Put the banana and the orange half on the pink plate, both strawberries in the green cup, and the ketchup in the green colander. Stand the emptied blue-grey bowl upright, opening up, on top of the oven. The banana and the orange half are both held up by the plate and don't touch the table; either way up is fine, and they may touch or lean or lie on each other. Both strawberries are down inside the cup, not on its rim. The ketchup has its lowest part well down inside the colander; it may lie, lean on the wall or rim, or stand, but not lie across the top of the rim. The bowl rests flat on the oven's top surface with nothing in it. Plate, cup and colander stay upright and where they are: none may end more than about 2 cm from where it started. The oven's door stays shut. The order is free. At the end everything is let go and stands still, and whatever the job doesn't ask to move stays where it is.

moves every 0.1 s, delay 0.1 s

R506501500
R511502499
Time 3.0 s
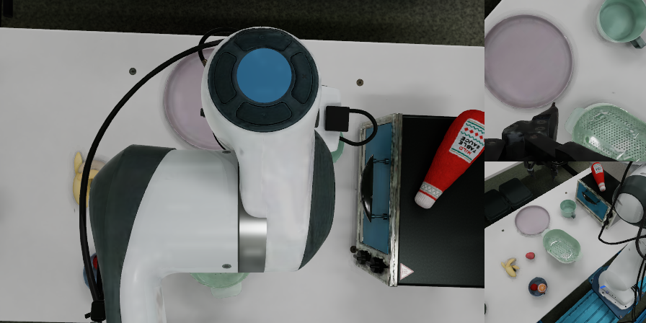C588 R507662263505600499567496426083e505580143

R528504498500499500500
R544506497
R566509496500497501500
R580511494501496501500
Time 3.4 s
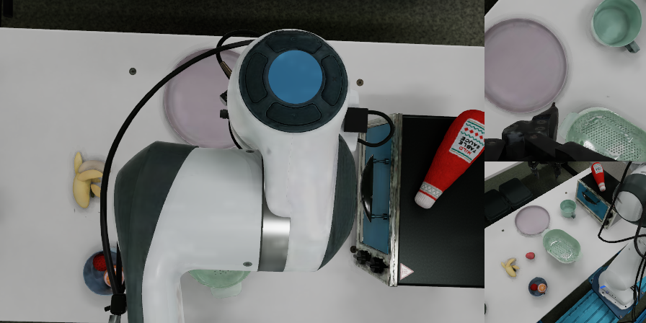C588 R517663262505600499568496427083e507580143

R590513494501494502500
R592515494501494502500
R591516495501493503500
R589518497501493503500
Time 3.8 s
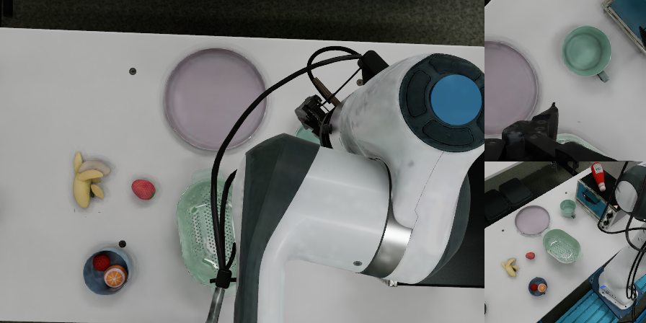C588 R546667258505600499572495431083e511581145

R588518499501493504500
R588516502501493504500
R589516504501493504500
R591517505501493503500
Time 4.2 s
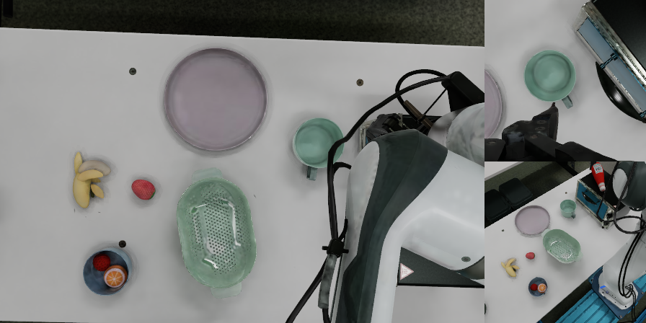C588 R578674254503600499577497437083e519585151

R590519506501493503500
R588520506501494503500
R576520507501495503500
R564519507501496502500
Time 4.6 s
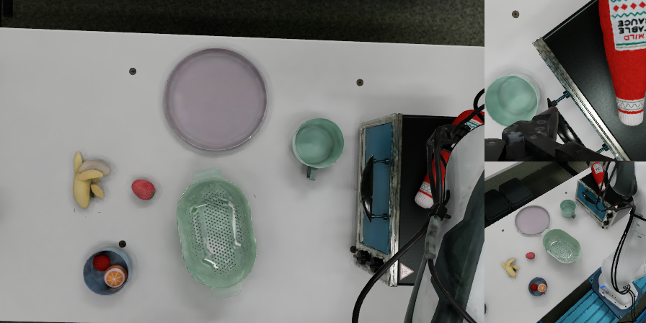C588 R604681252502600500580498441083e528591160

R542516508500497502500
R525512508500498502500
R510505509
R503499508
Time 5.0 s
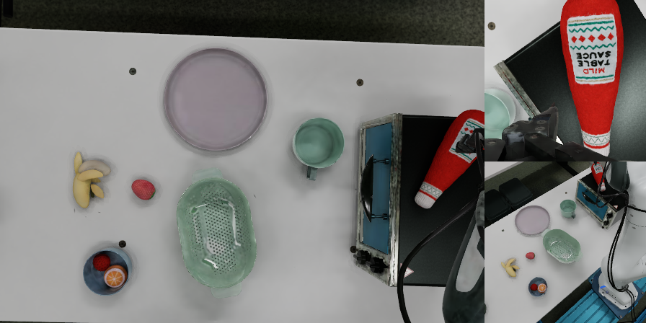C588 R613686253502600499581498442083e534596165

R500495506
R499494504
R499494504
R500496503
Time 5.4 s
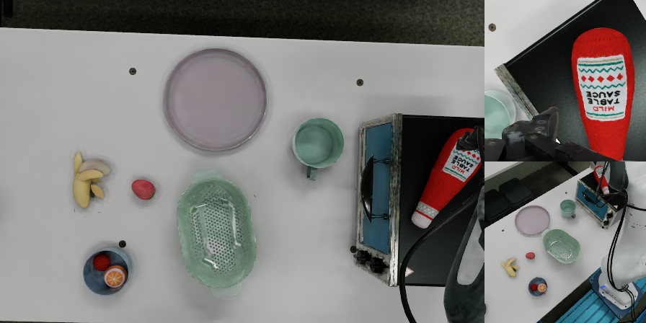C588 R613685254501600499582499442083e535598166

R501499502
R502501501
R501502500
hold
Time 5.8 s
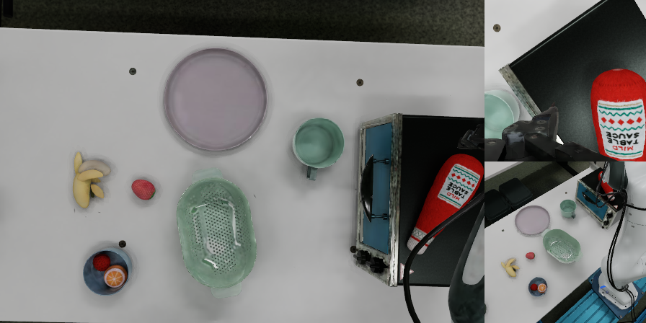C588 R613685254500600500582500442083e535598166

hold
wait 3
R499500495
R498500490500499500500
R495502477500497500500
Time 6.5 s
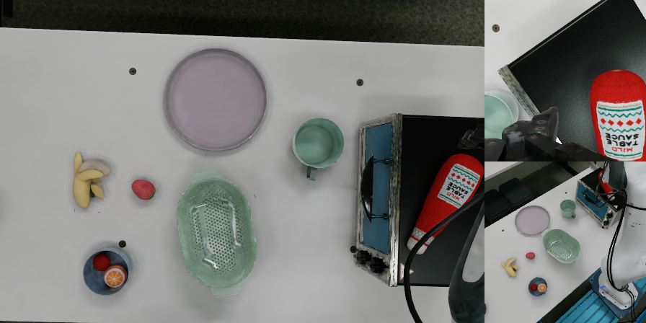C588 R614685254500600499582500443083e535598165

R492504464501495500500
R489505453501493500500
R486505447501492500500
R484506447501492499500
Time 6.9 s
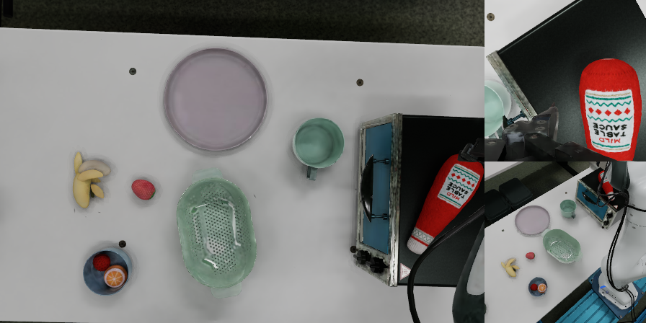C588 R614687246498600500585501447083e533595162

R484507450501492498500
R486513459500493497500
R488518466499494497500
R491523476499496497500
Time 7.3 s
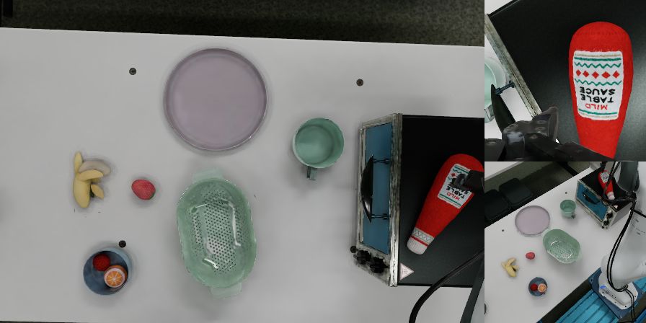C588 R611690236497600502587504452083e531589155

R494527483498497496500
R496529487498498496500
R496530489499498496500
R497530492499497496500
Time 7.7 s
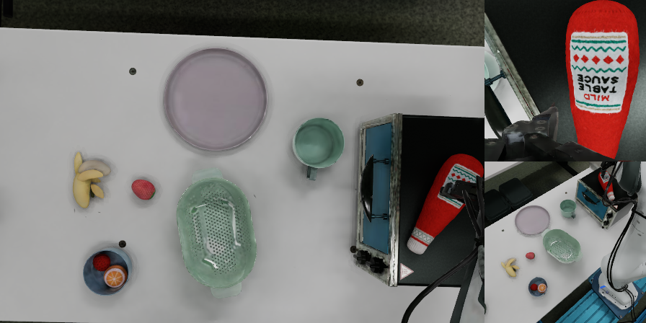C588 R610698233497600501588503452083e530588154

R497531494499497497500
R497531496498498497500
R497531498499498497500
R497527499499498497500
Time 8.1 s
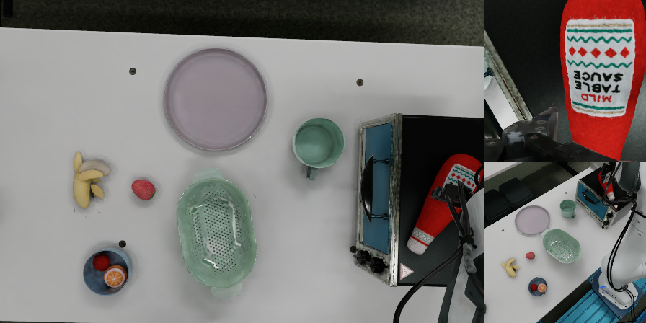C588 R610706232498600501588502452083e530589155

R497524500499498498500
R496517500
R496511500
R496507501
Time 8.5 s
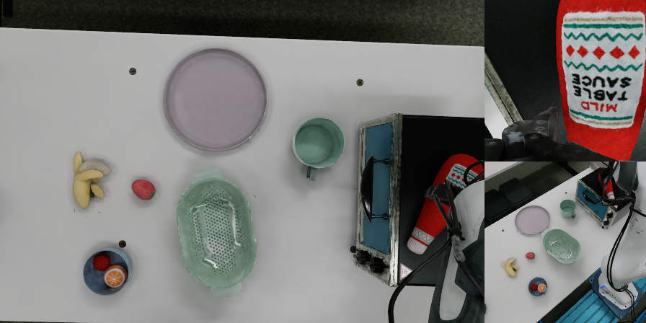C588 R611712231498600500588501452083e531590156

R496505501
R496504501
R496504501
R496505501501498498477
R496504500500498498477
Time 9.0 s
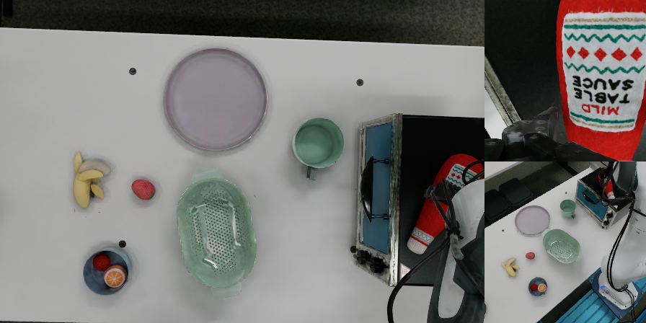C588 R610712232499600500588501453083e531591157

R497503498500499499460
R499500496500499499460
R499499495499499499460
R498499494499499499460
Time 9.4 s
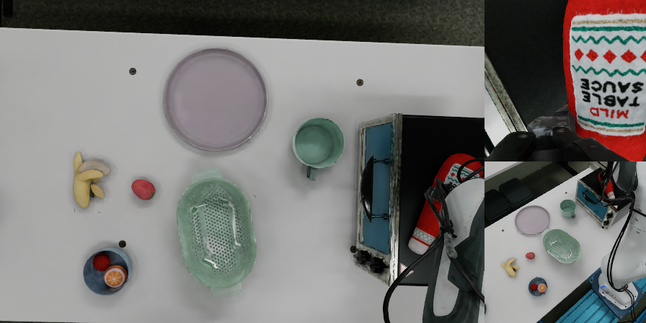C588 R610713233500600501589501454058e531590157

R498499495499500499460
R499499495499500500460
R499499496
R500500497
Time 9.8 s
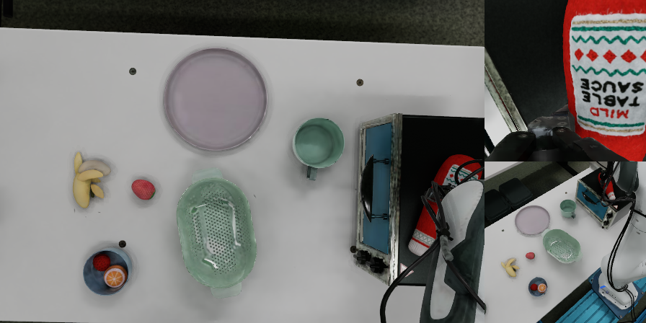C588 R610713232500600500589500455058e531590156

hold
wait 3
R500494500
R500489500
R497478500
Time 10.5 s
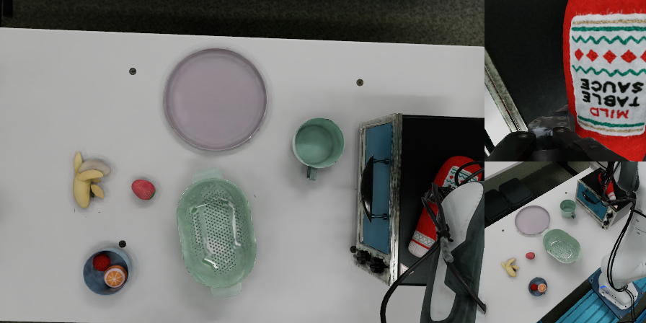C588 R609712231500600500589500455058e530589155

R494469501
R478467500501498500490
R462468500501497499490
R438478497501494499490
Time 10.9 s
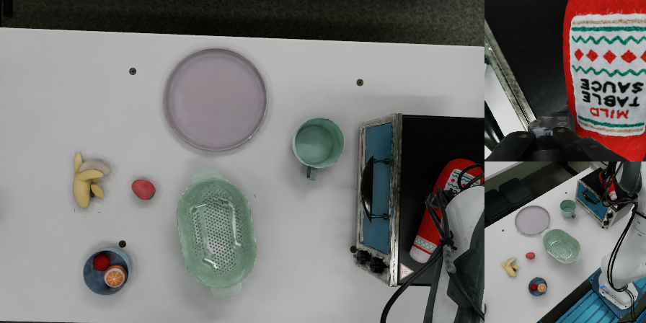C588 R604705230500600499590500457058e526586150

R419488493501492500490
R407497489502489500490
R404503488503488499490
R406508487503487499490
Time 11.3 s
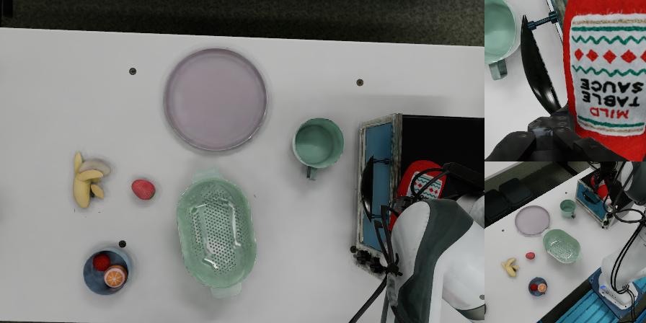C588 R578706226499600497595500468058e518581140

R407510487503486499490
R409512488504486499490
R411514489504485499490
R412516489504485499490
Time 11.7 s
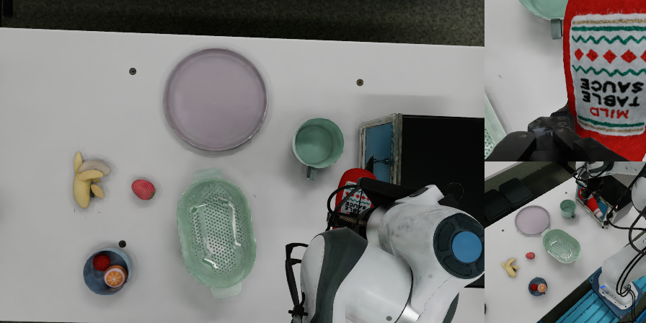C588 R549712222499600497599501485057e510578129

R413517490504485499490
R414519491504486499490
R414520493504486500490
R416522494504488500490
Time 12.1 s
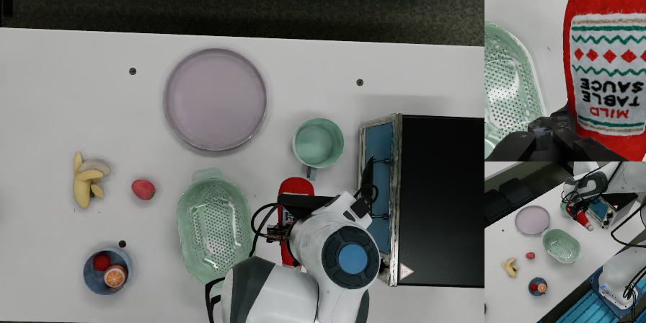C588 R523720216501600497600499502057e505577124

R418523496504489501490
R424524498504492502490
R428525499503493503490
R438527502503496504490
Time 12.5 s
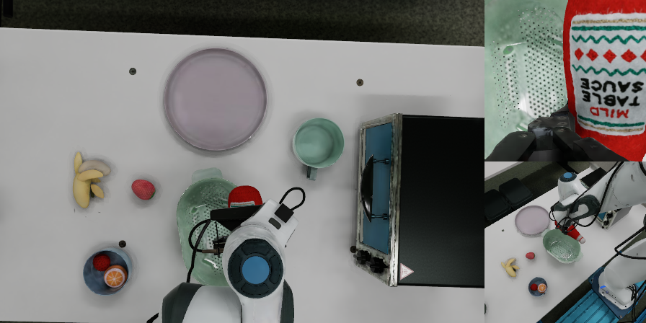C588 R503728212504600499599496515057e503577124

R445531504502497504490
R459537507501500505490
R470542509501501505490
R480544511500503505490
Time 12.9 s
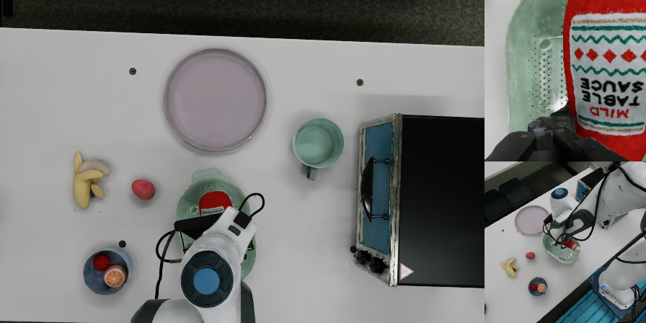C588 R493736211504600500598496520057e502578129

R486545512500504504490
R489543512500504504490
R491542513500504503490
R492537514501503502490
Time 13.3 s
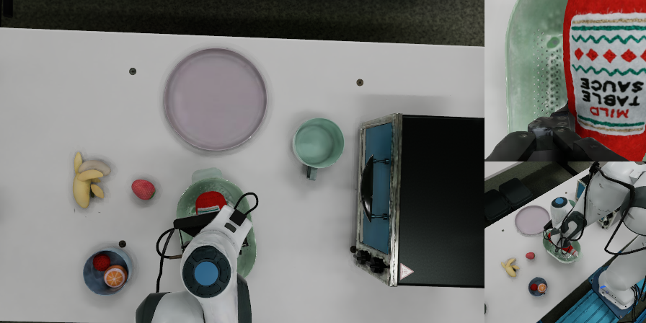C588 R491749210501600500598499520057e502580142

R494533515501503502490
R496525516501503501490
R498519516
R499512516
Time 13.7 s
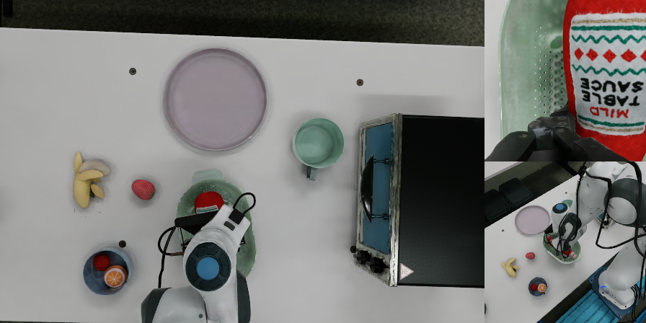C588 R490755209500600499598500520057e502583150

R500508516
R500505516
R500504516
R500505515501503500521
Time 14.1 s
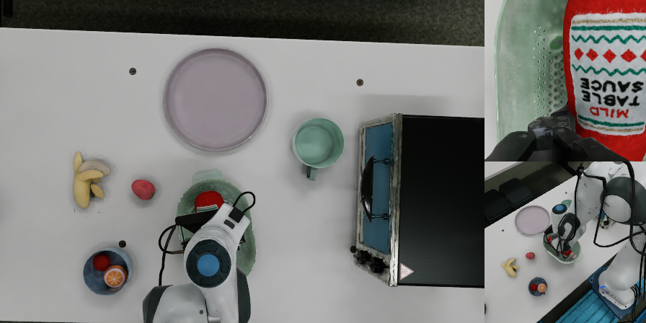C588 R490756210500600499598500519057e502584152

R500505515501503500521
R499505513501502500521
R499505509500501500515
R499504504
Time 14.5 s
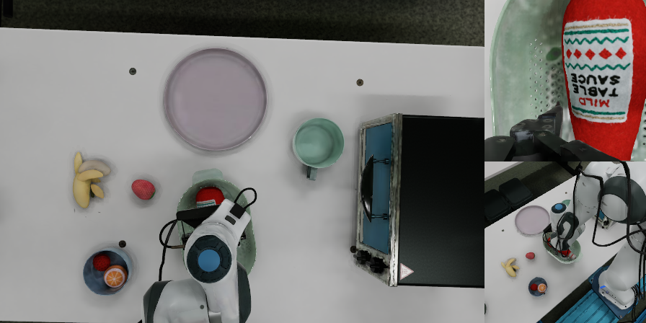C588 R490757213500600500598500517078e502585154

R499502501
hold
R500498499
R500497498
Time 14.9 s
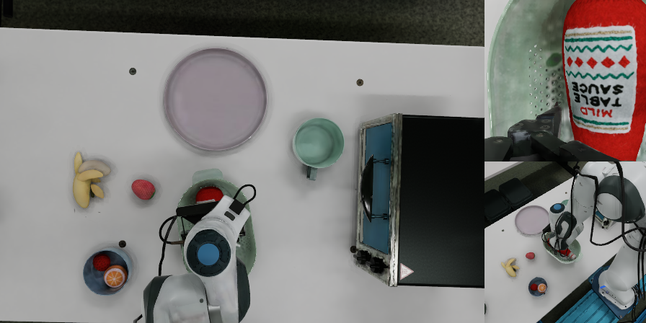C588 R490758214500600500599500517078e502585155

R500497498
R500497498
R500497498
R501497498
R501497498
R501497498
R501492498
R501487498
R501472498
R501458497
R498450495
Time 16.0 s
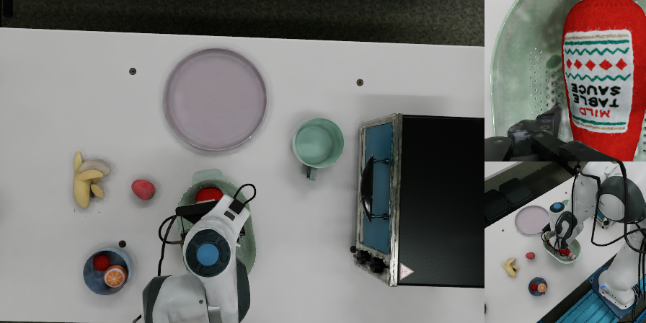C588 R490754215501600500598499517078e502583151

R495447494
R478453486499498501482
R463461479498496501482
R440471471496493500482
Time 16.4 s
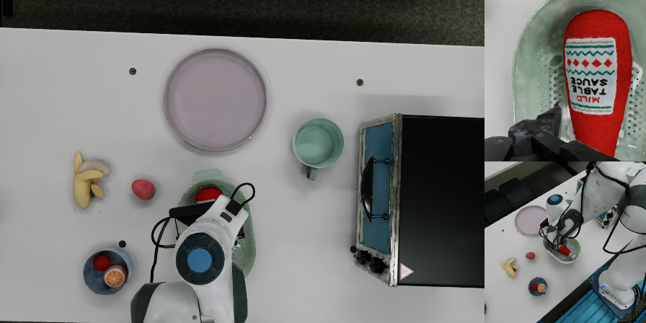C588 R488740214503600499598498520062e501579138

R423479465494491500500
R412486462493490499500
R408490462491488500500
R407494464490488500500
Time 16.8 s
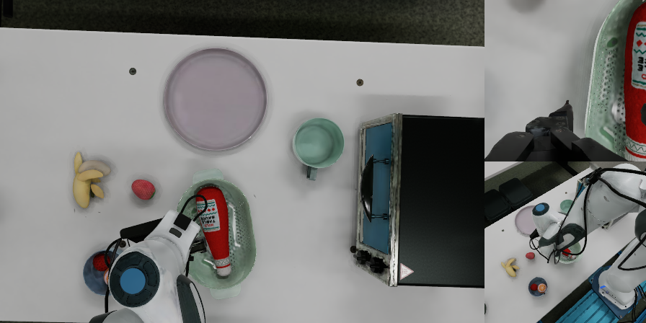C588 R463735202508600495594495533060e497578131

R406499465489488500500
R406507466488489501500
R407515466487490501500
R418522470488492502500
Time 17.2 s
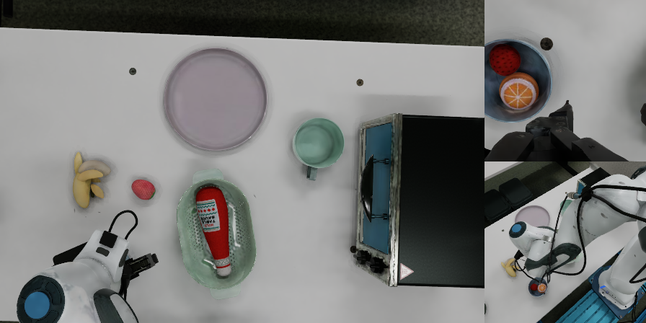C588 R442733193511599491590494544060e492579134

R430526474489494501500
R451526483491496501500
R467524489493498500500
R480517494494499501500
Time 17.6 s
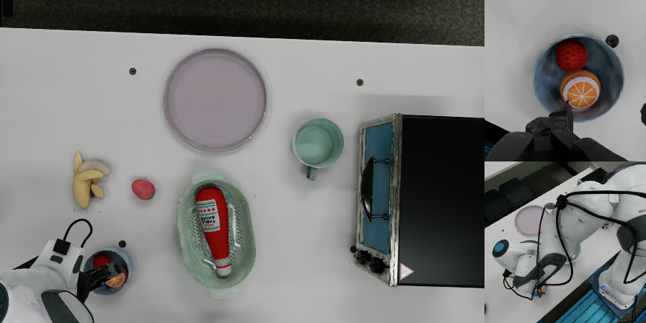C588 R426739186511598485587498549060e487582143

R486511497496499501500
R489506499497499501500
R490504500
R490504500
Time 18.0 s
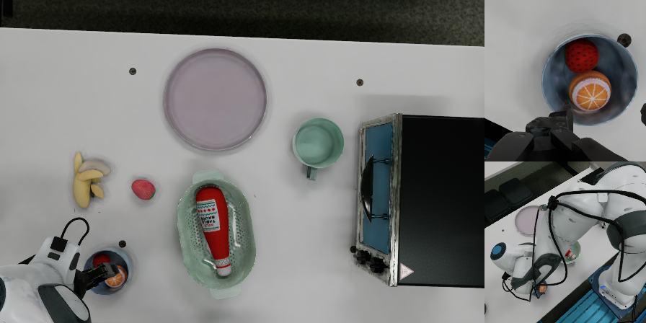C588 R425740186511598484587498549060e485584146

R490504499
R491504499
R493504498
R496503498
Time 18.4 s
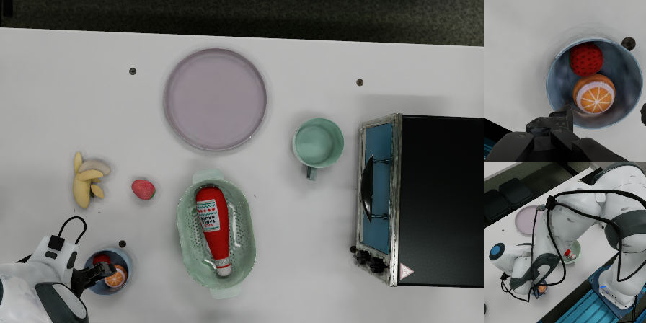C588 R423741186510598483587500550060e484585148

hold
hold
R502498501
R503498501
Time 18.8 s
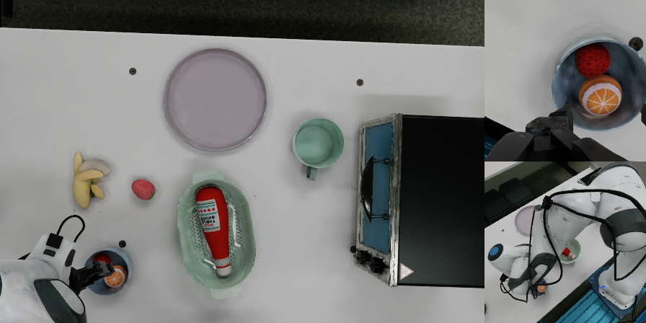C588 R422742185510598482587500550060e484585149

R503498501
R502498500
R502498500
R502498500
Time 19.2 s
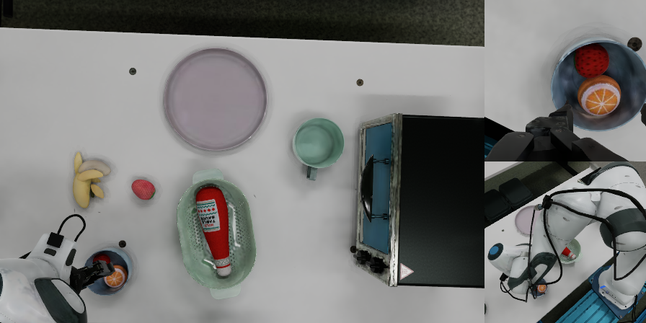C588 R422742186510598481587500550060e484585149

R502498500
R502498500
R503504499
R504509499
R505522497501498500500
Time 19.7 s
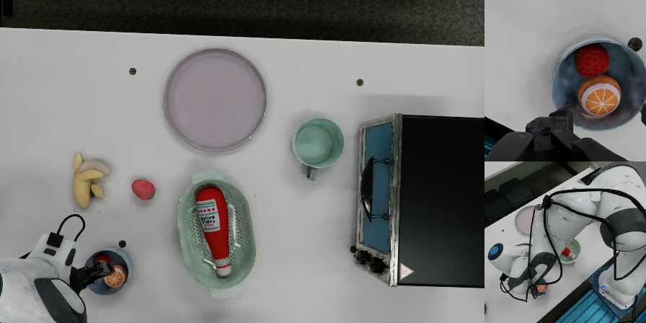C588 R423742186510598482587500550060e484586150

R506535496501497500500
R505544494
R503549493
R501547493
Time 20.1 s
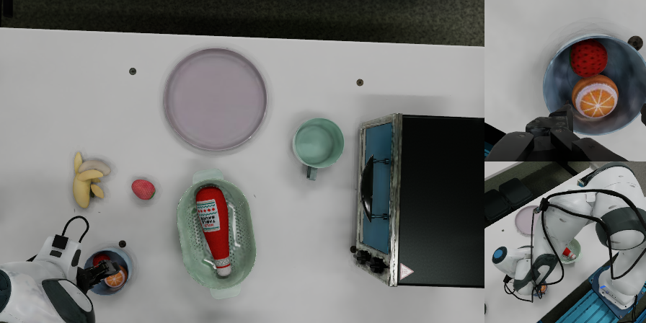C588 R426751184512598483584500554060e482588154

R500543494
R498535495
R498529496
R497521497
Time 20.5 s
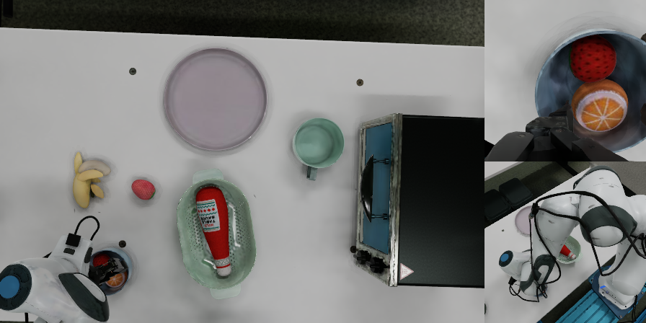C588 R426759182511598482584501554060e480592160

R497516499
R497512500
R497510501
R497510501
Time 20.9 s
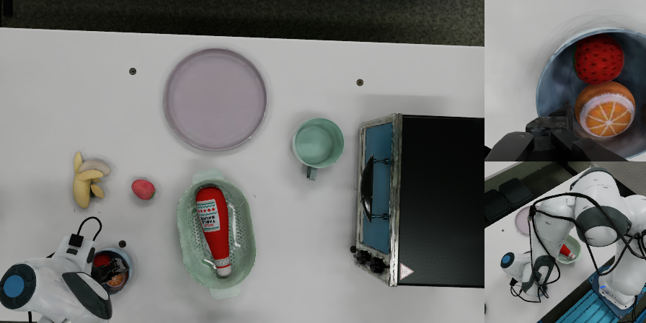C588 R426761182511598482584500554060e479593161

R497510501
R498509500501502500491
R498507499500501500491
R499504500500501500491
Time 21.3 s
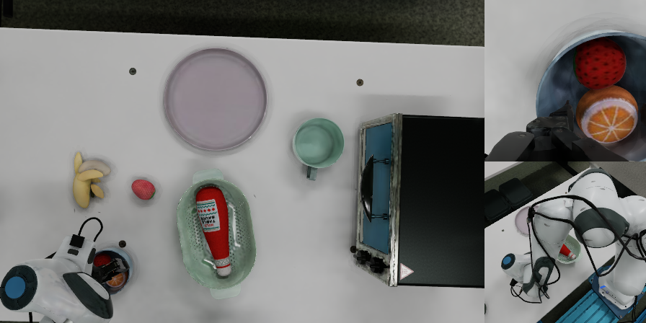C588 R426763182511598483585500553050e478594162

hold
R499500501500500500460
R499499501500500500460
R499499501500500500460
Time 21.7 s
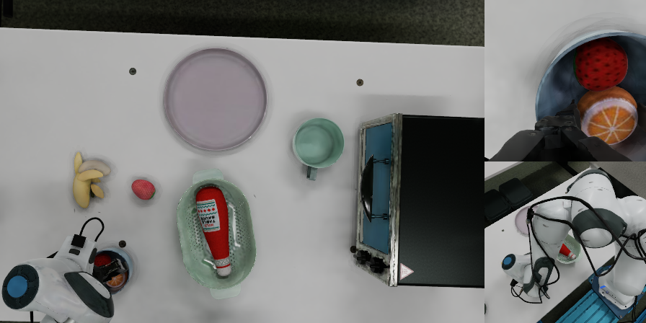C588 R426763182511598483585500552047e478594162

R500499500500500500460
R500499500500500500460
R501500499500500500460
R501500499
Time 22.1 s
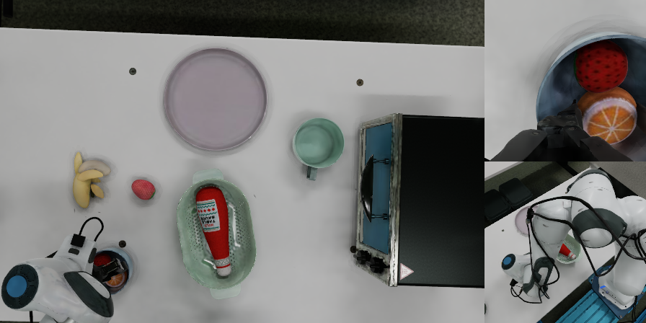C588 R425763182511598483585500552047e478594162

R500495500
R499490501
R498481503
R498473503
R498466503
R499460502
R499455502
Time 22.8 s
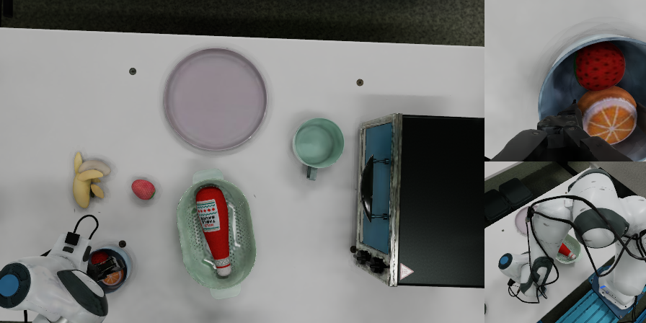C588 R424759185511598484585499553047e479593160

R499452501
R505454509
R512458517
R524465534497499502490
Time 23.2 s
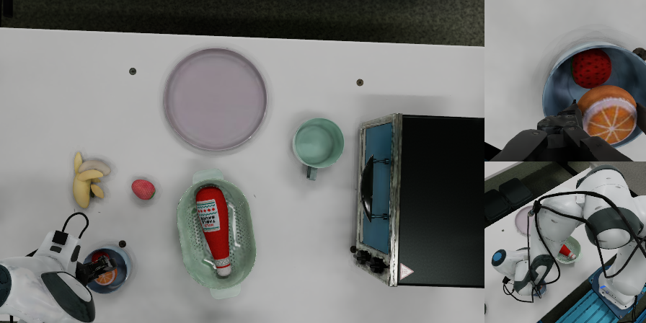C588 R423749189512598485585497552047e482589156

R533472548497500502490
R541479562497500502490
R546484570497500502490
R547489574497499502490
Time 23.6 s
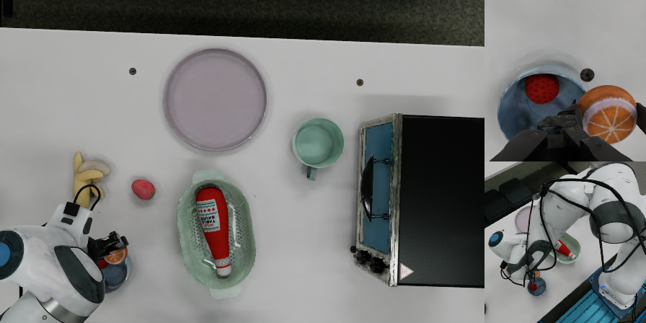C588 R435743207512598485586498551047e487588157

R546495575497498502490
R545502576497498501490
R544507577497498501490
R543510578496498501490
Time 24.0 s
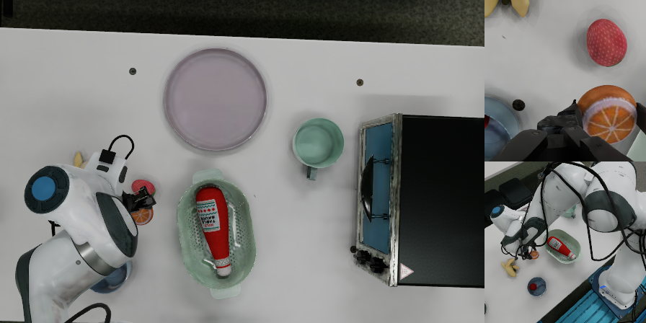C588 R452741234511598485586498550047e492593166

R543511579496497501490
R542513578497497501490
R540513577497497502490
R536514571497497502490
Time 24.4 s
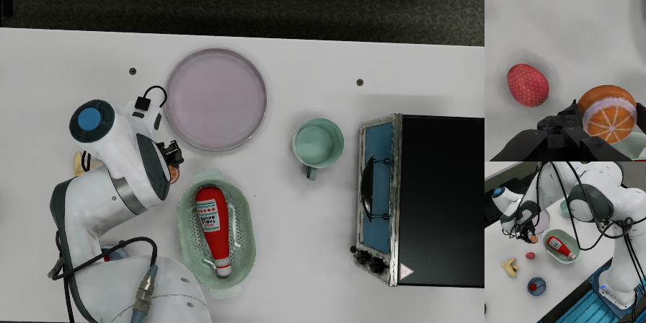C588 R465744254512598484586498550047e494601176

R533514567497497502490
R528515559498497502490
R525516553498497502490
R520517544498497502490
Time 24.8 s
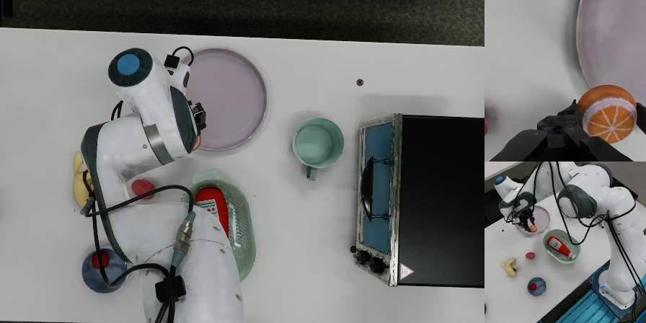C588 R477749274512598484586498550047e497614187

R516517538498497502490
R510519527498497502490
R505520519498497502490
R501521510498497502490
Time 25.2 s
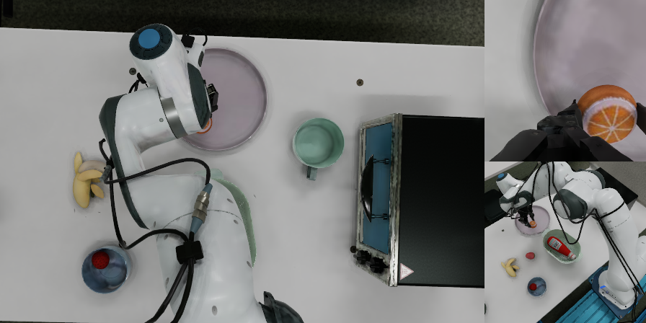C588 R481756281512598483586498550047e498623193

R499521506498497502490
R499515504498497502490
R498509504499497502490
R498503504500497502490
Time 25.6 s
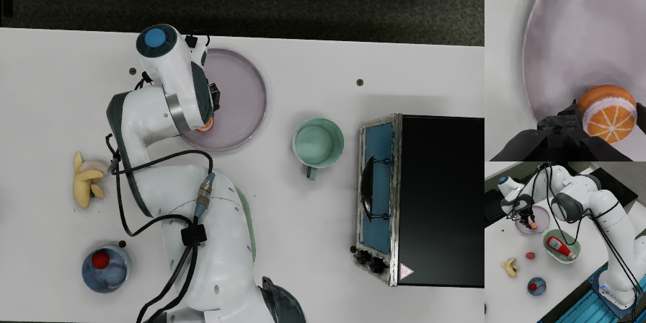C588 R481762281512598482586499550047e498627195

R498498504500497502490
R498496504500497502490
R498496504500497502490
R498497504500497502522
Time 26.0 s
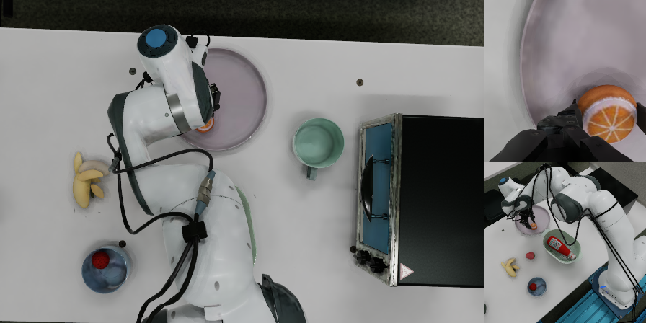C588 R481762282512598482586499550047e497628195

R498497503500497502522
R498498503500498502522
R498498501500499502516
R498499500
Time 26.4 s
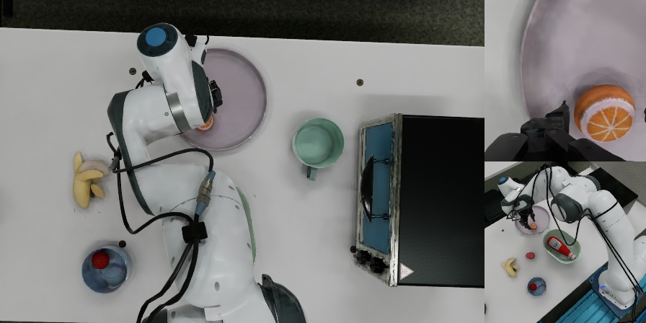C588 R481762283512598483585499553069e498628195

R498500499
R498500499
R498500499
R498500499
R497500499
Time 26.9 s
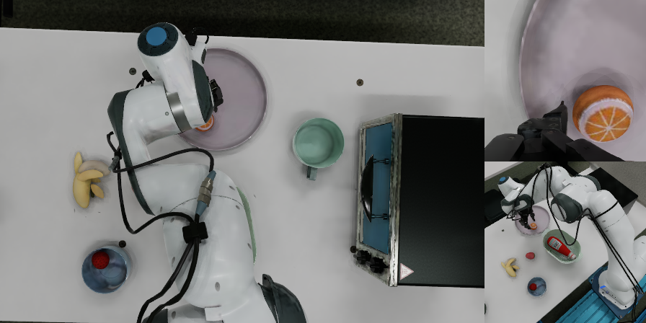C588 R481762283512598483585499553068e498628196

R497500499
R496500498
R496500499
R497500499
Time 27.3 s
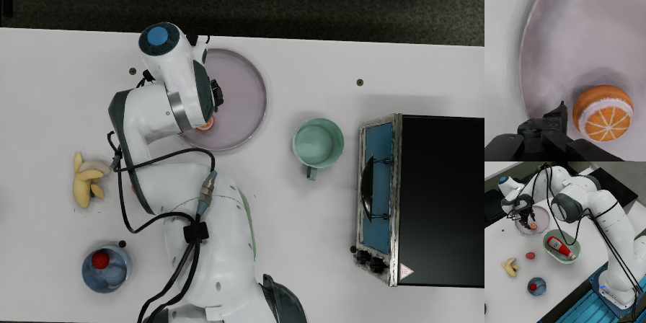C588 R481762283511598483585500552068e498628196

hold
hold
hold
hold
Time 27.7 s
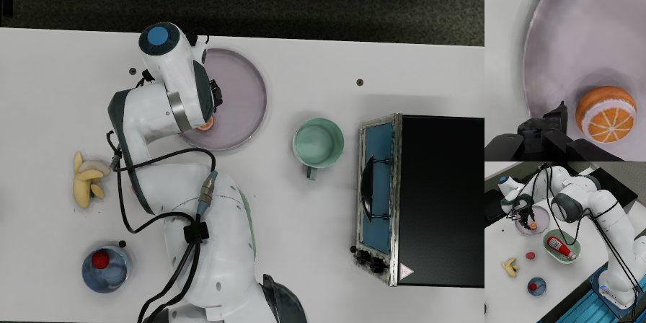C588 R480761283510598483585500552068e498628195

hold
R500495500
R499490501
R496479501
R494468500
R486460484500499500484
R479455468501498500484
R469456445501497501485
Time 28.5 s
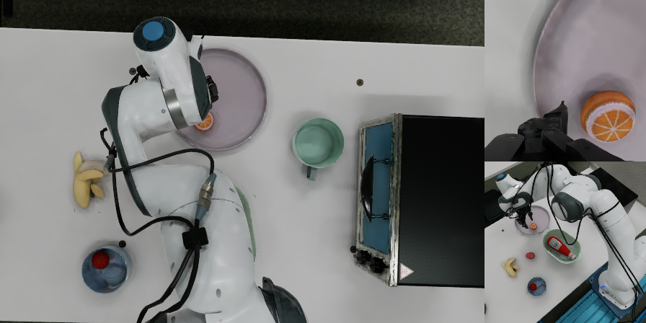C588 R476755283508598484585501553053e497623193

R464459426503496501500
R462465413504497502500
R463469406505497501500
R466473403506497501500
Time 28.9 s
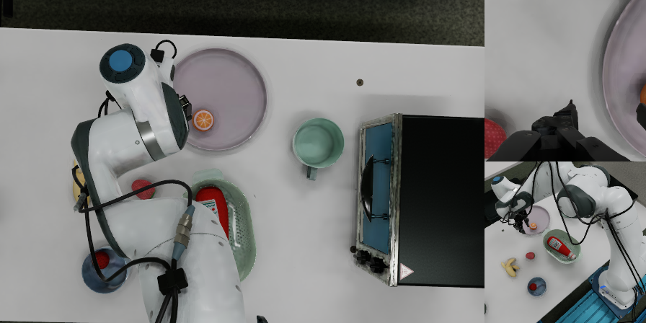C588 R459745263503599488581505559053e496606181

R467476404507497501500
R468479405508497502500
R468481407508497502500
R469483408508497502500
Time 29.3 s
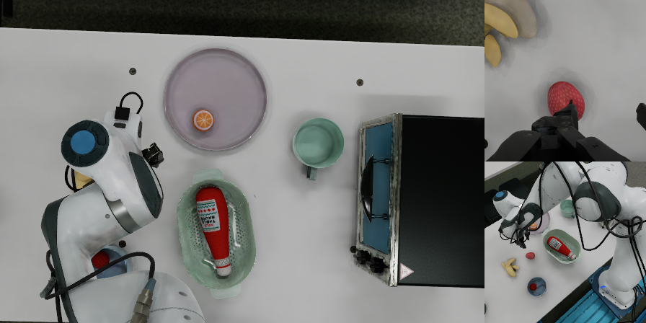C588 R445741241499600493577505563053e494593167

R469484410508497502500
R468486412509497502500
R468488415509497501500
R470490419509498501500
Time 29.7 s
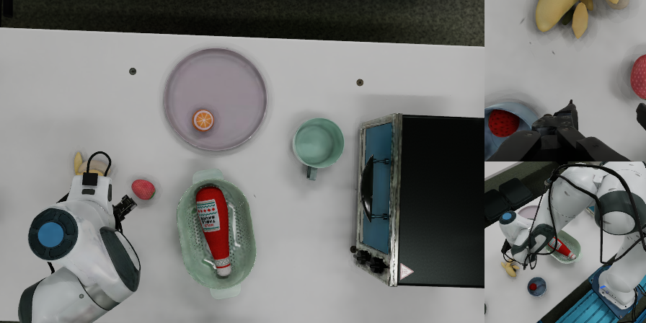C588 R431739216494600499573505568053e491585152

R471492423508498501500
R478496435507499500500
R483499447506500500500
R492502465505501500500
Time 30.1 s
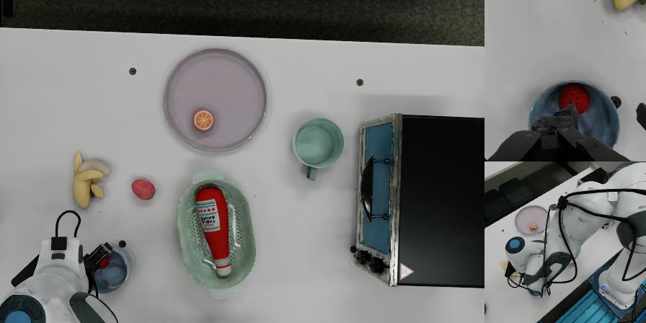C588 R419740193492600504570503571053e488582141

R498504480504502499500
R504502492504502499500
R506499499503501498500
R506498500503501498500
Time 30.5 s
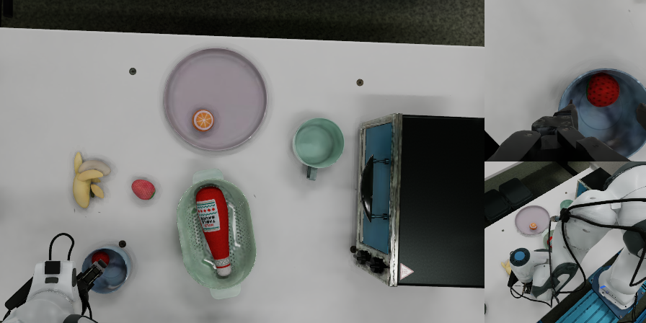C588 R418741189491599505571503570053e487581139

R506498501503500498500
R506498500503500498500
R506498501503500498500
R505498500503501499500
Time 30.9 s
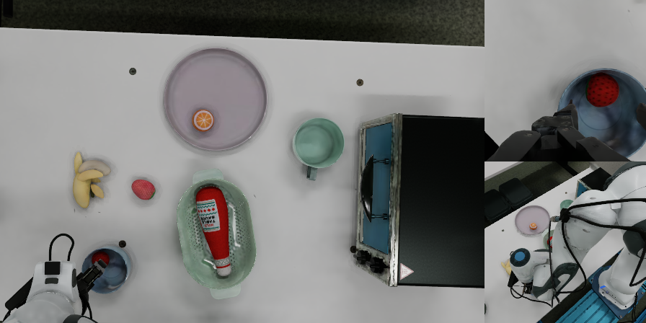C588 R418741189492599506571502571053e487581139

R505498500
R504497501
R504497502
R503496502
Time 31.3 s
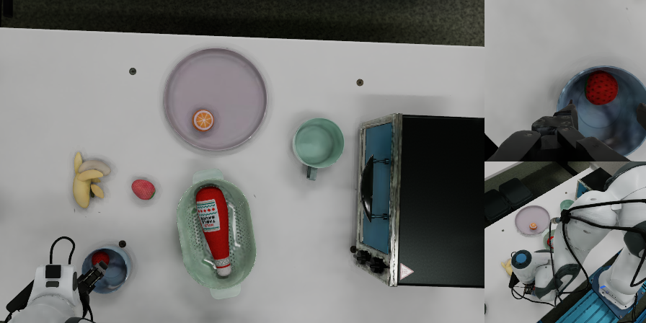C588 R419741189492599507571501570053e488581138

R502497502
hold
hold
hold
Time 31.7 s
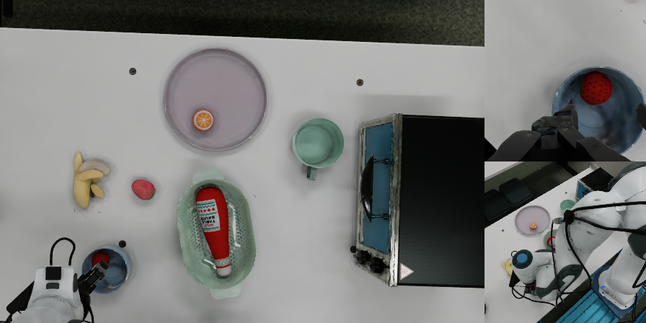C588 R419740189492599509571499570053e488581137

R499502499
R499502499
R499501499
R499501499
R498501499
R498501499
R498501499
R499507500
R499512500
R499525501499501500500
R497538502498502500500
R495548501497502501500
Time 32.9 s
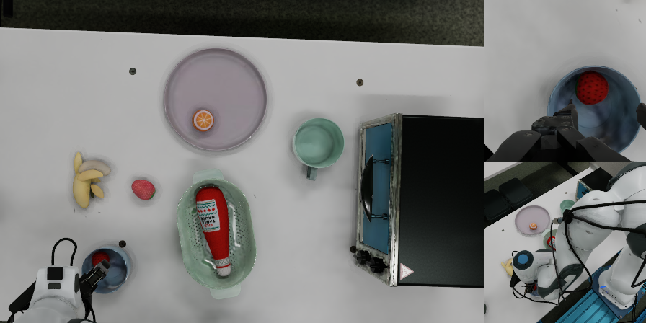C588 R421744190494599511572497569053e486583142

R492552500496501501500
R489549501496500501500
R487544502497500501500
R487536503
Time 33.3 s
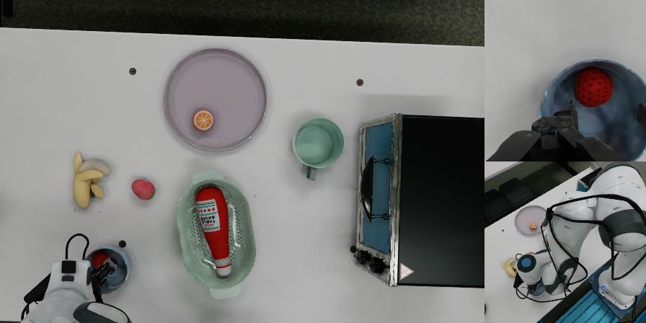C588 R421756190493599509573499568053e482587152

R489530504
R491522504
R493516504
R494511503
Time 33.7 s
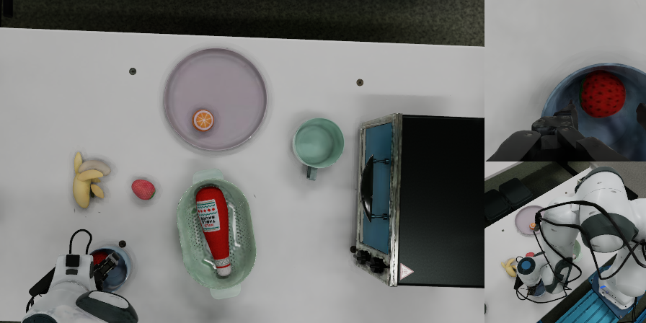C588 R419761190493599508573499568053e478591156

R494509503
R495508502
R495508502
R496508501499499501486
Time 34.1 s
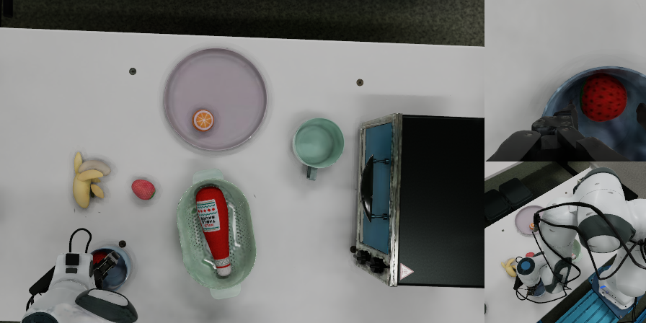C588 R419761191493599508573499568053e477592157

R497507501499500500486
R498505501499500500460
R499502501500500500462
R500499501500500500463
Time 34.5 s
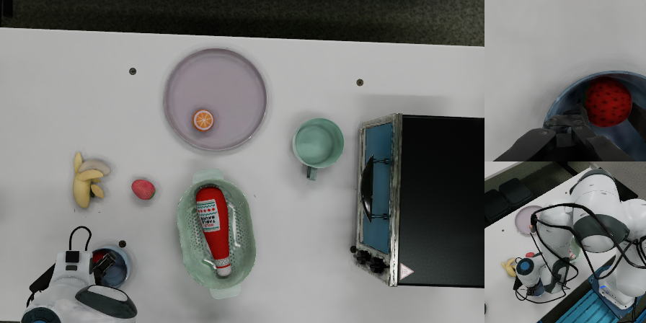C588 R418764191493599507573500569034e477593159

R501498500500500500467
R501498500500500500467
R501498500500500500467
R502498500
R502498500
R502498500
R501498500
R501498499
R500498498
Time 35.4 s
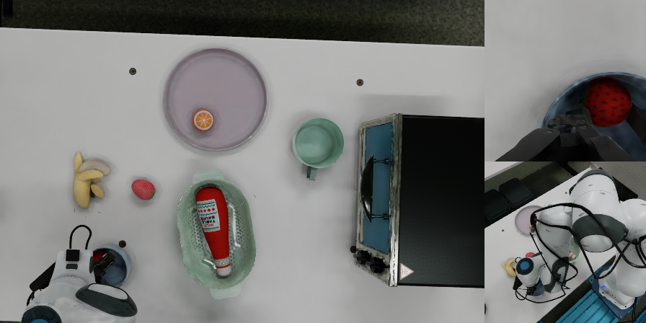C588 R418764191493599507573500568034e477593160

R500498498
R500498498
R501498498
R501498499
R502499499
R502499500
R503494499
R504489497
R506481496
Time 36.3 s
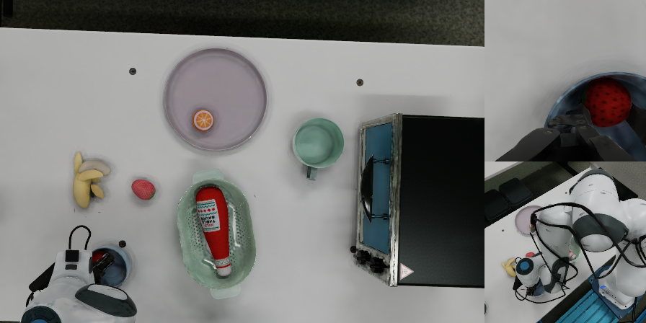C588 R417763191492599507573501569034e478593159

R508475495
R510470494
R512467494
R514462492
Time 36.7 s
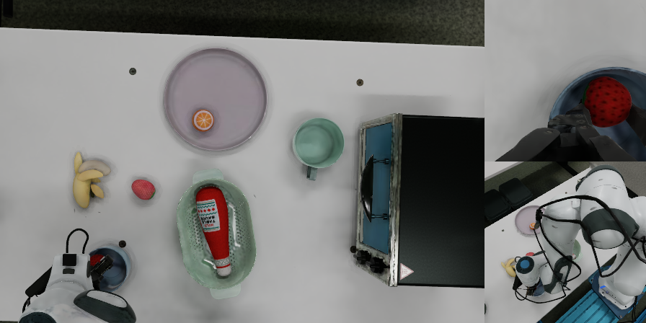C588 R418756189492599506572501569034e483588153

R516457491
R528454498
R540452506
R560456520503499499490
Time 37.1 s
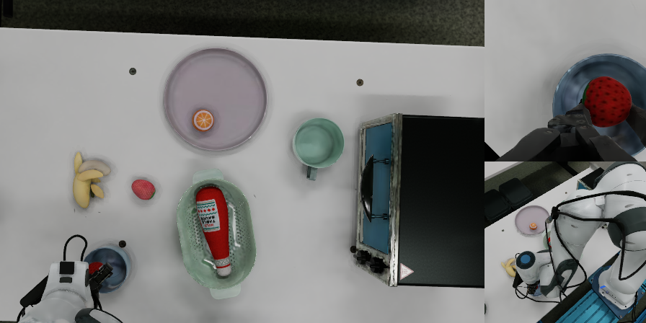C588 R425744188492600504572503569034e489582139

R573459531504499499490
R580465538504499500490
R582470541
R580476542501499501490
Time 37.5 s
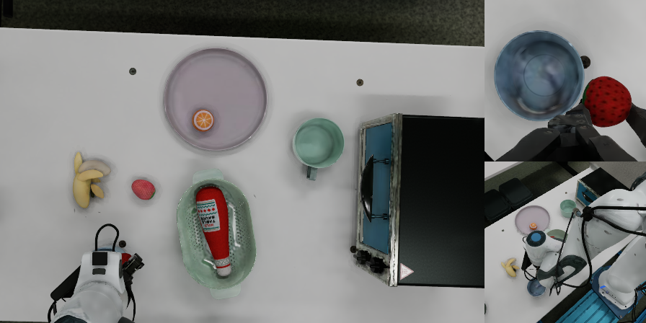C588 R447736198493600508571499570034e493578126

R576480543
R573485544500499503490
R572487546500498503490
R572489548500498502490
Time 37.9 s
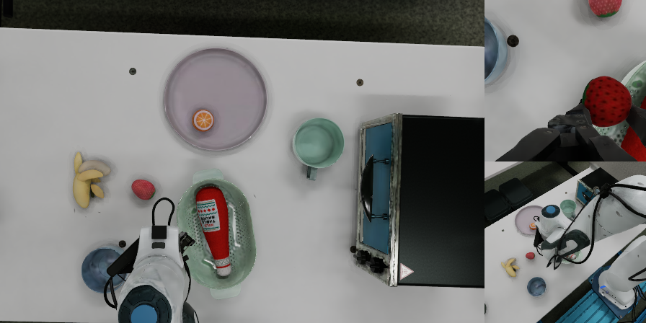C588 R475732212493599509570499571034e498577123

R573490551500497502490
R573494554499497501490
R573500556499497501490
R574506558498497501490
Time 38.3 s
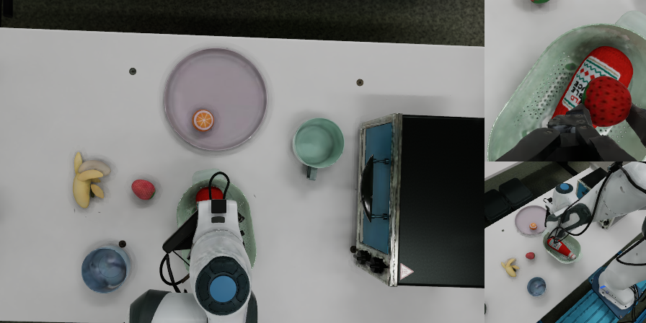C588 R498727225492599511569498572034e503578129

R575511559498497502490
R577514561497497501490
R579516562497497501490
R577519562497497501490
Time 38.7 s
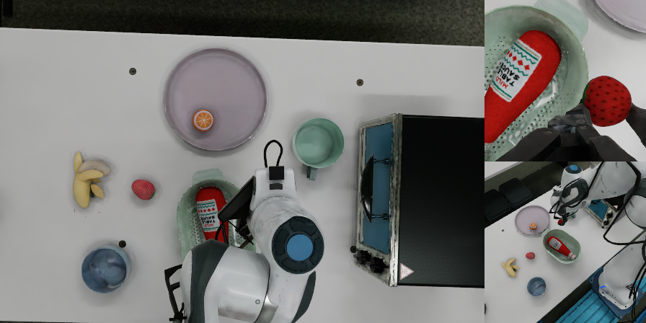C588 R518727238490599511568498573034e508580139

R575521561497497501490
R569524558498497500490
R563525555498497500490
R554527550498498500490
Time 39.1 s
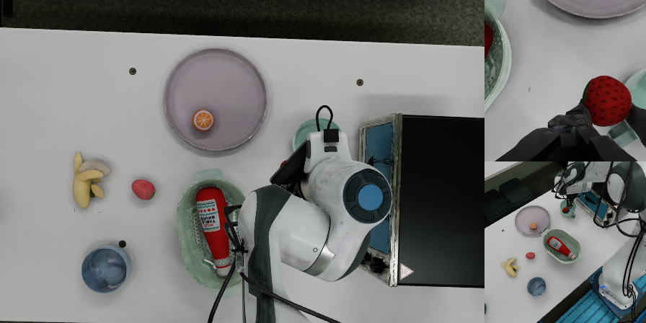C588 R541731254490599511567499575034e516586156

R548528546
R537532540
R528536535
R514541527
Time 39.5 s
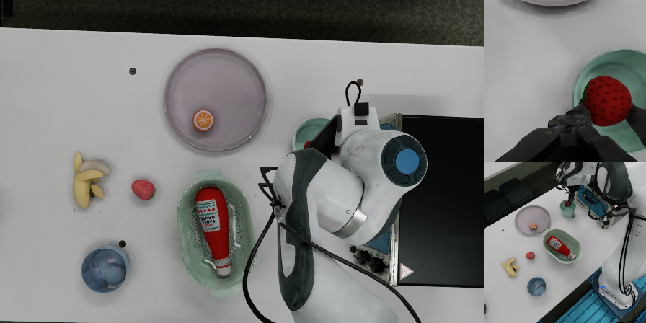C588 R551736262490599510566499575034e521593165

R504544522
R498544519
R496543519
R495539518
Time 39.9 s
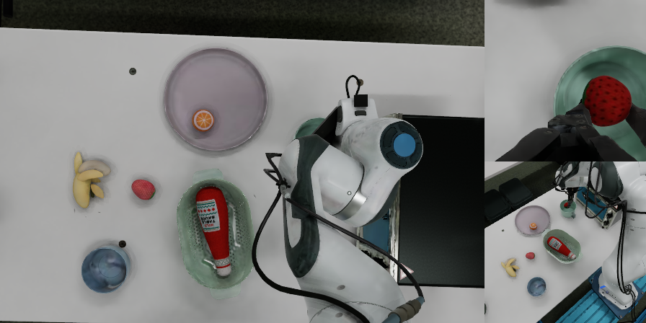C588 R551746265490599508566500575034e523599172

R495536518
R497529516
R498524515
R499518514
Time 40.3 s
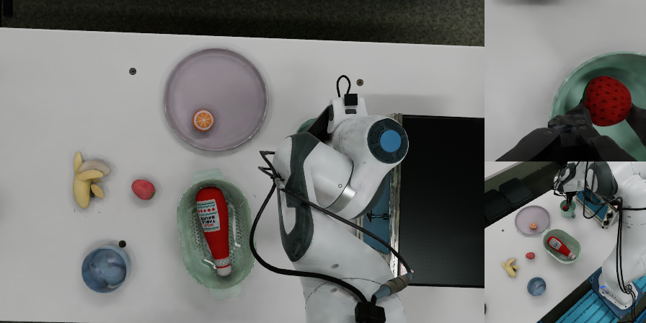C588 R550753266490599508565501576034e524602176

R500514513
R500511512
R500511511
R500511511501500500515
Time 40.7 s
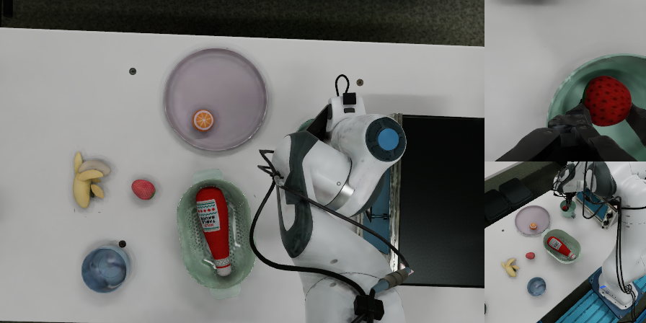C588 R550754267490599508565500576034e524604178

R500511510501500501515
R500509507500500501515
R500506504500500501510
R501502502
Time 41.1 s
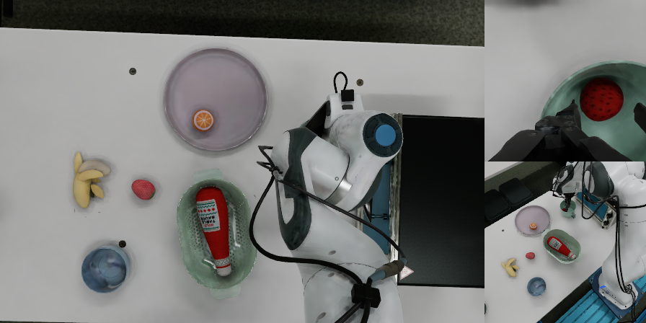C588 R550757269489599509565500576048e525606179

hold
R501496498
R500496497
R500497496
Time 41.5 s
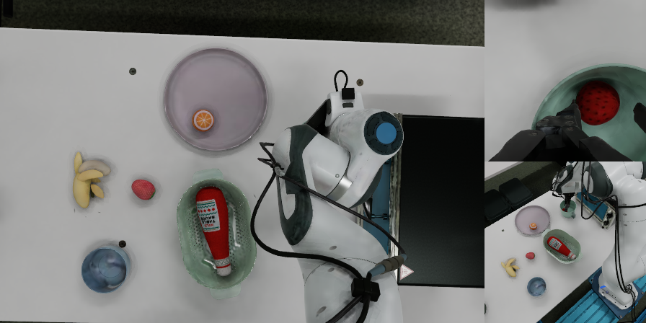C588 R550757270489599509565500576048e525607180

R499497496
R498497496
R498497496
R498497496
R499497496
R499497496
R499497497
R499498497
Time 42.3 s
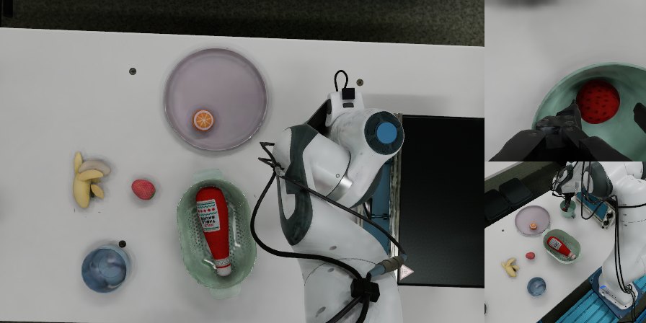C588 R550757270489599509565501576048e525606180

R499499498
R499500498
R501495498
R502490498
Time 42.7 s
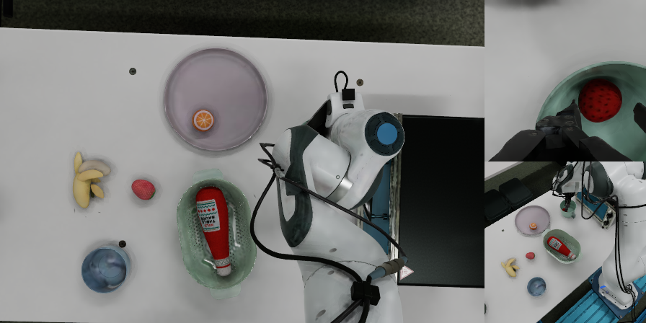C588 R550756269489599509565501576048e524605179

R505480496
R507472494
R507467492
R505465491
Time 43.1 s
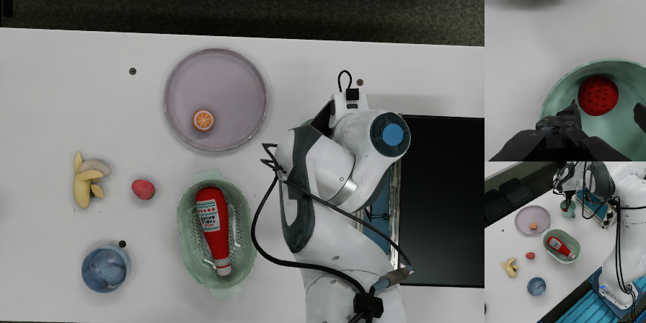C588 R551749268489599509565501576048e523601175

R490469488
R476474484500499499500
R453480479499498498520
R434483476499498497520
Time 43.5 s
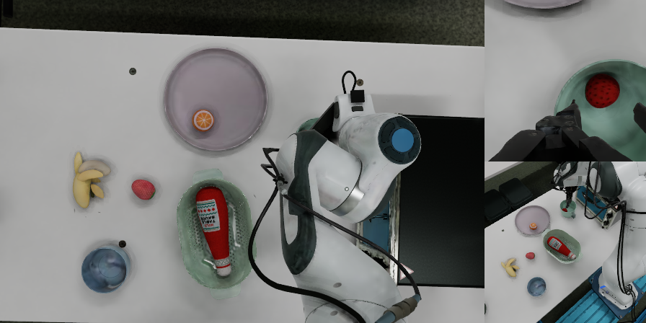C588 R546741265488599508564501577049e520596170

R420486475498498496519
R415488475499497494506
R417490474499496493500
R419492475499496493500
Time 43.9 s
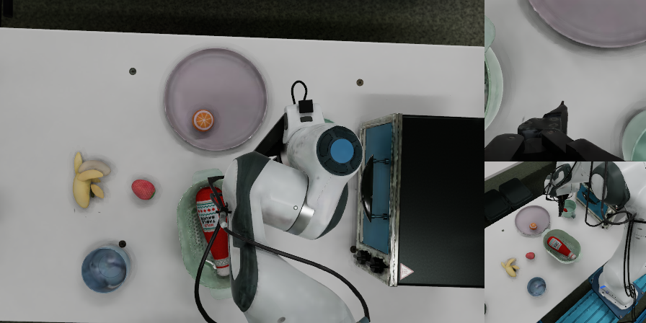C588 R519738257489599505562503579068e511590163

R421494477500496493500
R422495479500496493500
R421497481500496493500
R420498483500496493500
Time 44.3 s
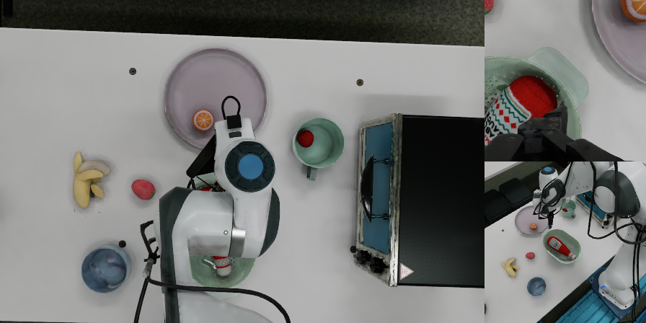C588 R488737247493600501557503582068e502586157

R419500485501496494500
R419502485501496494500
R422504486501496495500
R424506487501497495500
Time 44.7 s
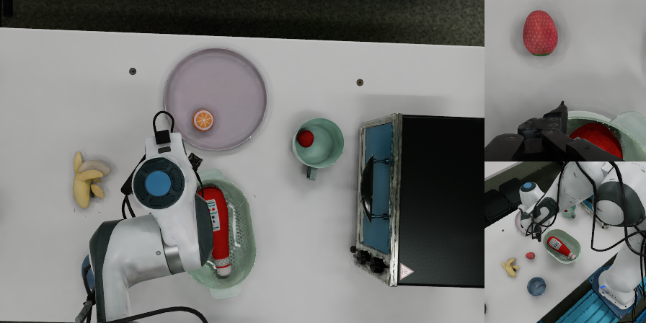C588 R462737239496600500554503584068e496585155

R435510492500498495500
R444514497500498496500
R461518506501499497500
R475520512
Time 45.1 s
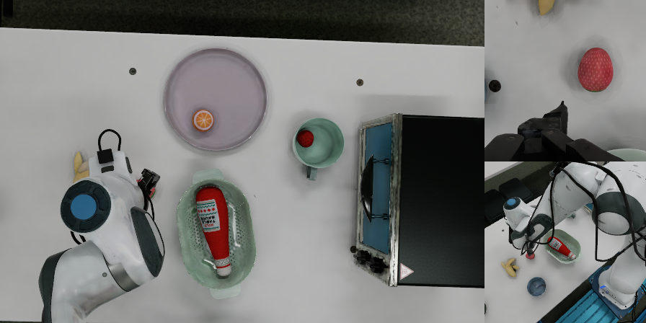C588 R447738232498600499552502586068e492586155

R487518516
R492514519
R493510520
R493507520503501498500
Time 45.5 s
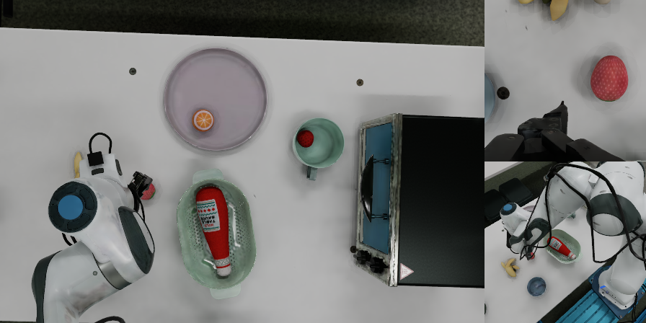C588 R445741231498600497552503586068e490587157

R493506519503501498500
R494507519
R493507515
R494507510
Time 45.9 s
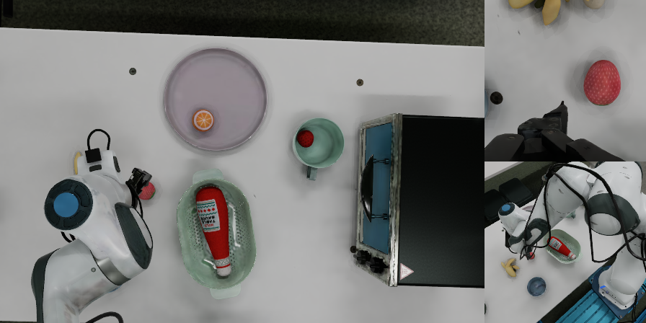C588 R444741235500600500552500585068e489589159

R496505506
R499501502
R502498500
R503496499
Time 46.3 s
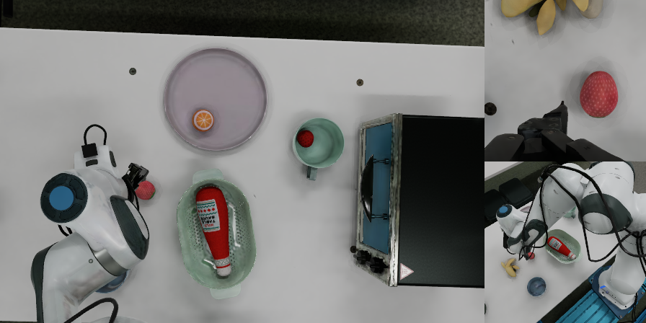C588 R443743237500600500552500585068e489590162

R503496498
R502496498
R502496498
R502496498
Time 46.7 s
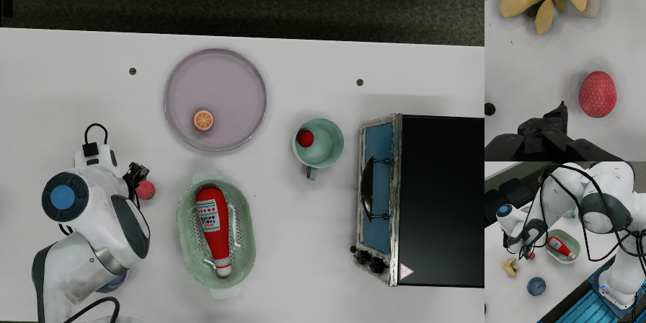C588 R443743237500600500552500585068e489590161

R502496498
R502496498
R502497497
R502498497
R502499496
R502500496
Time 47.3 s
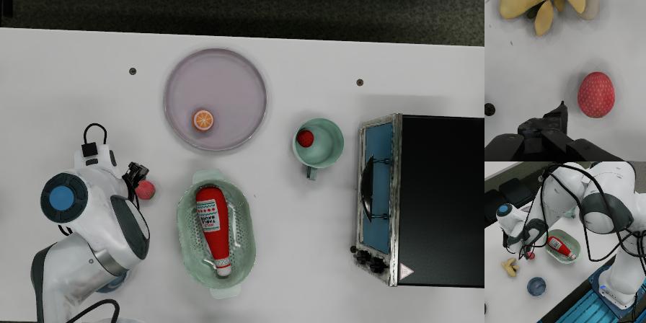C588 R443742237500600500552500585068e489590161

R502500497
hold
hold
hold
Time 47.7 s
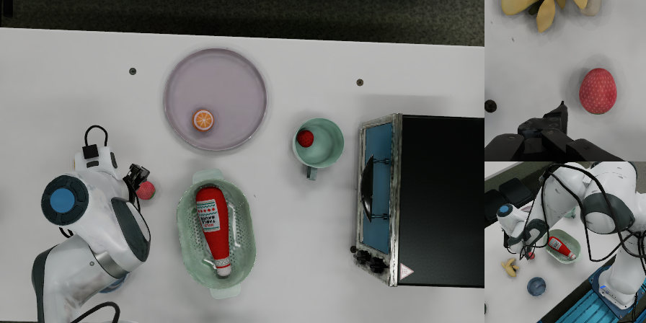C588 R444742236500600500552500585068e489590161

hold
R500505501
R500511501499501500500
R501524502499505500500
R502537503500508501500
R501547505500508501500
R500553506500505501500
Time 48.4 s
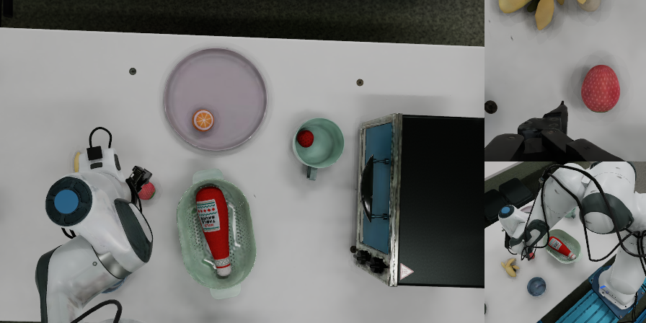C588 R445748235500600500557500582068e489592164

R499551507500503500500
R497547508
R496539509
R495532510
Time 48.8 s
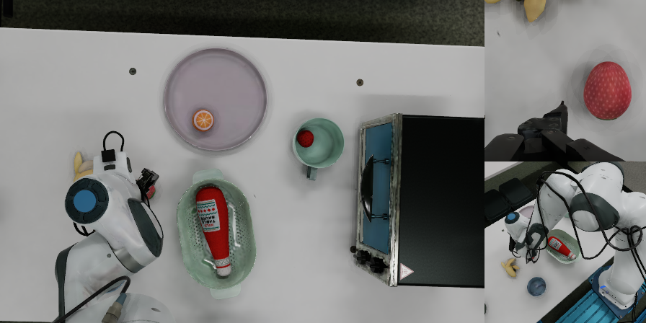C588 R445758234499600499558501582068e488596169

R495525511
R495520511
R495516511
R496514510
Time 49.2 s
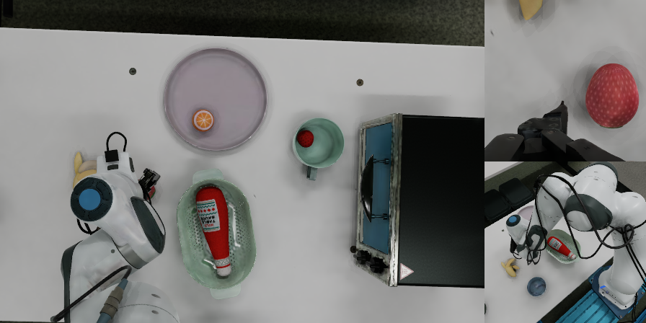C588 R445761234499600499558501582068e487598171

R496513510
R497513510
R497513510501501499474
R497513508500501500474
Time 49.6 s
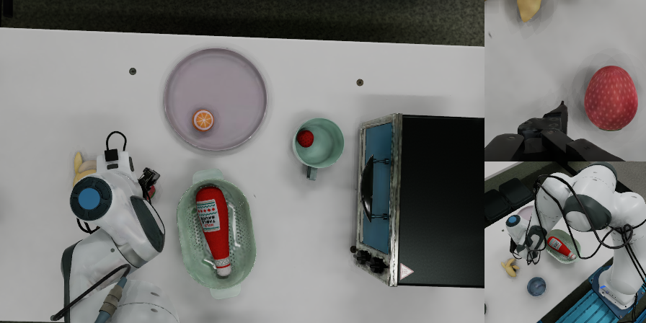C588 R445762235500600500558500581067e486599172

R497510505500501500460
R498506503500501500460
R499502501500500500460
R500499500500500500462
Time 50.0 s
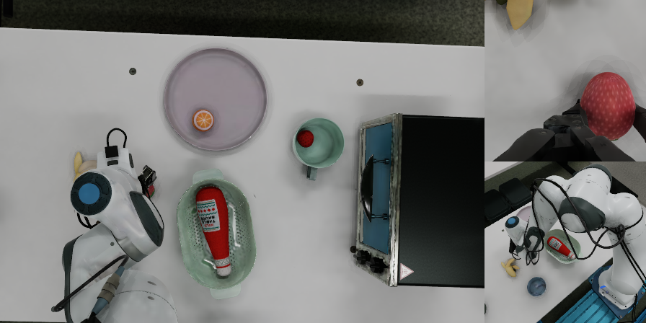C588 R444765237500600500559500581039e485601174

R501499499500500500462
R501499498500500500462
R501499498
R501499498
R501499498
R501499498
R501499498
R501499498
R501499498
R501499498
R501499498
R501494498
R501488498
R503472499
R504456499499501500490
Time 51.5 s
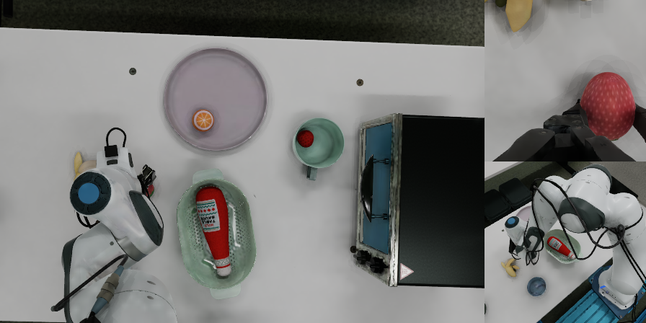C588 R444764238500600500559500581039e486599172

R517436502498503499490
R528420505498505500490
R546417509497507500490
R558420511497507501490
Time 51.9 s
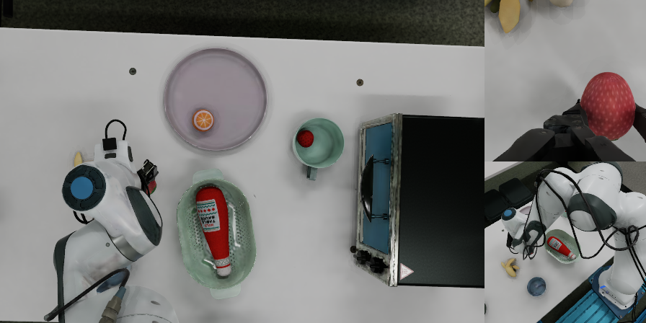C588 R454745243503600500563498578039e491592165

R569433513496507501490
R573446515496508502490
R576459517495508502490
R575466520495509503490
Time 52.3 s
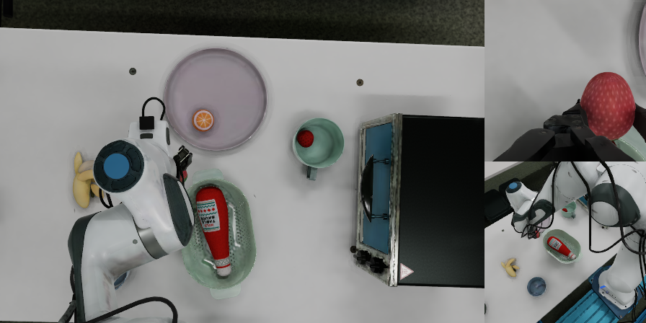C588 R479730249506600498570497571039e499587158

R574473523495509503490
R573477526495509503490
R573483527495509503490
R574490529495509503490
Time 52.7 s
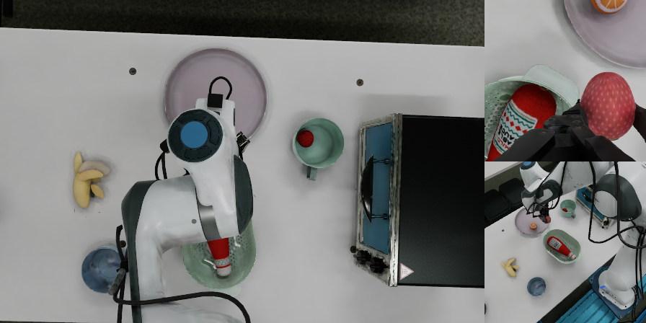C588 R503724254508600495577497564039e504587158

R574500531496508503490
R576508533496508503490
R574518531496507503490
R571523530496506503490
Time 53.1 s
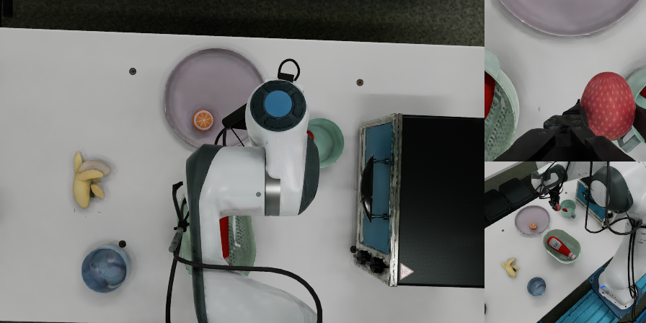C588 R530724261509599492583497555039e510591164

R562530525496505503490
R555535522496504503490
R540540515497502503490
R528543510498501503490
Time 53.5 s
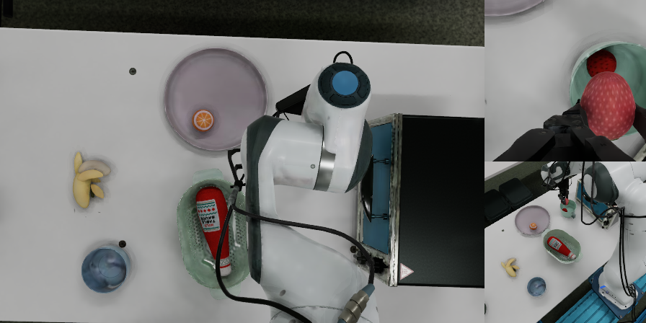C588 R550734264510599488587497549039e516598174

R515542506499500504490
R506539504500499504490
R502534502500498504490
R501531502501498504490
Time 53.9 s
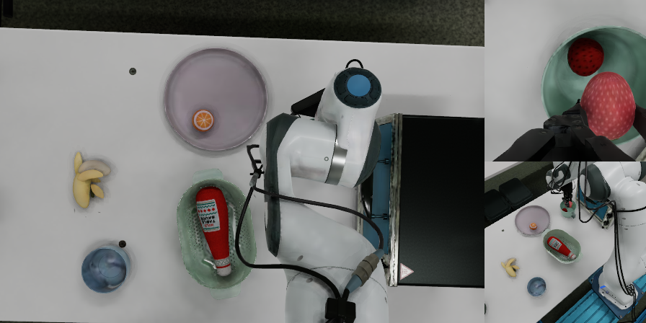C588 R555747263509599487588498548039e519605180

R500527501501498504490
R500525500501498504490
R499519500501498504490
R498513501501498503490
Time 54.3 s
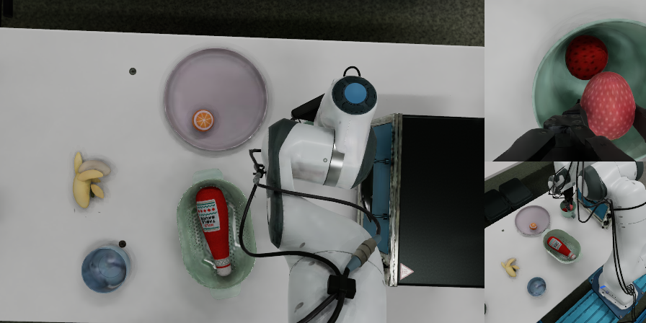C588 R557755262509599487588498548039e521608182

R497507503501498503490
R496503503501498503490
R496501504501498503490
R496500504501498503490
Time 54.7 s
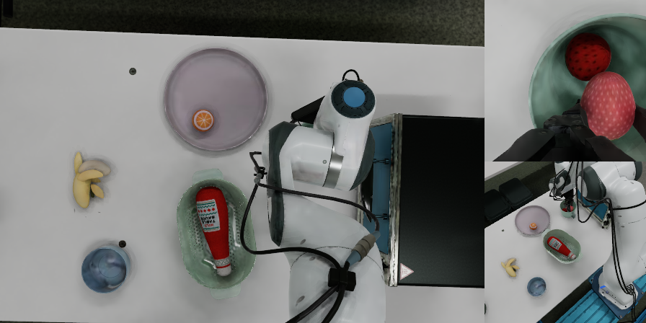C588 R557756262509599487588498548039e521609183

R496500503500498503515
R496501503500498503515
R496501503500499503515
R496501503500500503511
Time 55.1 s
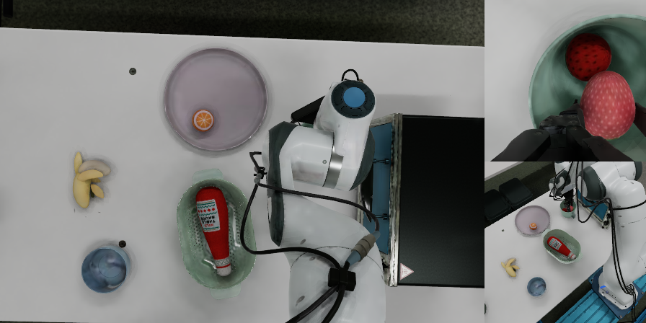C588 R556756262509599487587499549054e521609183

R497500503
R499500503
R500500502
hold
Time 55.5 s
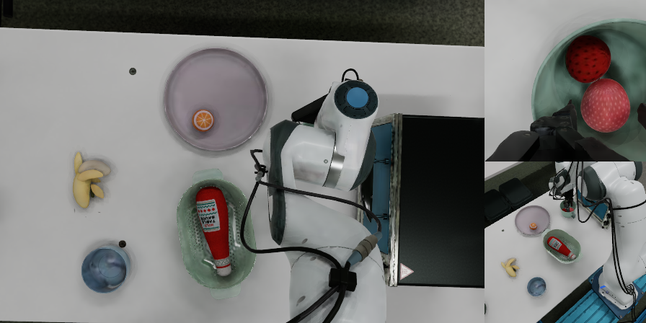C588 R556756262507599488587500549055e521609183

hold
hold
hold
hold
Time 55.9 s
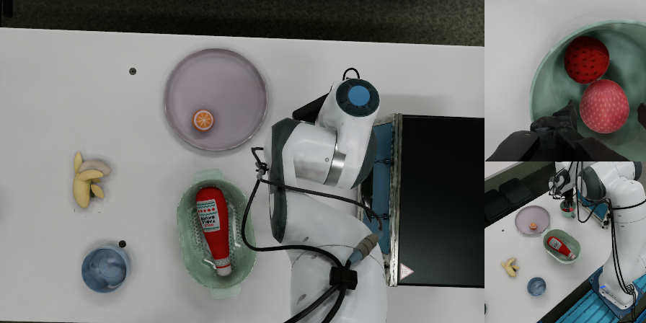C588 R556756262507599487587500549055e521609183

R498495501
R498490503
R496480505
R494472507
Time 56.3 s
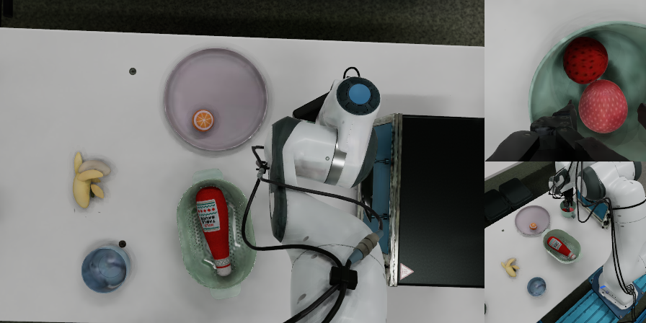C588 R556755264507599487587501549055e521609183

R489466506
R485463504
R470464498501501500500
R456467492502503500500
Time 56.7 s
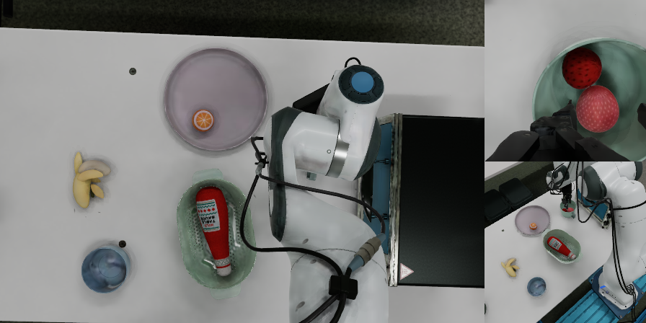C588 R552747267506599487587501550055e519606181

R436471485502505500500
R421474476502506499500
R412476470502507499500
R409478467503508499500
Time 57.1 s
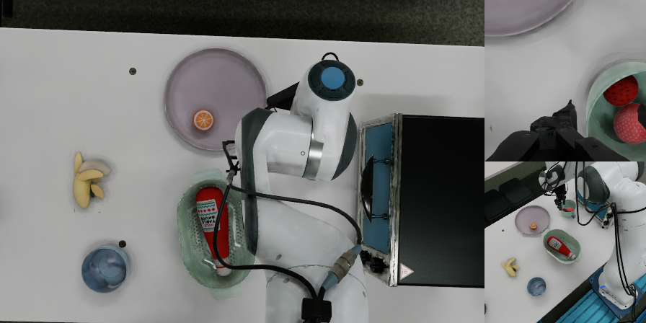C588 R534742266505599487588502547055e514601177

R410480466504509499500
R412482466505510499500
R414484466505510499500
R415485466505510499500
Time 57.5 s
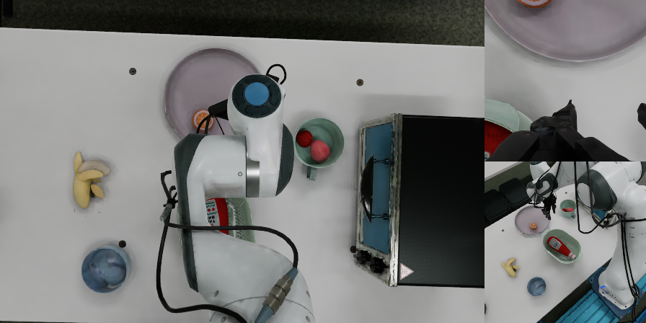C588 R505738259504599489592501540055e505595171

R416487467505511499500
R416488468505511499500
R416490469505511500500
R417490469505511500500
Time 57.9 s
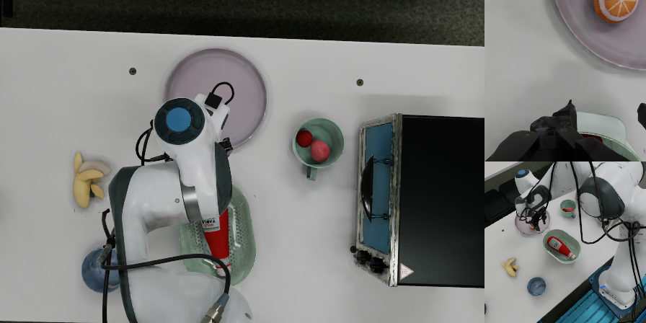C588 R474737251503600491595500531055e497591165

R417492470506511500500
R418492470506511500500
R418494470505511500500
R419495471505510500500
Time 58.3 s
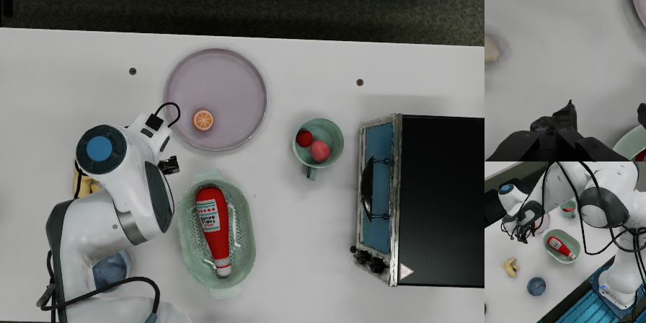C588 R450736245502600494597500523055e491591163

R419497473505510500500
R418500476505509500500
R420504479504508500500
R421510484504507500500
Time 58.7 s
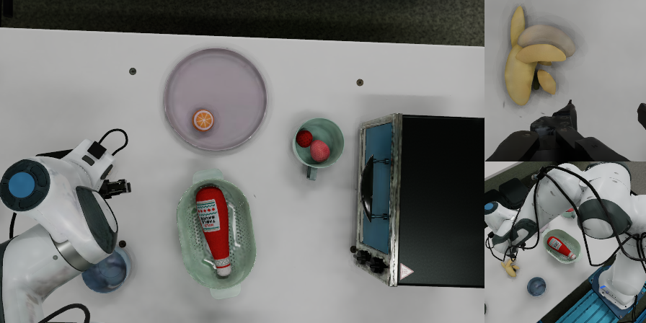C588 R424735235500600496599501515055e484592161

R434516490504506500500
R445521495504505499500
R465522500504504499500
R480521504504503498500
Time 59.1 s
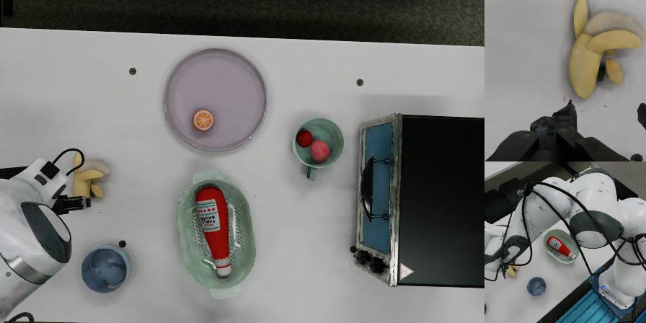C588 R404740229498600496599502510055e477596163

R492514507504502498500
R499507509504501498500
R501502508505501498500
R502499508505500498500
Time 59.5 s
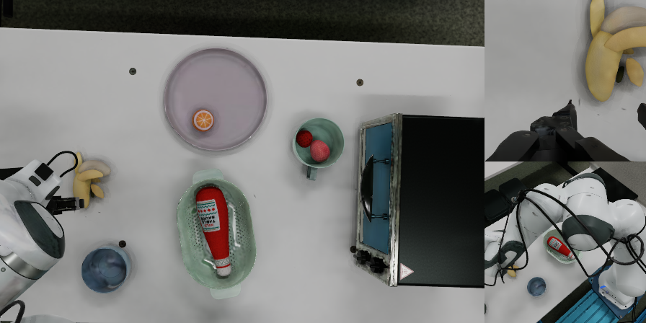C588 R402742229498600496600502509055e474598165

R502499507505500498500
R503500506505500498500
R502500504504500498500
hold
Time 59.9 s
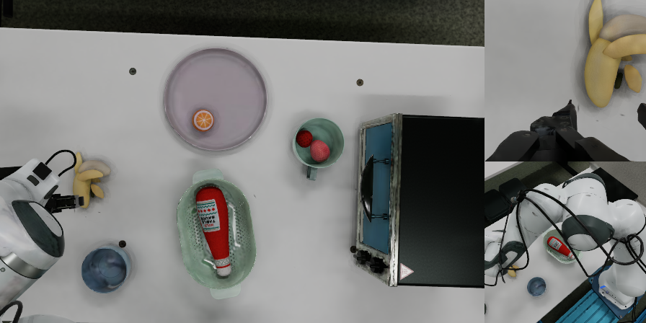C588 R403742231499600499600501509055e474598165

R501501498
R502501498
R503501498
R503500499
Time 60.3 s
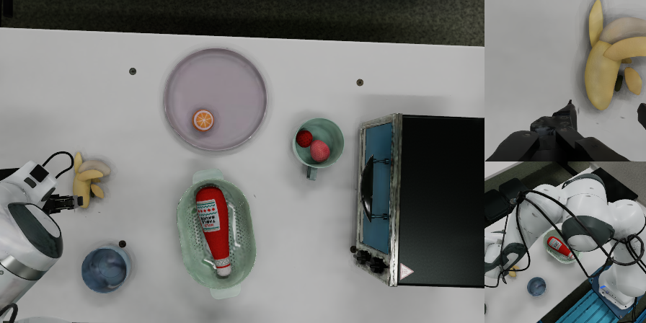C588 R402743231500600500600500509055e474598165

R503499500
R502498501
R502498501
R501498500
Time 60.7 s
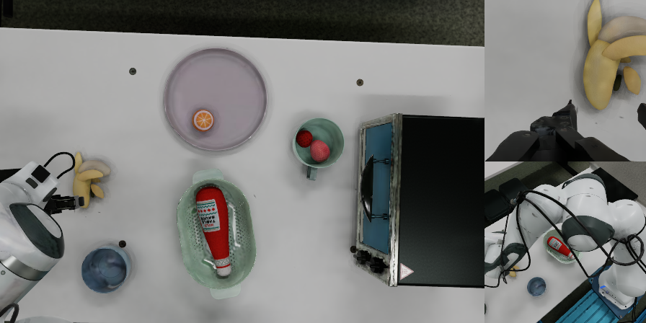C588 R403743231500600500600500509055e474598165

R501498500
R500498499
R501503500500500500495
R501508500500500500495
R502522500
R502534500
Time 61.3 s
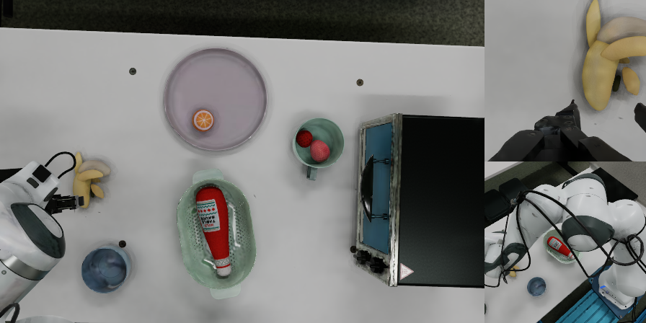C588 R404744231500600500600500509050e473599166

R500543500
R498548501
R496546502
R495542502
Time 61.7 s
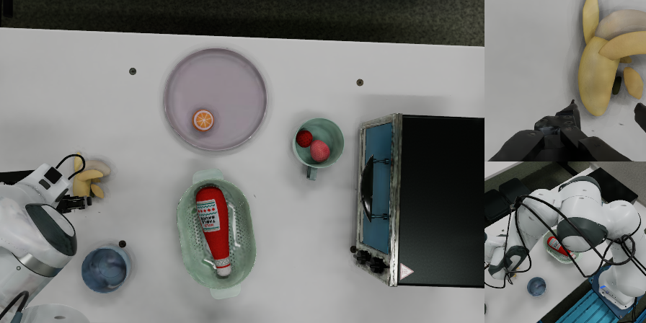C588 R405756230500600500600500510050e471603169

R494533504
R493527505
R493519506
R493515506
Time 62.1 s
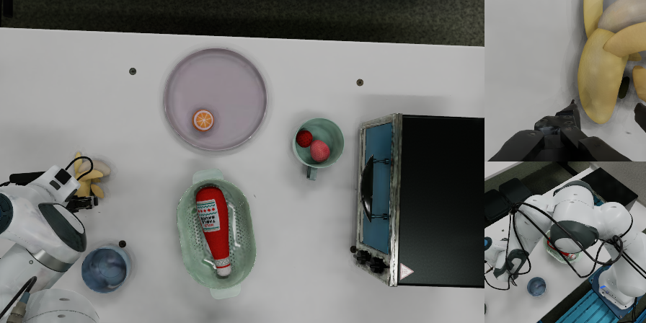C588 R405762230500600500600500510050e470606171

R493511506
R494509506
R494508506
R494508505
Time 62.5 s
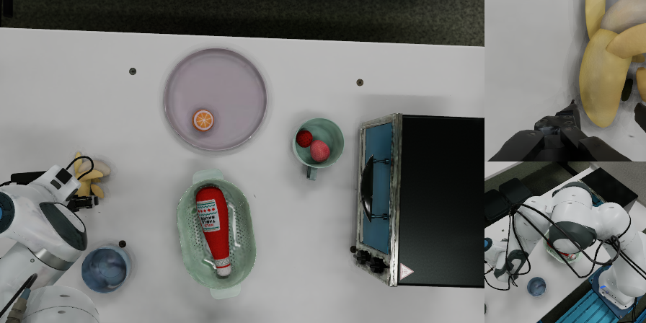C588 R405762230500600500600500510050e469607172

R494509505499501500485
R495509504499501500485
R497507503499501500460
R499505501499500500465
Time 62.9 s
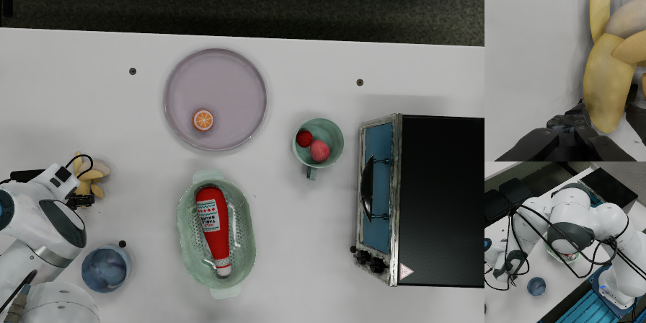C588 R403764231500600500600500509034e469608173

R500501500500500500467
R501499499500500500473
R502498498500500500473
R502498498500500500473
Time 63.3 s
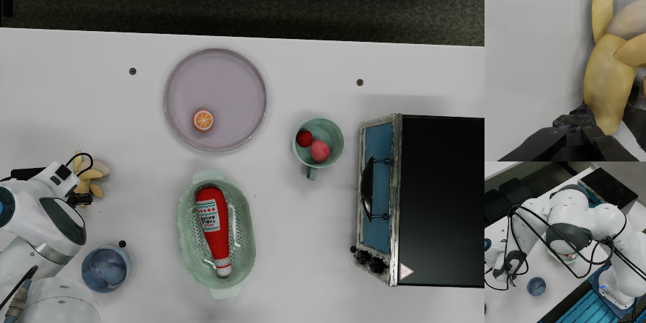C588 R403765231500600500600500509028e468609173

R502498498
R502498498
R502498498
R502498498
R502498498
R502498498
R502498498
R502498498
R502498498
R502493498
R502488498
R504478500
R505470502500499500490
R519463511499496500490
R532460518499493500490
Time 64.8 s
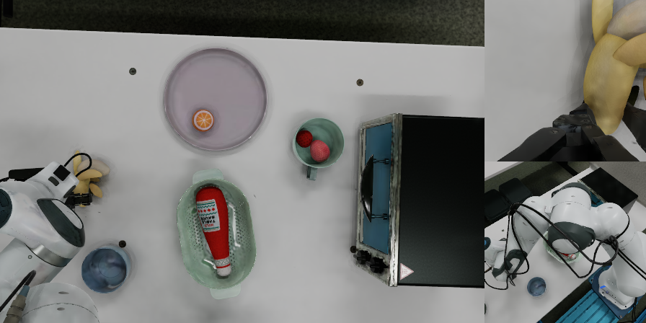C588 R405760232500600501600500509028e471606172

R550460528499488501490
R562462535499485501490
R570466538498482501490
R572469539498480502490
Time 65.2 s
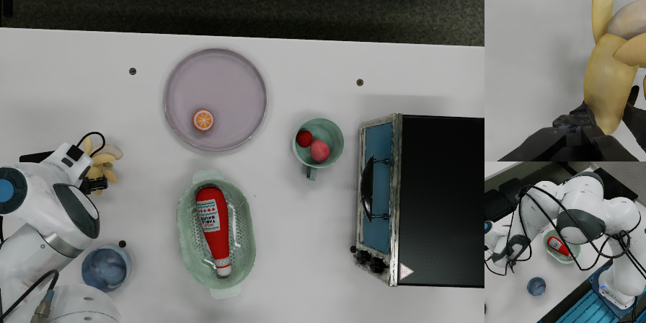C588 R426748246502600501597498523028e481600171

R571473540498478502490
R569476540498477502490
R567480541498475502490
R565482544499475502490
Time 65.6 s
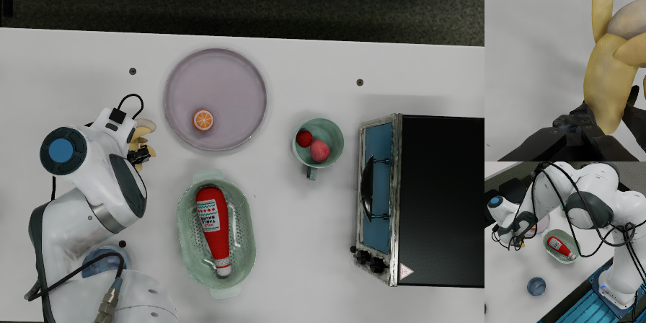C588 R451742258502600500590498544028e492597172

R565486547499474503490
R566489550499475503490
R564496551499476502490
R562503553499477502490
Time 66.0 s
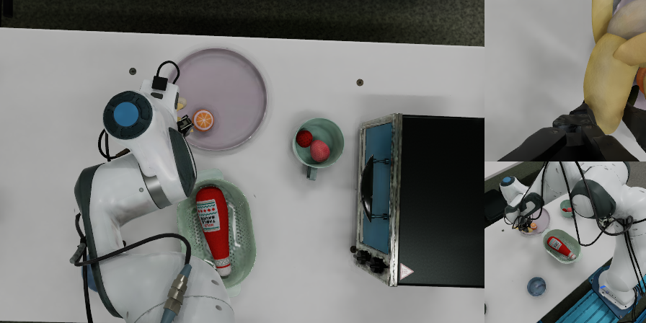C588 R475737270502600501577498564027e500598175

R555514552499479502490
R549522550498481503490
R540531545498484503490
R534536542499486502490
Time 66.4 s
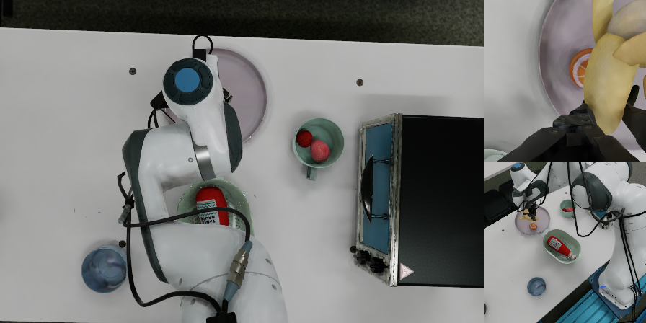C588 R493741281501600500565499576027e507604181

R523540535499489502490
R514541528500491502490
R505539523500493502490
R500536519501494502490
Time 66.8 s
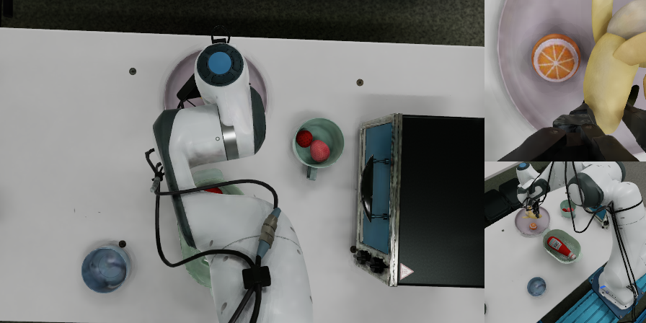C588 R499752285501600498560500580027e510612187

R498532517501495502490
R498530516501496502490
R498524516501497502490
R499519516502497501490
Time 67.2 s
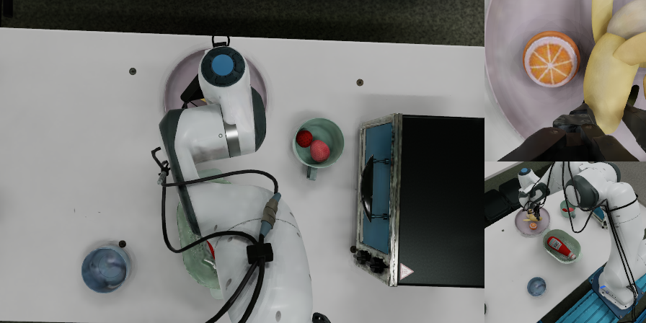C588 R498758285501600498559501581027e510616189

R499513516502497501490
R499509515502497501490
R499507514501498501490
R499506514501498501490
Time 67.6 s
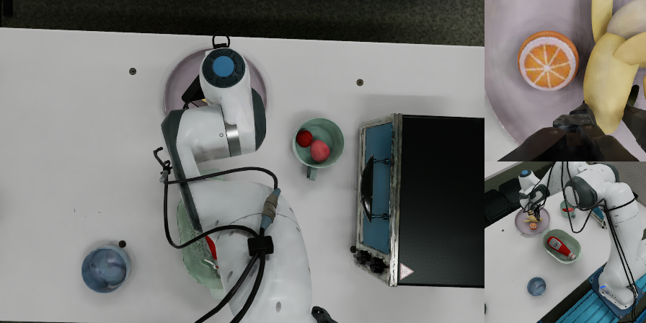C588 R498760286501600498559501581027e511617190

R499507513501498501520
R498507513501498501520
R498507511501498501520
R498506508501498501513
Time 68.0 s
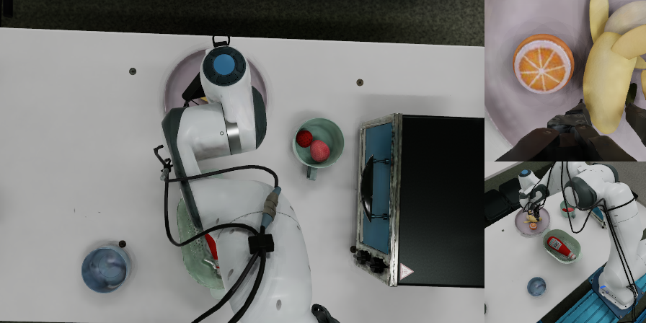C588 R498761288500600499558501581046e511619191

R498504505
R499501502
R499498501
R499497499
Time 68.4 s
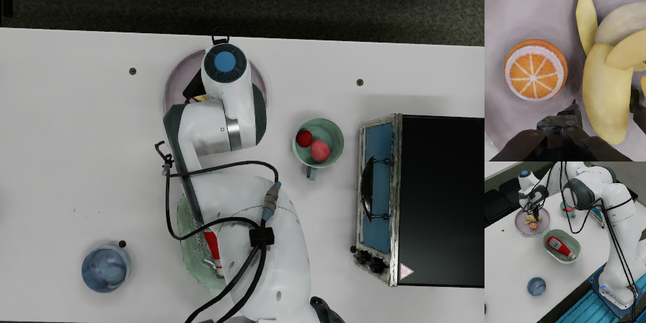C588 R498762290500600500557500582047e511621192

R499497499
R500498498
R500498497
R500498497
R500498497
R500498497
R500498497
R500493497
R500487497
R499477496
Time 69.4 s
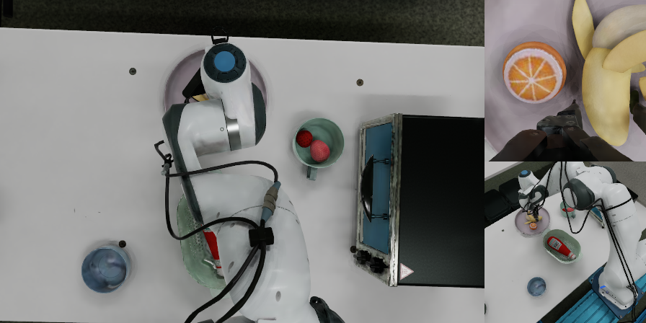C588 R498762290500600500557500582047e511620192

R498468493
R489464479498500500487
R479463466497500501487
R463465446497500501488
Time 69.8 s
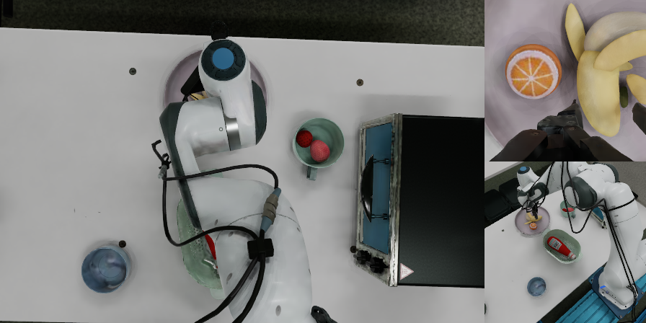C588 R496752288501600501556499583034e509613187

R452467431497501502500
R445469420497501502500
R442470415498501502500
R443473413
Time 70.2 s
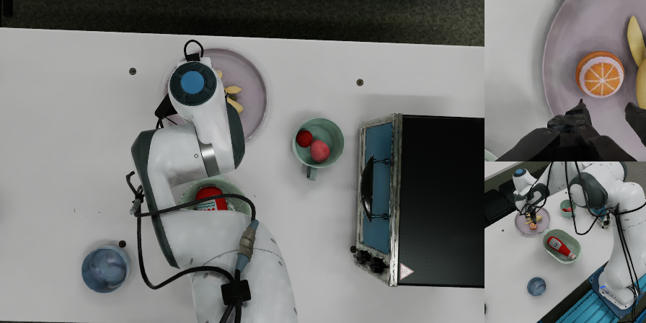C588 R482746272499600499554501584034e506603179

R444475414498501501500
R445477415
R446478417499501501500
R446480419499501501500
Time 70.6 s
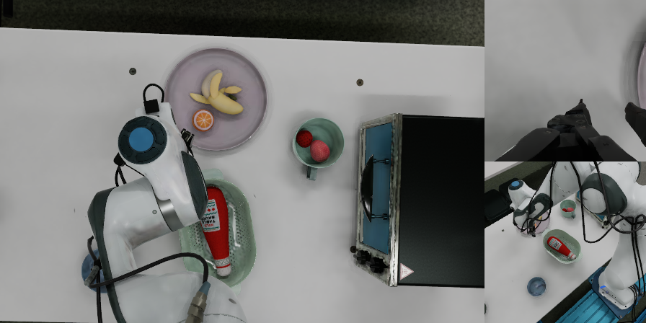C588 R464740248498600497552504585034e500591166

R446481419
R446483420500501501500
R446484421500501501500
R448487424
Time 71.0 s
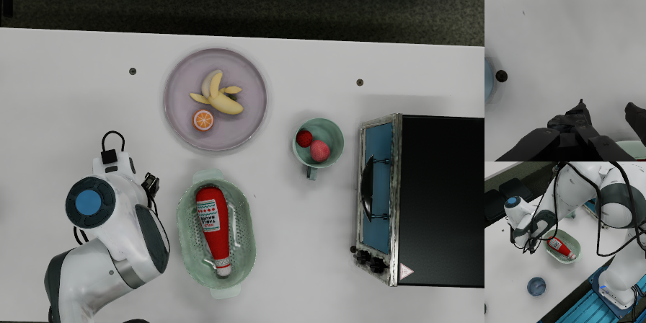C588 R447737225497600495551506586034e495585153

R450489427500501500500
R457493438
R463497448
R475500465
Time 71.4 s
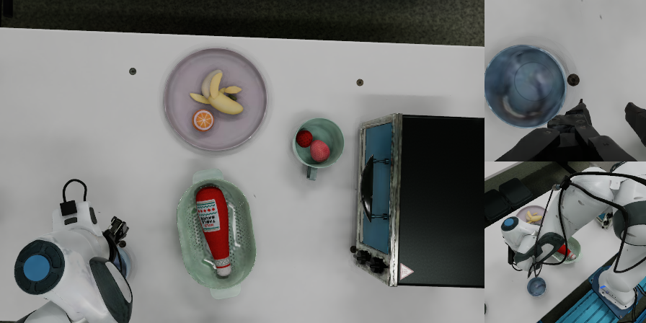C588 R433736204498600494549507587034e492582144

R483503478
R491502489
R494499495
R494498498
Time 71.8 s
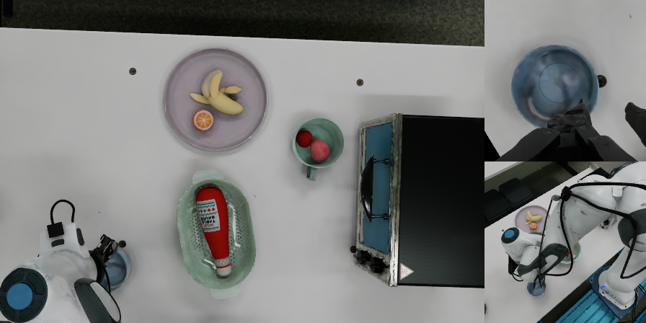C588 R430737199498600494549506587034e490581142

R494497498
R494497498
R494497498
R494497498
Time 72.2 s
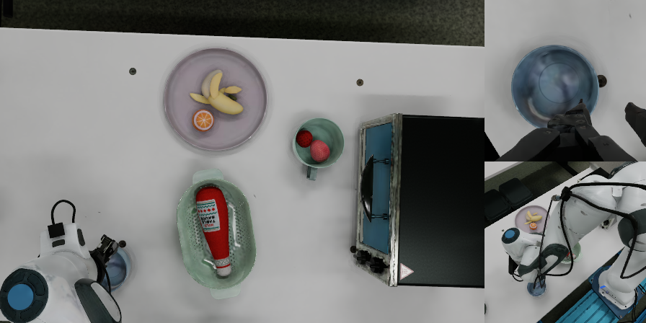C588 R430737199498600494550506586034e490581142

R495497499
R498497500
R499497501
R501498502
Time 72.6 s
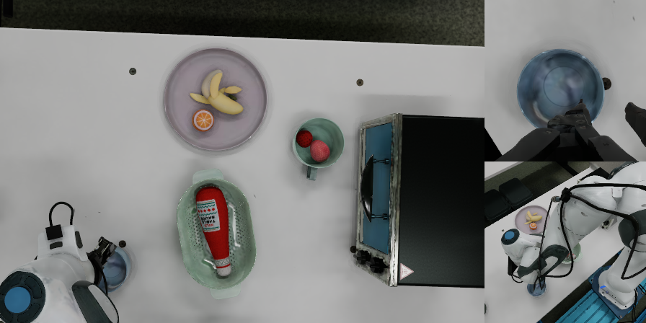C588 R428737198497600494551506586034e490581141

R501498502
R501498501
hold
hold
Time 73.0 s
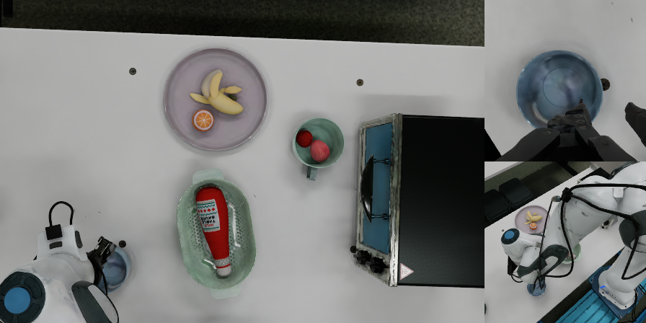C588 R428736199497600495552506585034e490581141

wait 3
R501506499
R502511500
R502525500
R502538501500499500500
R501548501
R499555501
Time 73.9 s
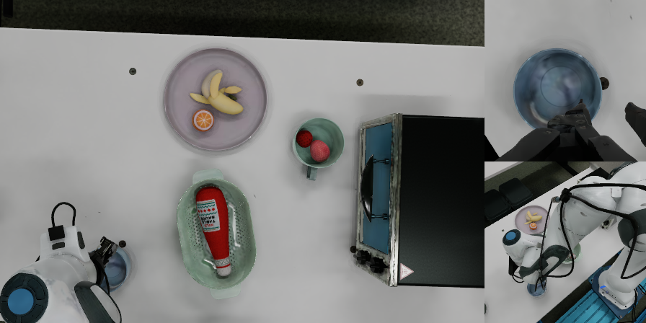C588 R430742199497600496552505585034e490583146

R497554499
R494550499
R493542499
R493535500
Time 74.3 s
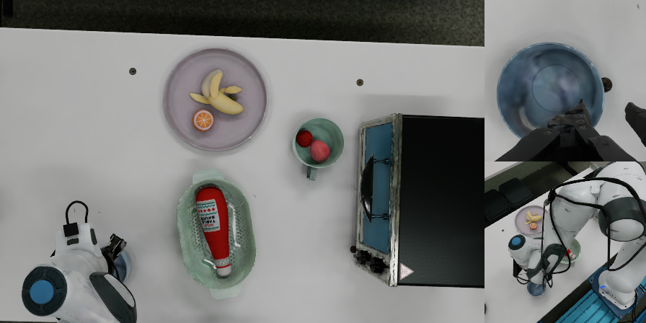C588 R430752198497600495552506585034e489586154

R493527502
R494522503
R494518503
R495515503
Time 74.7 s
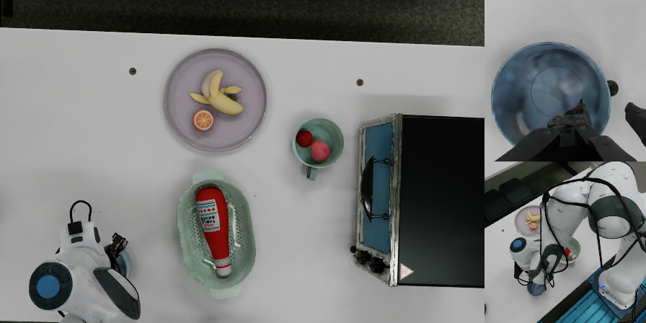C588 R430755198497600495552506585034e487588158

R495515502
R496515502
R496515502500498500478
R496514501500498500478
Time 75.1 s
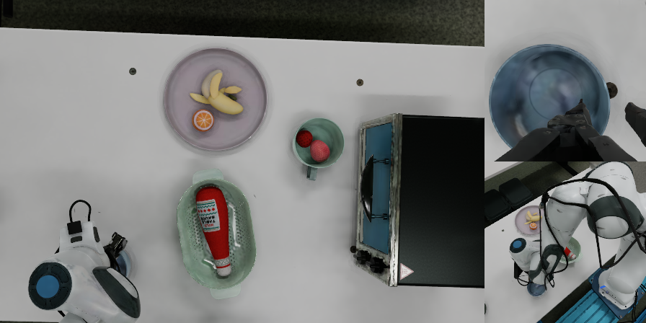C588 R429756198497600495552506585033e487589159

R496511500499498500467
R497507500499499500483
R499502501500500500489
R501497500
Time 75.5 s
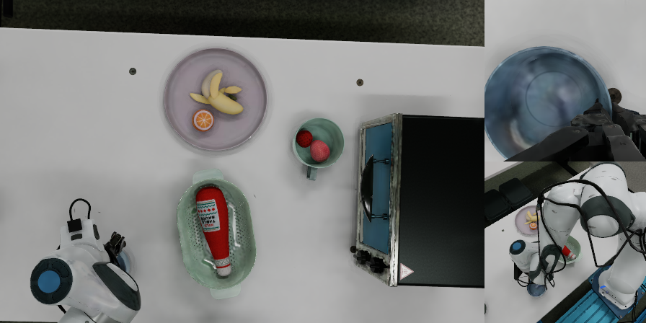C588 R428759198497600494551506586004e486591162

R502497499
R502497499
R502497499
R502497499
R502497499
R502497499
R502497499
R502497499
R502497499
R502497499
R502497499
R502492499
R502487499
R503473499
R504460498
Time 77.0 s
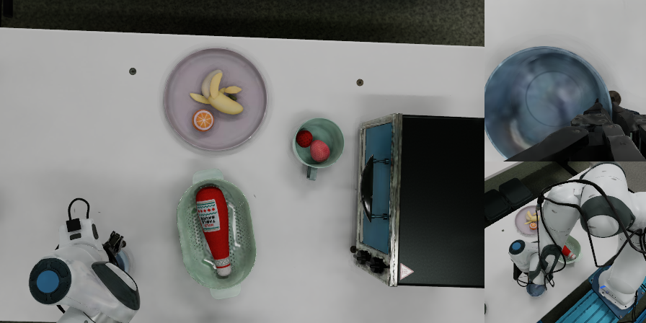C588 R427757199496600495551506586004e487589158

R513444499
R521433501
R528435502
R532440502
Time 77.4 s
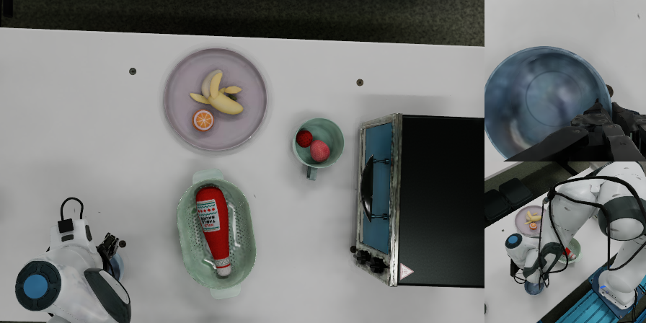C588 R430743200497600494552507585004e490584148

R526456500
R519469497
R509483495
R503492494498498502496
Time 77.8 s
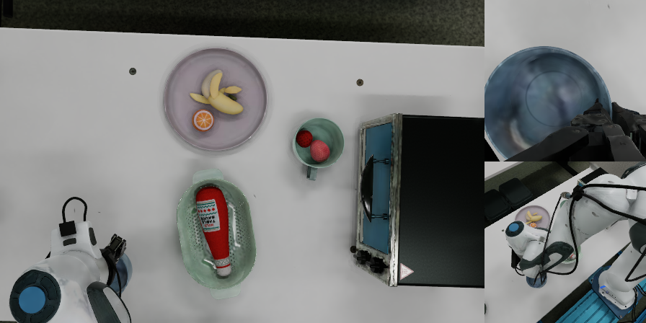C588 R437732202499600497552503585004e492579135

R499496495497498503496
R497497495497498503496
R497496496497499503496
R496496496498499503496
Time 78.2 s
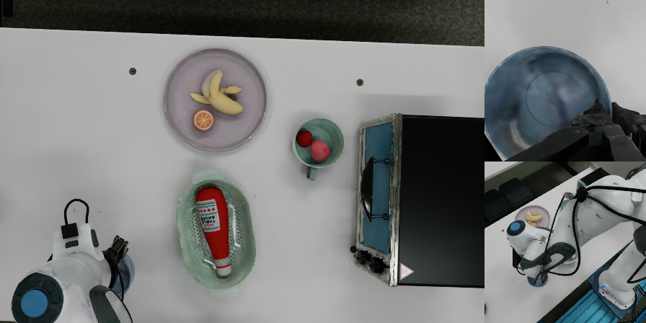C588 R438732201498600496552504586004e492579133

R497496497
R498496499
R499496499
R500497500
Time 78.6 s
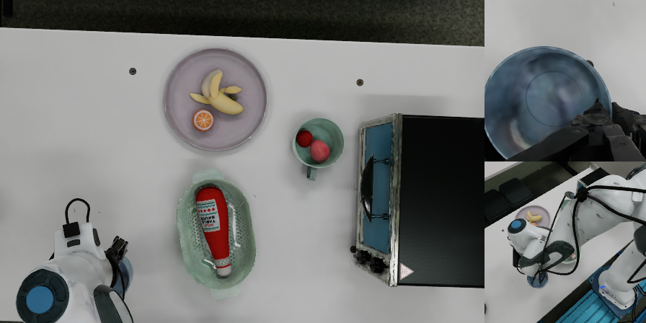C588 R437731200496600495551506586004e492579132

hold
hold
hold
hold
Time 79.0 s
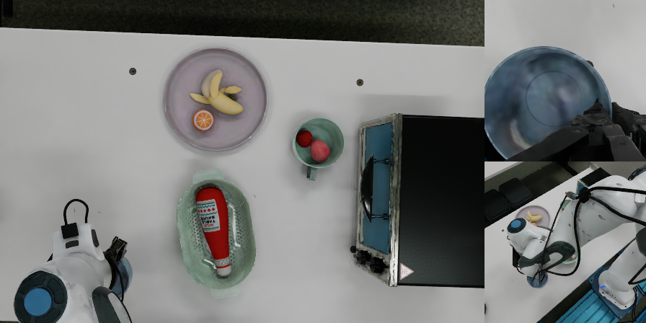C588 R437731200496600495551506586004e492579131

hold
R505500501
R510499502
R525495505
R538490509
R558484514
R572480517
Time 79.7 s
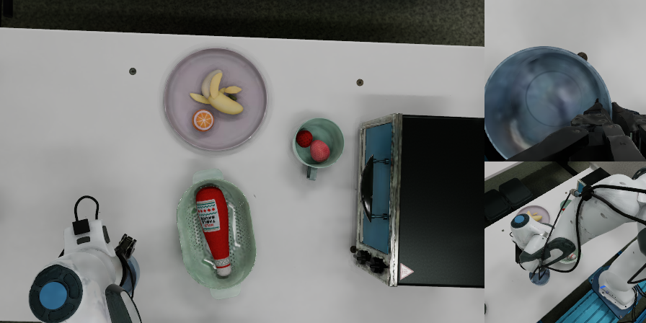C588 R445729202496600494550507586004e494578128

R583477519
R588476519
R590476518
R590476518
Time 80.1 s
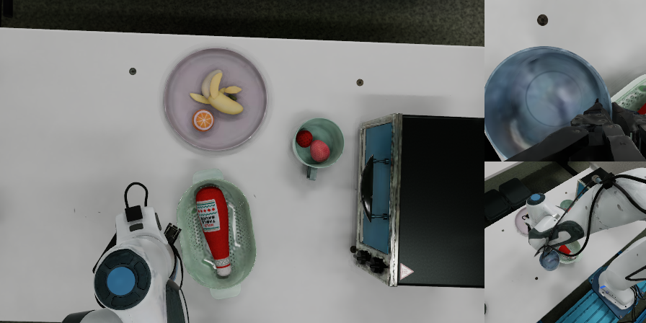C588 R474722209495600494551507586004e497577120

R591478519
R593479519
R595480520500499496496
R595480522499499496496
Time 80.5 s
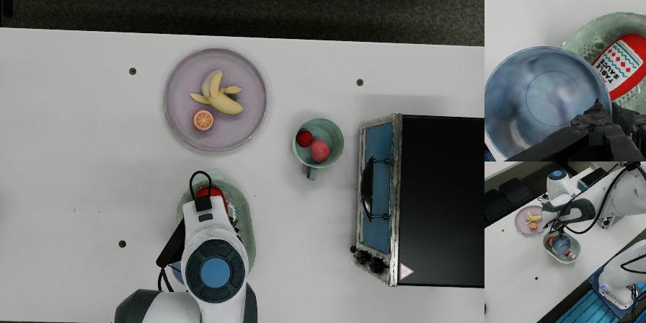C588 R500715215494600496551507585004e500577117

R595480524499499496496
R596481524498499497496
R597484525498499497496
R599488526497499497496
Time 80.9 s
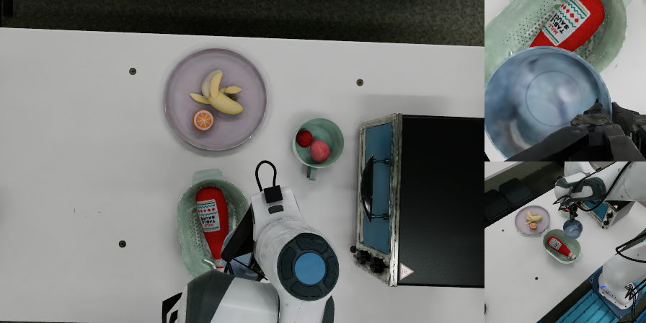C588 R526706220494600499551504586004e503577119

R601492528496499497496
R603495528495499497496
R604497529494499496496
R606498528494499496496
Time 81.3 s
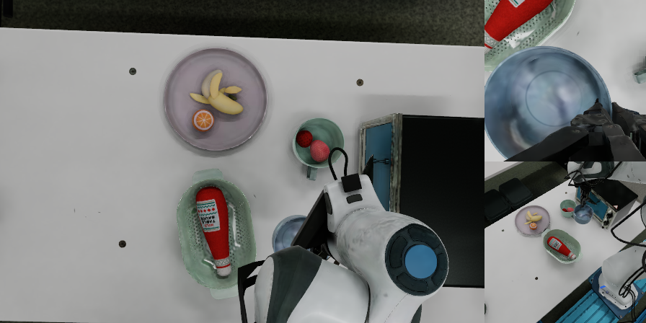C588 R548700226493600500551503586004e508578126

R607499528494499496496
R609500527494500496496
R609501526493500496496
R608503525493500496496
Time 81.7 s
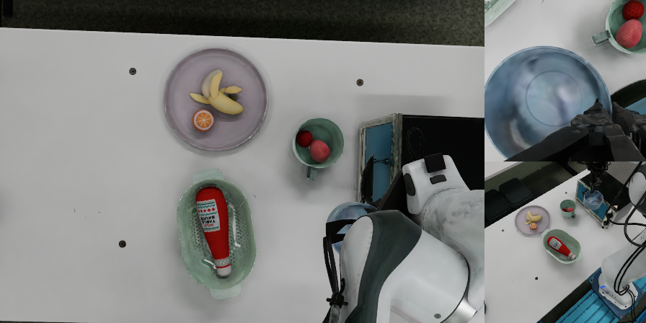C588 R579695233494600500551503586004e518581140

R602506525493500497496
R597509525494500497496
R588513524495500498496
R580516523495500498496
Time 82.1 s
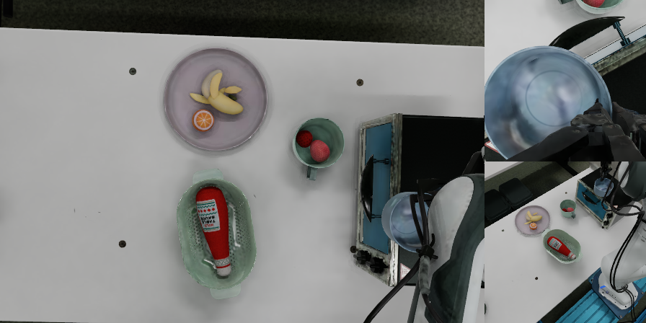C588 R603692238496600498550503586004e528588152

R570520520496501499496
R563523518496501499496
R549531514496501499496
R538538511496501499496
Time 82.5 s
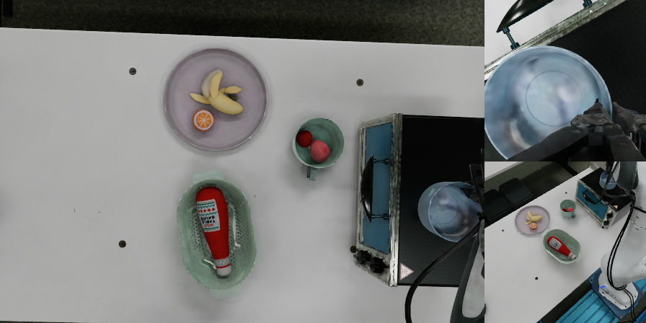C588 R616693242495600498550504586004e535594160

R526542507496501498496
R519542505496501498496
R516536504497501498496
R515530503497501498496
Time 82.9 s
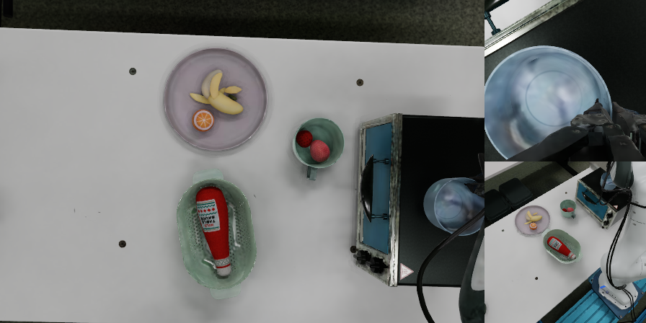C588 R619700243495600497550505586004e539598164

R514524503497501498496
R514521503498501498496
R514519503498501497496
R514519503498501497496
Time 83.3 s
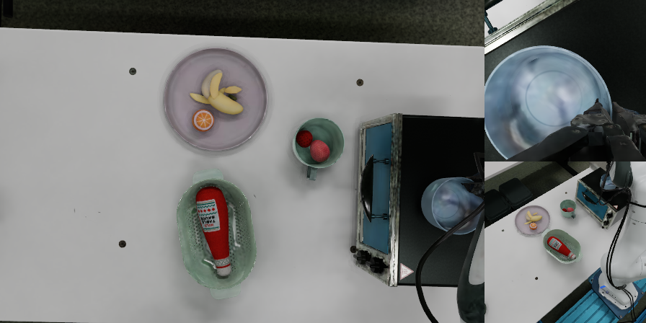C588 R619702243494600497550506586004e540599164

R514519502498501497528
R513520502497501498528
R512519501497501498528
R511515501497501498516
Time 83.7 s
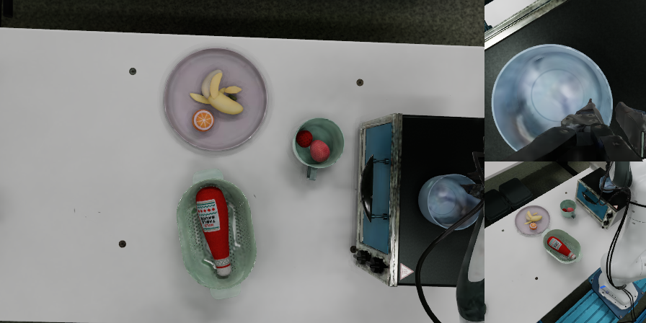C588 R621705244495600496550506586031e541601166

R509509501
R505502500
R501497499
R499495498
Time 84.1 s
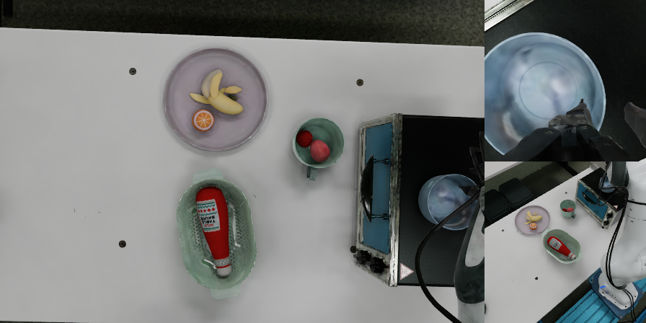C588 R623708245496600495551506586033e542603168

R498495496
R498497495
R498498494
R498498494
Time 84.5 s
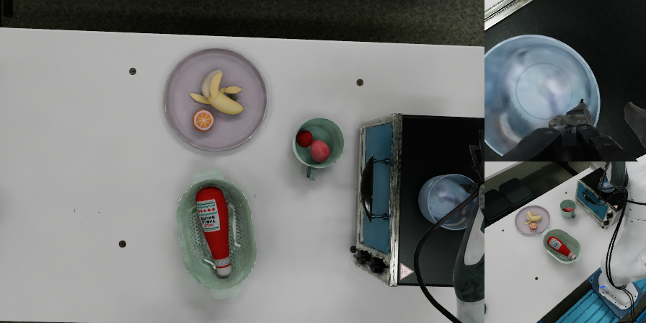C588 R624707245497600495551506586033e542603168

R497498494
R497498496
R497498497
R497498498
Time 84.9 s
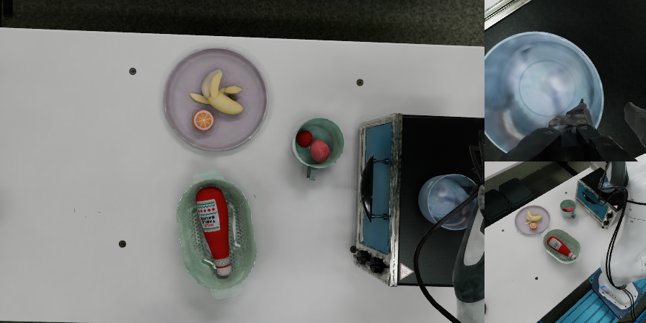C588 R624707244497600494551507586033e542603168

R497499498
R498500498
R498501499
hold
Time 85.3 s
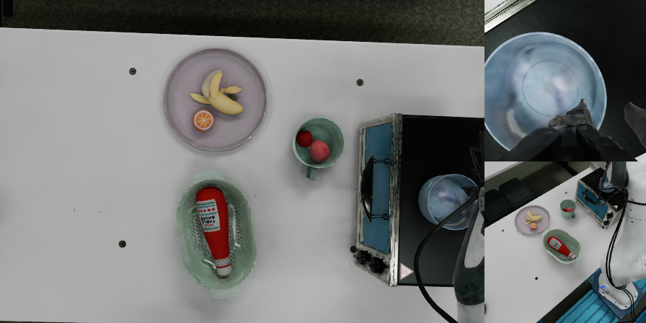C588 R623706244497600494551507586033e541603167

hold
hold
hold
R500500502
R501500502
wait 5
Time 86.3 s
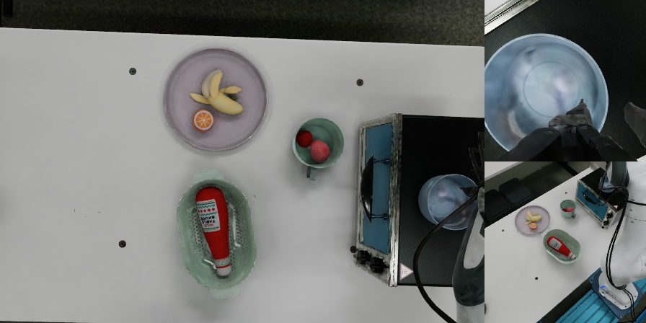C588 R623706244497600494551506586033e541602167

R500495500
R500489500
R501473501
R501458502
R501446502500500501540
R501441503500500501540
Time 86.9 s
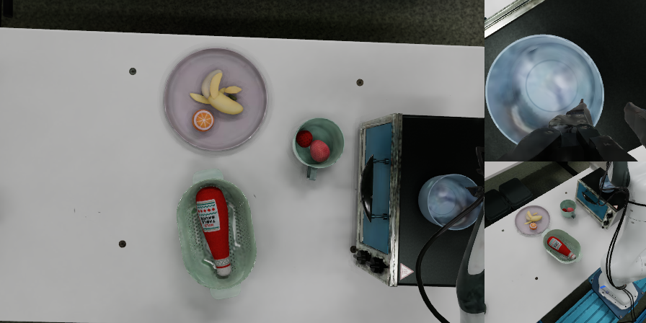C588 R623698244498600495551506586034e540601166

R502452503500500501540
R502465502499500501537
R502483502499500501525
R502495502498500501513
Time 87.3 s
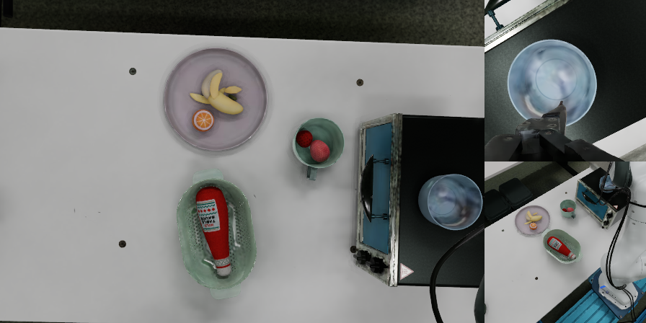C588 R623684245498600496551505586083e540599164

R501501502
R501503502
R502503502
R502502502
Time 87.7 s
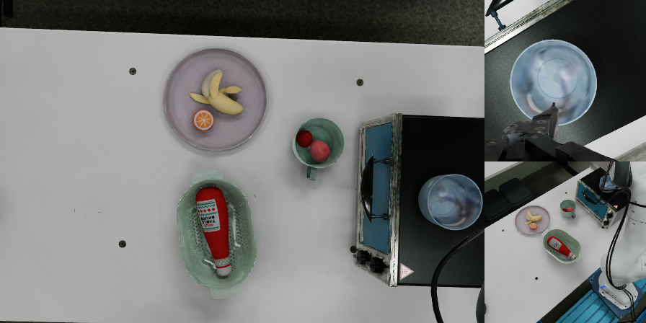C588 R623684244498600495551505586083e540600165

R503502503
R504502504
R504502504
R502501503
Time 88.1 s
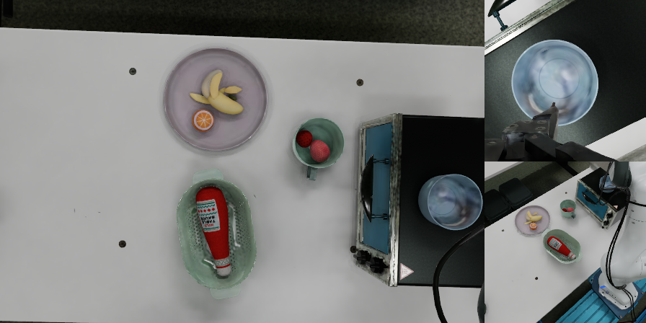C588 R624684245497600494551507586083e541601166

hold
hold
R498498499
R498499499
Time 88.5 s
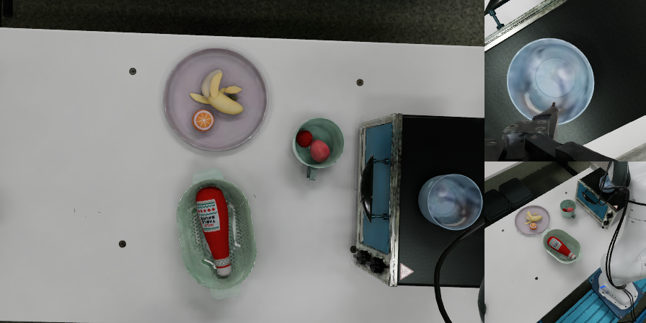C588 R624684246497600494551507586083e542602166

R498499499
R498499499
R498499499
R498499499
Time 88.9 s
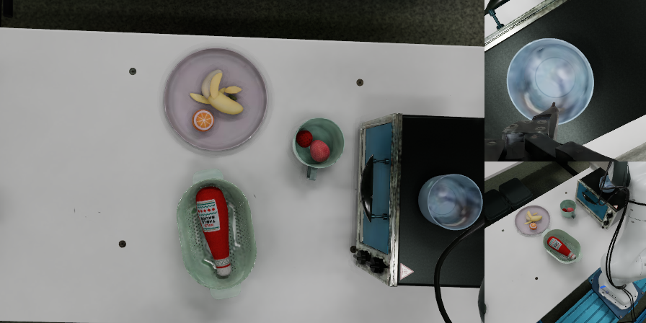C588 R624684246497600494551507586083e542602166

R498499499
R498499499
R498499499
R498499499
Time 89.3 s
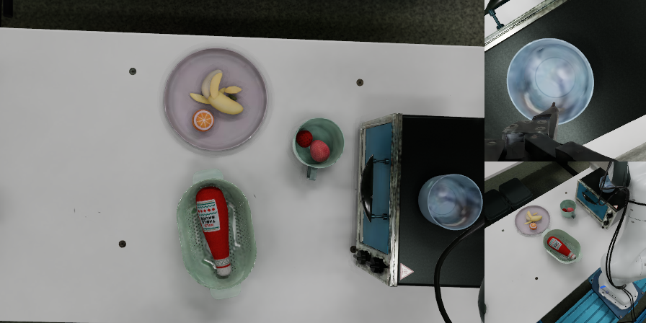C588 R624684246497600494551507586083e542602166

R498499499
R498499499
R498500499
R498500499
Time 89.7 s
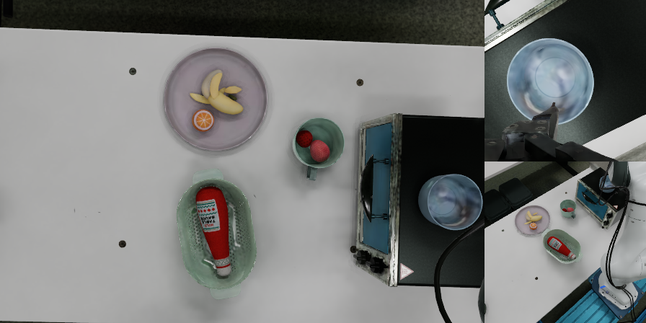C588 R624684246497600494551507586083e542602166

done
